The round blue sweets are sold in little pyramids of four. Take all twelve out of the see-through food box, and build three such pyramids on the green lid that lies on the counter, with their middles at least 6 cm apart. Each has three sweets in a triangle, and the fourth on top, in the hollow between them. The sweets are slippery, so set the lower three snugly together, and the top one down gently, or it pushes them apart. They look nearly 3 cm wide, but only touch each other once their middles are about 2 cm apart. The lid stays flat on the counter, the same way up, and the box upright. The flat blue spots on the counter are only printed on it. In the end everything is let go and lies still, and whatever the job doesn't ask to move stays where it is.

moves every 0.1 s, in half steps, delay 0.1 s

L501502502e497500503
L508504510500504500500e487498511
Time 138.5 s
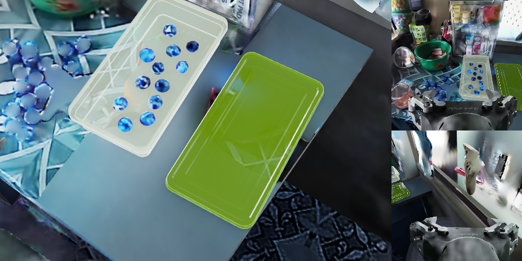C563 R671650326470561574593503536102e666610185 L438645326528557577593502465102e444614185

L517510523498510499500e471496523
L522514535498514499500e457496538
L530520545498520499500e447494550
L538526551496524499500e440490565
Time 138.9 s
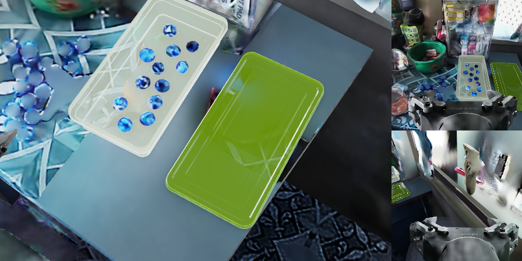C563 R671650326470561574593503536102e666610185 L443648333535558573589502455102e437613192

L545532555494526498500e434486578
L551536559494528500500e433482588
L556542560491530502500e434476602
L563548560490534506500e436472616
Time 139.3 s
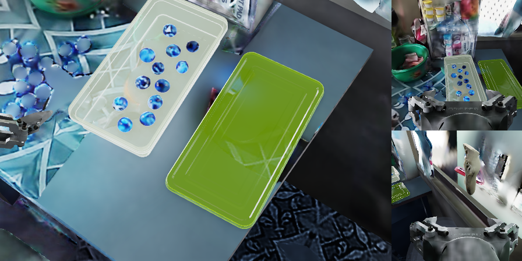C563 R671650326470561574593503536102e666610185 L454654345549561562578500438102e424609210

L565554559488536507500e442466627
L564556556487536511500e452460636
L561560551488536515500e465454642
L558562546487536517500e478448645
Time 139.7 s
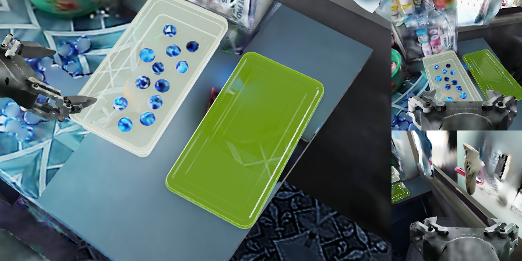C563 R671650326470561574593503536102e666610185 L469666356558570542559500419102e415601237

L553566541486536521500e491442651
L544566536485536525500e508440651
L536560534487536526500e523436649
L517554536490536530500e538432640
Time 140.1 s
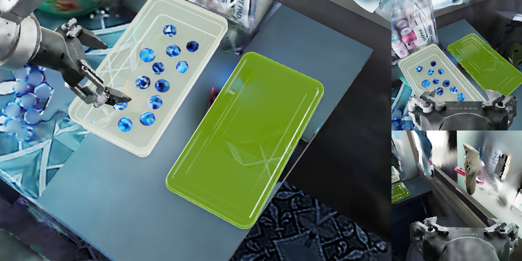C563 R671650326470561574593503536102e666610185 L480678364554582520535499406102e415589267

L507550535491534533500e550434631
L502540538493532533500e561436622
L494530540495530534500e570438611
L486520544497528534500e575440598
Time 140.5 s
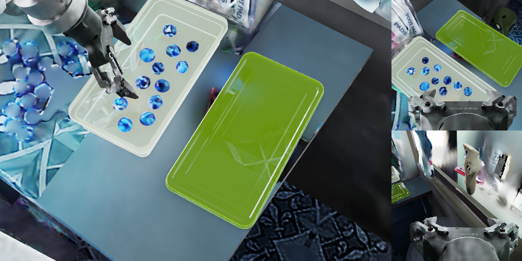C563 R671650326470561574593503536102e666610185 L482687371536593504512500401102e427576292

L482512545500526533500e578444587
L480502544500524531500e580450573
L480496544501520529500e577458562
L482490545501518527500e572464550
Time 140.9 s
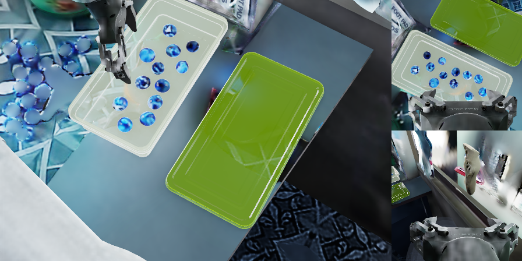C563 R671650326470561574593503536102e666610185 L479688380515599500494501400102e442566308

L483488539502516523500e562470539
L487486534503512519500e551476528
L490488524503508513500e537482518
L494492515500506506500e522490510
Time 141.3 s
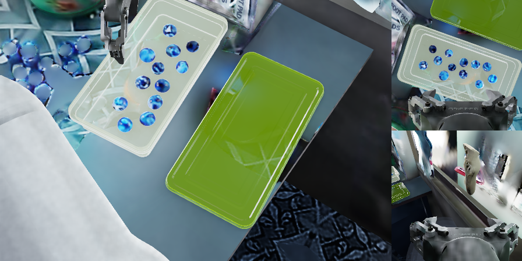C563 R671650326470561574593503536102e666610185 L477686386502600500484501401102e452561315

L494496507e509496504
L496498501
hold
hold
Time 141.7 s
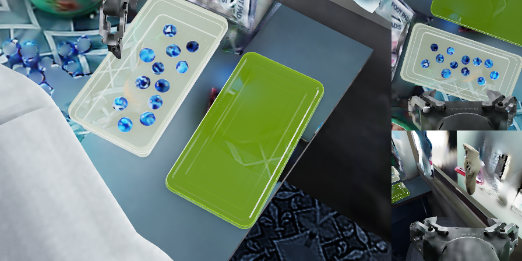C563 R671650326470561574593503536102e666610185 L476685387501600500483501401102e454560316

hold
L507526489499510502460
L516552479499520502460
L520566470498524499460
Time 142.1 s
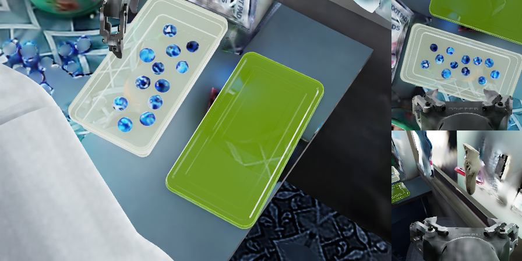C563 R671650326470561574593503536102e666610185 L478690386500600501477501403074e454561317

L511538480498514499461
L504530493500510500473
L502534501502512501485
L501540496500510500500
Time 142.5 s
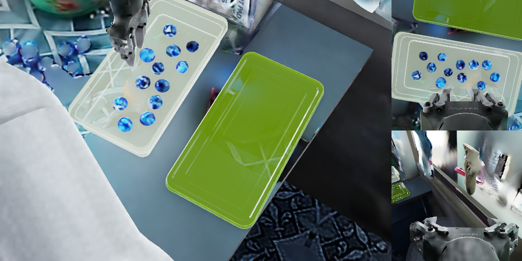C563 R671650326470561574593503536102e666610185 L479697384500600501467501406036e455564318

L501532498500508500500
L500524500500508500500
L500520500500506500500
L499516502
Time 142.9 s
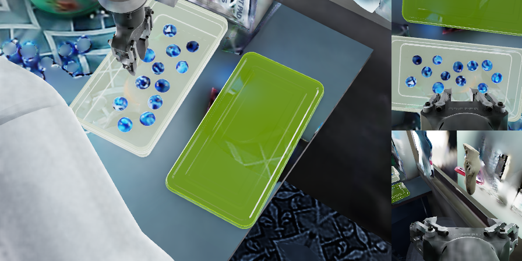C563 R671650326470561574593503536102e666610185 L479702383501600500462500408036e456567320

L499514502500504500500
L499512502
L499512502502504501500
L499512502
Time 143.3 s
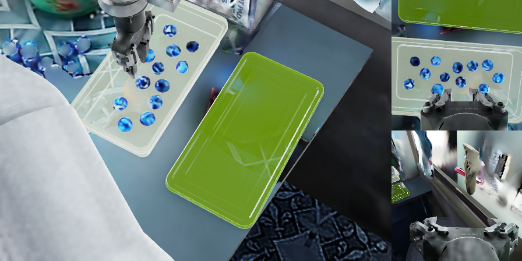C563 R671650326470561574593503536102e666610185 L479704384500600500460501408036e456568321

L502512499500504500500
L501508498
L500504500
hold
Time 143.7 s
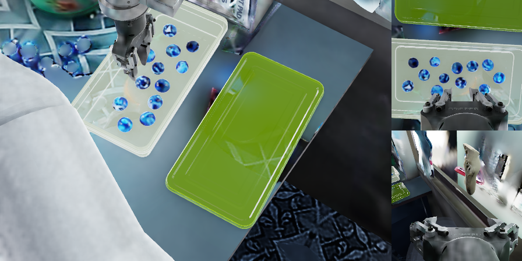C563 R671650326470561574593503536102e666610185 L479706383500600500458500409036e457569321

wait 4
L503522497
L504542493
L504542493
L500532500
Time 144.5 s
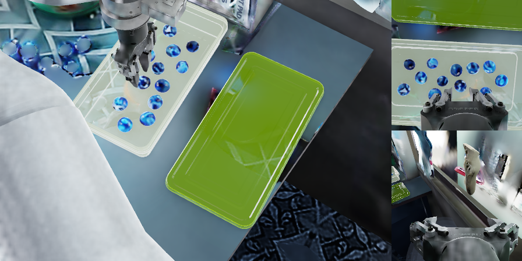C563 R671650326470561574593503536102e666610185 L480712382500600500458500409036e457571323

L500514506500500500477
L501504504500500500477
L503496505500500500484
L504498501500500500494
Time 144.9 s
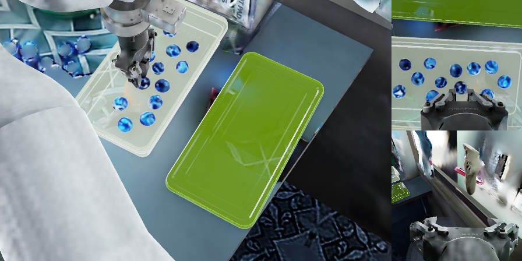C563 R671650326470561574593503536102e666610185 L479714382500600500458500409019e458573323

L504498501500500500494
L504498501500500500494
L504478501500500500504
L502458499
L525434500501516498500
L545424493500532500500
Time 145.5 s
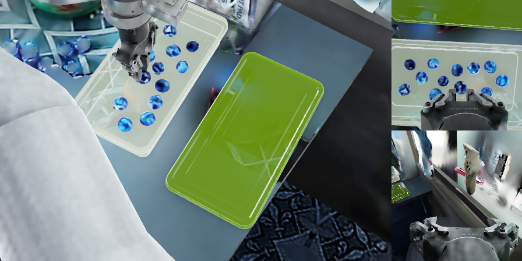C563 R671650326470561574593503536102e666610185 L481707383500600500455500411019e458569322

L564440494500534500500
L570462492500530500500
L563476488500528500500
L567482491500528500500
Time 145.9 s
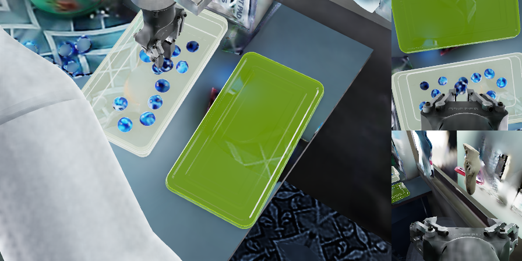C563 R671650326470561574593503536102e666610185 L494697381500600500436500423019e463562322

L572488492500528500500
L572492492500526500500
L570498494500526500500
L572504494501528498500
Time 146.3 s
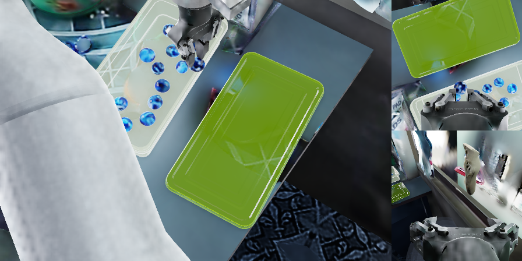C563 R671650326470561574593503536102e666610185 L507695380499600500423500437019e470560324

L572508492499526498500
L569514491498526499500
L567518495500526500500
L561520495501522498500
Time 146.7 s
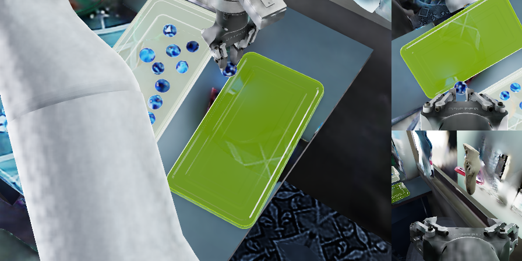C563 R671650326470561574593503536102e666610185 L522698379500600500412500453019e477562328

L537512500501514498500e508522510
L525518500500512500500e497528510
L520524501500512500500
L519524497500512500500
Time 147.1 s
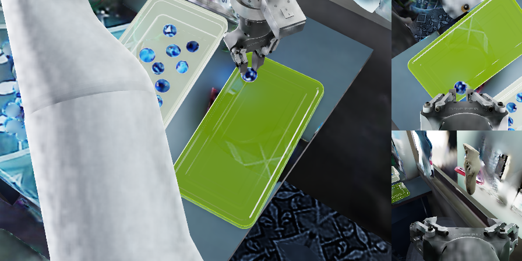C563 R671650326470561574593503536102e666610185 L528702378500600499407500462019e480566330

L518518501501510498500
L516514500501508498500e494524507
L512512501500506500500e490526506
L508510500
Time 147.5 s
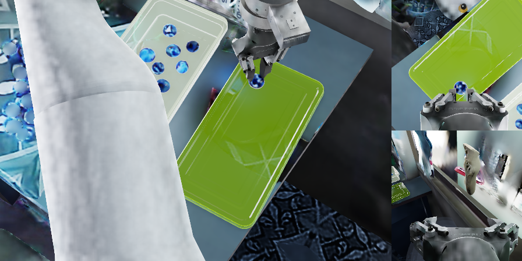C563 R671650326470561574593503536102e666610185 L531705378500600500405500468019e481570332

L506508502500504500500
L506508502
L508508500500504500500e491518502
L508508500502504499500e487522503
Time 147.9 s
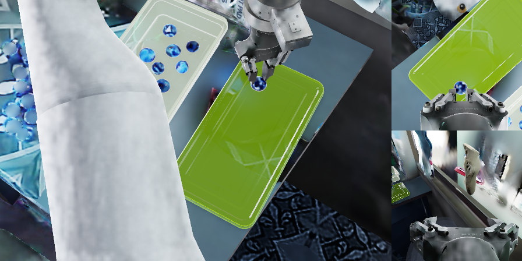C563 R671650326470561574593503536102e666610185 L532707378500600500404500471019e481572332

L504506501
hold
hold
hold
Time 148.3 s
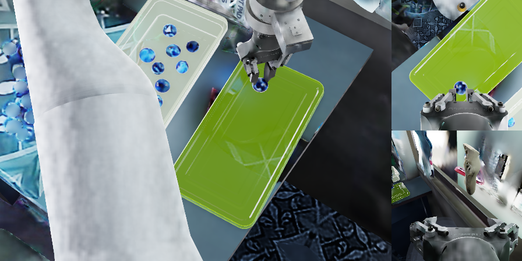C563 R671650326470561574593503536102e666610185 L533707378500600500404501472019e480575333

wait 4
L500514500
L500528500
L498526499
L496516501
L495506503499500502516e491516502
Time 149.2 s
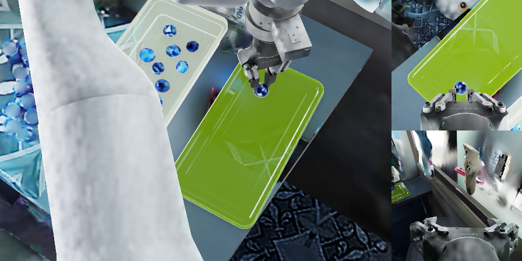C563 R671650326470561574593503536102e666610185 L533712378501600500404501472019e480577333

L498502501499500502516e492514500
L499500502500500500512
hold
L496500501
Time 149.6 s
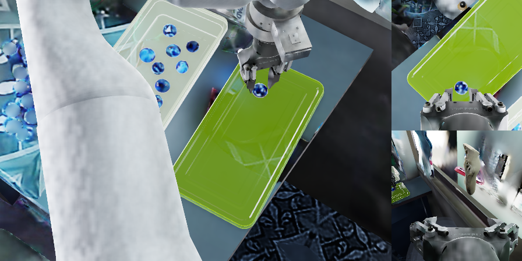C563 R671650326470561574593503536102e666610185 L533712378500600500404501472034e479578333

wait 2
L498480499
L498462499
L481442518
L465434532
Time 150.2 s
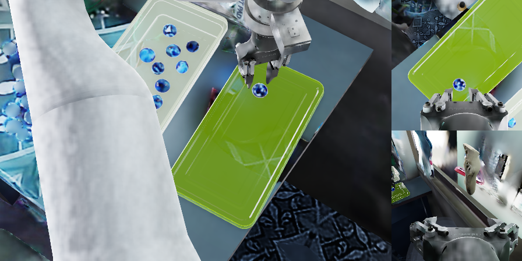C563 R671650326470561574593503536102e666610185 L531706379500600500404500472034e477576332

L448450546500498500500
L447470550
L452486541
L447492544502496501500
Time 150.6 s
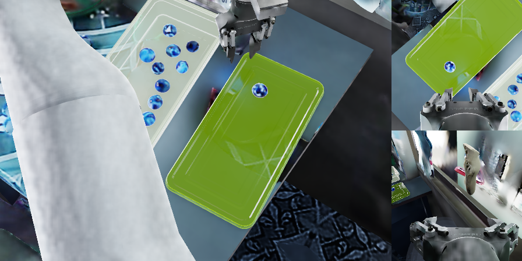C563 R671650326470561574593503536102e666610185 L522698388501600500404501472034e473573330

L445498545
L447500544
L449502544
L451502545
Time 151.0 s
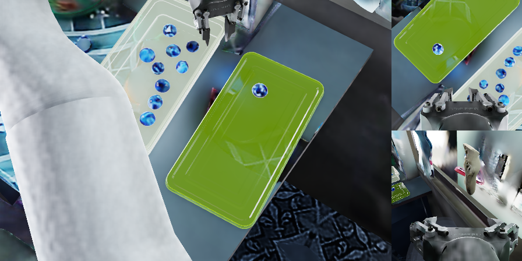C563 R671650326470561574593503536102e666610185 L512698396501600500404501471034e471575330

L452502541
L470500527
L483514516500498500500e495524503
L490528508e497530505
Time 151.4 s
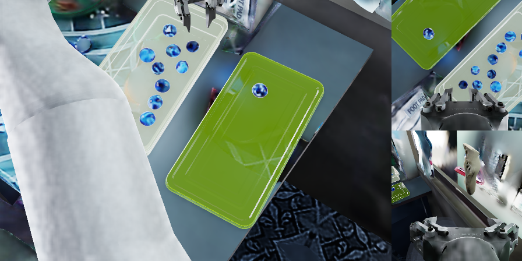C563 R671650326470561574593503536102e666610185 L505698402501600500404501470034e470578330

L493530504
L496520507
L500516508
L503514505
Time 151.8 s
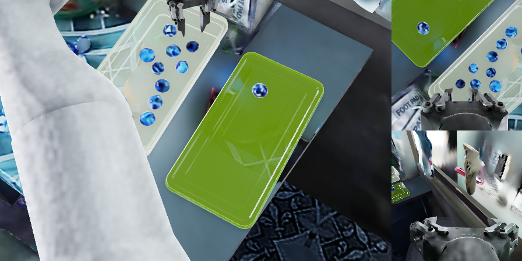C563 R671650326470561574593503536102e666610185 L503704403500600500405500470034e470582331

L501512502
L501510502
L501510502500498500500
L501512502
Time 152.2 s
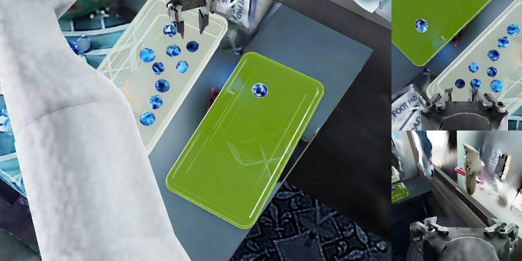C563 R671650326470561574593503536102e666610185 L502706403501600500405500469034e471584332

L501512502
L502508501
hold
hold
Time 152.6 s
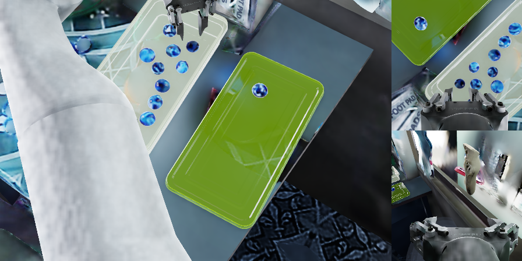C563 R671650326470561574593503536102e666610185 L502707404500600500405500469034e472585332

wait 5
L502516499
L503532497
L501536496
L498530499
L497516503502500501479
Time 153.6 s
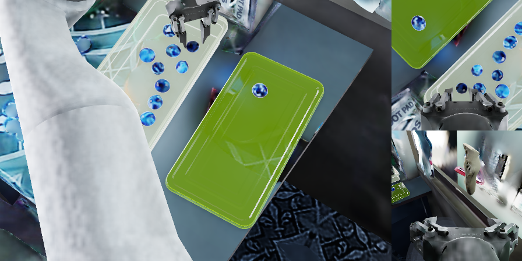C563 R671650326470561574593503536102e666610185 L503713403501600500405501469034e473588333

L496506501500500500479
L496498501500500500485
L496498501500500500495
L496500501500500500495
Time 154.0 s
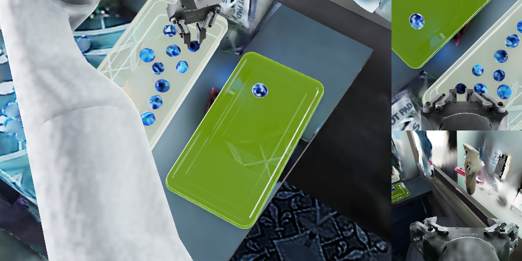C563 R671650326470561574593503536102e666610185 L503714403501600500405501470018e473588333

L498500499500500500495
L496480499500500500505
L498458501
L507426498
L520410489
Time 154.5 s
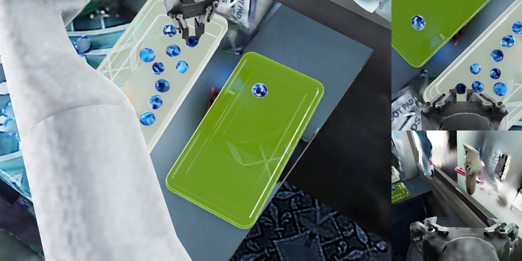C563 R671650326470561574593503536102e666610185 L503707403500600500405500469018e471584332

L546416475
L564432461500504500500
L572468453
L569494456
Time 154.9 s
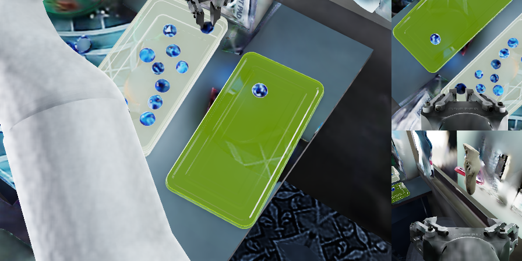C563 R671650326470561574593503536102e666610185 L513693397501600501405501470018e470575330

L559508456
L558514460
L557518463
L555522465
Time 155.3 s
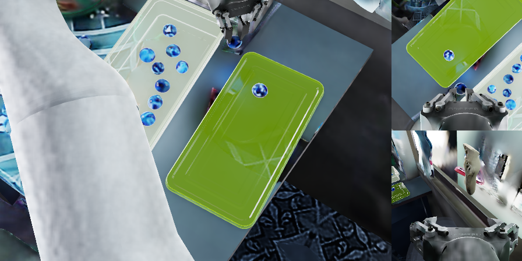C563 R671650326470561574593503536102e666610185 L524696390500600501405500470018e473573330

L535516476
L525520484500504500500
L520524489
L520528487
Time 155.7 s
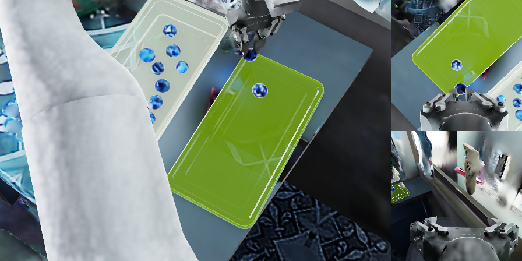C563 R671650326470561574593503536102e666610185 L529700386500600501404500471018e476575332

L513522491
L510518494e499520504
L507514496e495520503
L507510496
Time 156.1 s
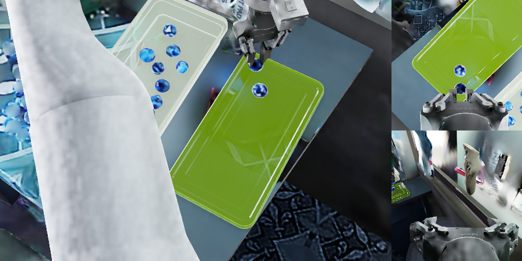C563 R671650326470561574593503536102e666610185 L531704385500600500404500472018e477578333

L504508499
L504508499
L509508498
L509508498
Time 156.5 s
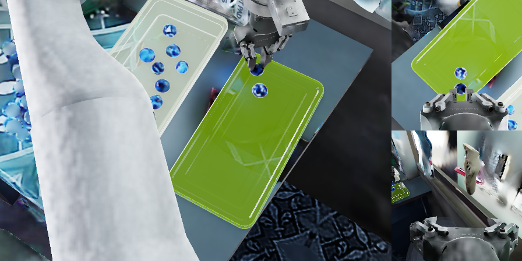C563 R671650326470561574593503536102e666610185 L532706384500600500404500472018e477580333

L507504498
L504502499e494512500
L504500499e494512500
hold
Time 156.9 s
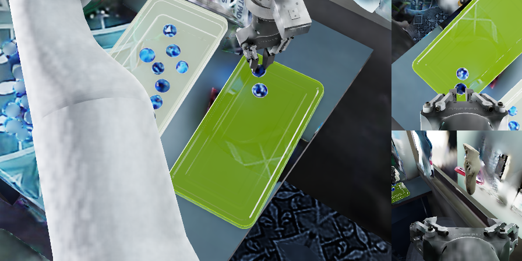C563 R671650326470561574593503536102e666610185 L532707384500600500404500472018e477581333

hold
hold
L503512495
L508524492
L507528489
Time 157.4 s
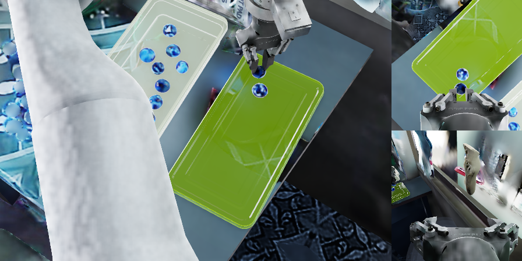C563 R671650326470561574593503536102e666610185 L533709383500600500404500471018e477582333

L504524493
L499514496
L501510496
L503504497
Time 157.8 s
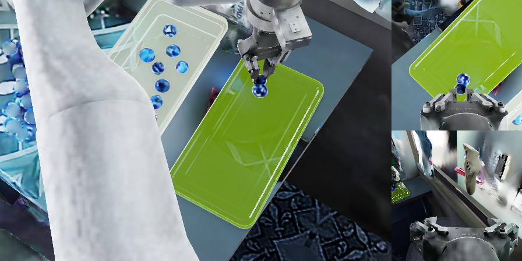C563 R671650326470561574593503536102e666610185 L533711382500600500404500472018e477584334

L501504496
L501504498
hold
L500502500500500500517
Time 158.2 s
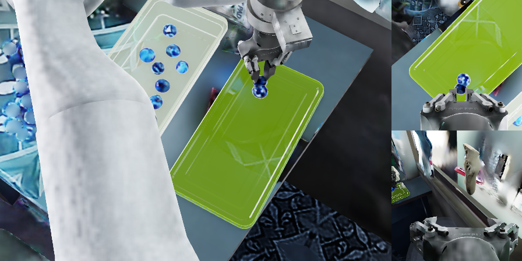C563 R671650326470561574593503536102e666610185 L533712382500600500404500472018e477584334

L500502500500500500517
L500502500500500500514
hold
hold
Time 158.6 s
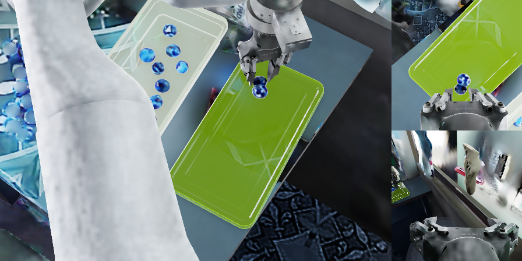C563 R671650326470561574593503536102e666610185 L533712382500600500404500472034e477584334

hold
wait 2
L500482500
L499462502
L476442519500486500500
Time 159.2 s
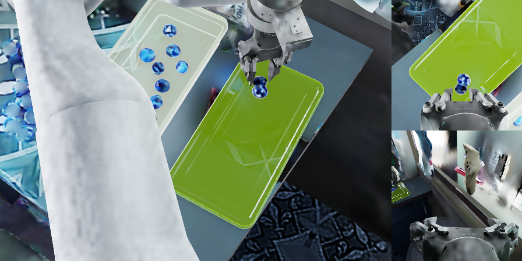C563 R671650326470561574593503536102e666610185 L533709382500600500404500472035e476583333

L453434535501470498500
L438448546500466500500
L440466548500470500500
L450478541500474500500
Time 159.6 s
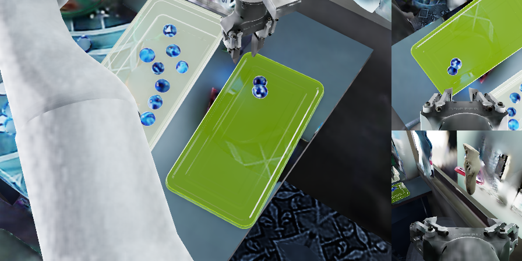C563 R671650326470561574593503536102e666610185 L523700389500600499412500453035e472579331

L446482542502474501500
L443486543500474500500
L444488541500474500500
L444492541500474500500
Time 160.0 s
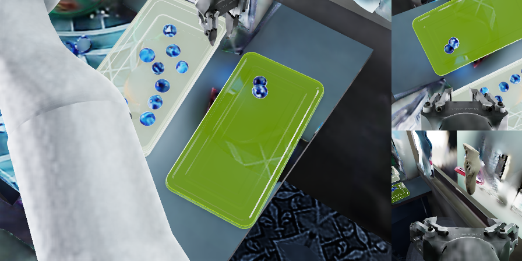C563 R671650326470561574593503536102e666610185 L512697397500600500422500438035e469580330

L441494542500474500500
L442494540500474500500
L444500541500474500500
L446506540501474498500
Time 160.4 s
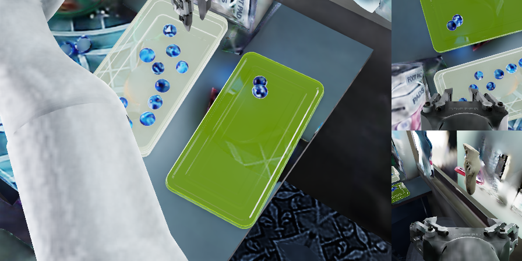C563 R671650326470561574593503536102e666610185 L502697405500600500434500425035e469583331

L449510536500476500500
L469504523500484500500
L484512514502488501500
L489522510500488500500
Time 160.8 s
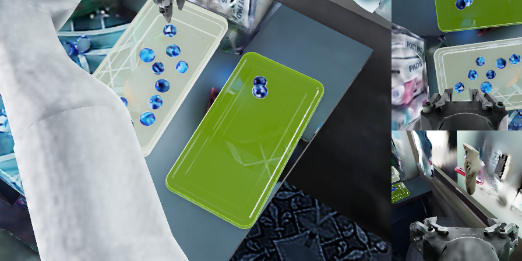C563 R671650326470561574593503536102e666610185 L494699410500600501444500417035e470588332

L492526508499488498500
L492520508501490498500e515506506
L492512506500492500500e515500506
L490508506499494502500
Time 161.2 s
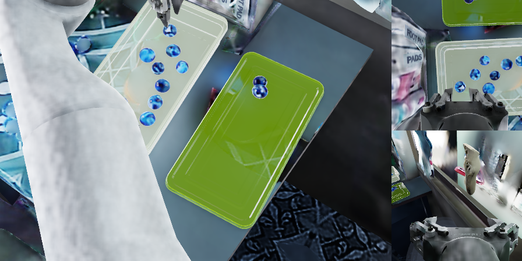C563 R671650326470561574593503536102e666610185 L493704411500600500450500413035e472590332

L495508505
L494510500500496500500
L498508501500496500500
L497508503500496500500
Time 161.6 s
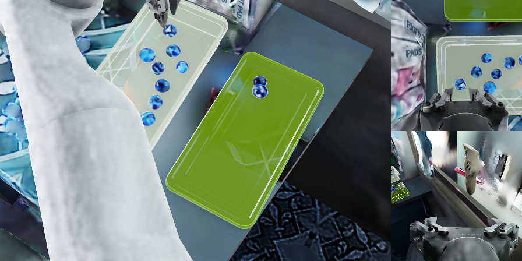C563 R671650326470561574593503536102e666610185 L491706412500600500453500412035e473592333

L497508503500496500500
L498504501
hold
Le506492502
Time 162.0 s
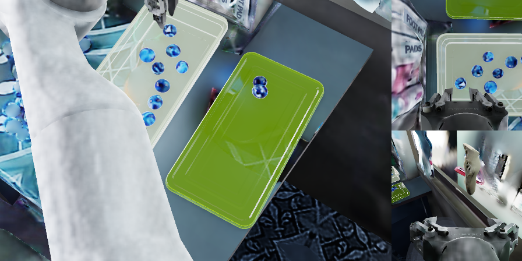C563 R671650326470561574593503536102e666610185 L491707412500600500454500411035e474593333

Le506492502
L499496502
hold
hold
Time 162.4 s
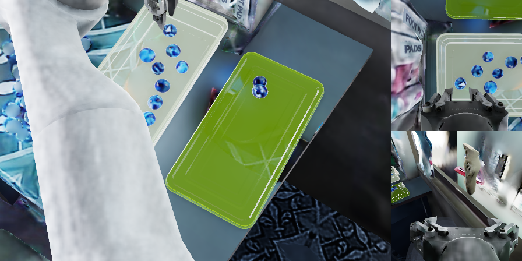C563 R671650326470561574593503536102e666610185 L491707412500600500454500411035e474592333

hold
hold
hold
hold
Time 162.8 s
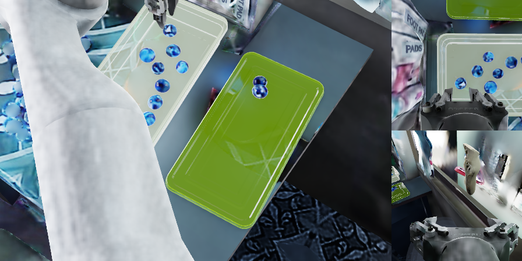C563 R671650326470561574593503536102e666610185 L491707412500600500454500411035e474592333

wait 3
L502516499
L503532497
L502540494
L494536498
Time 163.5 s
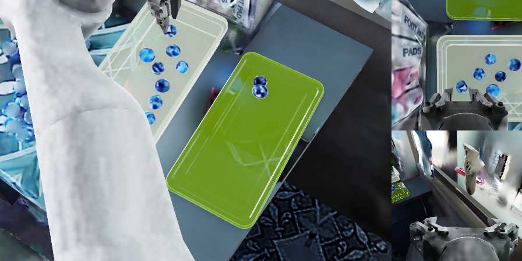C563 R671650326470561574593503536102e666610185 L492712412500600500454500411035e475594334

L495518503500498500478
L494506500500498500478
L496500501500498500484
L498500501500500500494
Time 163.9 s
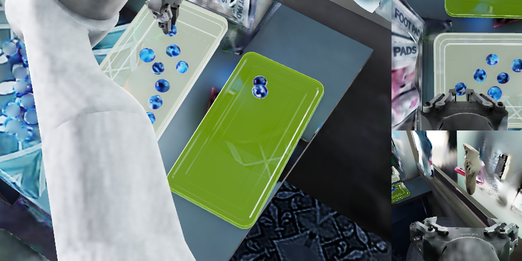C563 R671650326470561574593503536102e666610185 L492714412500600500454500411019e476596334

L498500501500500500494
L498500499500498500494
L498482499500498500504
L499462498
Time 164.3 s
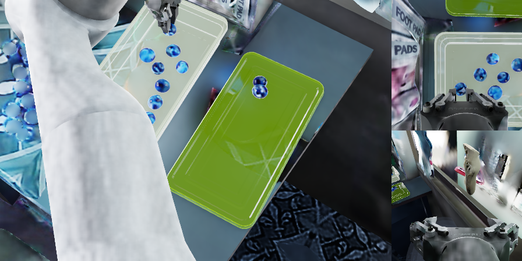C563 R671650326470561574593503536102e666610185 L491713412500600500455500411019e475594333

L519430484500490500500
L543416464500480500500e476414488
L561438450498484499500e483424487
L556470444498488499500
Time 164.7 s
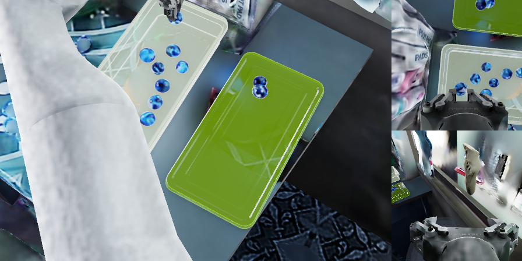C563 R671650326470561574593503536102e666610185 L498698408500600501465501406019e472583332

L553486441498486499500
L536486466500492500500
L542492466500494500500
L546498458500488500500
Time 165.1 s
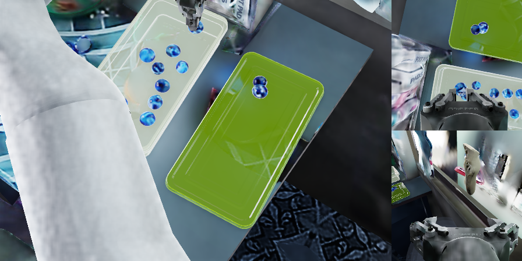C563 R671650326470561574593503536102e666610185 L505696399499600501474501404019e470577330

L559496447499486498500
L538496465499492498500
L536502466500492500500
L546508460500486500500
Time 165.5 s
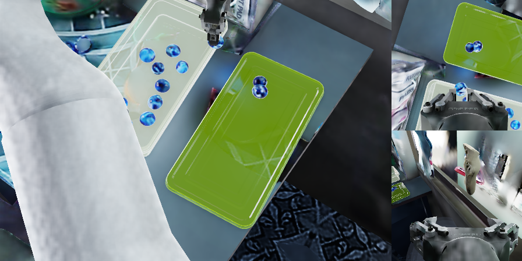C563 R671650326470561574593503536102e666610185 L514696392500600501482501402019e470575329

L556510451499488498500
L540508465500494500500e518486503
L526520474500494500500e521488506
L514524485501494502500
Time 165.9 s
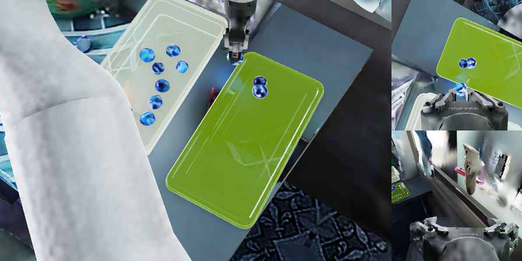C563 R671650326470561574593503536102e666610185 L523699385501600501490501401019e471574330

L508528484499494502500
L512524485498494499500
L513518489e519494505
L512514493500496500500e526486505
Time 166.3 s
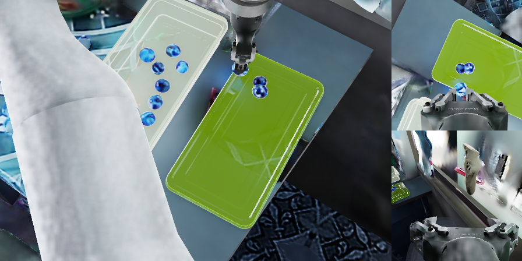C563 R671650326470561574593503536102e666610185 L526703382501600500494500400019e473575331

L501510496
L499508496
L503508495500498500500
L504510493e520488503
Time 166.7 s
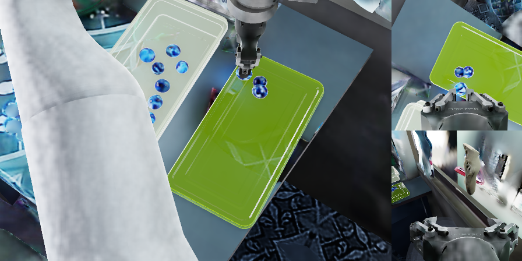C563 R671650326470561574593503536102e666610185 L526705381500600500496500400019e477573331

L506510493500498500500e526484503
L501506498
hold
hold
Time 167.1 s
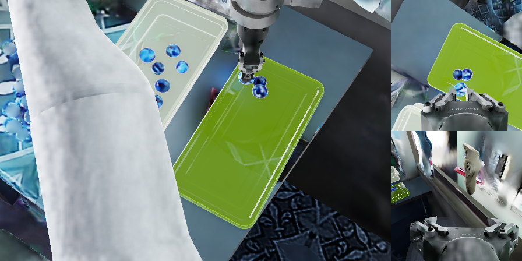C563 R671650326470561574593503536102e666610185 L527706380500600500497500400019e479573332

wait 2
L503514497
L507526496
L508528494
L506520502e521504506
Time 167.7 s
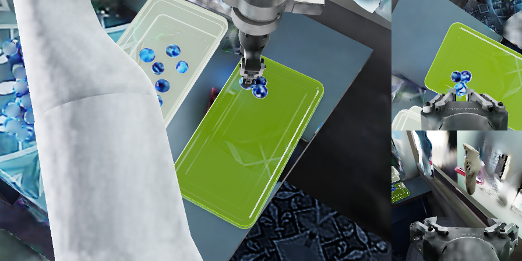C563 R671650326470561574593503536102e666610185 L528710379500600500496500400019e481574333

L505510505e522496504
L500504506
L500500506
L503500505
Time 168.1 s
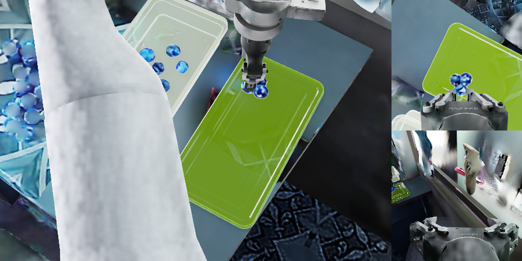C563 R671650326470561574593503536102e666610185 L529712379500600500496500400019e483574333

L501500502
L501502502
Le514492502
L502502501e516490500
hold
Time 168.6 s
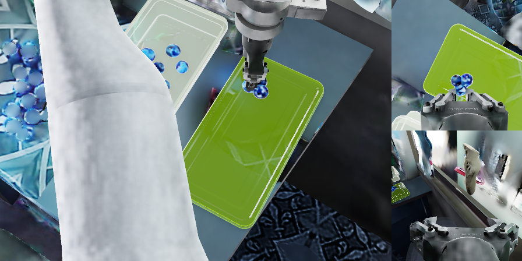C563 R671650326470561574593503536102e666610185 L529712379500600500497500400019e484574333

hold
L500500500500498500516
L500500500500498500516
L500500500500500500513
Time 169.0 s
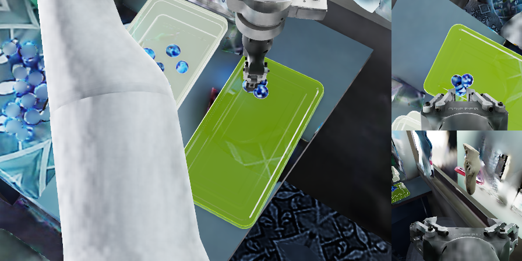C563 R671650326470561574593503536102e666610185 L529712380500600500497500400031e485573333

hold
hold
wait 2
L500480500
L498462499
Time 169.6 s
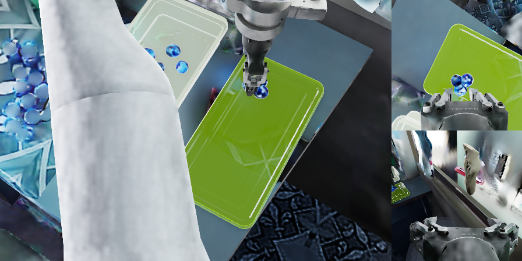C563 R671650326470561574593503536102e666610185 L529711380500600501497501400035e484571333

L475442508
L453434513
L436452522
L434474522
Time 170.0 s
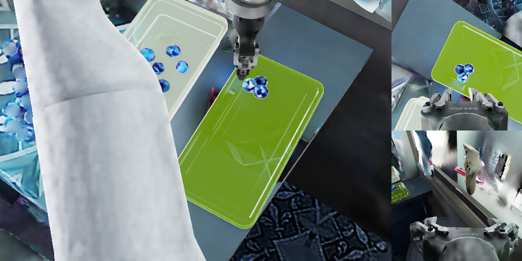C563 R671650326470561574593503536102e666610185 L522699383500600501496501400035e481565330

L440488517
L438490523
L436496524
L436498522
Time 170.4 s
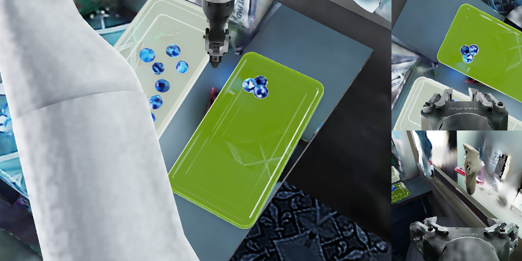C563 R671650326470561574593503536102e666610185 L510698387500600501496501400035e475564328

L438502523
L434504524
L434506522
L436510522
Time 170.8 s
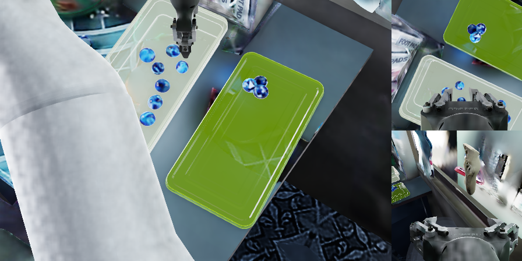C563 R671650326470561574593503536102e666610185 L497698392500600501496501400035e471566327

L441514520
L440516517
L462510511
L473514507
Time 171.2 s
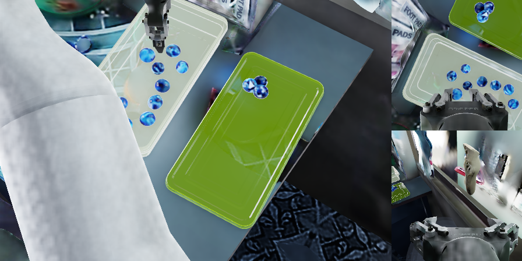C563 R671650326470561574593503536102e666610185 L488701395500600501497501400035e469569327

L478518507
L474522504
L476516504
L482514504
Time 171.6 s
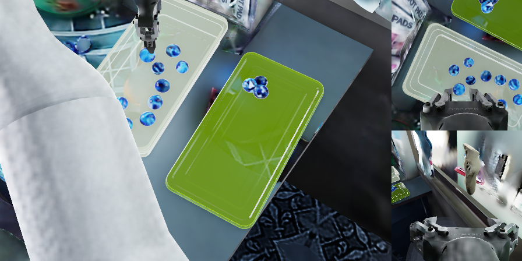C563 R671650326470561574593503536102e666610185 L484704397500600501496501400035e468572328

L485512502
L488510499
L488508499
L488508499
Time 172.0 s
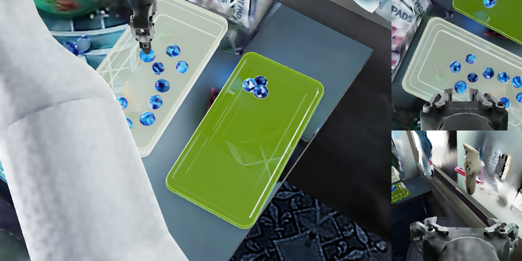C563 R671650326470561574593503536102e666610185 L483705398500600501496501400035e468573328

L486510498
L488508499
L490506497
L494502498
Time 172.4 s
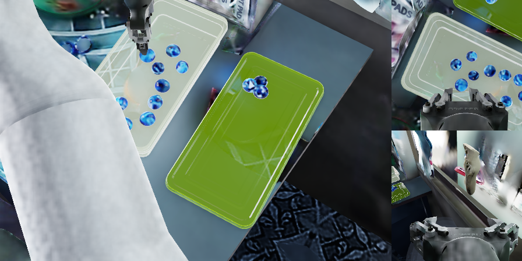C563 R671650326470561574593503536102e666610185 L481707398500600501497501400035e468574329

L495502497
L495502497
L495502497
L497502497
hold
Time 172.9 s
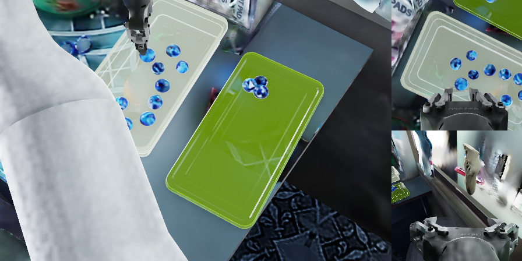C563 R671650326470561574593503536102e666610185 L481707398500600501497501400035e468575329

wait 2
L501516498
L502532499
L504538501
L507530504
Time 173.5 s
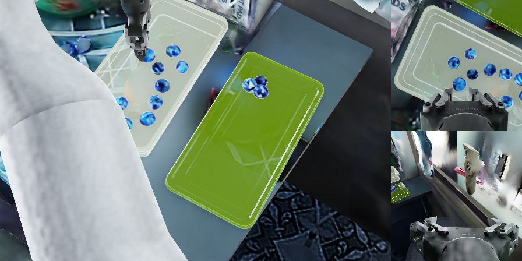C563 R671650326470561574593503536102e666610185 L480712396500600500497500400035e468577329

L509514506502502499478
L509504506501502498478
L509498506500500500484
L507498504500500500492
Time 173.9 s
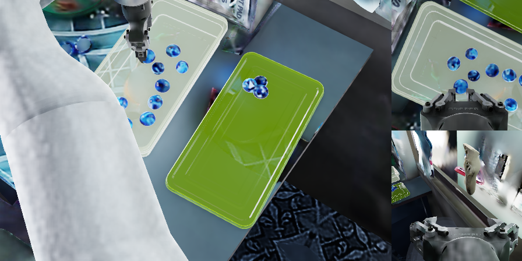C563 R671650326470561574593503536102e666610185 L480714397500600500497500400022e469580330

L508498502501500498492
L506498502501500498492
L503480503
L503460503
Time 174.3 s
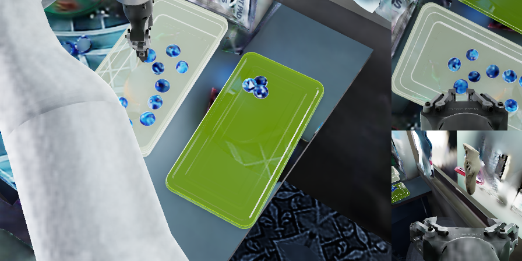C563 R671650326470561574593503536102e666610185 L481713397500600500496500400022e469577330

L527432493
L551420478
L570440471
L573466467
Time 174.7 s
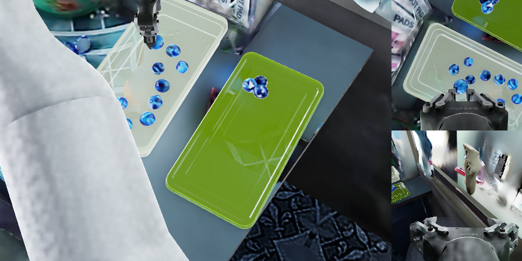C563 R671650326470561574593503536102e666610185 L489699395500600501497501400022e469569328

L571480467
L544484483
L546490483
L556492477
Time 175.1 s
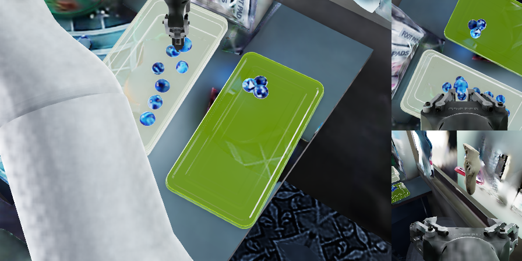C563 R671650326470561574593503536102e666610185 L498697390500600500498500400021e472564327

L576490472
L548492484
L544500483
L555502479
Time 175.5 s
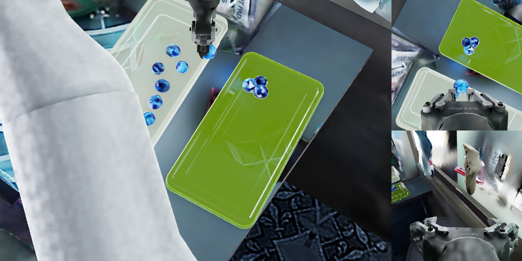C563 R671650326470561574593503536102e666610185 L509696386500600500498500400021e475562327

L569502473
L546502481
L532512488
L527520491
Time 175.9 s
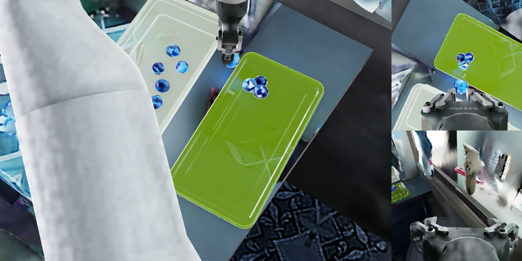C563 R671650326470561574593503536102e666610185 L519696383500600500497500400021e479562328

L526522486
L521518489e521502506
L519514492e521500506
L510512494
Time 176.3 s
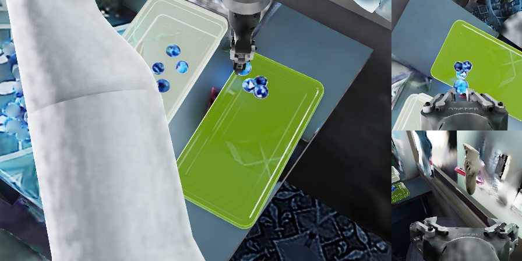C563 R671650326470561574593503536102e666610185 L524700380501600500497500400021e481564330

L505510497
L507510496
L509508496
L509506498
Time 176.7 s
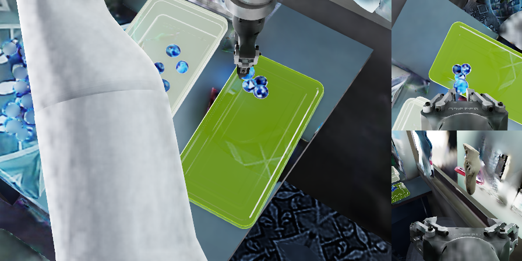C563 R671650326470561574593503536102e666610185 L525702380500600500497500400021e483564330

L509506498
L507506498
L506504500
hold
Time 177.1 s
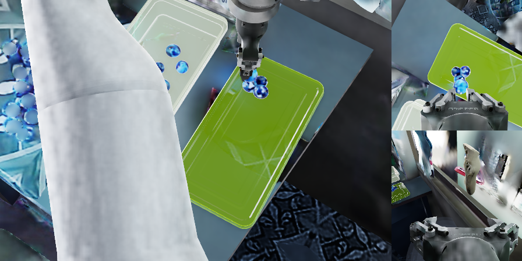C563 R671650326470561574593503536102e666610185 L526702379500600500497500400021e484565331

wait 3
L516506500
L531514500
L527516499
L512514501
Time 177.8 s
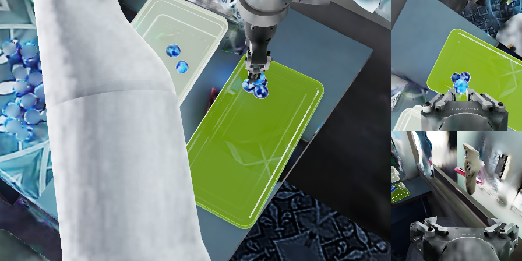C563 R671650326470561574593503536102e666610185 L531705379500600500496500400021e486567332

L501510504
L499506502
L499504502
hold
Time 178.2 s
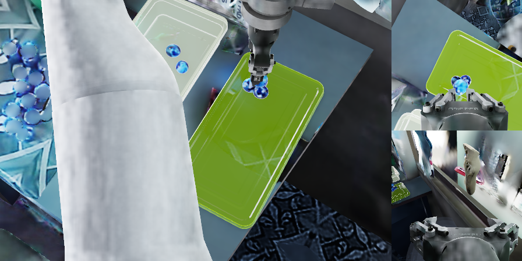C563 R671650326470561574593503536102e666610185 L531706379500600500497500400021e487568332

hold
L500502500
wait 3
L500502500
hold
hold
L499500502502498501514
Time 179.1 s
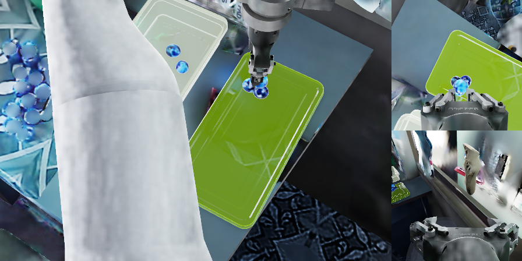C563 R671650326470561574593503536102e666610185 L531707379500600500497500400021e487568332

L499500502502498501514
L501500496500500500511
hold
hold
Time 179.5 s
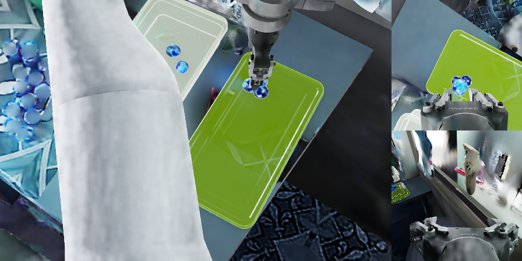C563 R671650326470561574593503536102e666610185 L531707379500600501497501400034e487568332

hold
hold
L499480502
L499462502
L476460514
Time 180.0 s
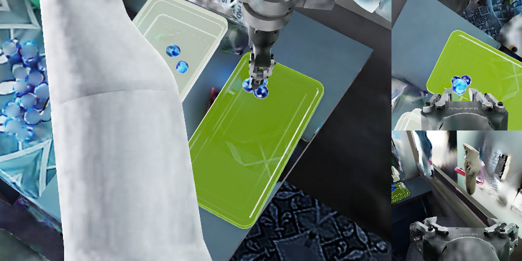C563 R671650326470561574593503536102e666610185 L531703380500600501497501400034e486567331

L450470524
L441482526
L442488530499496502500
L440492532
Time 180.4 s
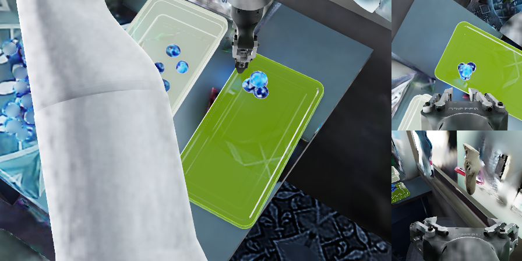C563 R671650326470561574593503536102e666610185 L522699384501600500497500400034e482564330

L439494534
L438498531
L436500533500498500500
L436502531
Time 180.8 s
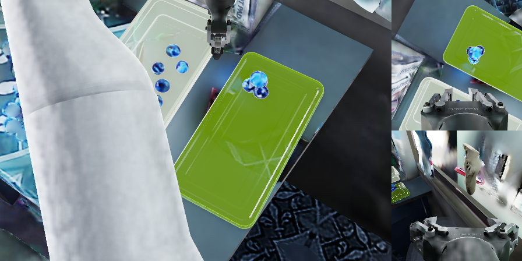C563 R671650326470561574593503536102e666610185 L511697391501600501498501400034e479565329

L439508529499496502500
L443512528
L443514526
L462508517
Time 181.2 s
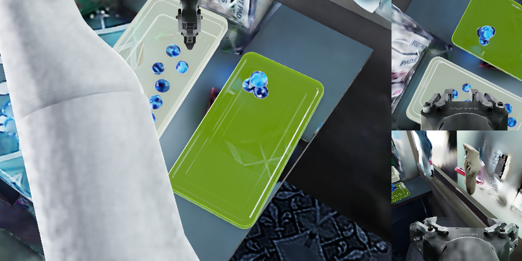C563 R671650326470561574593503536102e666610185 L500699397500600501499501400034e476568330

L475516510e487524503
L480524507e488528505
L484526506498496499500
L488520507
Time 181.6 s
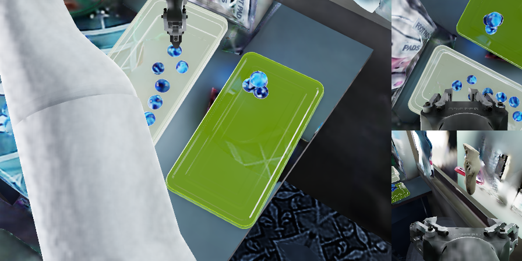C563 R671650326470561574593503536102e666610185 L496703398500600500500500400034e474572330

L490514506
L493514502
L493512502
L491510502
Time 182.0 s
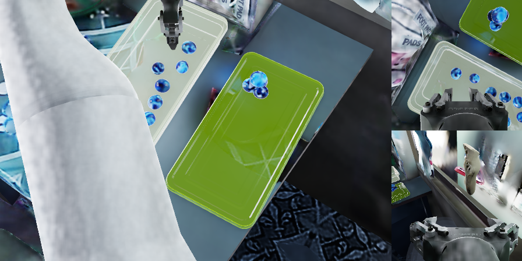C563 R671650326470561574593503536102e666610185 L494705399500600500501500400034e474575331

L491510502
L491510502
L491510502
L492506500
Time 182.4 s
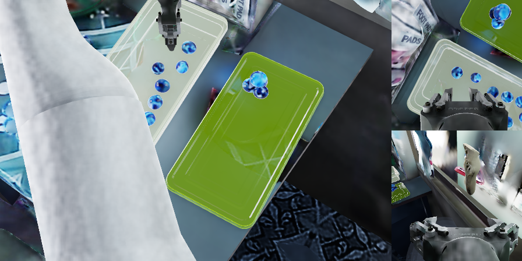C563 R671650326470561574593503536102e666610185 L494706400500600501501501400034e474576331

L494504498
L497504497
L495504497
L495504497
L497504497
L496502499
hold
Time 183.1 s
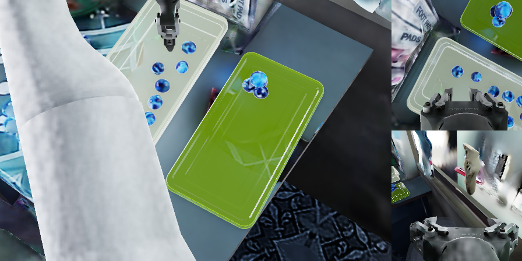C563 R671650326470561574593503536102e666610185 L493707400500600500501500400034e475576332

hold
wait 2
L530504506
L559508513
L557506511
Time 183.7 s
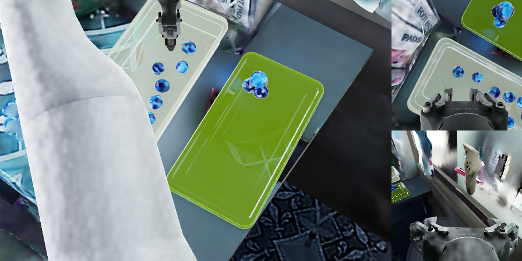C563 R671650326470561574593503536102e666610185 L498708401499600500501500400034e476578332

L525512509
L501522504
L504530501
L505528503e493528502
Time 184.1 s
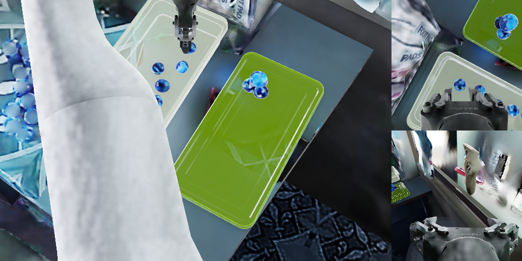C563 R671650326470561574593503536102e666610185 L500712401499600500501500400034e480581334

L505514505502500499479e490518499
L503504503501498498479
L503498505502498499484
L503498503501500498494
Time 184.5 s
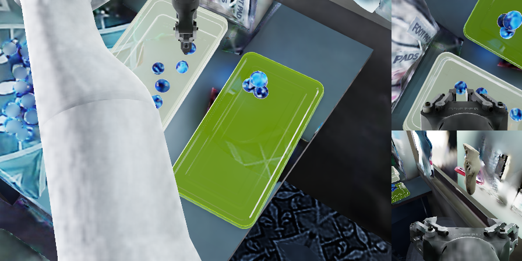C563 R671650326470561574593503536102e666610185 L500714402500600500501500400019e479584334

L504498501501500498494
L503498503500500500494
L501478502500500500504
L502458501
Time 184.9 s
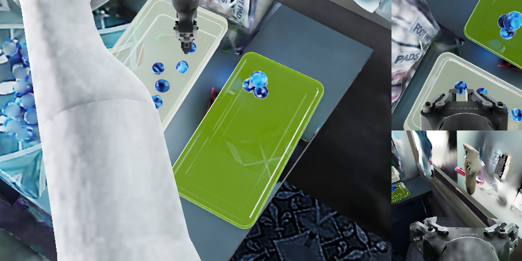C563 R671650326470561574593503536102e666610185 L501713402500600500501500400019e478582333

L506430491
L511416480
L525432461
L535458445
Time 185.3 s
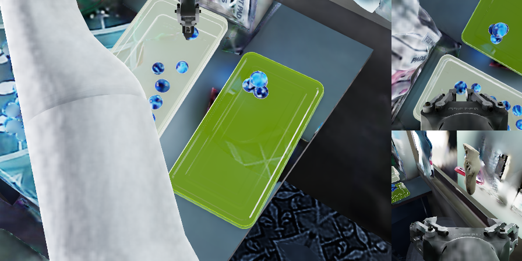C563 R671650326470561574593503536102e666610185 L502698399500600501501501400019e476572331

L533480445
L535490445
L538498442
L538502442
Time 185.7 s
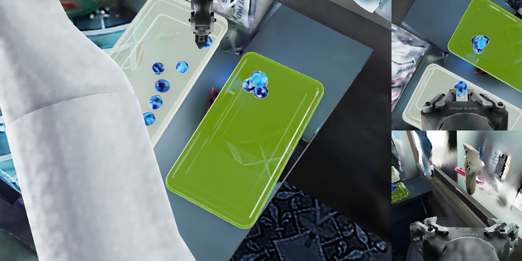C563 R671650326470561574593503536102e666610185 L509696388500600501501501400019e473565328

L539506440
L537510439
L536510441e516474494
L536514443e526474496
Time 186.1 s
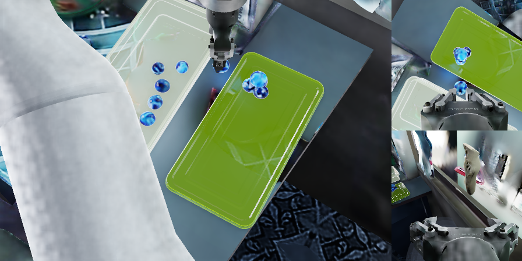C563 R671650326470561574593503536102e666610185 L517697377501600500502500400019e473562327

L528518447
L524522446
L519512468e523486500
L514516477e532486502
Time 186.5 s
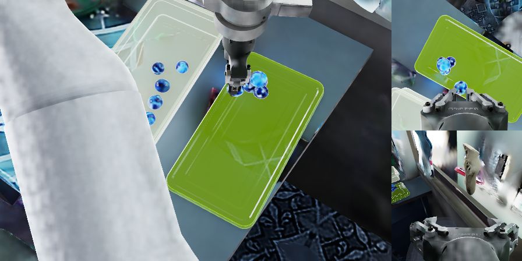C563 R671650326470561574593503536102e666610185 L522700368501600499501499400019e476560327

L506520485
L505524481
L507520483
L507514487e522496504
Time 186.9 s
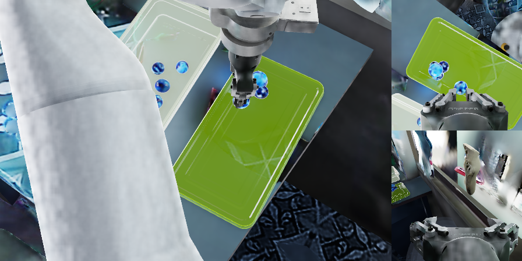C563 R671650326470561574593503536102e666610185 L523704365500600500501500400019e480559327

L509512490e526492503
L502510494
L499508496
L502510494
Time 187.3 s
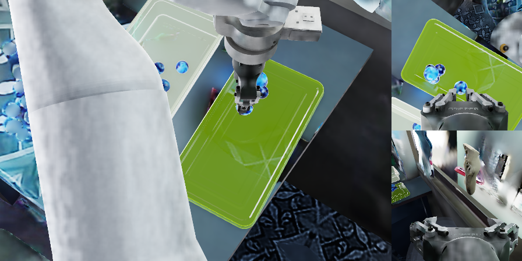C563 R671650326470561574593503536102e666610185 L525706364500600500501500400019e483559328

L503510490
L504510491
L503506495e512496501
L503502497e513494499
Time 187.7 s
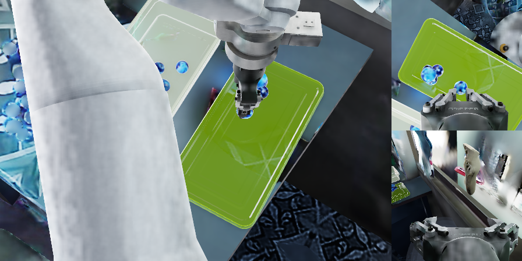C563 R671650326470561574593503536102e666610185 L526707363500600500501500400019e483560328

hold
hold
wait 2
L498514499
L498528499
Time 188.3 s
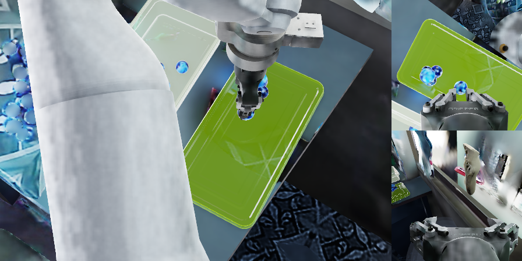C563 R671650326470561574593503536102e666610185 L526708363500600500500500400019e485560329

L497528497
L498516501
L499506504502498501516
L499504504502498501516
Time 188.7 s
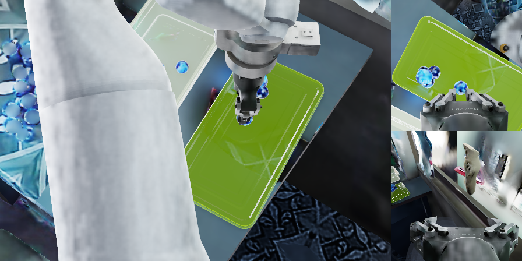C563 R671650326470561574593503536102e666610185 L525712363500600501501501400022e485562330

L500502500500500500513
hold
hold
hold
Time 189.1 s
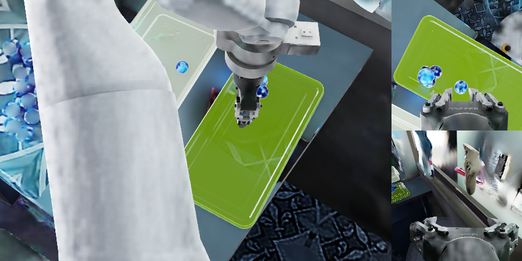C563 R671650326470561574593503536102e666610185 L525712363500600501501501400034e485561329

hold
L501482498
L500462500
L480444522
L461440539
L446456556
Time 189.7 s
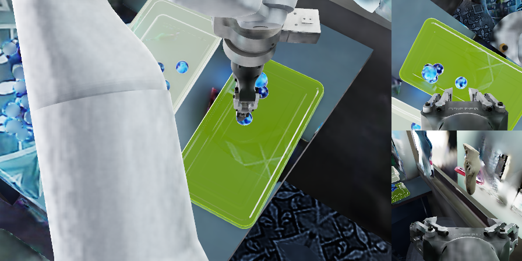C563 R671650326470561574593503536102e666610185 L522703366500600500500500400034e483557327

L447472559
L454484548
L453486552
L448490555
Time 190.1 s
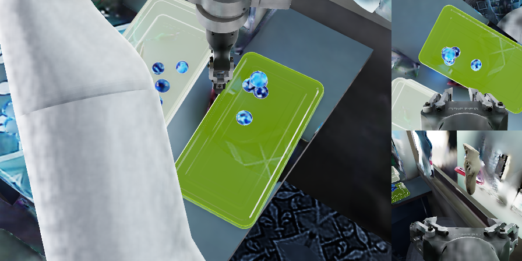C563 R671650326470561574593503536102e666610185 L513699375500600500500500400034e480556326

L449494551
L450498549
L452500549e478528507
L452500547e476528506
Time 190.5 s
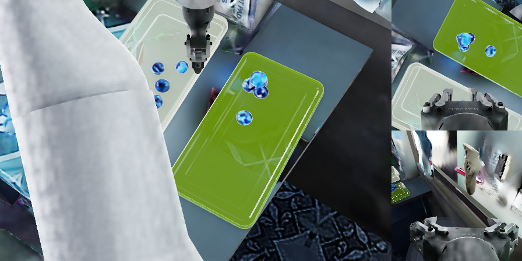C563 R671650326470561574593503536102e666610185 L502698385500600500500500400034e478558326

L475498531
L491510518
L493524511
L494528507
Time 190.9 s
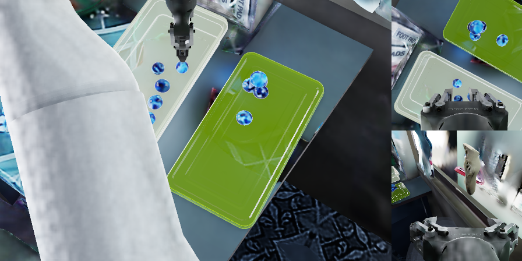C563 R671650326470561574593503536102e666610185 L499701388500600500501500400034e476563328

L493520511
L495516511e491522504
L496514509e489520503
L499510504
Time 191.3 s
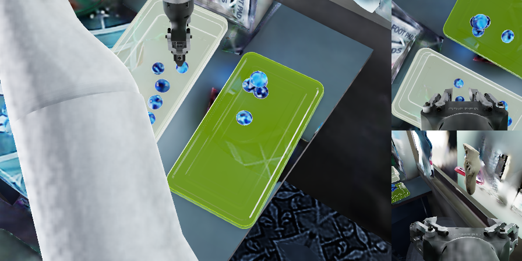C563 R671650326470561574593503536102e666610185 L498705390500600501501501400034e475566329

L499508504
L497508503
L497510503
L498508506
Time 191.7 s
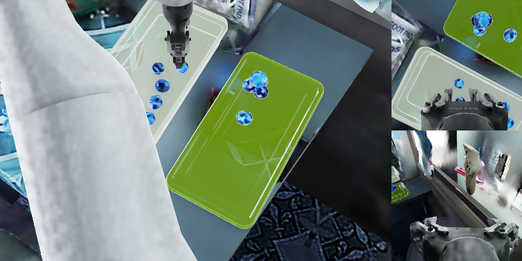C563 R671650326470561574593503536102e666610185 L497706390500600500501500400034e475568329

L498504506
L498500506
hold
hold
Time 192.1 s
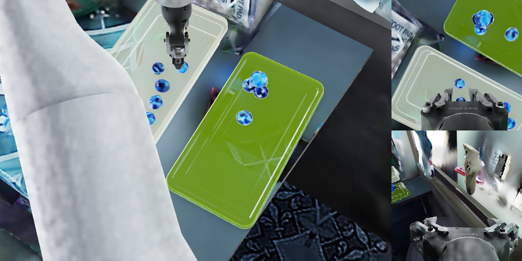C563 R671650326470561574593503536102e666610185 L497707391500600500501500400034e475570330

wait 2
L503516503
L505532503
L506538500
L504530501
L503516503500500500478
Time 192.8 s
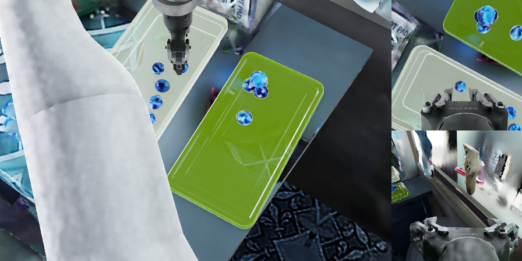C563 R671650326470561574593503536102e666610185 L497713391500600500501500400034e476573331

L504504501500500500478
L504498501500500500484
L502498501500500500495
L502498501501500498495
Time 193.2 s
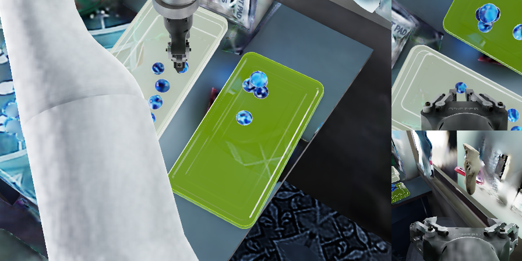C563 R671650326470561574593503536102e666610185 L497714391500600500501500400018e476574331

L502498501501500498495
L502478501500500500505
L502458501
L503426497e480454480
L503408488e474440473
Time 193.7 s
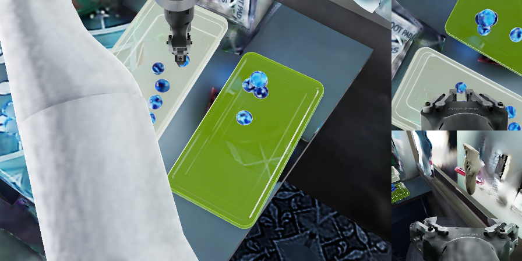C563 R671650326470561574593503536102e666610185 L498706391499600501501501400018e475569329

L522426471
L538456450
L533482447
L532494449
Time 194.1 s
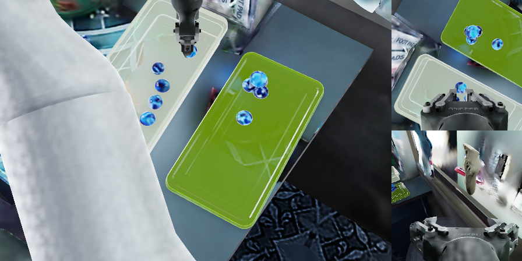C563 R671650326470561574593503536102e666610185 L503695384500600501501501400018e472560325

L538502444
L544506435
L543514439e518480496
L541520440e525484500
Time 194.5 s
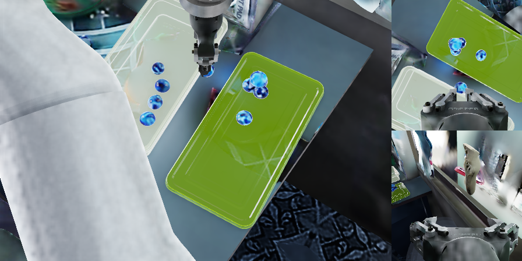C563 R671650326470561574593503536102e666610185 L511696374500600501502501400018e472556324

L531520444
L516514463
L515518475
L513524481e525500509
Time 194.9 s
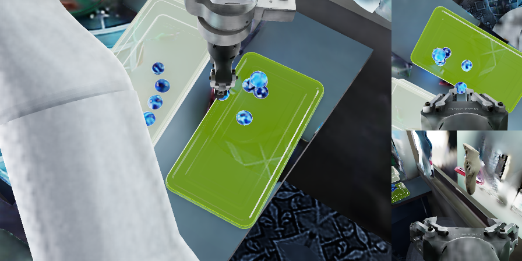C563 R671650326470561574593503536102e666610185 L516699367500600501501501400018e476555324

L512528476e528500510
L506522485
L504518486
L504516486
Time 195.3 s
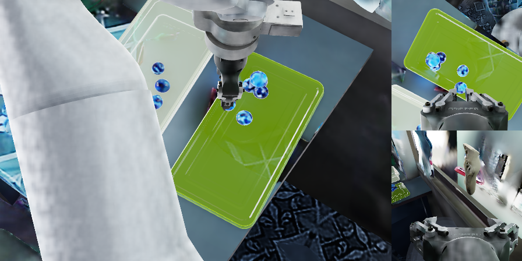C563 R671650326470561574593503536102e666610185 L518703364500600501501501400018e479556325

L503512490
L504512491
L506510491e515498504
L506510491e518498503
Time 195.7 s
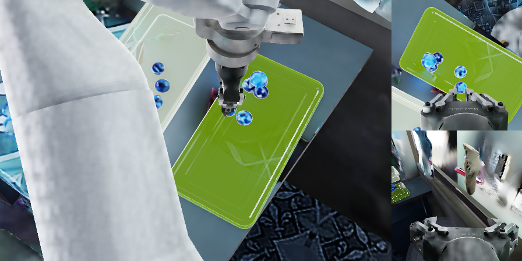C563 R671650326470561574593503536102e666610185 L519705362500600500501500400018e480556326

L500508494
L497506497
L499506496
L499504496
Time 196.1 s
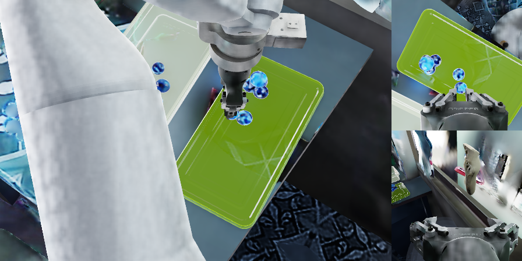C563 R671650326470561574593503536102e666610185 L519706362500600501501501400018e481557326

L499504498
L499502498
L499502498
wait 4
L502514499
L505526497
L506526500
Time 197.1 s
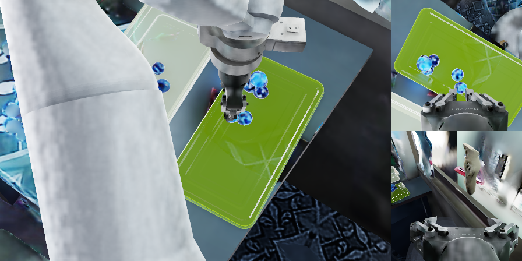C563 R671650326470561574593503536102e666610185 L520709361500600500501500400018e482558327

L507518506
L506510508
L507506506
L507502506
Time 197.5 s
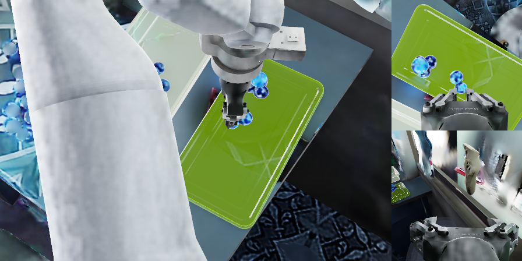C563 R671650326470561574593503536102e666610185 L520712361499600500501500400018e483561329

L507500504
L507498504
L505498503
L505498503501498498517
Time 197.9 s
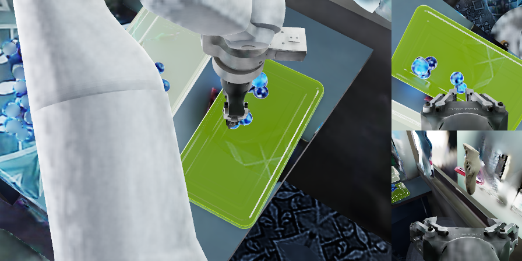C563 R671650326470561574593503536102e666610185 L520712361500600500501500400018e483561329

L505498503501498498517
L501500504500500500514
hold
hold
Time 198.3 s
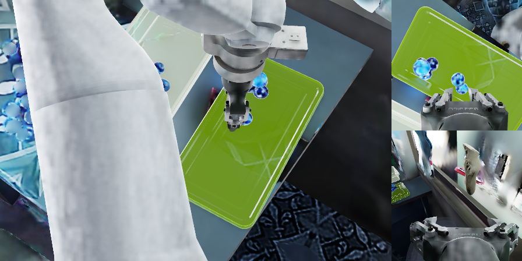C563 R671650326470561574593503536102e666610185 L521712362500600501501501400034e483561329

hold
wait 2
L501480498
L498462499
L478440521501516498500
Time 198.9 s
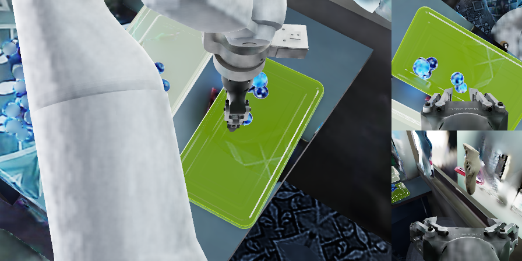C563 R671650326470561574593503536102e666610185 L521709362500600500501500400035e482559328

L455434536501532498500
L439452550502530501500
L441474553502526501500
L444484547502522501500e468506496
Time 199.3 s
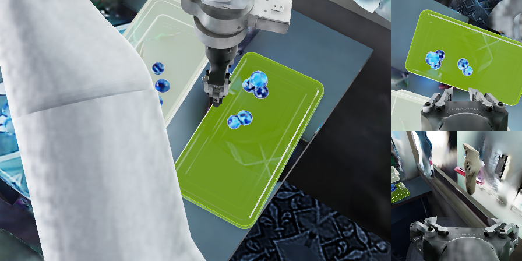C563 R671650326470561574593503536102e666610185 L512700369501600500478500402035e479553324

L442488549502522501500e464514497
L447494550500524500500
L446498548500522500500
L442502549502522501500
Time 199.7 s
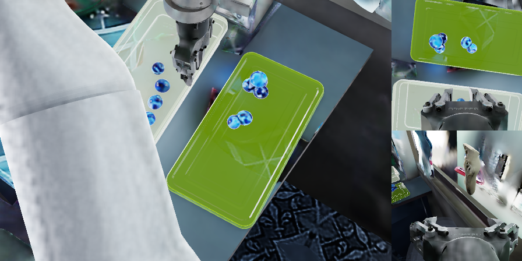C563 R671650326470561574593503536102e666610185 L501698378501600500461500408035e475555324

L440508546502524501500
L448510542500522500500
L464506528500512500500e484522504
L474514520502508501500e486524505
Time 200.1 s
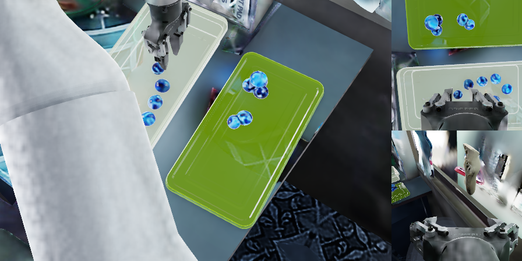C563 R671650326470561574593503536102e666610185 L491700386500600500448500415035e474559325

L485522517500512500500
L488522515500512500500
L488516515501508498500
L488514513501506498500
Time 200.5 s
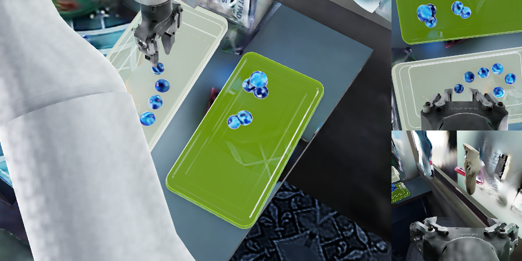C563 R671650326470561574593503536102e666610185 L489703388500600500441500419035e473563327

L487512511502506501500
L490508508
L492508506500504500500
L492510506
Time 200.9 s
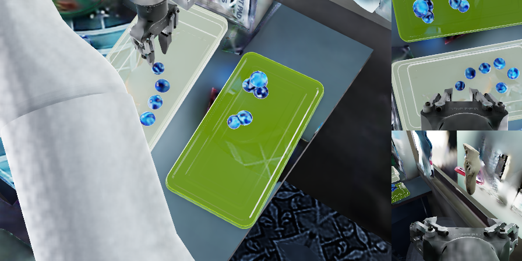C563 R671650326470561574593503536102e666610185 L487705389500600500438500421035e473565328

L492508506500504500500
L494506507
L495504505
L497502503
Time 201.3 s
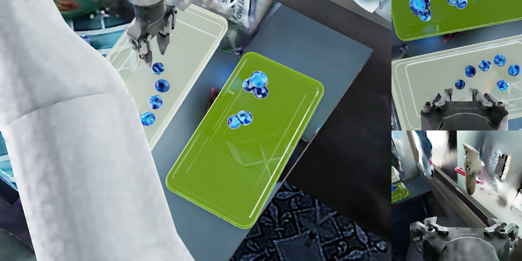C563 R671650326470561574593503536102e666610185 L486707390500600500437500422035e473567328

hold
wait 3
L500518500
L504534499
L503538497
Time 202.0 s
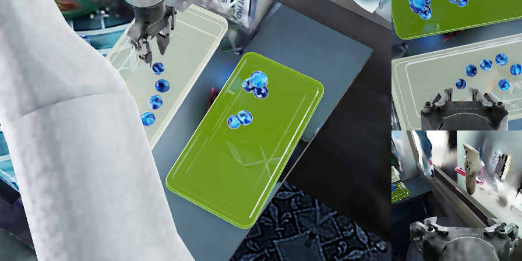C563 R671650326470561574593503536102e666610185 L486710390501600500437500423035e473568329

L500530500
L499514504502502501478
L499504502502502501478
L500500500500500500484
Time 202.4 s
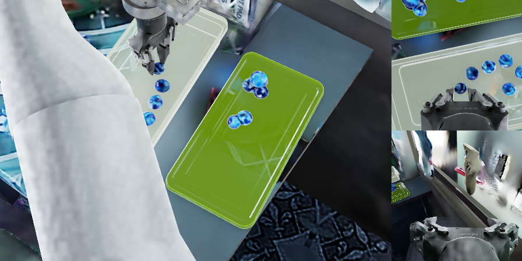C563 R671650326470561574593503536102e666610185 L487714390500600500436500423018e474571330

L500498500500500500495
L500498500500500500495
L500498500500500500495
L500478500500500500505
L500460500
L517434490500512500500
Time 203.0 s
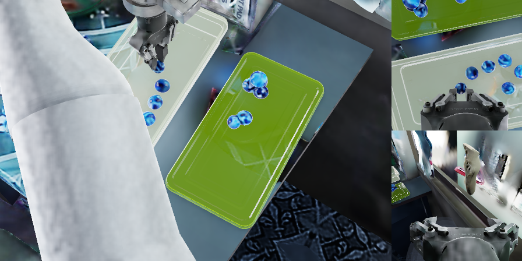C563 R671650326470561574593503536102e666610185 L487710391500600501436501423018e474568329

L533422476500524500500
L550438466498526499500e496446476
L559466458498524499500e500464484
L559480458499520498500
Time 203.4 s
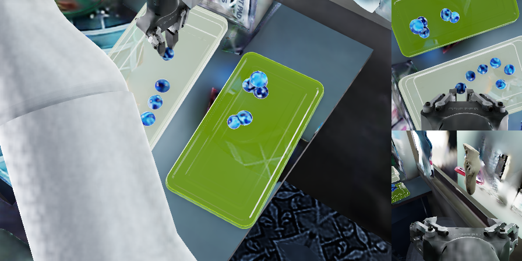C563 R671650326470561574593503536102e666610185 L494698385500600500424500435018e474558325

L562486462501520498500
L566494462500522500500
L565498459498522499500
L562506462499520498500e504500501
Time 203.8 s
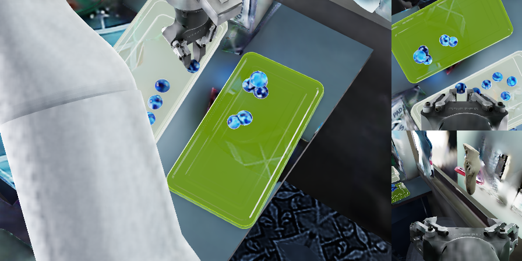C563 R671650326470561574593503536102e666610185 L506696378500600500415500447018e476555324

L559514464501520498500e499508504
L556518461499518498500
L536512472498512499500
L525516484500510500500
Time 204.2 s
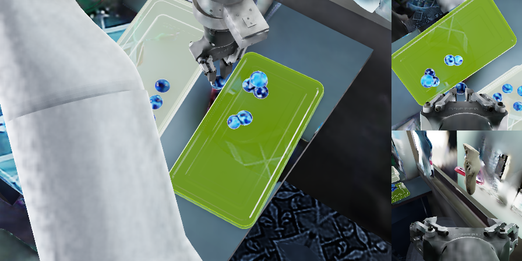C563 R671650326470561574593503536102e666610185 L515699372500600500410500457018e478556325

L521524489500510500500e491524510
L523526485499510498500e487530511
L518520488499506498500
L515514491501506498500
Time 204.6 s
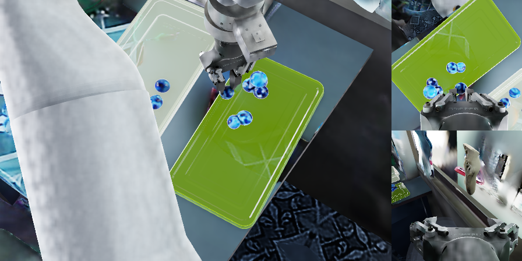C563 R671650326470561574593503536102e666610185 L518703370500600500407500463018e478559327

L514512493
L512510493500504500500e488518505
L512508495e484520504
L510508492499504498500
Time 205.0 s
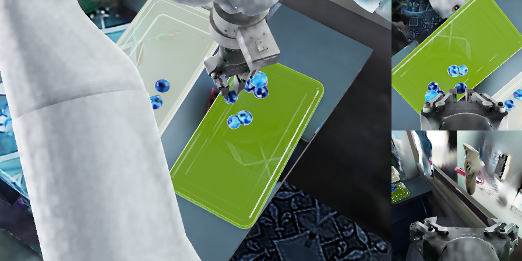C563 R671650326470561574593503536102e666610185 L520705369500600500406500466018e477561327

L508508494
L510508494500504500500
L509506496
L509502498e489512501
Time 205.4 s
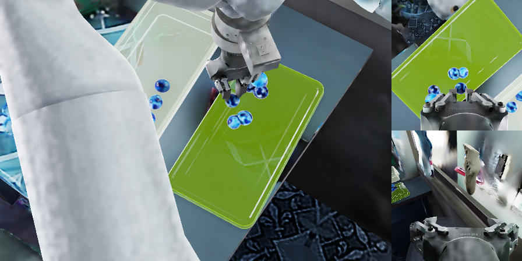C563 R671650326470561574593503536102e666610185 L521706369499600500405500468018e476563328

L504502499e485510500
hold
hold
hold
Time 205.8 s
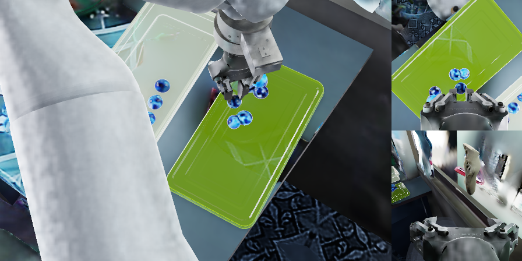C563 R671650326470561574593503536102e666610185 L521706369500600500405500468018e476564328

L502512494
L501526490
L501528488
L500522492
L501512496e489516503
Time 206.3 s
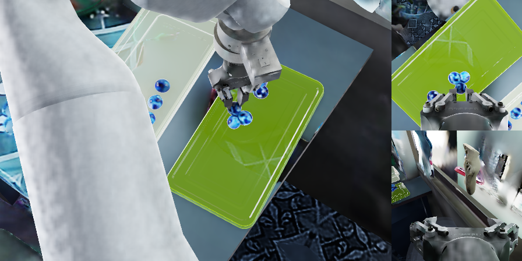C563 R671650326470561574593503536102e666610185 L521711367500600500405500468018e476566329

L501508496e487516501
L501504498
L502502499
L501502498
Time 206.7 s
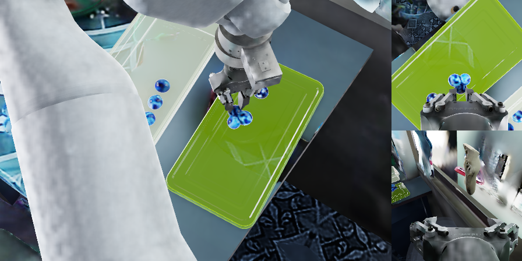C563 R671650326470561574593503536102e666610185 L522712367500600500405500468018e474568329

hold
L501500498
L501500496
Le490506499
Le490508499
L500500500499498498517
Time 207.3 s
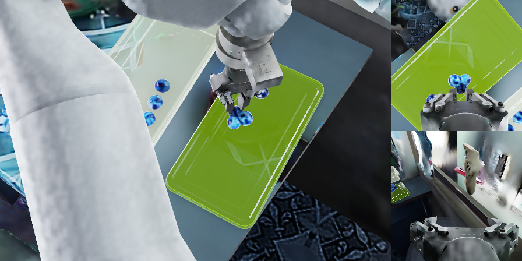C563 R671650326470561574593503536102e666610185 L522712366500600500405500468018e474569329

L500500500500500500517
L499500502500500500514
hold
hold
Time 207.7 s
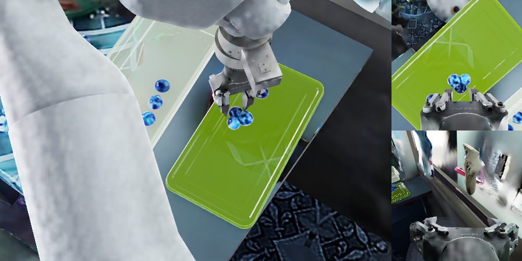C563 R671650326470561574593503536102e666610185 L522712366500600500405500468034e473569329

hold
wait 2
L499482502
L499462502
L475436516
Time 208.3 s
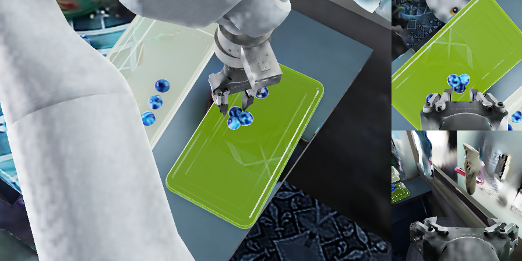C563 R671650326470561574593503536102e666610185 L521709367500600500405500468035e471567328

L448424526
L431444534
L432472532
L430484529
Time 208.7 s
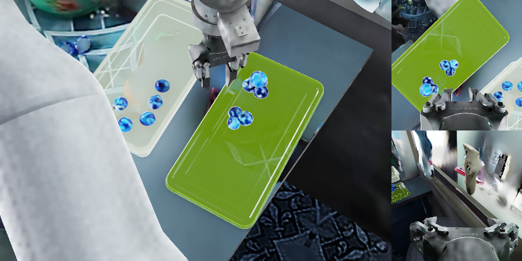C563 R671650326470561574593503536102e666610185 L510698371500600499405500469035e465561323

L455488523
L457498524
L448506526
L434508530
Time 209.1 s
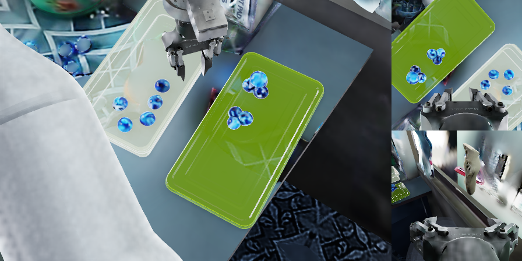C563 R671650326470561574593503536102e666610185 L500697376500600500405500469035e461562321

L457506522
L473516516
L483528510501502498500
L480530505
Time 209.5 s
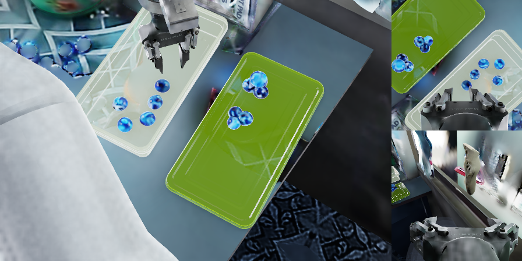C563 R671650326470561574593503536102e666610185 L493700380500600500405500469035e458564321

L484524506
L488518505
L491516504
L493512502
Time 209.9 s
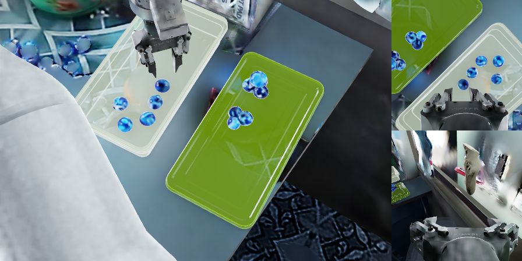C563 R671650326470561574593503536102e666610185 L491704381501600500405501469035e458567322

L493510502
L493510502
L493510502
L493510502
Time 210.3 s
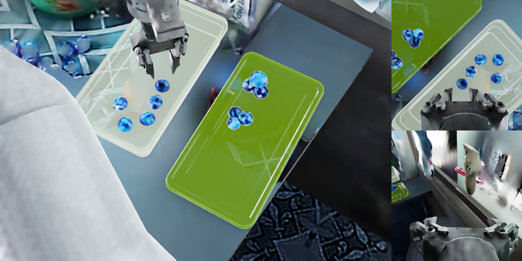C563 R671650326470561574593503536102e666610185 L490706381501600500405501469035e458569322

L493508502
L496506501
hold
hold
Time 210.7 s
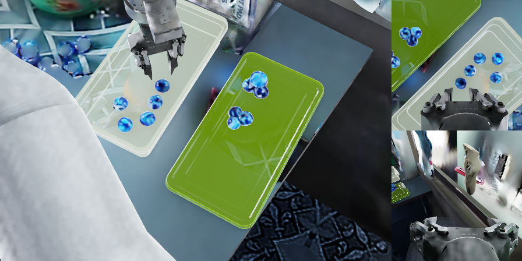C563 R671650326470561574593503536102e666610185 L489707382501600500405501469035e458570323

hold
L501518496
L502532494
L502538494
L502532501
L501516502500500500478
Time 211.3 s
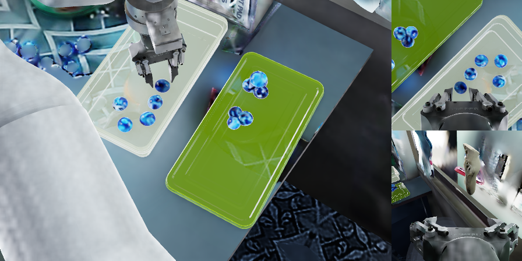C563 R671650326470561574593503536102e666610185 L489713381501600500405501469035e458573324

L501504502500500500478
L501498502502500501484
L502500501500500500493
L502500499500500500493
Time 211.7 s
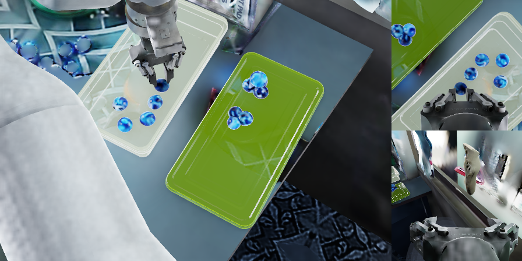C563 R671650326470561574593503536102e666610185 L489714381501600500405501469020e459573324

L501500502500500500493
L502480501
L500460500
L509424496
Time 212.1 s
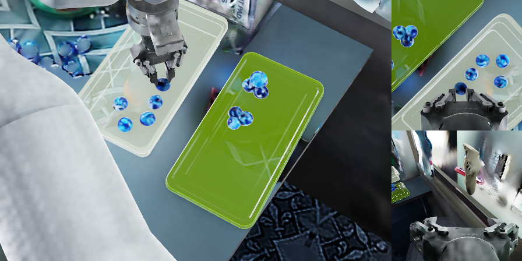C563 R671650326470561574593503536102e666610185 L489710381501600500405501469020e459570323

L520402489
L546426483
L562464475
L569484466
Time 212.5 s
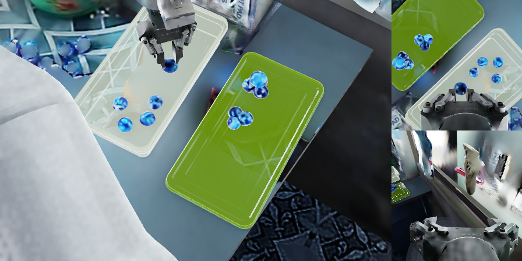C563 R671650326470561574593503536102e666610185 L497697378501600500405501468020e459562320

L568492470
L569502473
L564510469499500502490
L545508477
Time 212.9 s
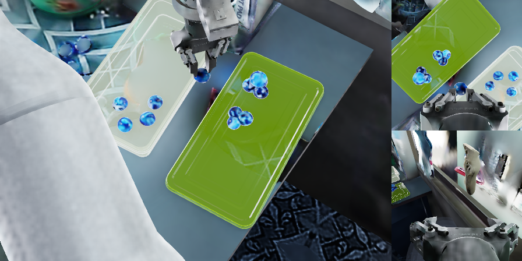C563 R671650326470561574593503536102e666610185 L510696374500600501405501468020e464561322

L534514480498500499504
L528518487
L529520485498500499490
L526514488
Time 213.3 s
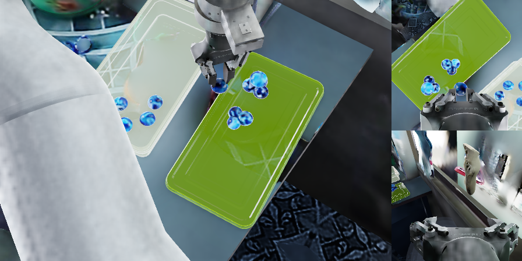C563 R671650326470561574593503536102e666610185 L516699371500600500405500468020e468562324

L521512491500500500504
L519510492
L517508492500500500490
L514506493
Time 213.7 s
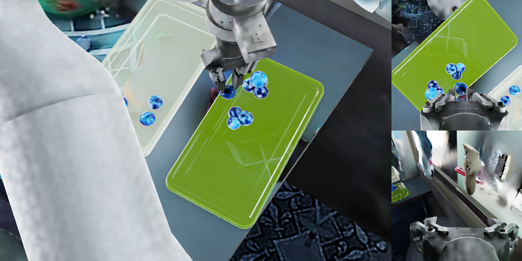C563 R671650326470561574593503536102e666610185 L519701370500600500405500467020e470563326

L512506495501502498504
L512506495
L510506494498500499490
L512504495
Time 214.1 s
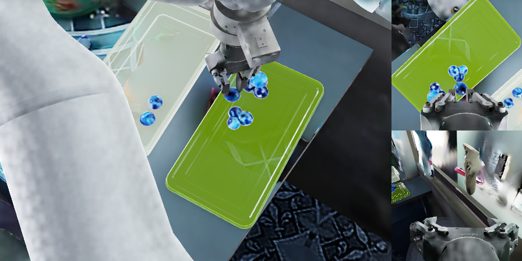C563 R671650326470561574593503536102e666610185 L520702369500600500405500468020e471563326

L507502498500500500504
hold
L501500498500500500490
hold
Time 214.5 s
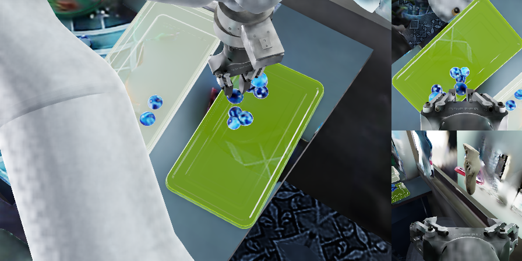C563 R671650326470561574593503536102e666610185 L521703369500600500405500468020e472564327

L500500500500500500504
L507508481
L512514464500500500490
L512518464
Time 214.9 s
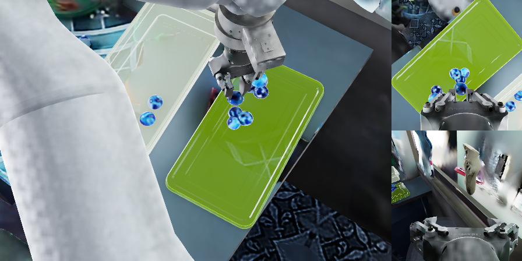C563 R671650326470561574593503536102e666610185 L522704366500600500405500467020e472564327

L507516481498500499504
L503510495
L502506499500500500490
L501504502
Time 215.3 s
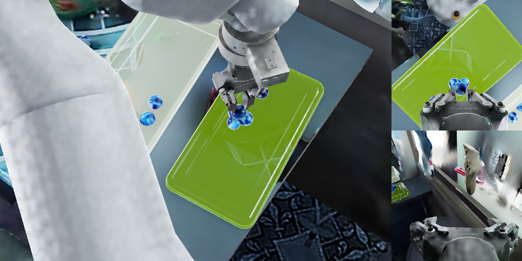C563 R671650326470561574593503536102e666610185 L523706363500600500405500468020e472565327

L501504502500500500504
L499504502
L499502502500500500490
hold
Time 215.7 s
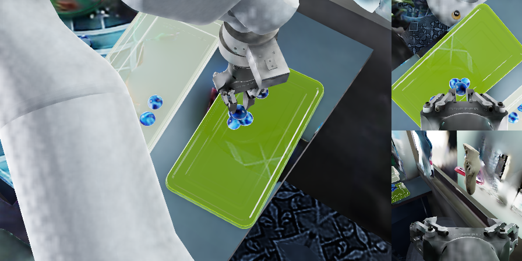C563 R671650326470561574593503536102e666610185 L523706363500600500405500468020e472565327

L499502502500500500504
L499502502
L500502500502500501490
hold
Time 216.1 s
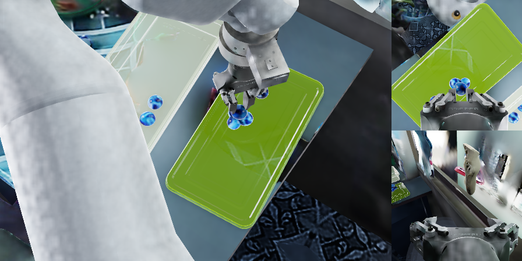C563 R671650326470561574593503536102e666610185 L523707364500600500405500467020e472565327

L501502498500502500504
L500500500500500500516
L499500502500500500515
L499500502500500500512
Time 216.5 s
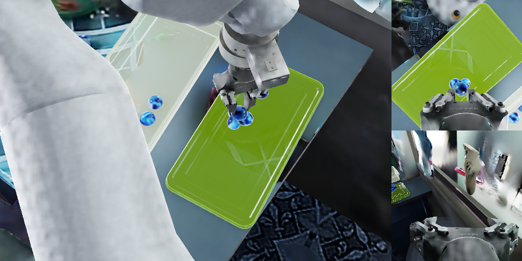C563 R671650326470561574593503536102e666610185 L523707363500600500405500468031e472565327

hold
hold
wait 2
L500482500
L501462498
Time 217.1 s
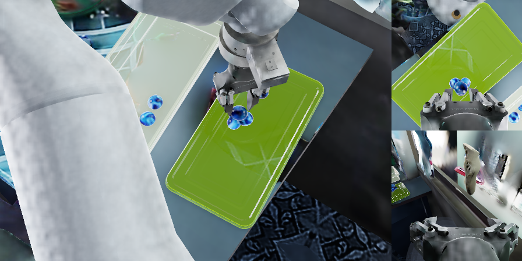C563 R671650326470561574593503536102e666610185 L523706363500600500405500468034e471564327

L473456507
L449462511
L432468515500496500500
L432478515
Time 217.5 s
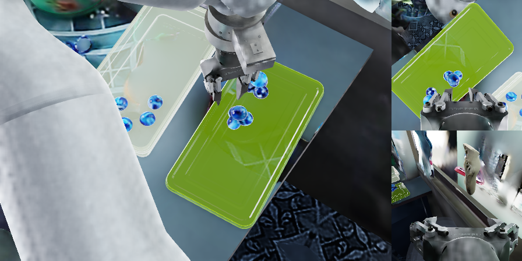C563 R671650326470561574593503536102e666610185 L515698366501600500405501467034e466560323

L429488519
L426492520
L457492515
L457496515
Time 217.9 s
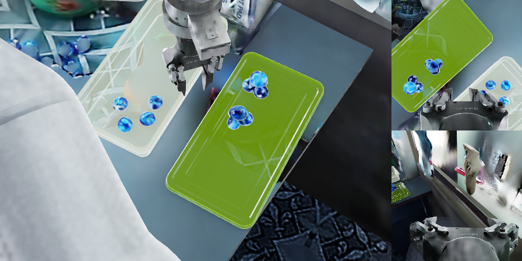C563 R671650326470561574593503536102e666610185 L502697368500600500406500467034e458559318

L443500518500498500500
L430502521
L457500515
L475514510
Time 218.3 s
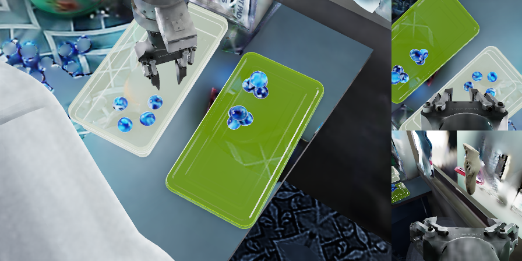C563 R671650326470561574593503536102e666610185 L491697371500600499406499466034e455561317

L483526508
L483532502
L487526503
L491520504
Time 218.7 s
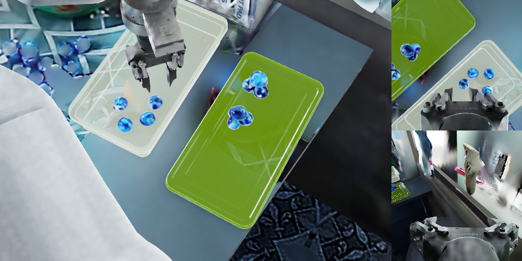C563 R671650326470561574593503536102e666610185 L488702372500600500406500466034e454563317

L491516502
L493512502501498498500
L493510502
L494510500
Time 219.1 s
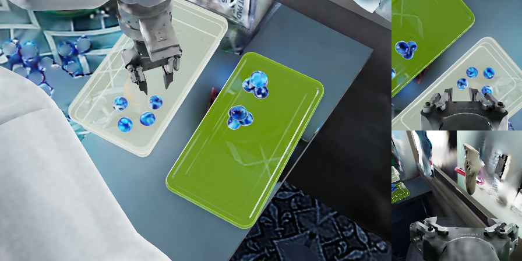C563 R671650326470561574593503536102e666610185 L487705373500600500406500466034e453565318

L496510501
L496510501
L496508501
L498504501
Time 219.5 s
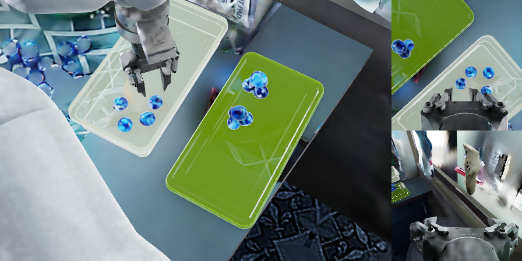C563 R671650326470561574593503536102e666610185 L486707373500600500406500466034e453566318

hold
hold
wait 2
L501516498
L501532496
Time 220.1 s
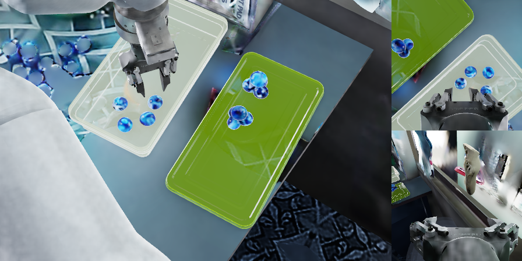C563 R671650326470561574593503536102e666610185 L486708373501600500406501466034e453567319

L501536496
L502530501
L501516502502500501478
L501504502500500500478
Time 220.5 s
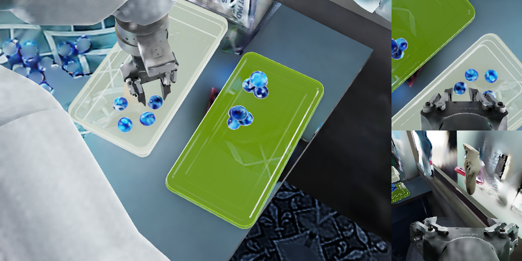C563 R671650326470561574593503536102e666610185 L486714372500600500406500465029e454570320

L504498501500500500484
L504498501500500500493
L502500501500500500493
L502500499500500500493
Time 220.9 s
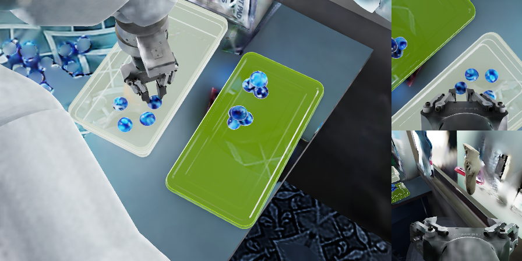C563 R671650326470561574593503536102e666610185 L486714373501600500406501465020e454569320

L502480499
L502460499
L504424499
L508402492
L527426474502498501490
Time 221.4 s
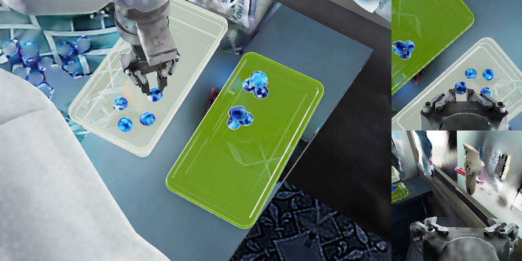C563 R671650326470561574593503536102e666610185 L487701372501600500406500465020e453564317

L543464455
L547486446498500499504
L550492453
L552500452500500500490
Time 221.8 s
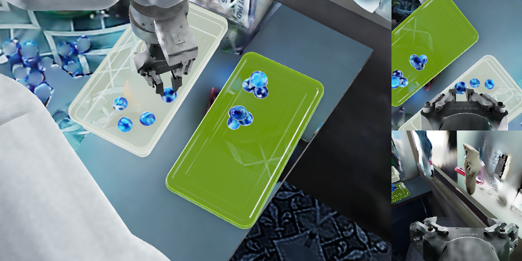C563 R671650326470561574593503536102e666610185 L495696364500600501407501463020e453558314

L554506446
L552510445498502499504
L551516447
L546520450498500499490
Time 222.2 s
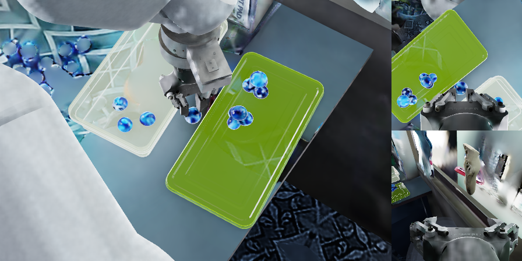C563 R671650326470561574593503536102e666610185 L505698354500600500407500463020e455557315

L534514466
L523518477500500500504
L519524484
L519524482500500500490
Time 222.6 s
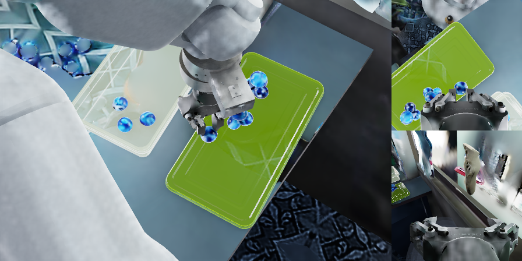C563 R671650326470561574593503536102e666610185 L511702348500600500407500462020e458559318

L516518488
L513514489501500498504
L510512492
L508510494500500500490
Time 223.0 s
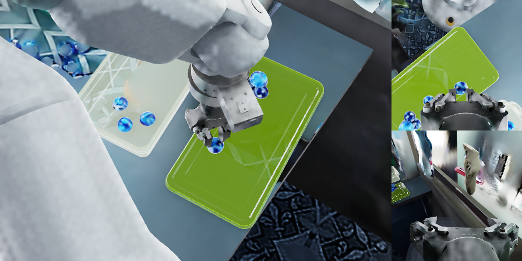C563 R671650326470561574593503536102e666610185 L513705346500600500408500462020e460561320

L509508496
L507508496500500500504
L507508496
L507508496
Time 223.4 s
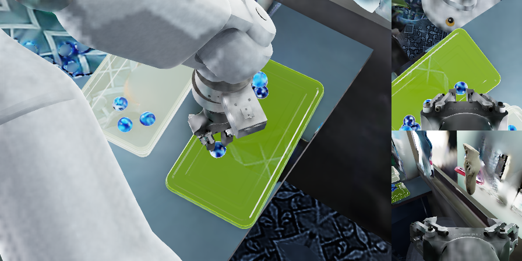C563 R671650326470561574593503536102e666610185 L514707345500600500408500462020e461562321

L507506496501500498490
L505502497
L502500501500500500504
hold
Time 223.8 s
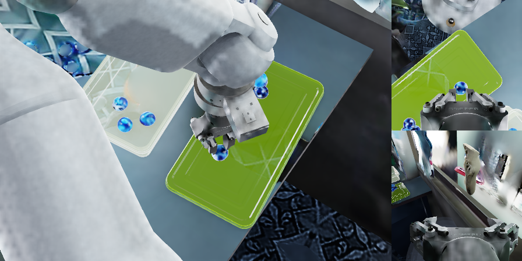C563 R671650326470561574593503536102e666610185 L514707345500600500407500462020e461562322

L501500502500500500490
hold
L500500500500500500504
hold
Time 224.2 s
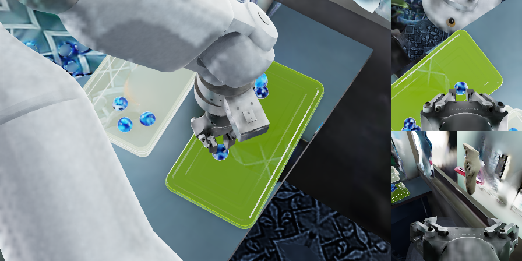C563 R671650326470561574593503536102e666610185 L515707345500600500408500462020e461563322

L500500500500500500490
L500514500
L500528500500500500504
L500524500
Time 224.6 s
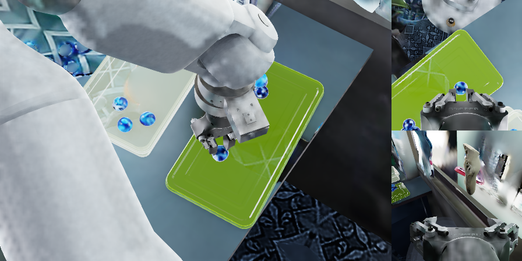C563 R671650326470561574593503536102e666610185 L515710345500600500407500462020e462564322

L498516501
L497508503500500500515
L498504501500500500515
L498500501500500500512
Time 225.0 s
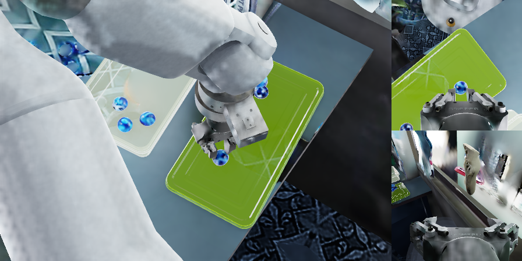C563 R671650326470561574593503536102e666610185 L515712345500600500407500462031e462565323

hold
hold
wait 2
L499482502
L499462502
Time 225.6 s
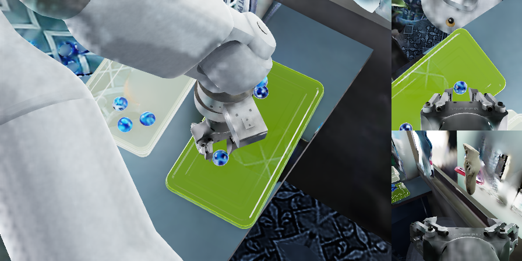C563 R671650326470561574593503536102e666610185 L515711345500600500407500462034e461564322

L475440510500504500500
L454428517500508500500
L435448526502506501500
L434472524500506500500
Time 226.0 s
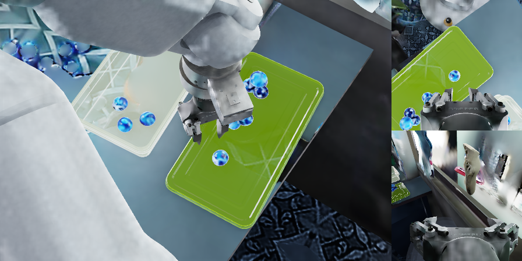C563 R671650326470561574593503536102e666610185 L507699349501600500406501466034e455557315

L435484520499504502500
L435488528502504501500
L433496528500506500500
L433500528
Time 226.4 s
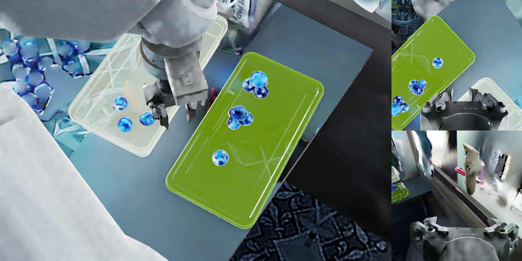C563 R671650326470561574593503536102e666610185 L494697353500600499404500471034e449556309

L436506531502504501500
L437514529502504501500
L442518524500504500500
L461512515
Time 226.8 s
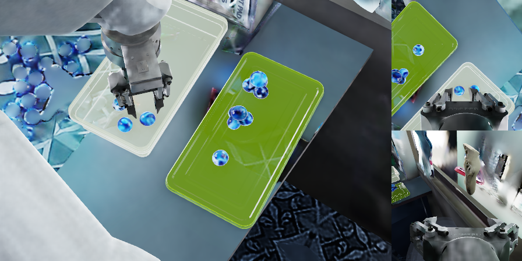C563 R671650326470561574593503536102e666610185 L482699358500600500403500475034e444558307

L473516509
L479524509500502500500
L478526505
L482520504
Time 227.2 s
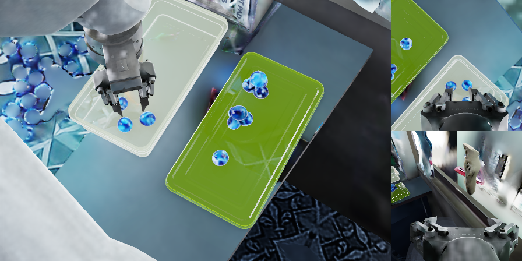C563 R671650326470561574593503536102e666610185 L477702360500600500403500476034e443561307

L486516505500502500500
L489514503
L491512502
L492510500
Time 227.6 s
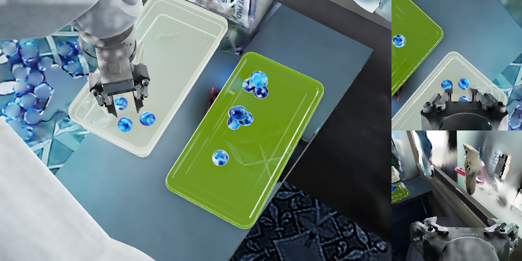C563 R671650326470561574593503536102e666610185 L475705361500600501403500477034e443562308

L492510500
L491510502
L491510502498502499500
L494508500e507498506
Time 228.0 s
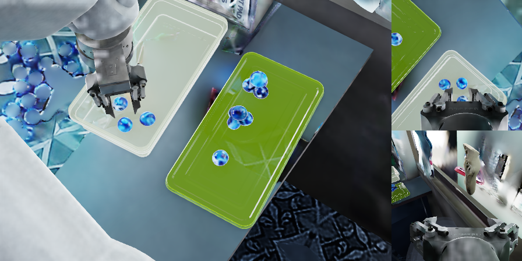C563 R671650326470561574593503536102e666610185 L474706362500600500402500478034e443563308

L496504499e507494504
hold
hold
hold
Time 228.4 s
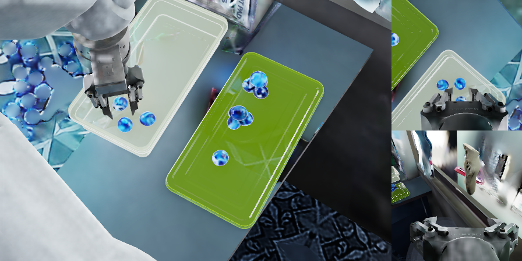C563 R671650326470561574593503536102e666610185 L473707362500600500402500478034e444564309

hold
L502516499
L503532497
L500538494
L500532500
L501518502500500500479
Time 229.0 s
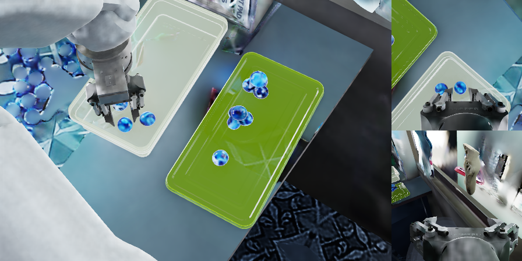C563 R671650326470561574593503536102e666610185 L473713361500600500403500478034e444566311

L501506502500500500479
L503500505502500501485
L503500503502500501494
L502500499500500500494
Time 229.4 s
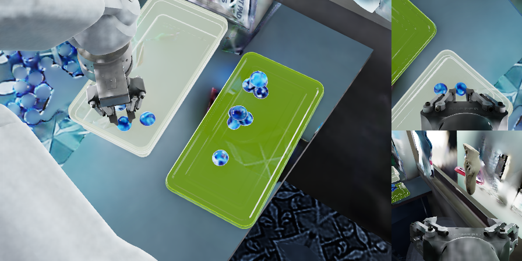C563 R671650326470561574593503536102e666610185 L473714361500600500403500477019e445567312

L501500498500500500494
L500480500500500500504
L500460500
L517432498500496500500
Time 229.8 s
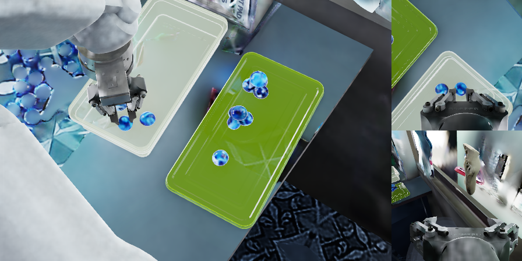C563 R671650326470561574593503536102e666610185 L474710362500600500402500478019e444564310

L532416490500492500500
L551434487500494500500
L564462484500494500500
L563478481
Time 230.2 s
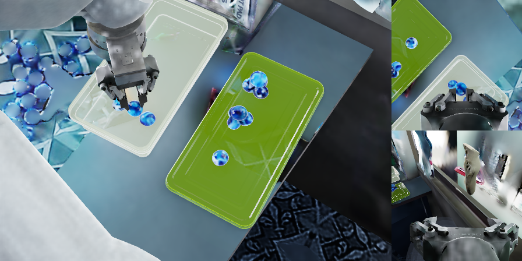C563 R671650326470561574593503536102e666610185 L483698359500600500404500472019e446557308

L562486483500496500500
L566496484502494501500
L567502480500496500500
L566510478498496499500
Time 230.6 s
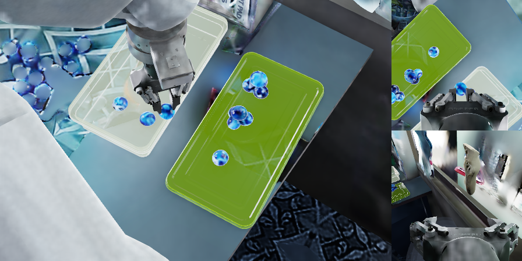C563 R671650326470561574593503536102e666610185 L496696356501600500405501469019e452555311

L563516481500494500500
L558516482
L537510487499498502500
L523516492500496500500
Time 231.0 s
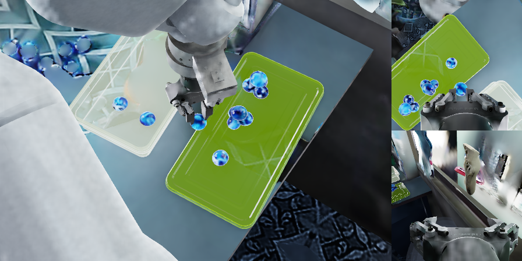C563 R671650326470561574593503536102e666610185 L507699353500600500406501466019e458556316

L519524492
L520526493e522512518
L519518497500498500500
L510514501
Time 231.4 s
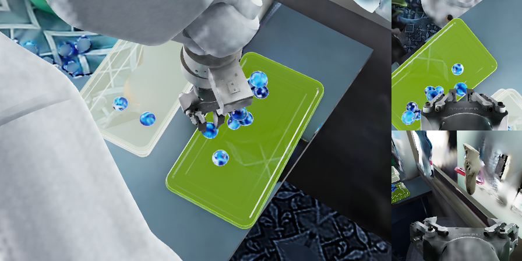C563 R671650326470561574593503536102e666610185 L511703352500600500407501464019e461558319

L506514500
L508510500
L508508500500498500500
L510508503
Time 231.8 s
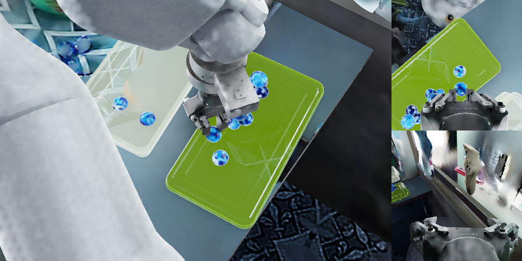C563 R671650326470561574593503536102e666610185 L512705351500600500407500464019e463559321

L508508502
L506508502
L506504502501498498500
L503502503
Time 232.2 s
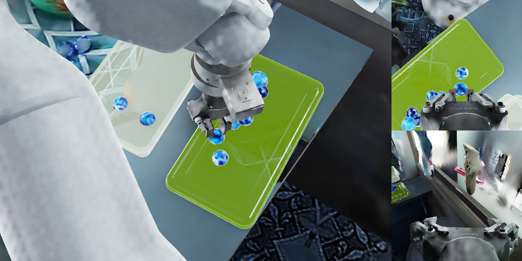C563 R671650326470561574593503536102e666610185 L513706351500600500407500463019e464560322

hold
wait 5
L503512495
L507526487
L506528485
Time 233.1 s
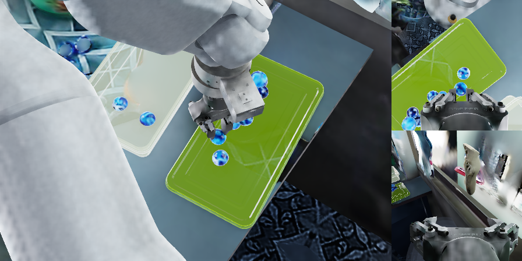C563 R671650326470561574593503536102e666610185 L514709351501600500408501462019e464562323

L503522488
L500512492
L500508494
L499504496
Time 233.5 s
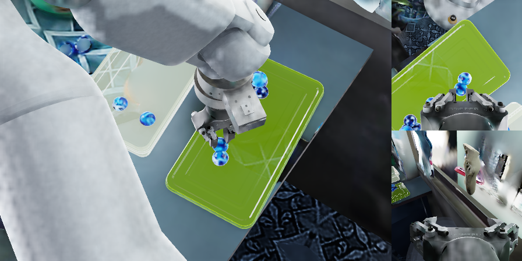C563 R671650326470561574593503536102e666610185 L515712350501600500407501462019e465564324

L497504495
L497502495
L497502495
L497502495499500502516
L497502497499500502516
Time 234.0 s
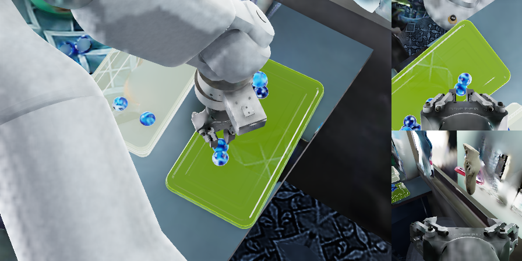C563 R671650326470561574593503536102e666610185 L515712349501600500407501462022e466564324

L499502496499500502513
L499502496
L499500498
hold
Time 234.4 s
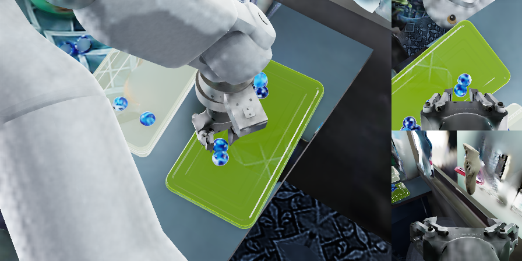C563 R671650326470561574593503536102e666610185 L515712349500600500407500462035e466564324

hold
L499480502
L499462502
L475438518501490498500
L451426530501478498500
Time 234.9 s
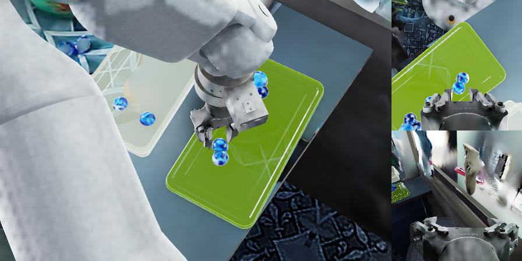C563 R671650326470561574593503536102e666610185 L513706349500600499408500460035e463560321

L434448540502476501500
L434476538502480501500
L433488536500480500500
L457490528502488501500
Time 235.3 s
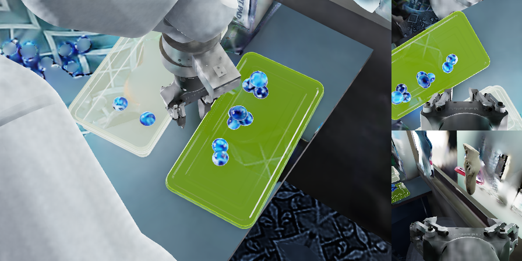C563 R671650326470561574593503536102e666610185 L500699356500600499416500446035e455557315

L457496530502488501500
L446500531501486498500
L430500539502480501500
L456498528502488501500
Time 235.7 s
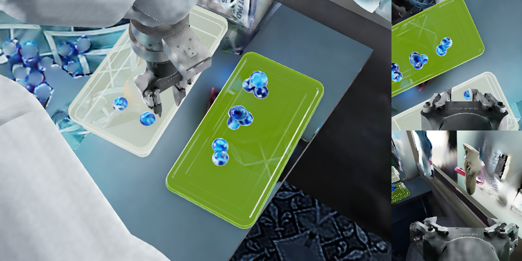C563 R671650326470561574593503536102e666610185 L490698361500600500421500438035e451558312

L457502528502488501500
L444508533500484500500
L433514534500482500500
L454508525502488501500
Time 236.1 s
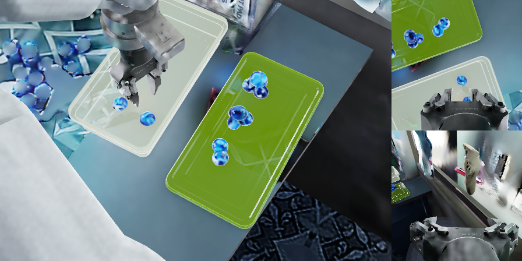C563 R671650326470561574593503536102e666610185 L480700366500600500427500431035e448560312

L468514519502490501500
L475520516500490500500
L473522516500490500500
L479516515502492499500
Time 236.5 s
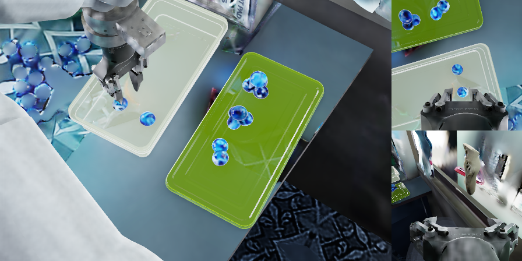C563 R671650326470561574593503536102e666610185 L474703369500600499432499427035e447563312

L484512512502494499500
L485510509500494500500
L489508510
L490506508
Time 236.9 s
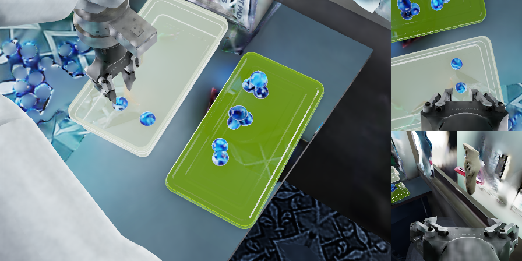C563 R671650326470561574593503536102e666610185 L472705370500600500434500424035e447565313

L492506508500498500500
L492506508502496499500
L494506507
L494506507500496500500
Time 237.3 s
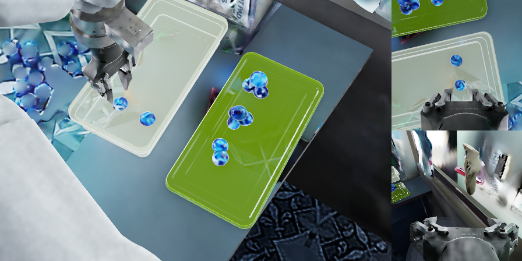C563 R671650326470561574593503536102e666610185 L470706371500600500436500423035e447566313

L497504505
L498500506
L501498504
L501498502
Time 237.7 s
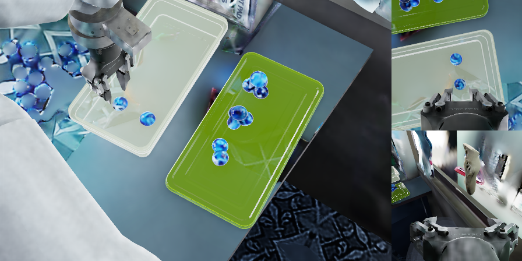C563 R671650326470561574593503536102e666610185 L470707372500600500437500423035e447567314

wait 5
L500514500
L502530499
L502538499
L502534501
L499518504502502501478
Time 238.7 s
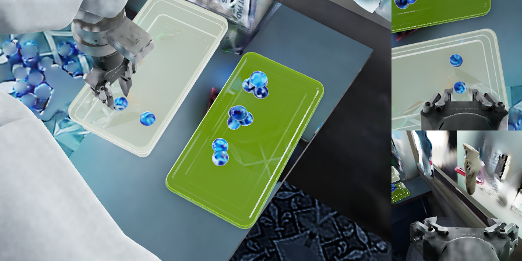C563 R671650326470561574593503536102e666610185 L470713371500600499437500423035e448569315

L499506502502502501478
L501500502501500498484
L502500501501500498493
L499502502500500500493
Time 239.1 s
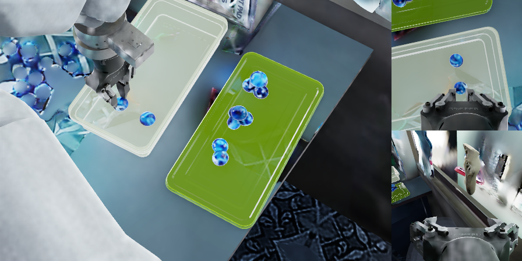C563 R671650326470561574593503536102e666610185 L470714371500600500436500423020e448570316

L499502502500500500493
L500480500
L500460500
L515438490500486500490
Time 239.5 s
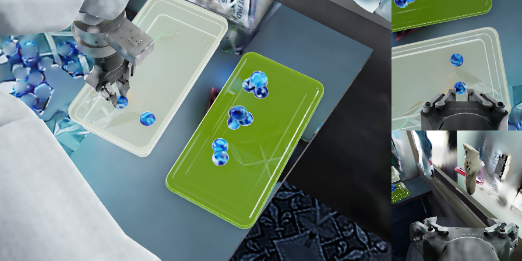C563 R671650326470561574593503536102e666610185 L470710372500600500436500423020e447568314

L530430473500470500490
L549444463500470500504
L558462460499474498500
L549478461496482499490
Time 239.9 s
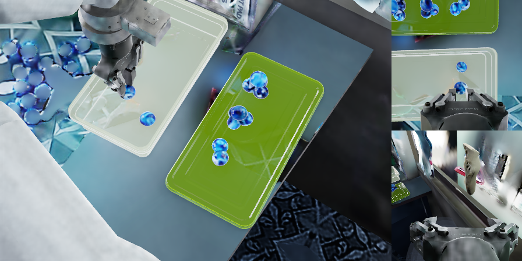C563 R671650326470561574593503536102e666610185 L478699367500600501455501411020e446561310

L549484463498480499490
L558488460500476500490
L555492463500482500490
L555496463500482500490
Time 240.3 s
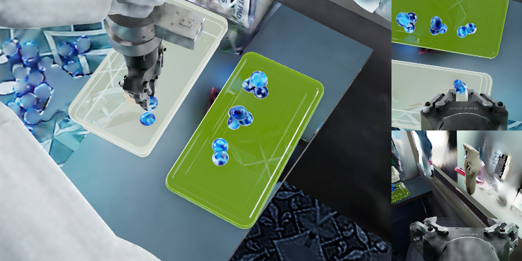C563 R671650326470561574593503536102e666610185 L488696360500600500469500405020e446560309

L560500460501476498490
L556502461499482498504
L551512462498480499490e524496519
L550516466500478500493e533494523
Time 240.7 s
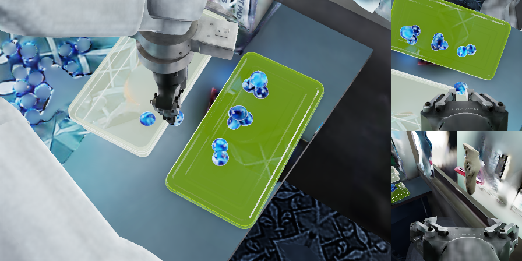C563 R671650326470561574593503536102e666610185 L499696353501600501487501401020e447560311

L543518464498482501493
L523514475498490499493
L518518486500492500490e529490516
L516524488500490500490e538486520
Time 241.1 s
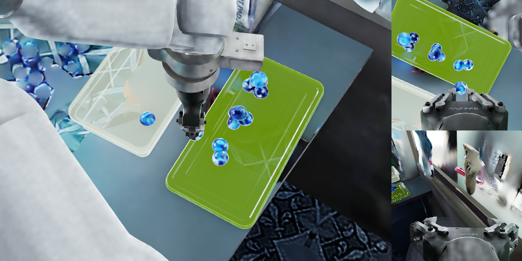C563 R671650326470561574593503536102e666610185 L505700349501600501497501400020e452560314

L509522488499492502490
L506520491498492499490
L509518490498494499490e533488515
L507512496500494500490e543478516
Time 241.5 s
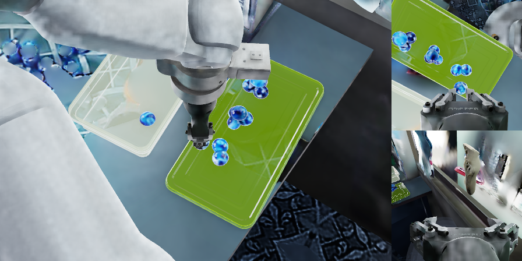C563 R671650326470561574593503536102e666610185 L508704346501600500503500400020e457559317

L500508500
L499510498500496500490
L503510495500496500504e537484510
L503510495e548476513
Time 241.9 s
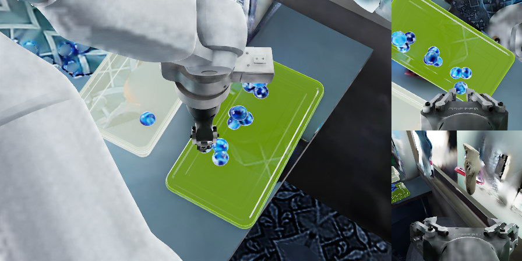C563 R671650326470561574593503536102e666610185 L509706346501600500506500400020e462557319

L500506500501498502490
L497504497
L499502498500500500504e515494504
Le516494502
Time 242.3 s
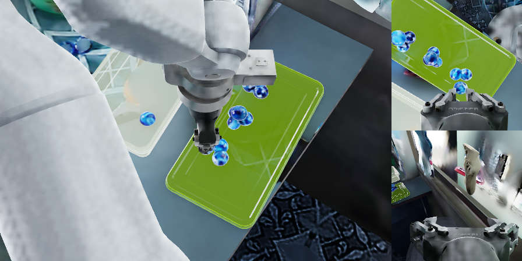C563 R671650326470561574593503536102e666610185 L509706346501600501507501400020e467554320

L498500499499500502490
hold
L502502499500500500504
hold
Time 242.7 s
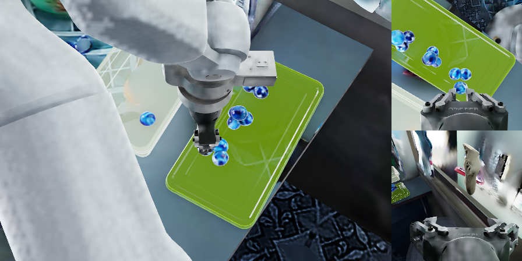C563 R671650326470561574593503536102e666610185 L509706346500600501507501400020e468554321

L500502500500500500490
hold
hold
hold
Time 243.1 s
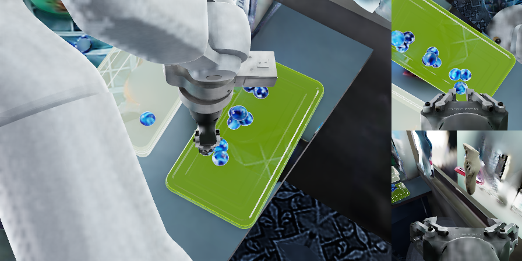C563 R671650326470561574593503536102e666610185 L509706346500600501507501400020e470554321

hold
L501512502
L505524505
L507526504e539504518
L509518504e542498515
L501510504
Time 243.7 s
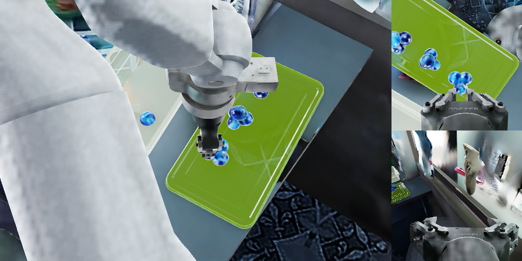C563 R671650326470561574593503536102e666610185 L510711346500600500507500400020e473555323

L499506502
L502504501
Le518494503
L503502503e520494503
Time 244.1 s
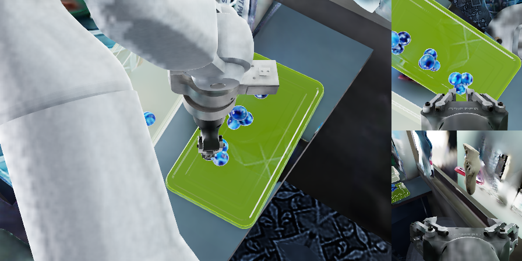C563 R671650326470561574593503536102e666610185 L510712346500600500507500400020e475555324

hold
hold
hold
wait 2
L502502501500500500515
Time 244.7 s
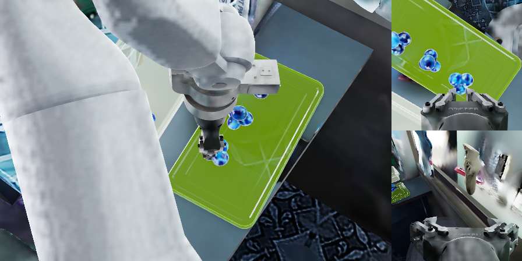C563 R671650326470561574593503536102e666610185 L510712346500600500507500400020e477555325

L502502501500500500515
L502500501500500500513
hold
hold
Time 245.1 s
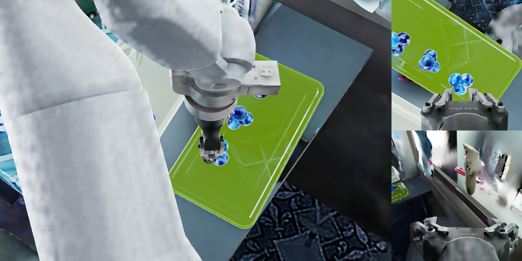C563 R671650326470561574593503536102e666610185 L510712346500600500507500400034e478555325

hold
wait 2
L500480500
L498462499
L477440510499504498500
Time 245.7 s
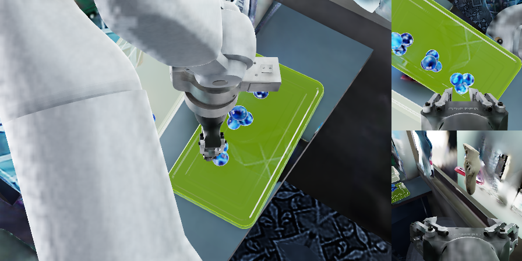C563 R671650326470561574593503536102e666610185 L510708347500600501507501400034e477552322

L453430523498506499500
L435452537500504500500
L436478537500504500500
L431492534
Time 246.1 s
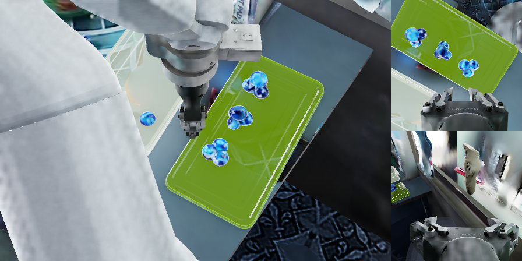C563 R671650326470561574593503536102e666610185 L500699353500600500502500400034e473545317

L436494539500504500500
L436498539
L441500534500502500500
L458502520
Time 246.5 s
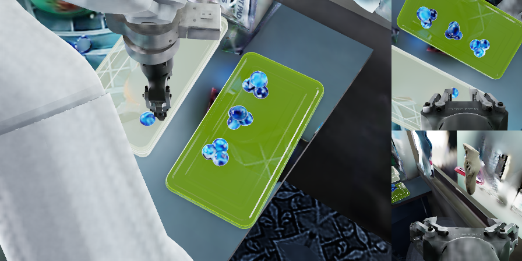C563 R671650326470561574593503536102e666610185 L489697361501600501499501400034e469546316

L473518509499502502500
L482530504
L485532500
L486524505500502500500
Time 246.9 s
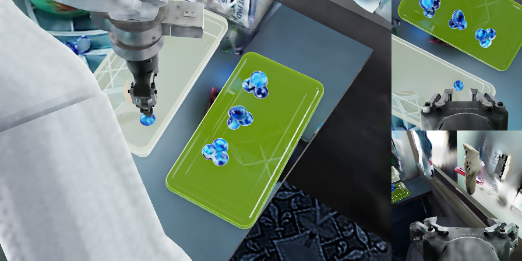C563 R671650326470561574593503536102e666610185 L485701362500600501498501400034e468549317

L489520503
L489518501
L492514500
L492514500
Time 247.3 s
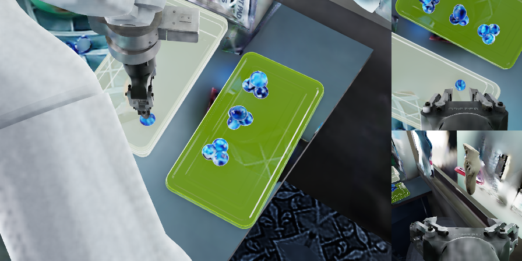C563 R671650326470561574593503536102e666610185 L484704363500600501497501400034e468551319

L492512500500502500500
L490512499
L490512499
L492510498
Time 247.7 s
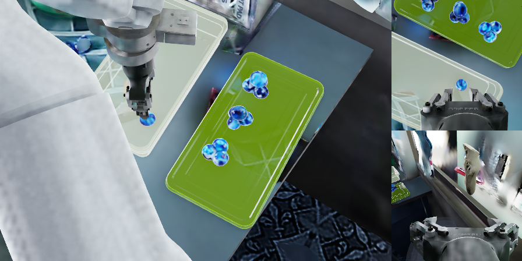C563 R671650326470561574593503536102e666610185 L483706364500600501496501400034e468552320

L495506497
L497504497
L497504497
L497504497
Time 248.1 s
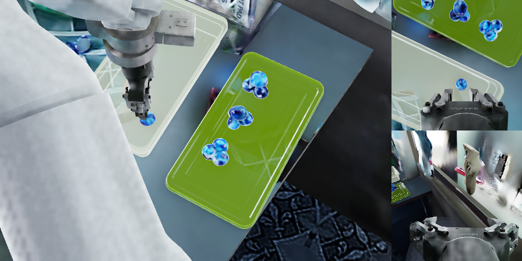C563 R671650326470561574593503536102e666610185 L483707364500600501497501400034e468553320

hold
hold
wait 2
L502516501
L502532499
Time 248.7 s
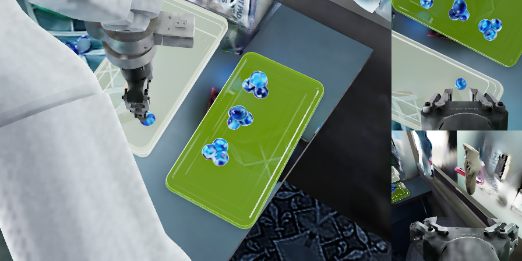C563 R671650326470561574593503536102e666610185 L482708364500600501497501400034e468554321

L505536497
L506530502
L505514503500502500478
L506504502500502500478
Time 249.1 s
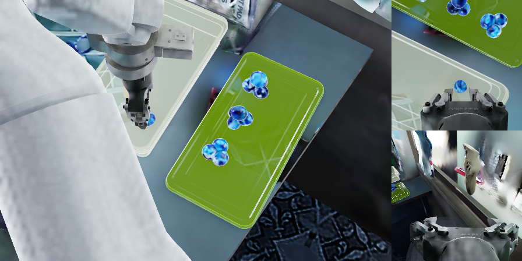C563 R671650326470561574593503536102e666610185 L482714363500600500497500400029e468558323

L505498503500500500484
L506498502500500500494
L506498502500500500494
L506498500500500500494
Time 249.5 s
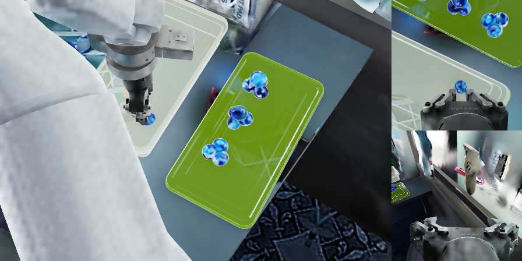C563 R671650326470561574593503536102e666610185 L482714364500600501496501400019e468558323

L504480499500500500504
L502460499
L504424499500498500500
L504400491498494499500
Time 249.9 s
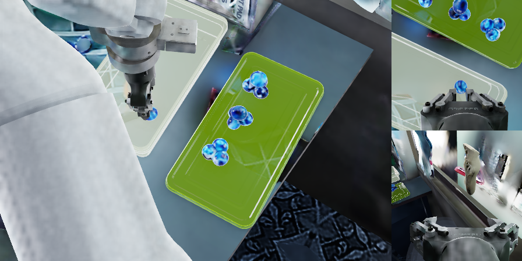C563 R671650326470561574593503536102e666610185 L483706363500600500497500400019e469553320

L528426479500492500500
L547464463500492500500
L555486455
L554494460500498500500
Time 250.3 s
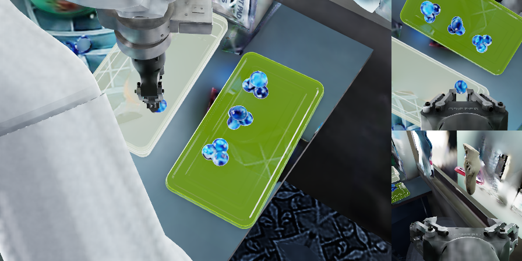C563 R671650326470561574593503536102e666610185 L491695358500600500502500400019e470544315

L556504459500496500500
L557508457
L539506471498498499500
L529514477
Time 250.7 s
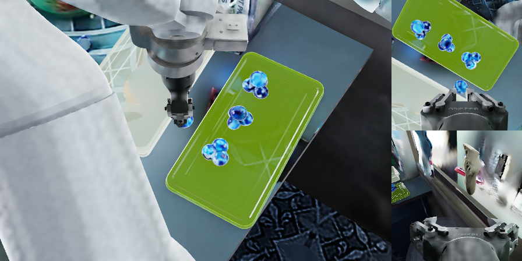C563 R671650326470561574593503536102e666610185 L501696351500600500505500400019e472543315

L523520483500498500500
L524520479
L519516484
L516512488500498500500
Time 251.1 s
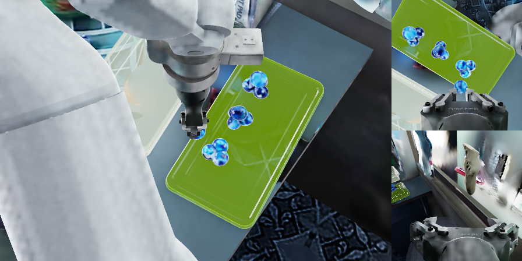C563 R671650326470561574593503536102e666610185 L505700349500600500505500400019e474545317

L511510490
L511508490e515500506
L508506492e517498505
L504506493
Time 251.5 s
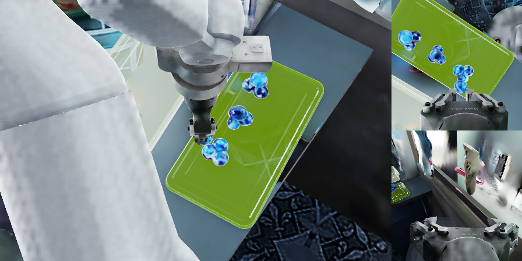C563 R671650326470561574593503536102e666610185 L508701347501600500506500400019e475546318

L502508494
L504508493
L506506493
L505502495
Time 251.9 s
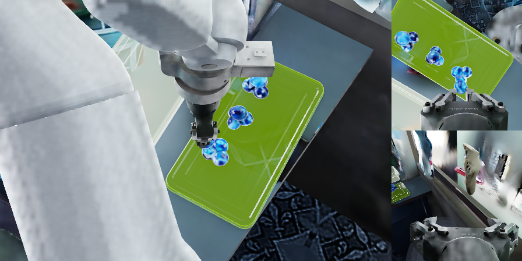C563 R671650326470561574593503536102e666610185 L508702347500600500507500400019e476546319

hold
hold
hold
L515508500
L529514499
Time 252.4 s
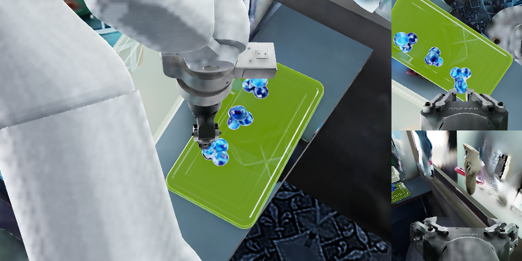C563 R671650326470561574593503536102e666610185 L509703346500600500507500400019e477547320

L524516502
L511514505
L503510505
L501506502
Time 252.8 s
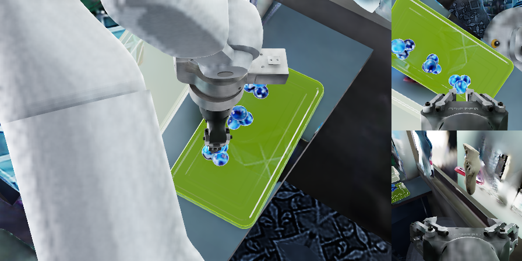C563 R671650326470561574593503536102e666610185 L513706346500600500506500400019e479549322

L501504504
L499504502
hold
hold
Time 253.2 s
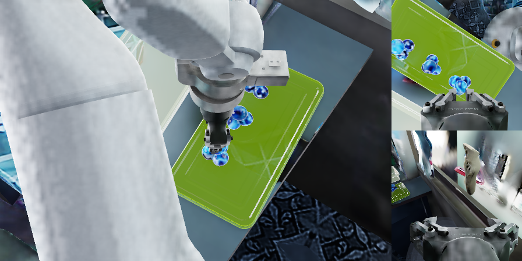C563 R671650326470561574593503536102e666610185 L513706346500600500506500400019e479550322

L499502502
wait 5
L500502500500498500516
L500502500500498500516
L500500500500500500513
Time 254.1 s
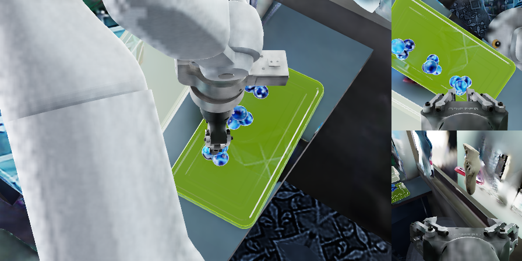C563 R671650326470561574593503536102e666610185 L513707346500600500507500400030e479550322

hold
hold
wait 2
L500480500
L500462500
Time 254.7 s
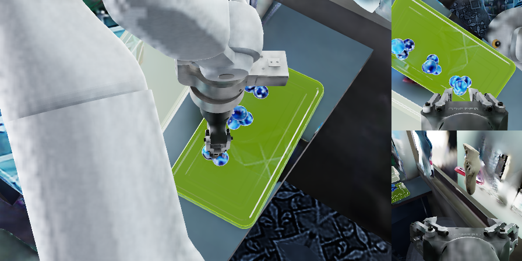C563 R671650326470561574593503536102e666610185 L513706347500600501507501400034e479548321

L494432507500500500540
L485414510500500500540
L467414533500500500540
L450428541499498502539
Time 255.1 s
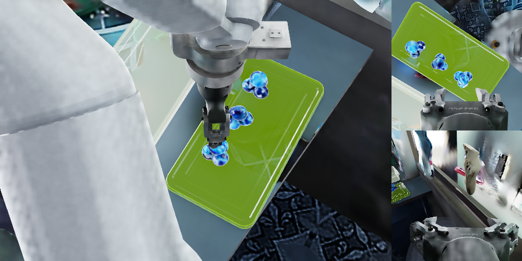C563 R671650326470561574593503536102e666610185 L510690349501600500506500400075e477540314

L445452554502498501528
L449470553502500501516
L453482544
L473488530
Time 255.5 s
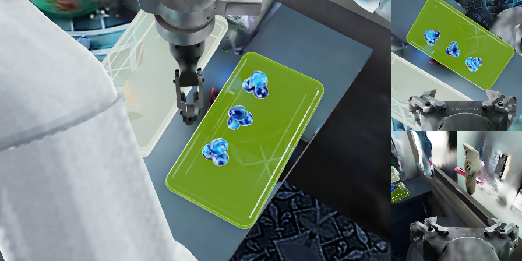C563 R671650326470561574593503536102e666610185 L500683359500600500506500400102e474536310

L475496522
L476500521
L472502520
L479502517
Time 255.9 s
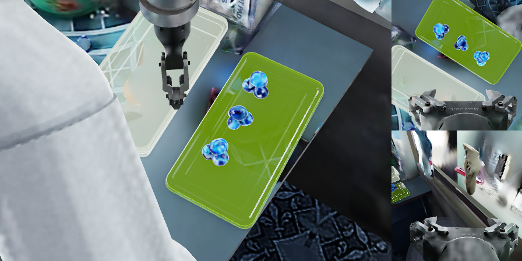C563 R671650326470561574593503536102e666610185 L496682364500600501506501400102e473537310

L482502512
L485502510
L486502507e487510503
L488502505e487510503
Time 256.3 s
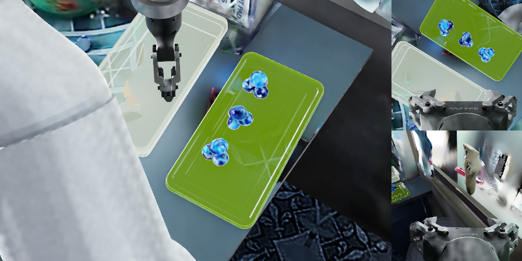C563 R671650326470561574593503536102e666610185 L493682366500600501507501400102e472538311

L493502504
L495502505
L493502504
L493502502
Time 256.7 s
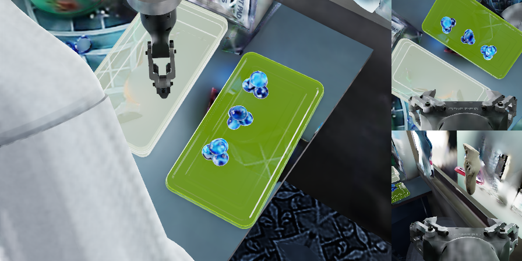C563 R671650326470561574593503536102e666610185 L492682368500600501507501400102e471539311

L494502500
L497502497
L497502495
L497502495
L497502497
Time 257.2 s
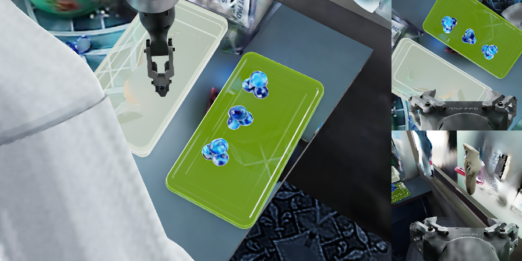C563 R671650326470561574593503536102e666610185 L492682368500600501507501400102e471539311

hold
hold
hold
hold
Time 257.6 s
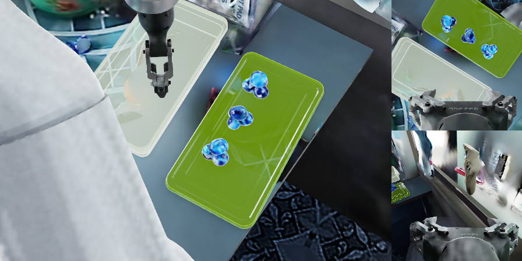C563 R671650326470561574593503536102e666610185 L492682368500600501507501400102e471539311

hold
hold
hold
hold
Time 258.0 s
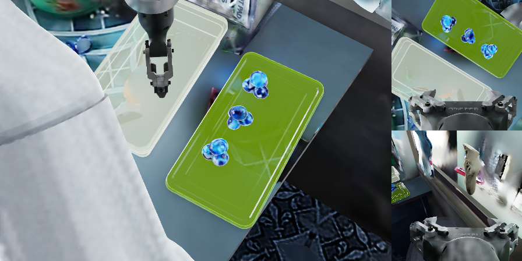C563 R671650326470561574593503536102e666610185 L492682368500600501507501400102e471539311

hold
hold
hold
hold
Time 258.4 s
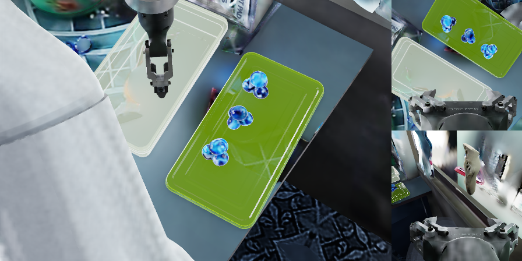C563 R671650326470561574593503536102e666610185 L492682368500600501507501400102e471539311

hold
hold
hold
hold
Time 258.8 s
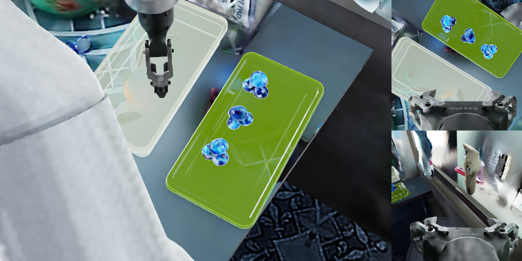C563 R671650326470561574593503536102e666610185 L492682368500600501507501400102e471539311

done
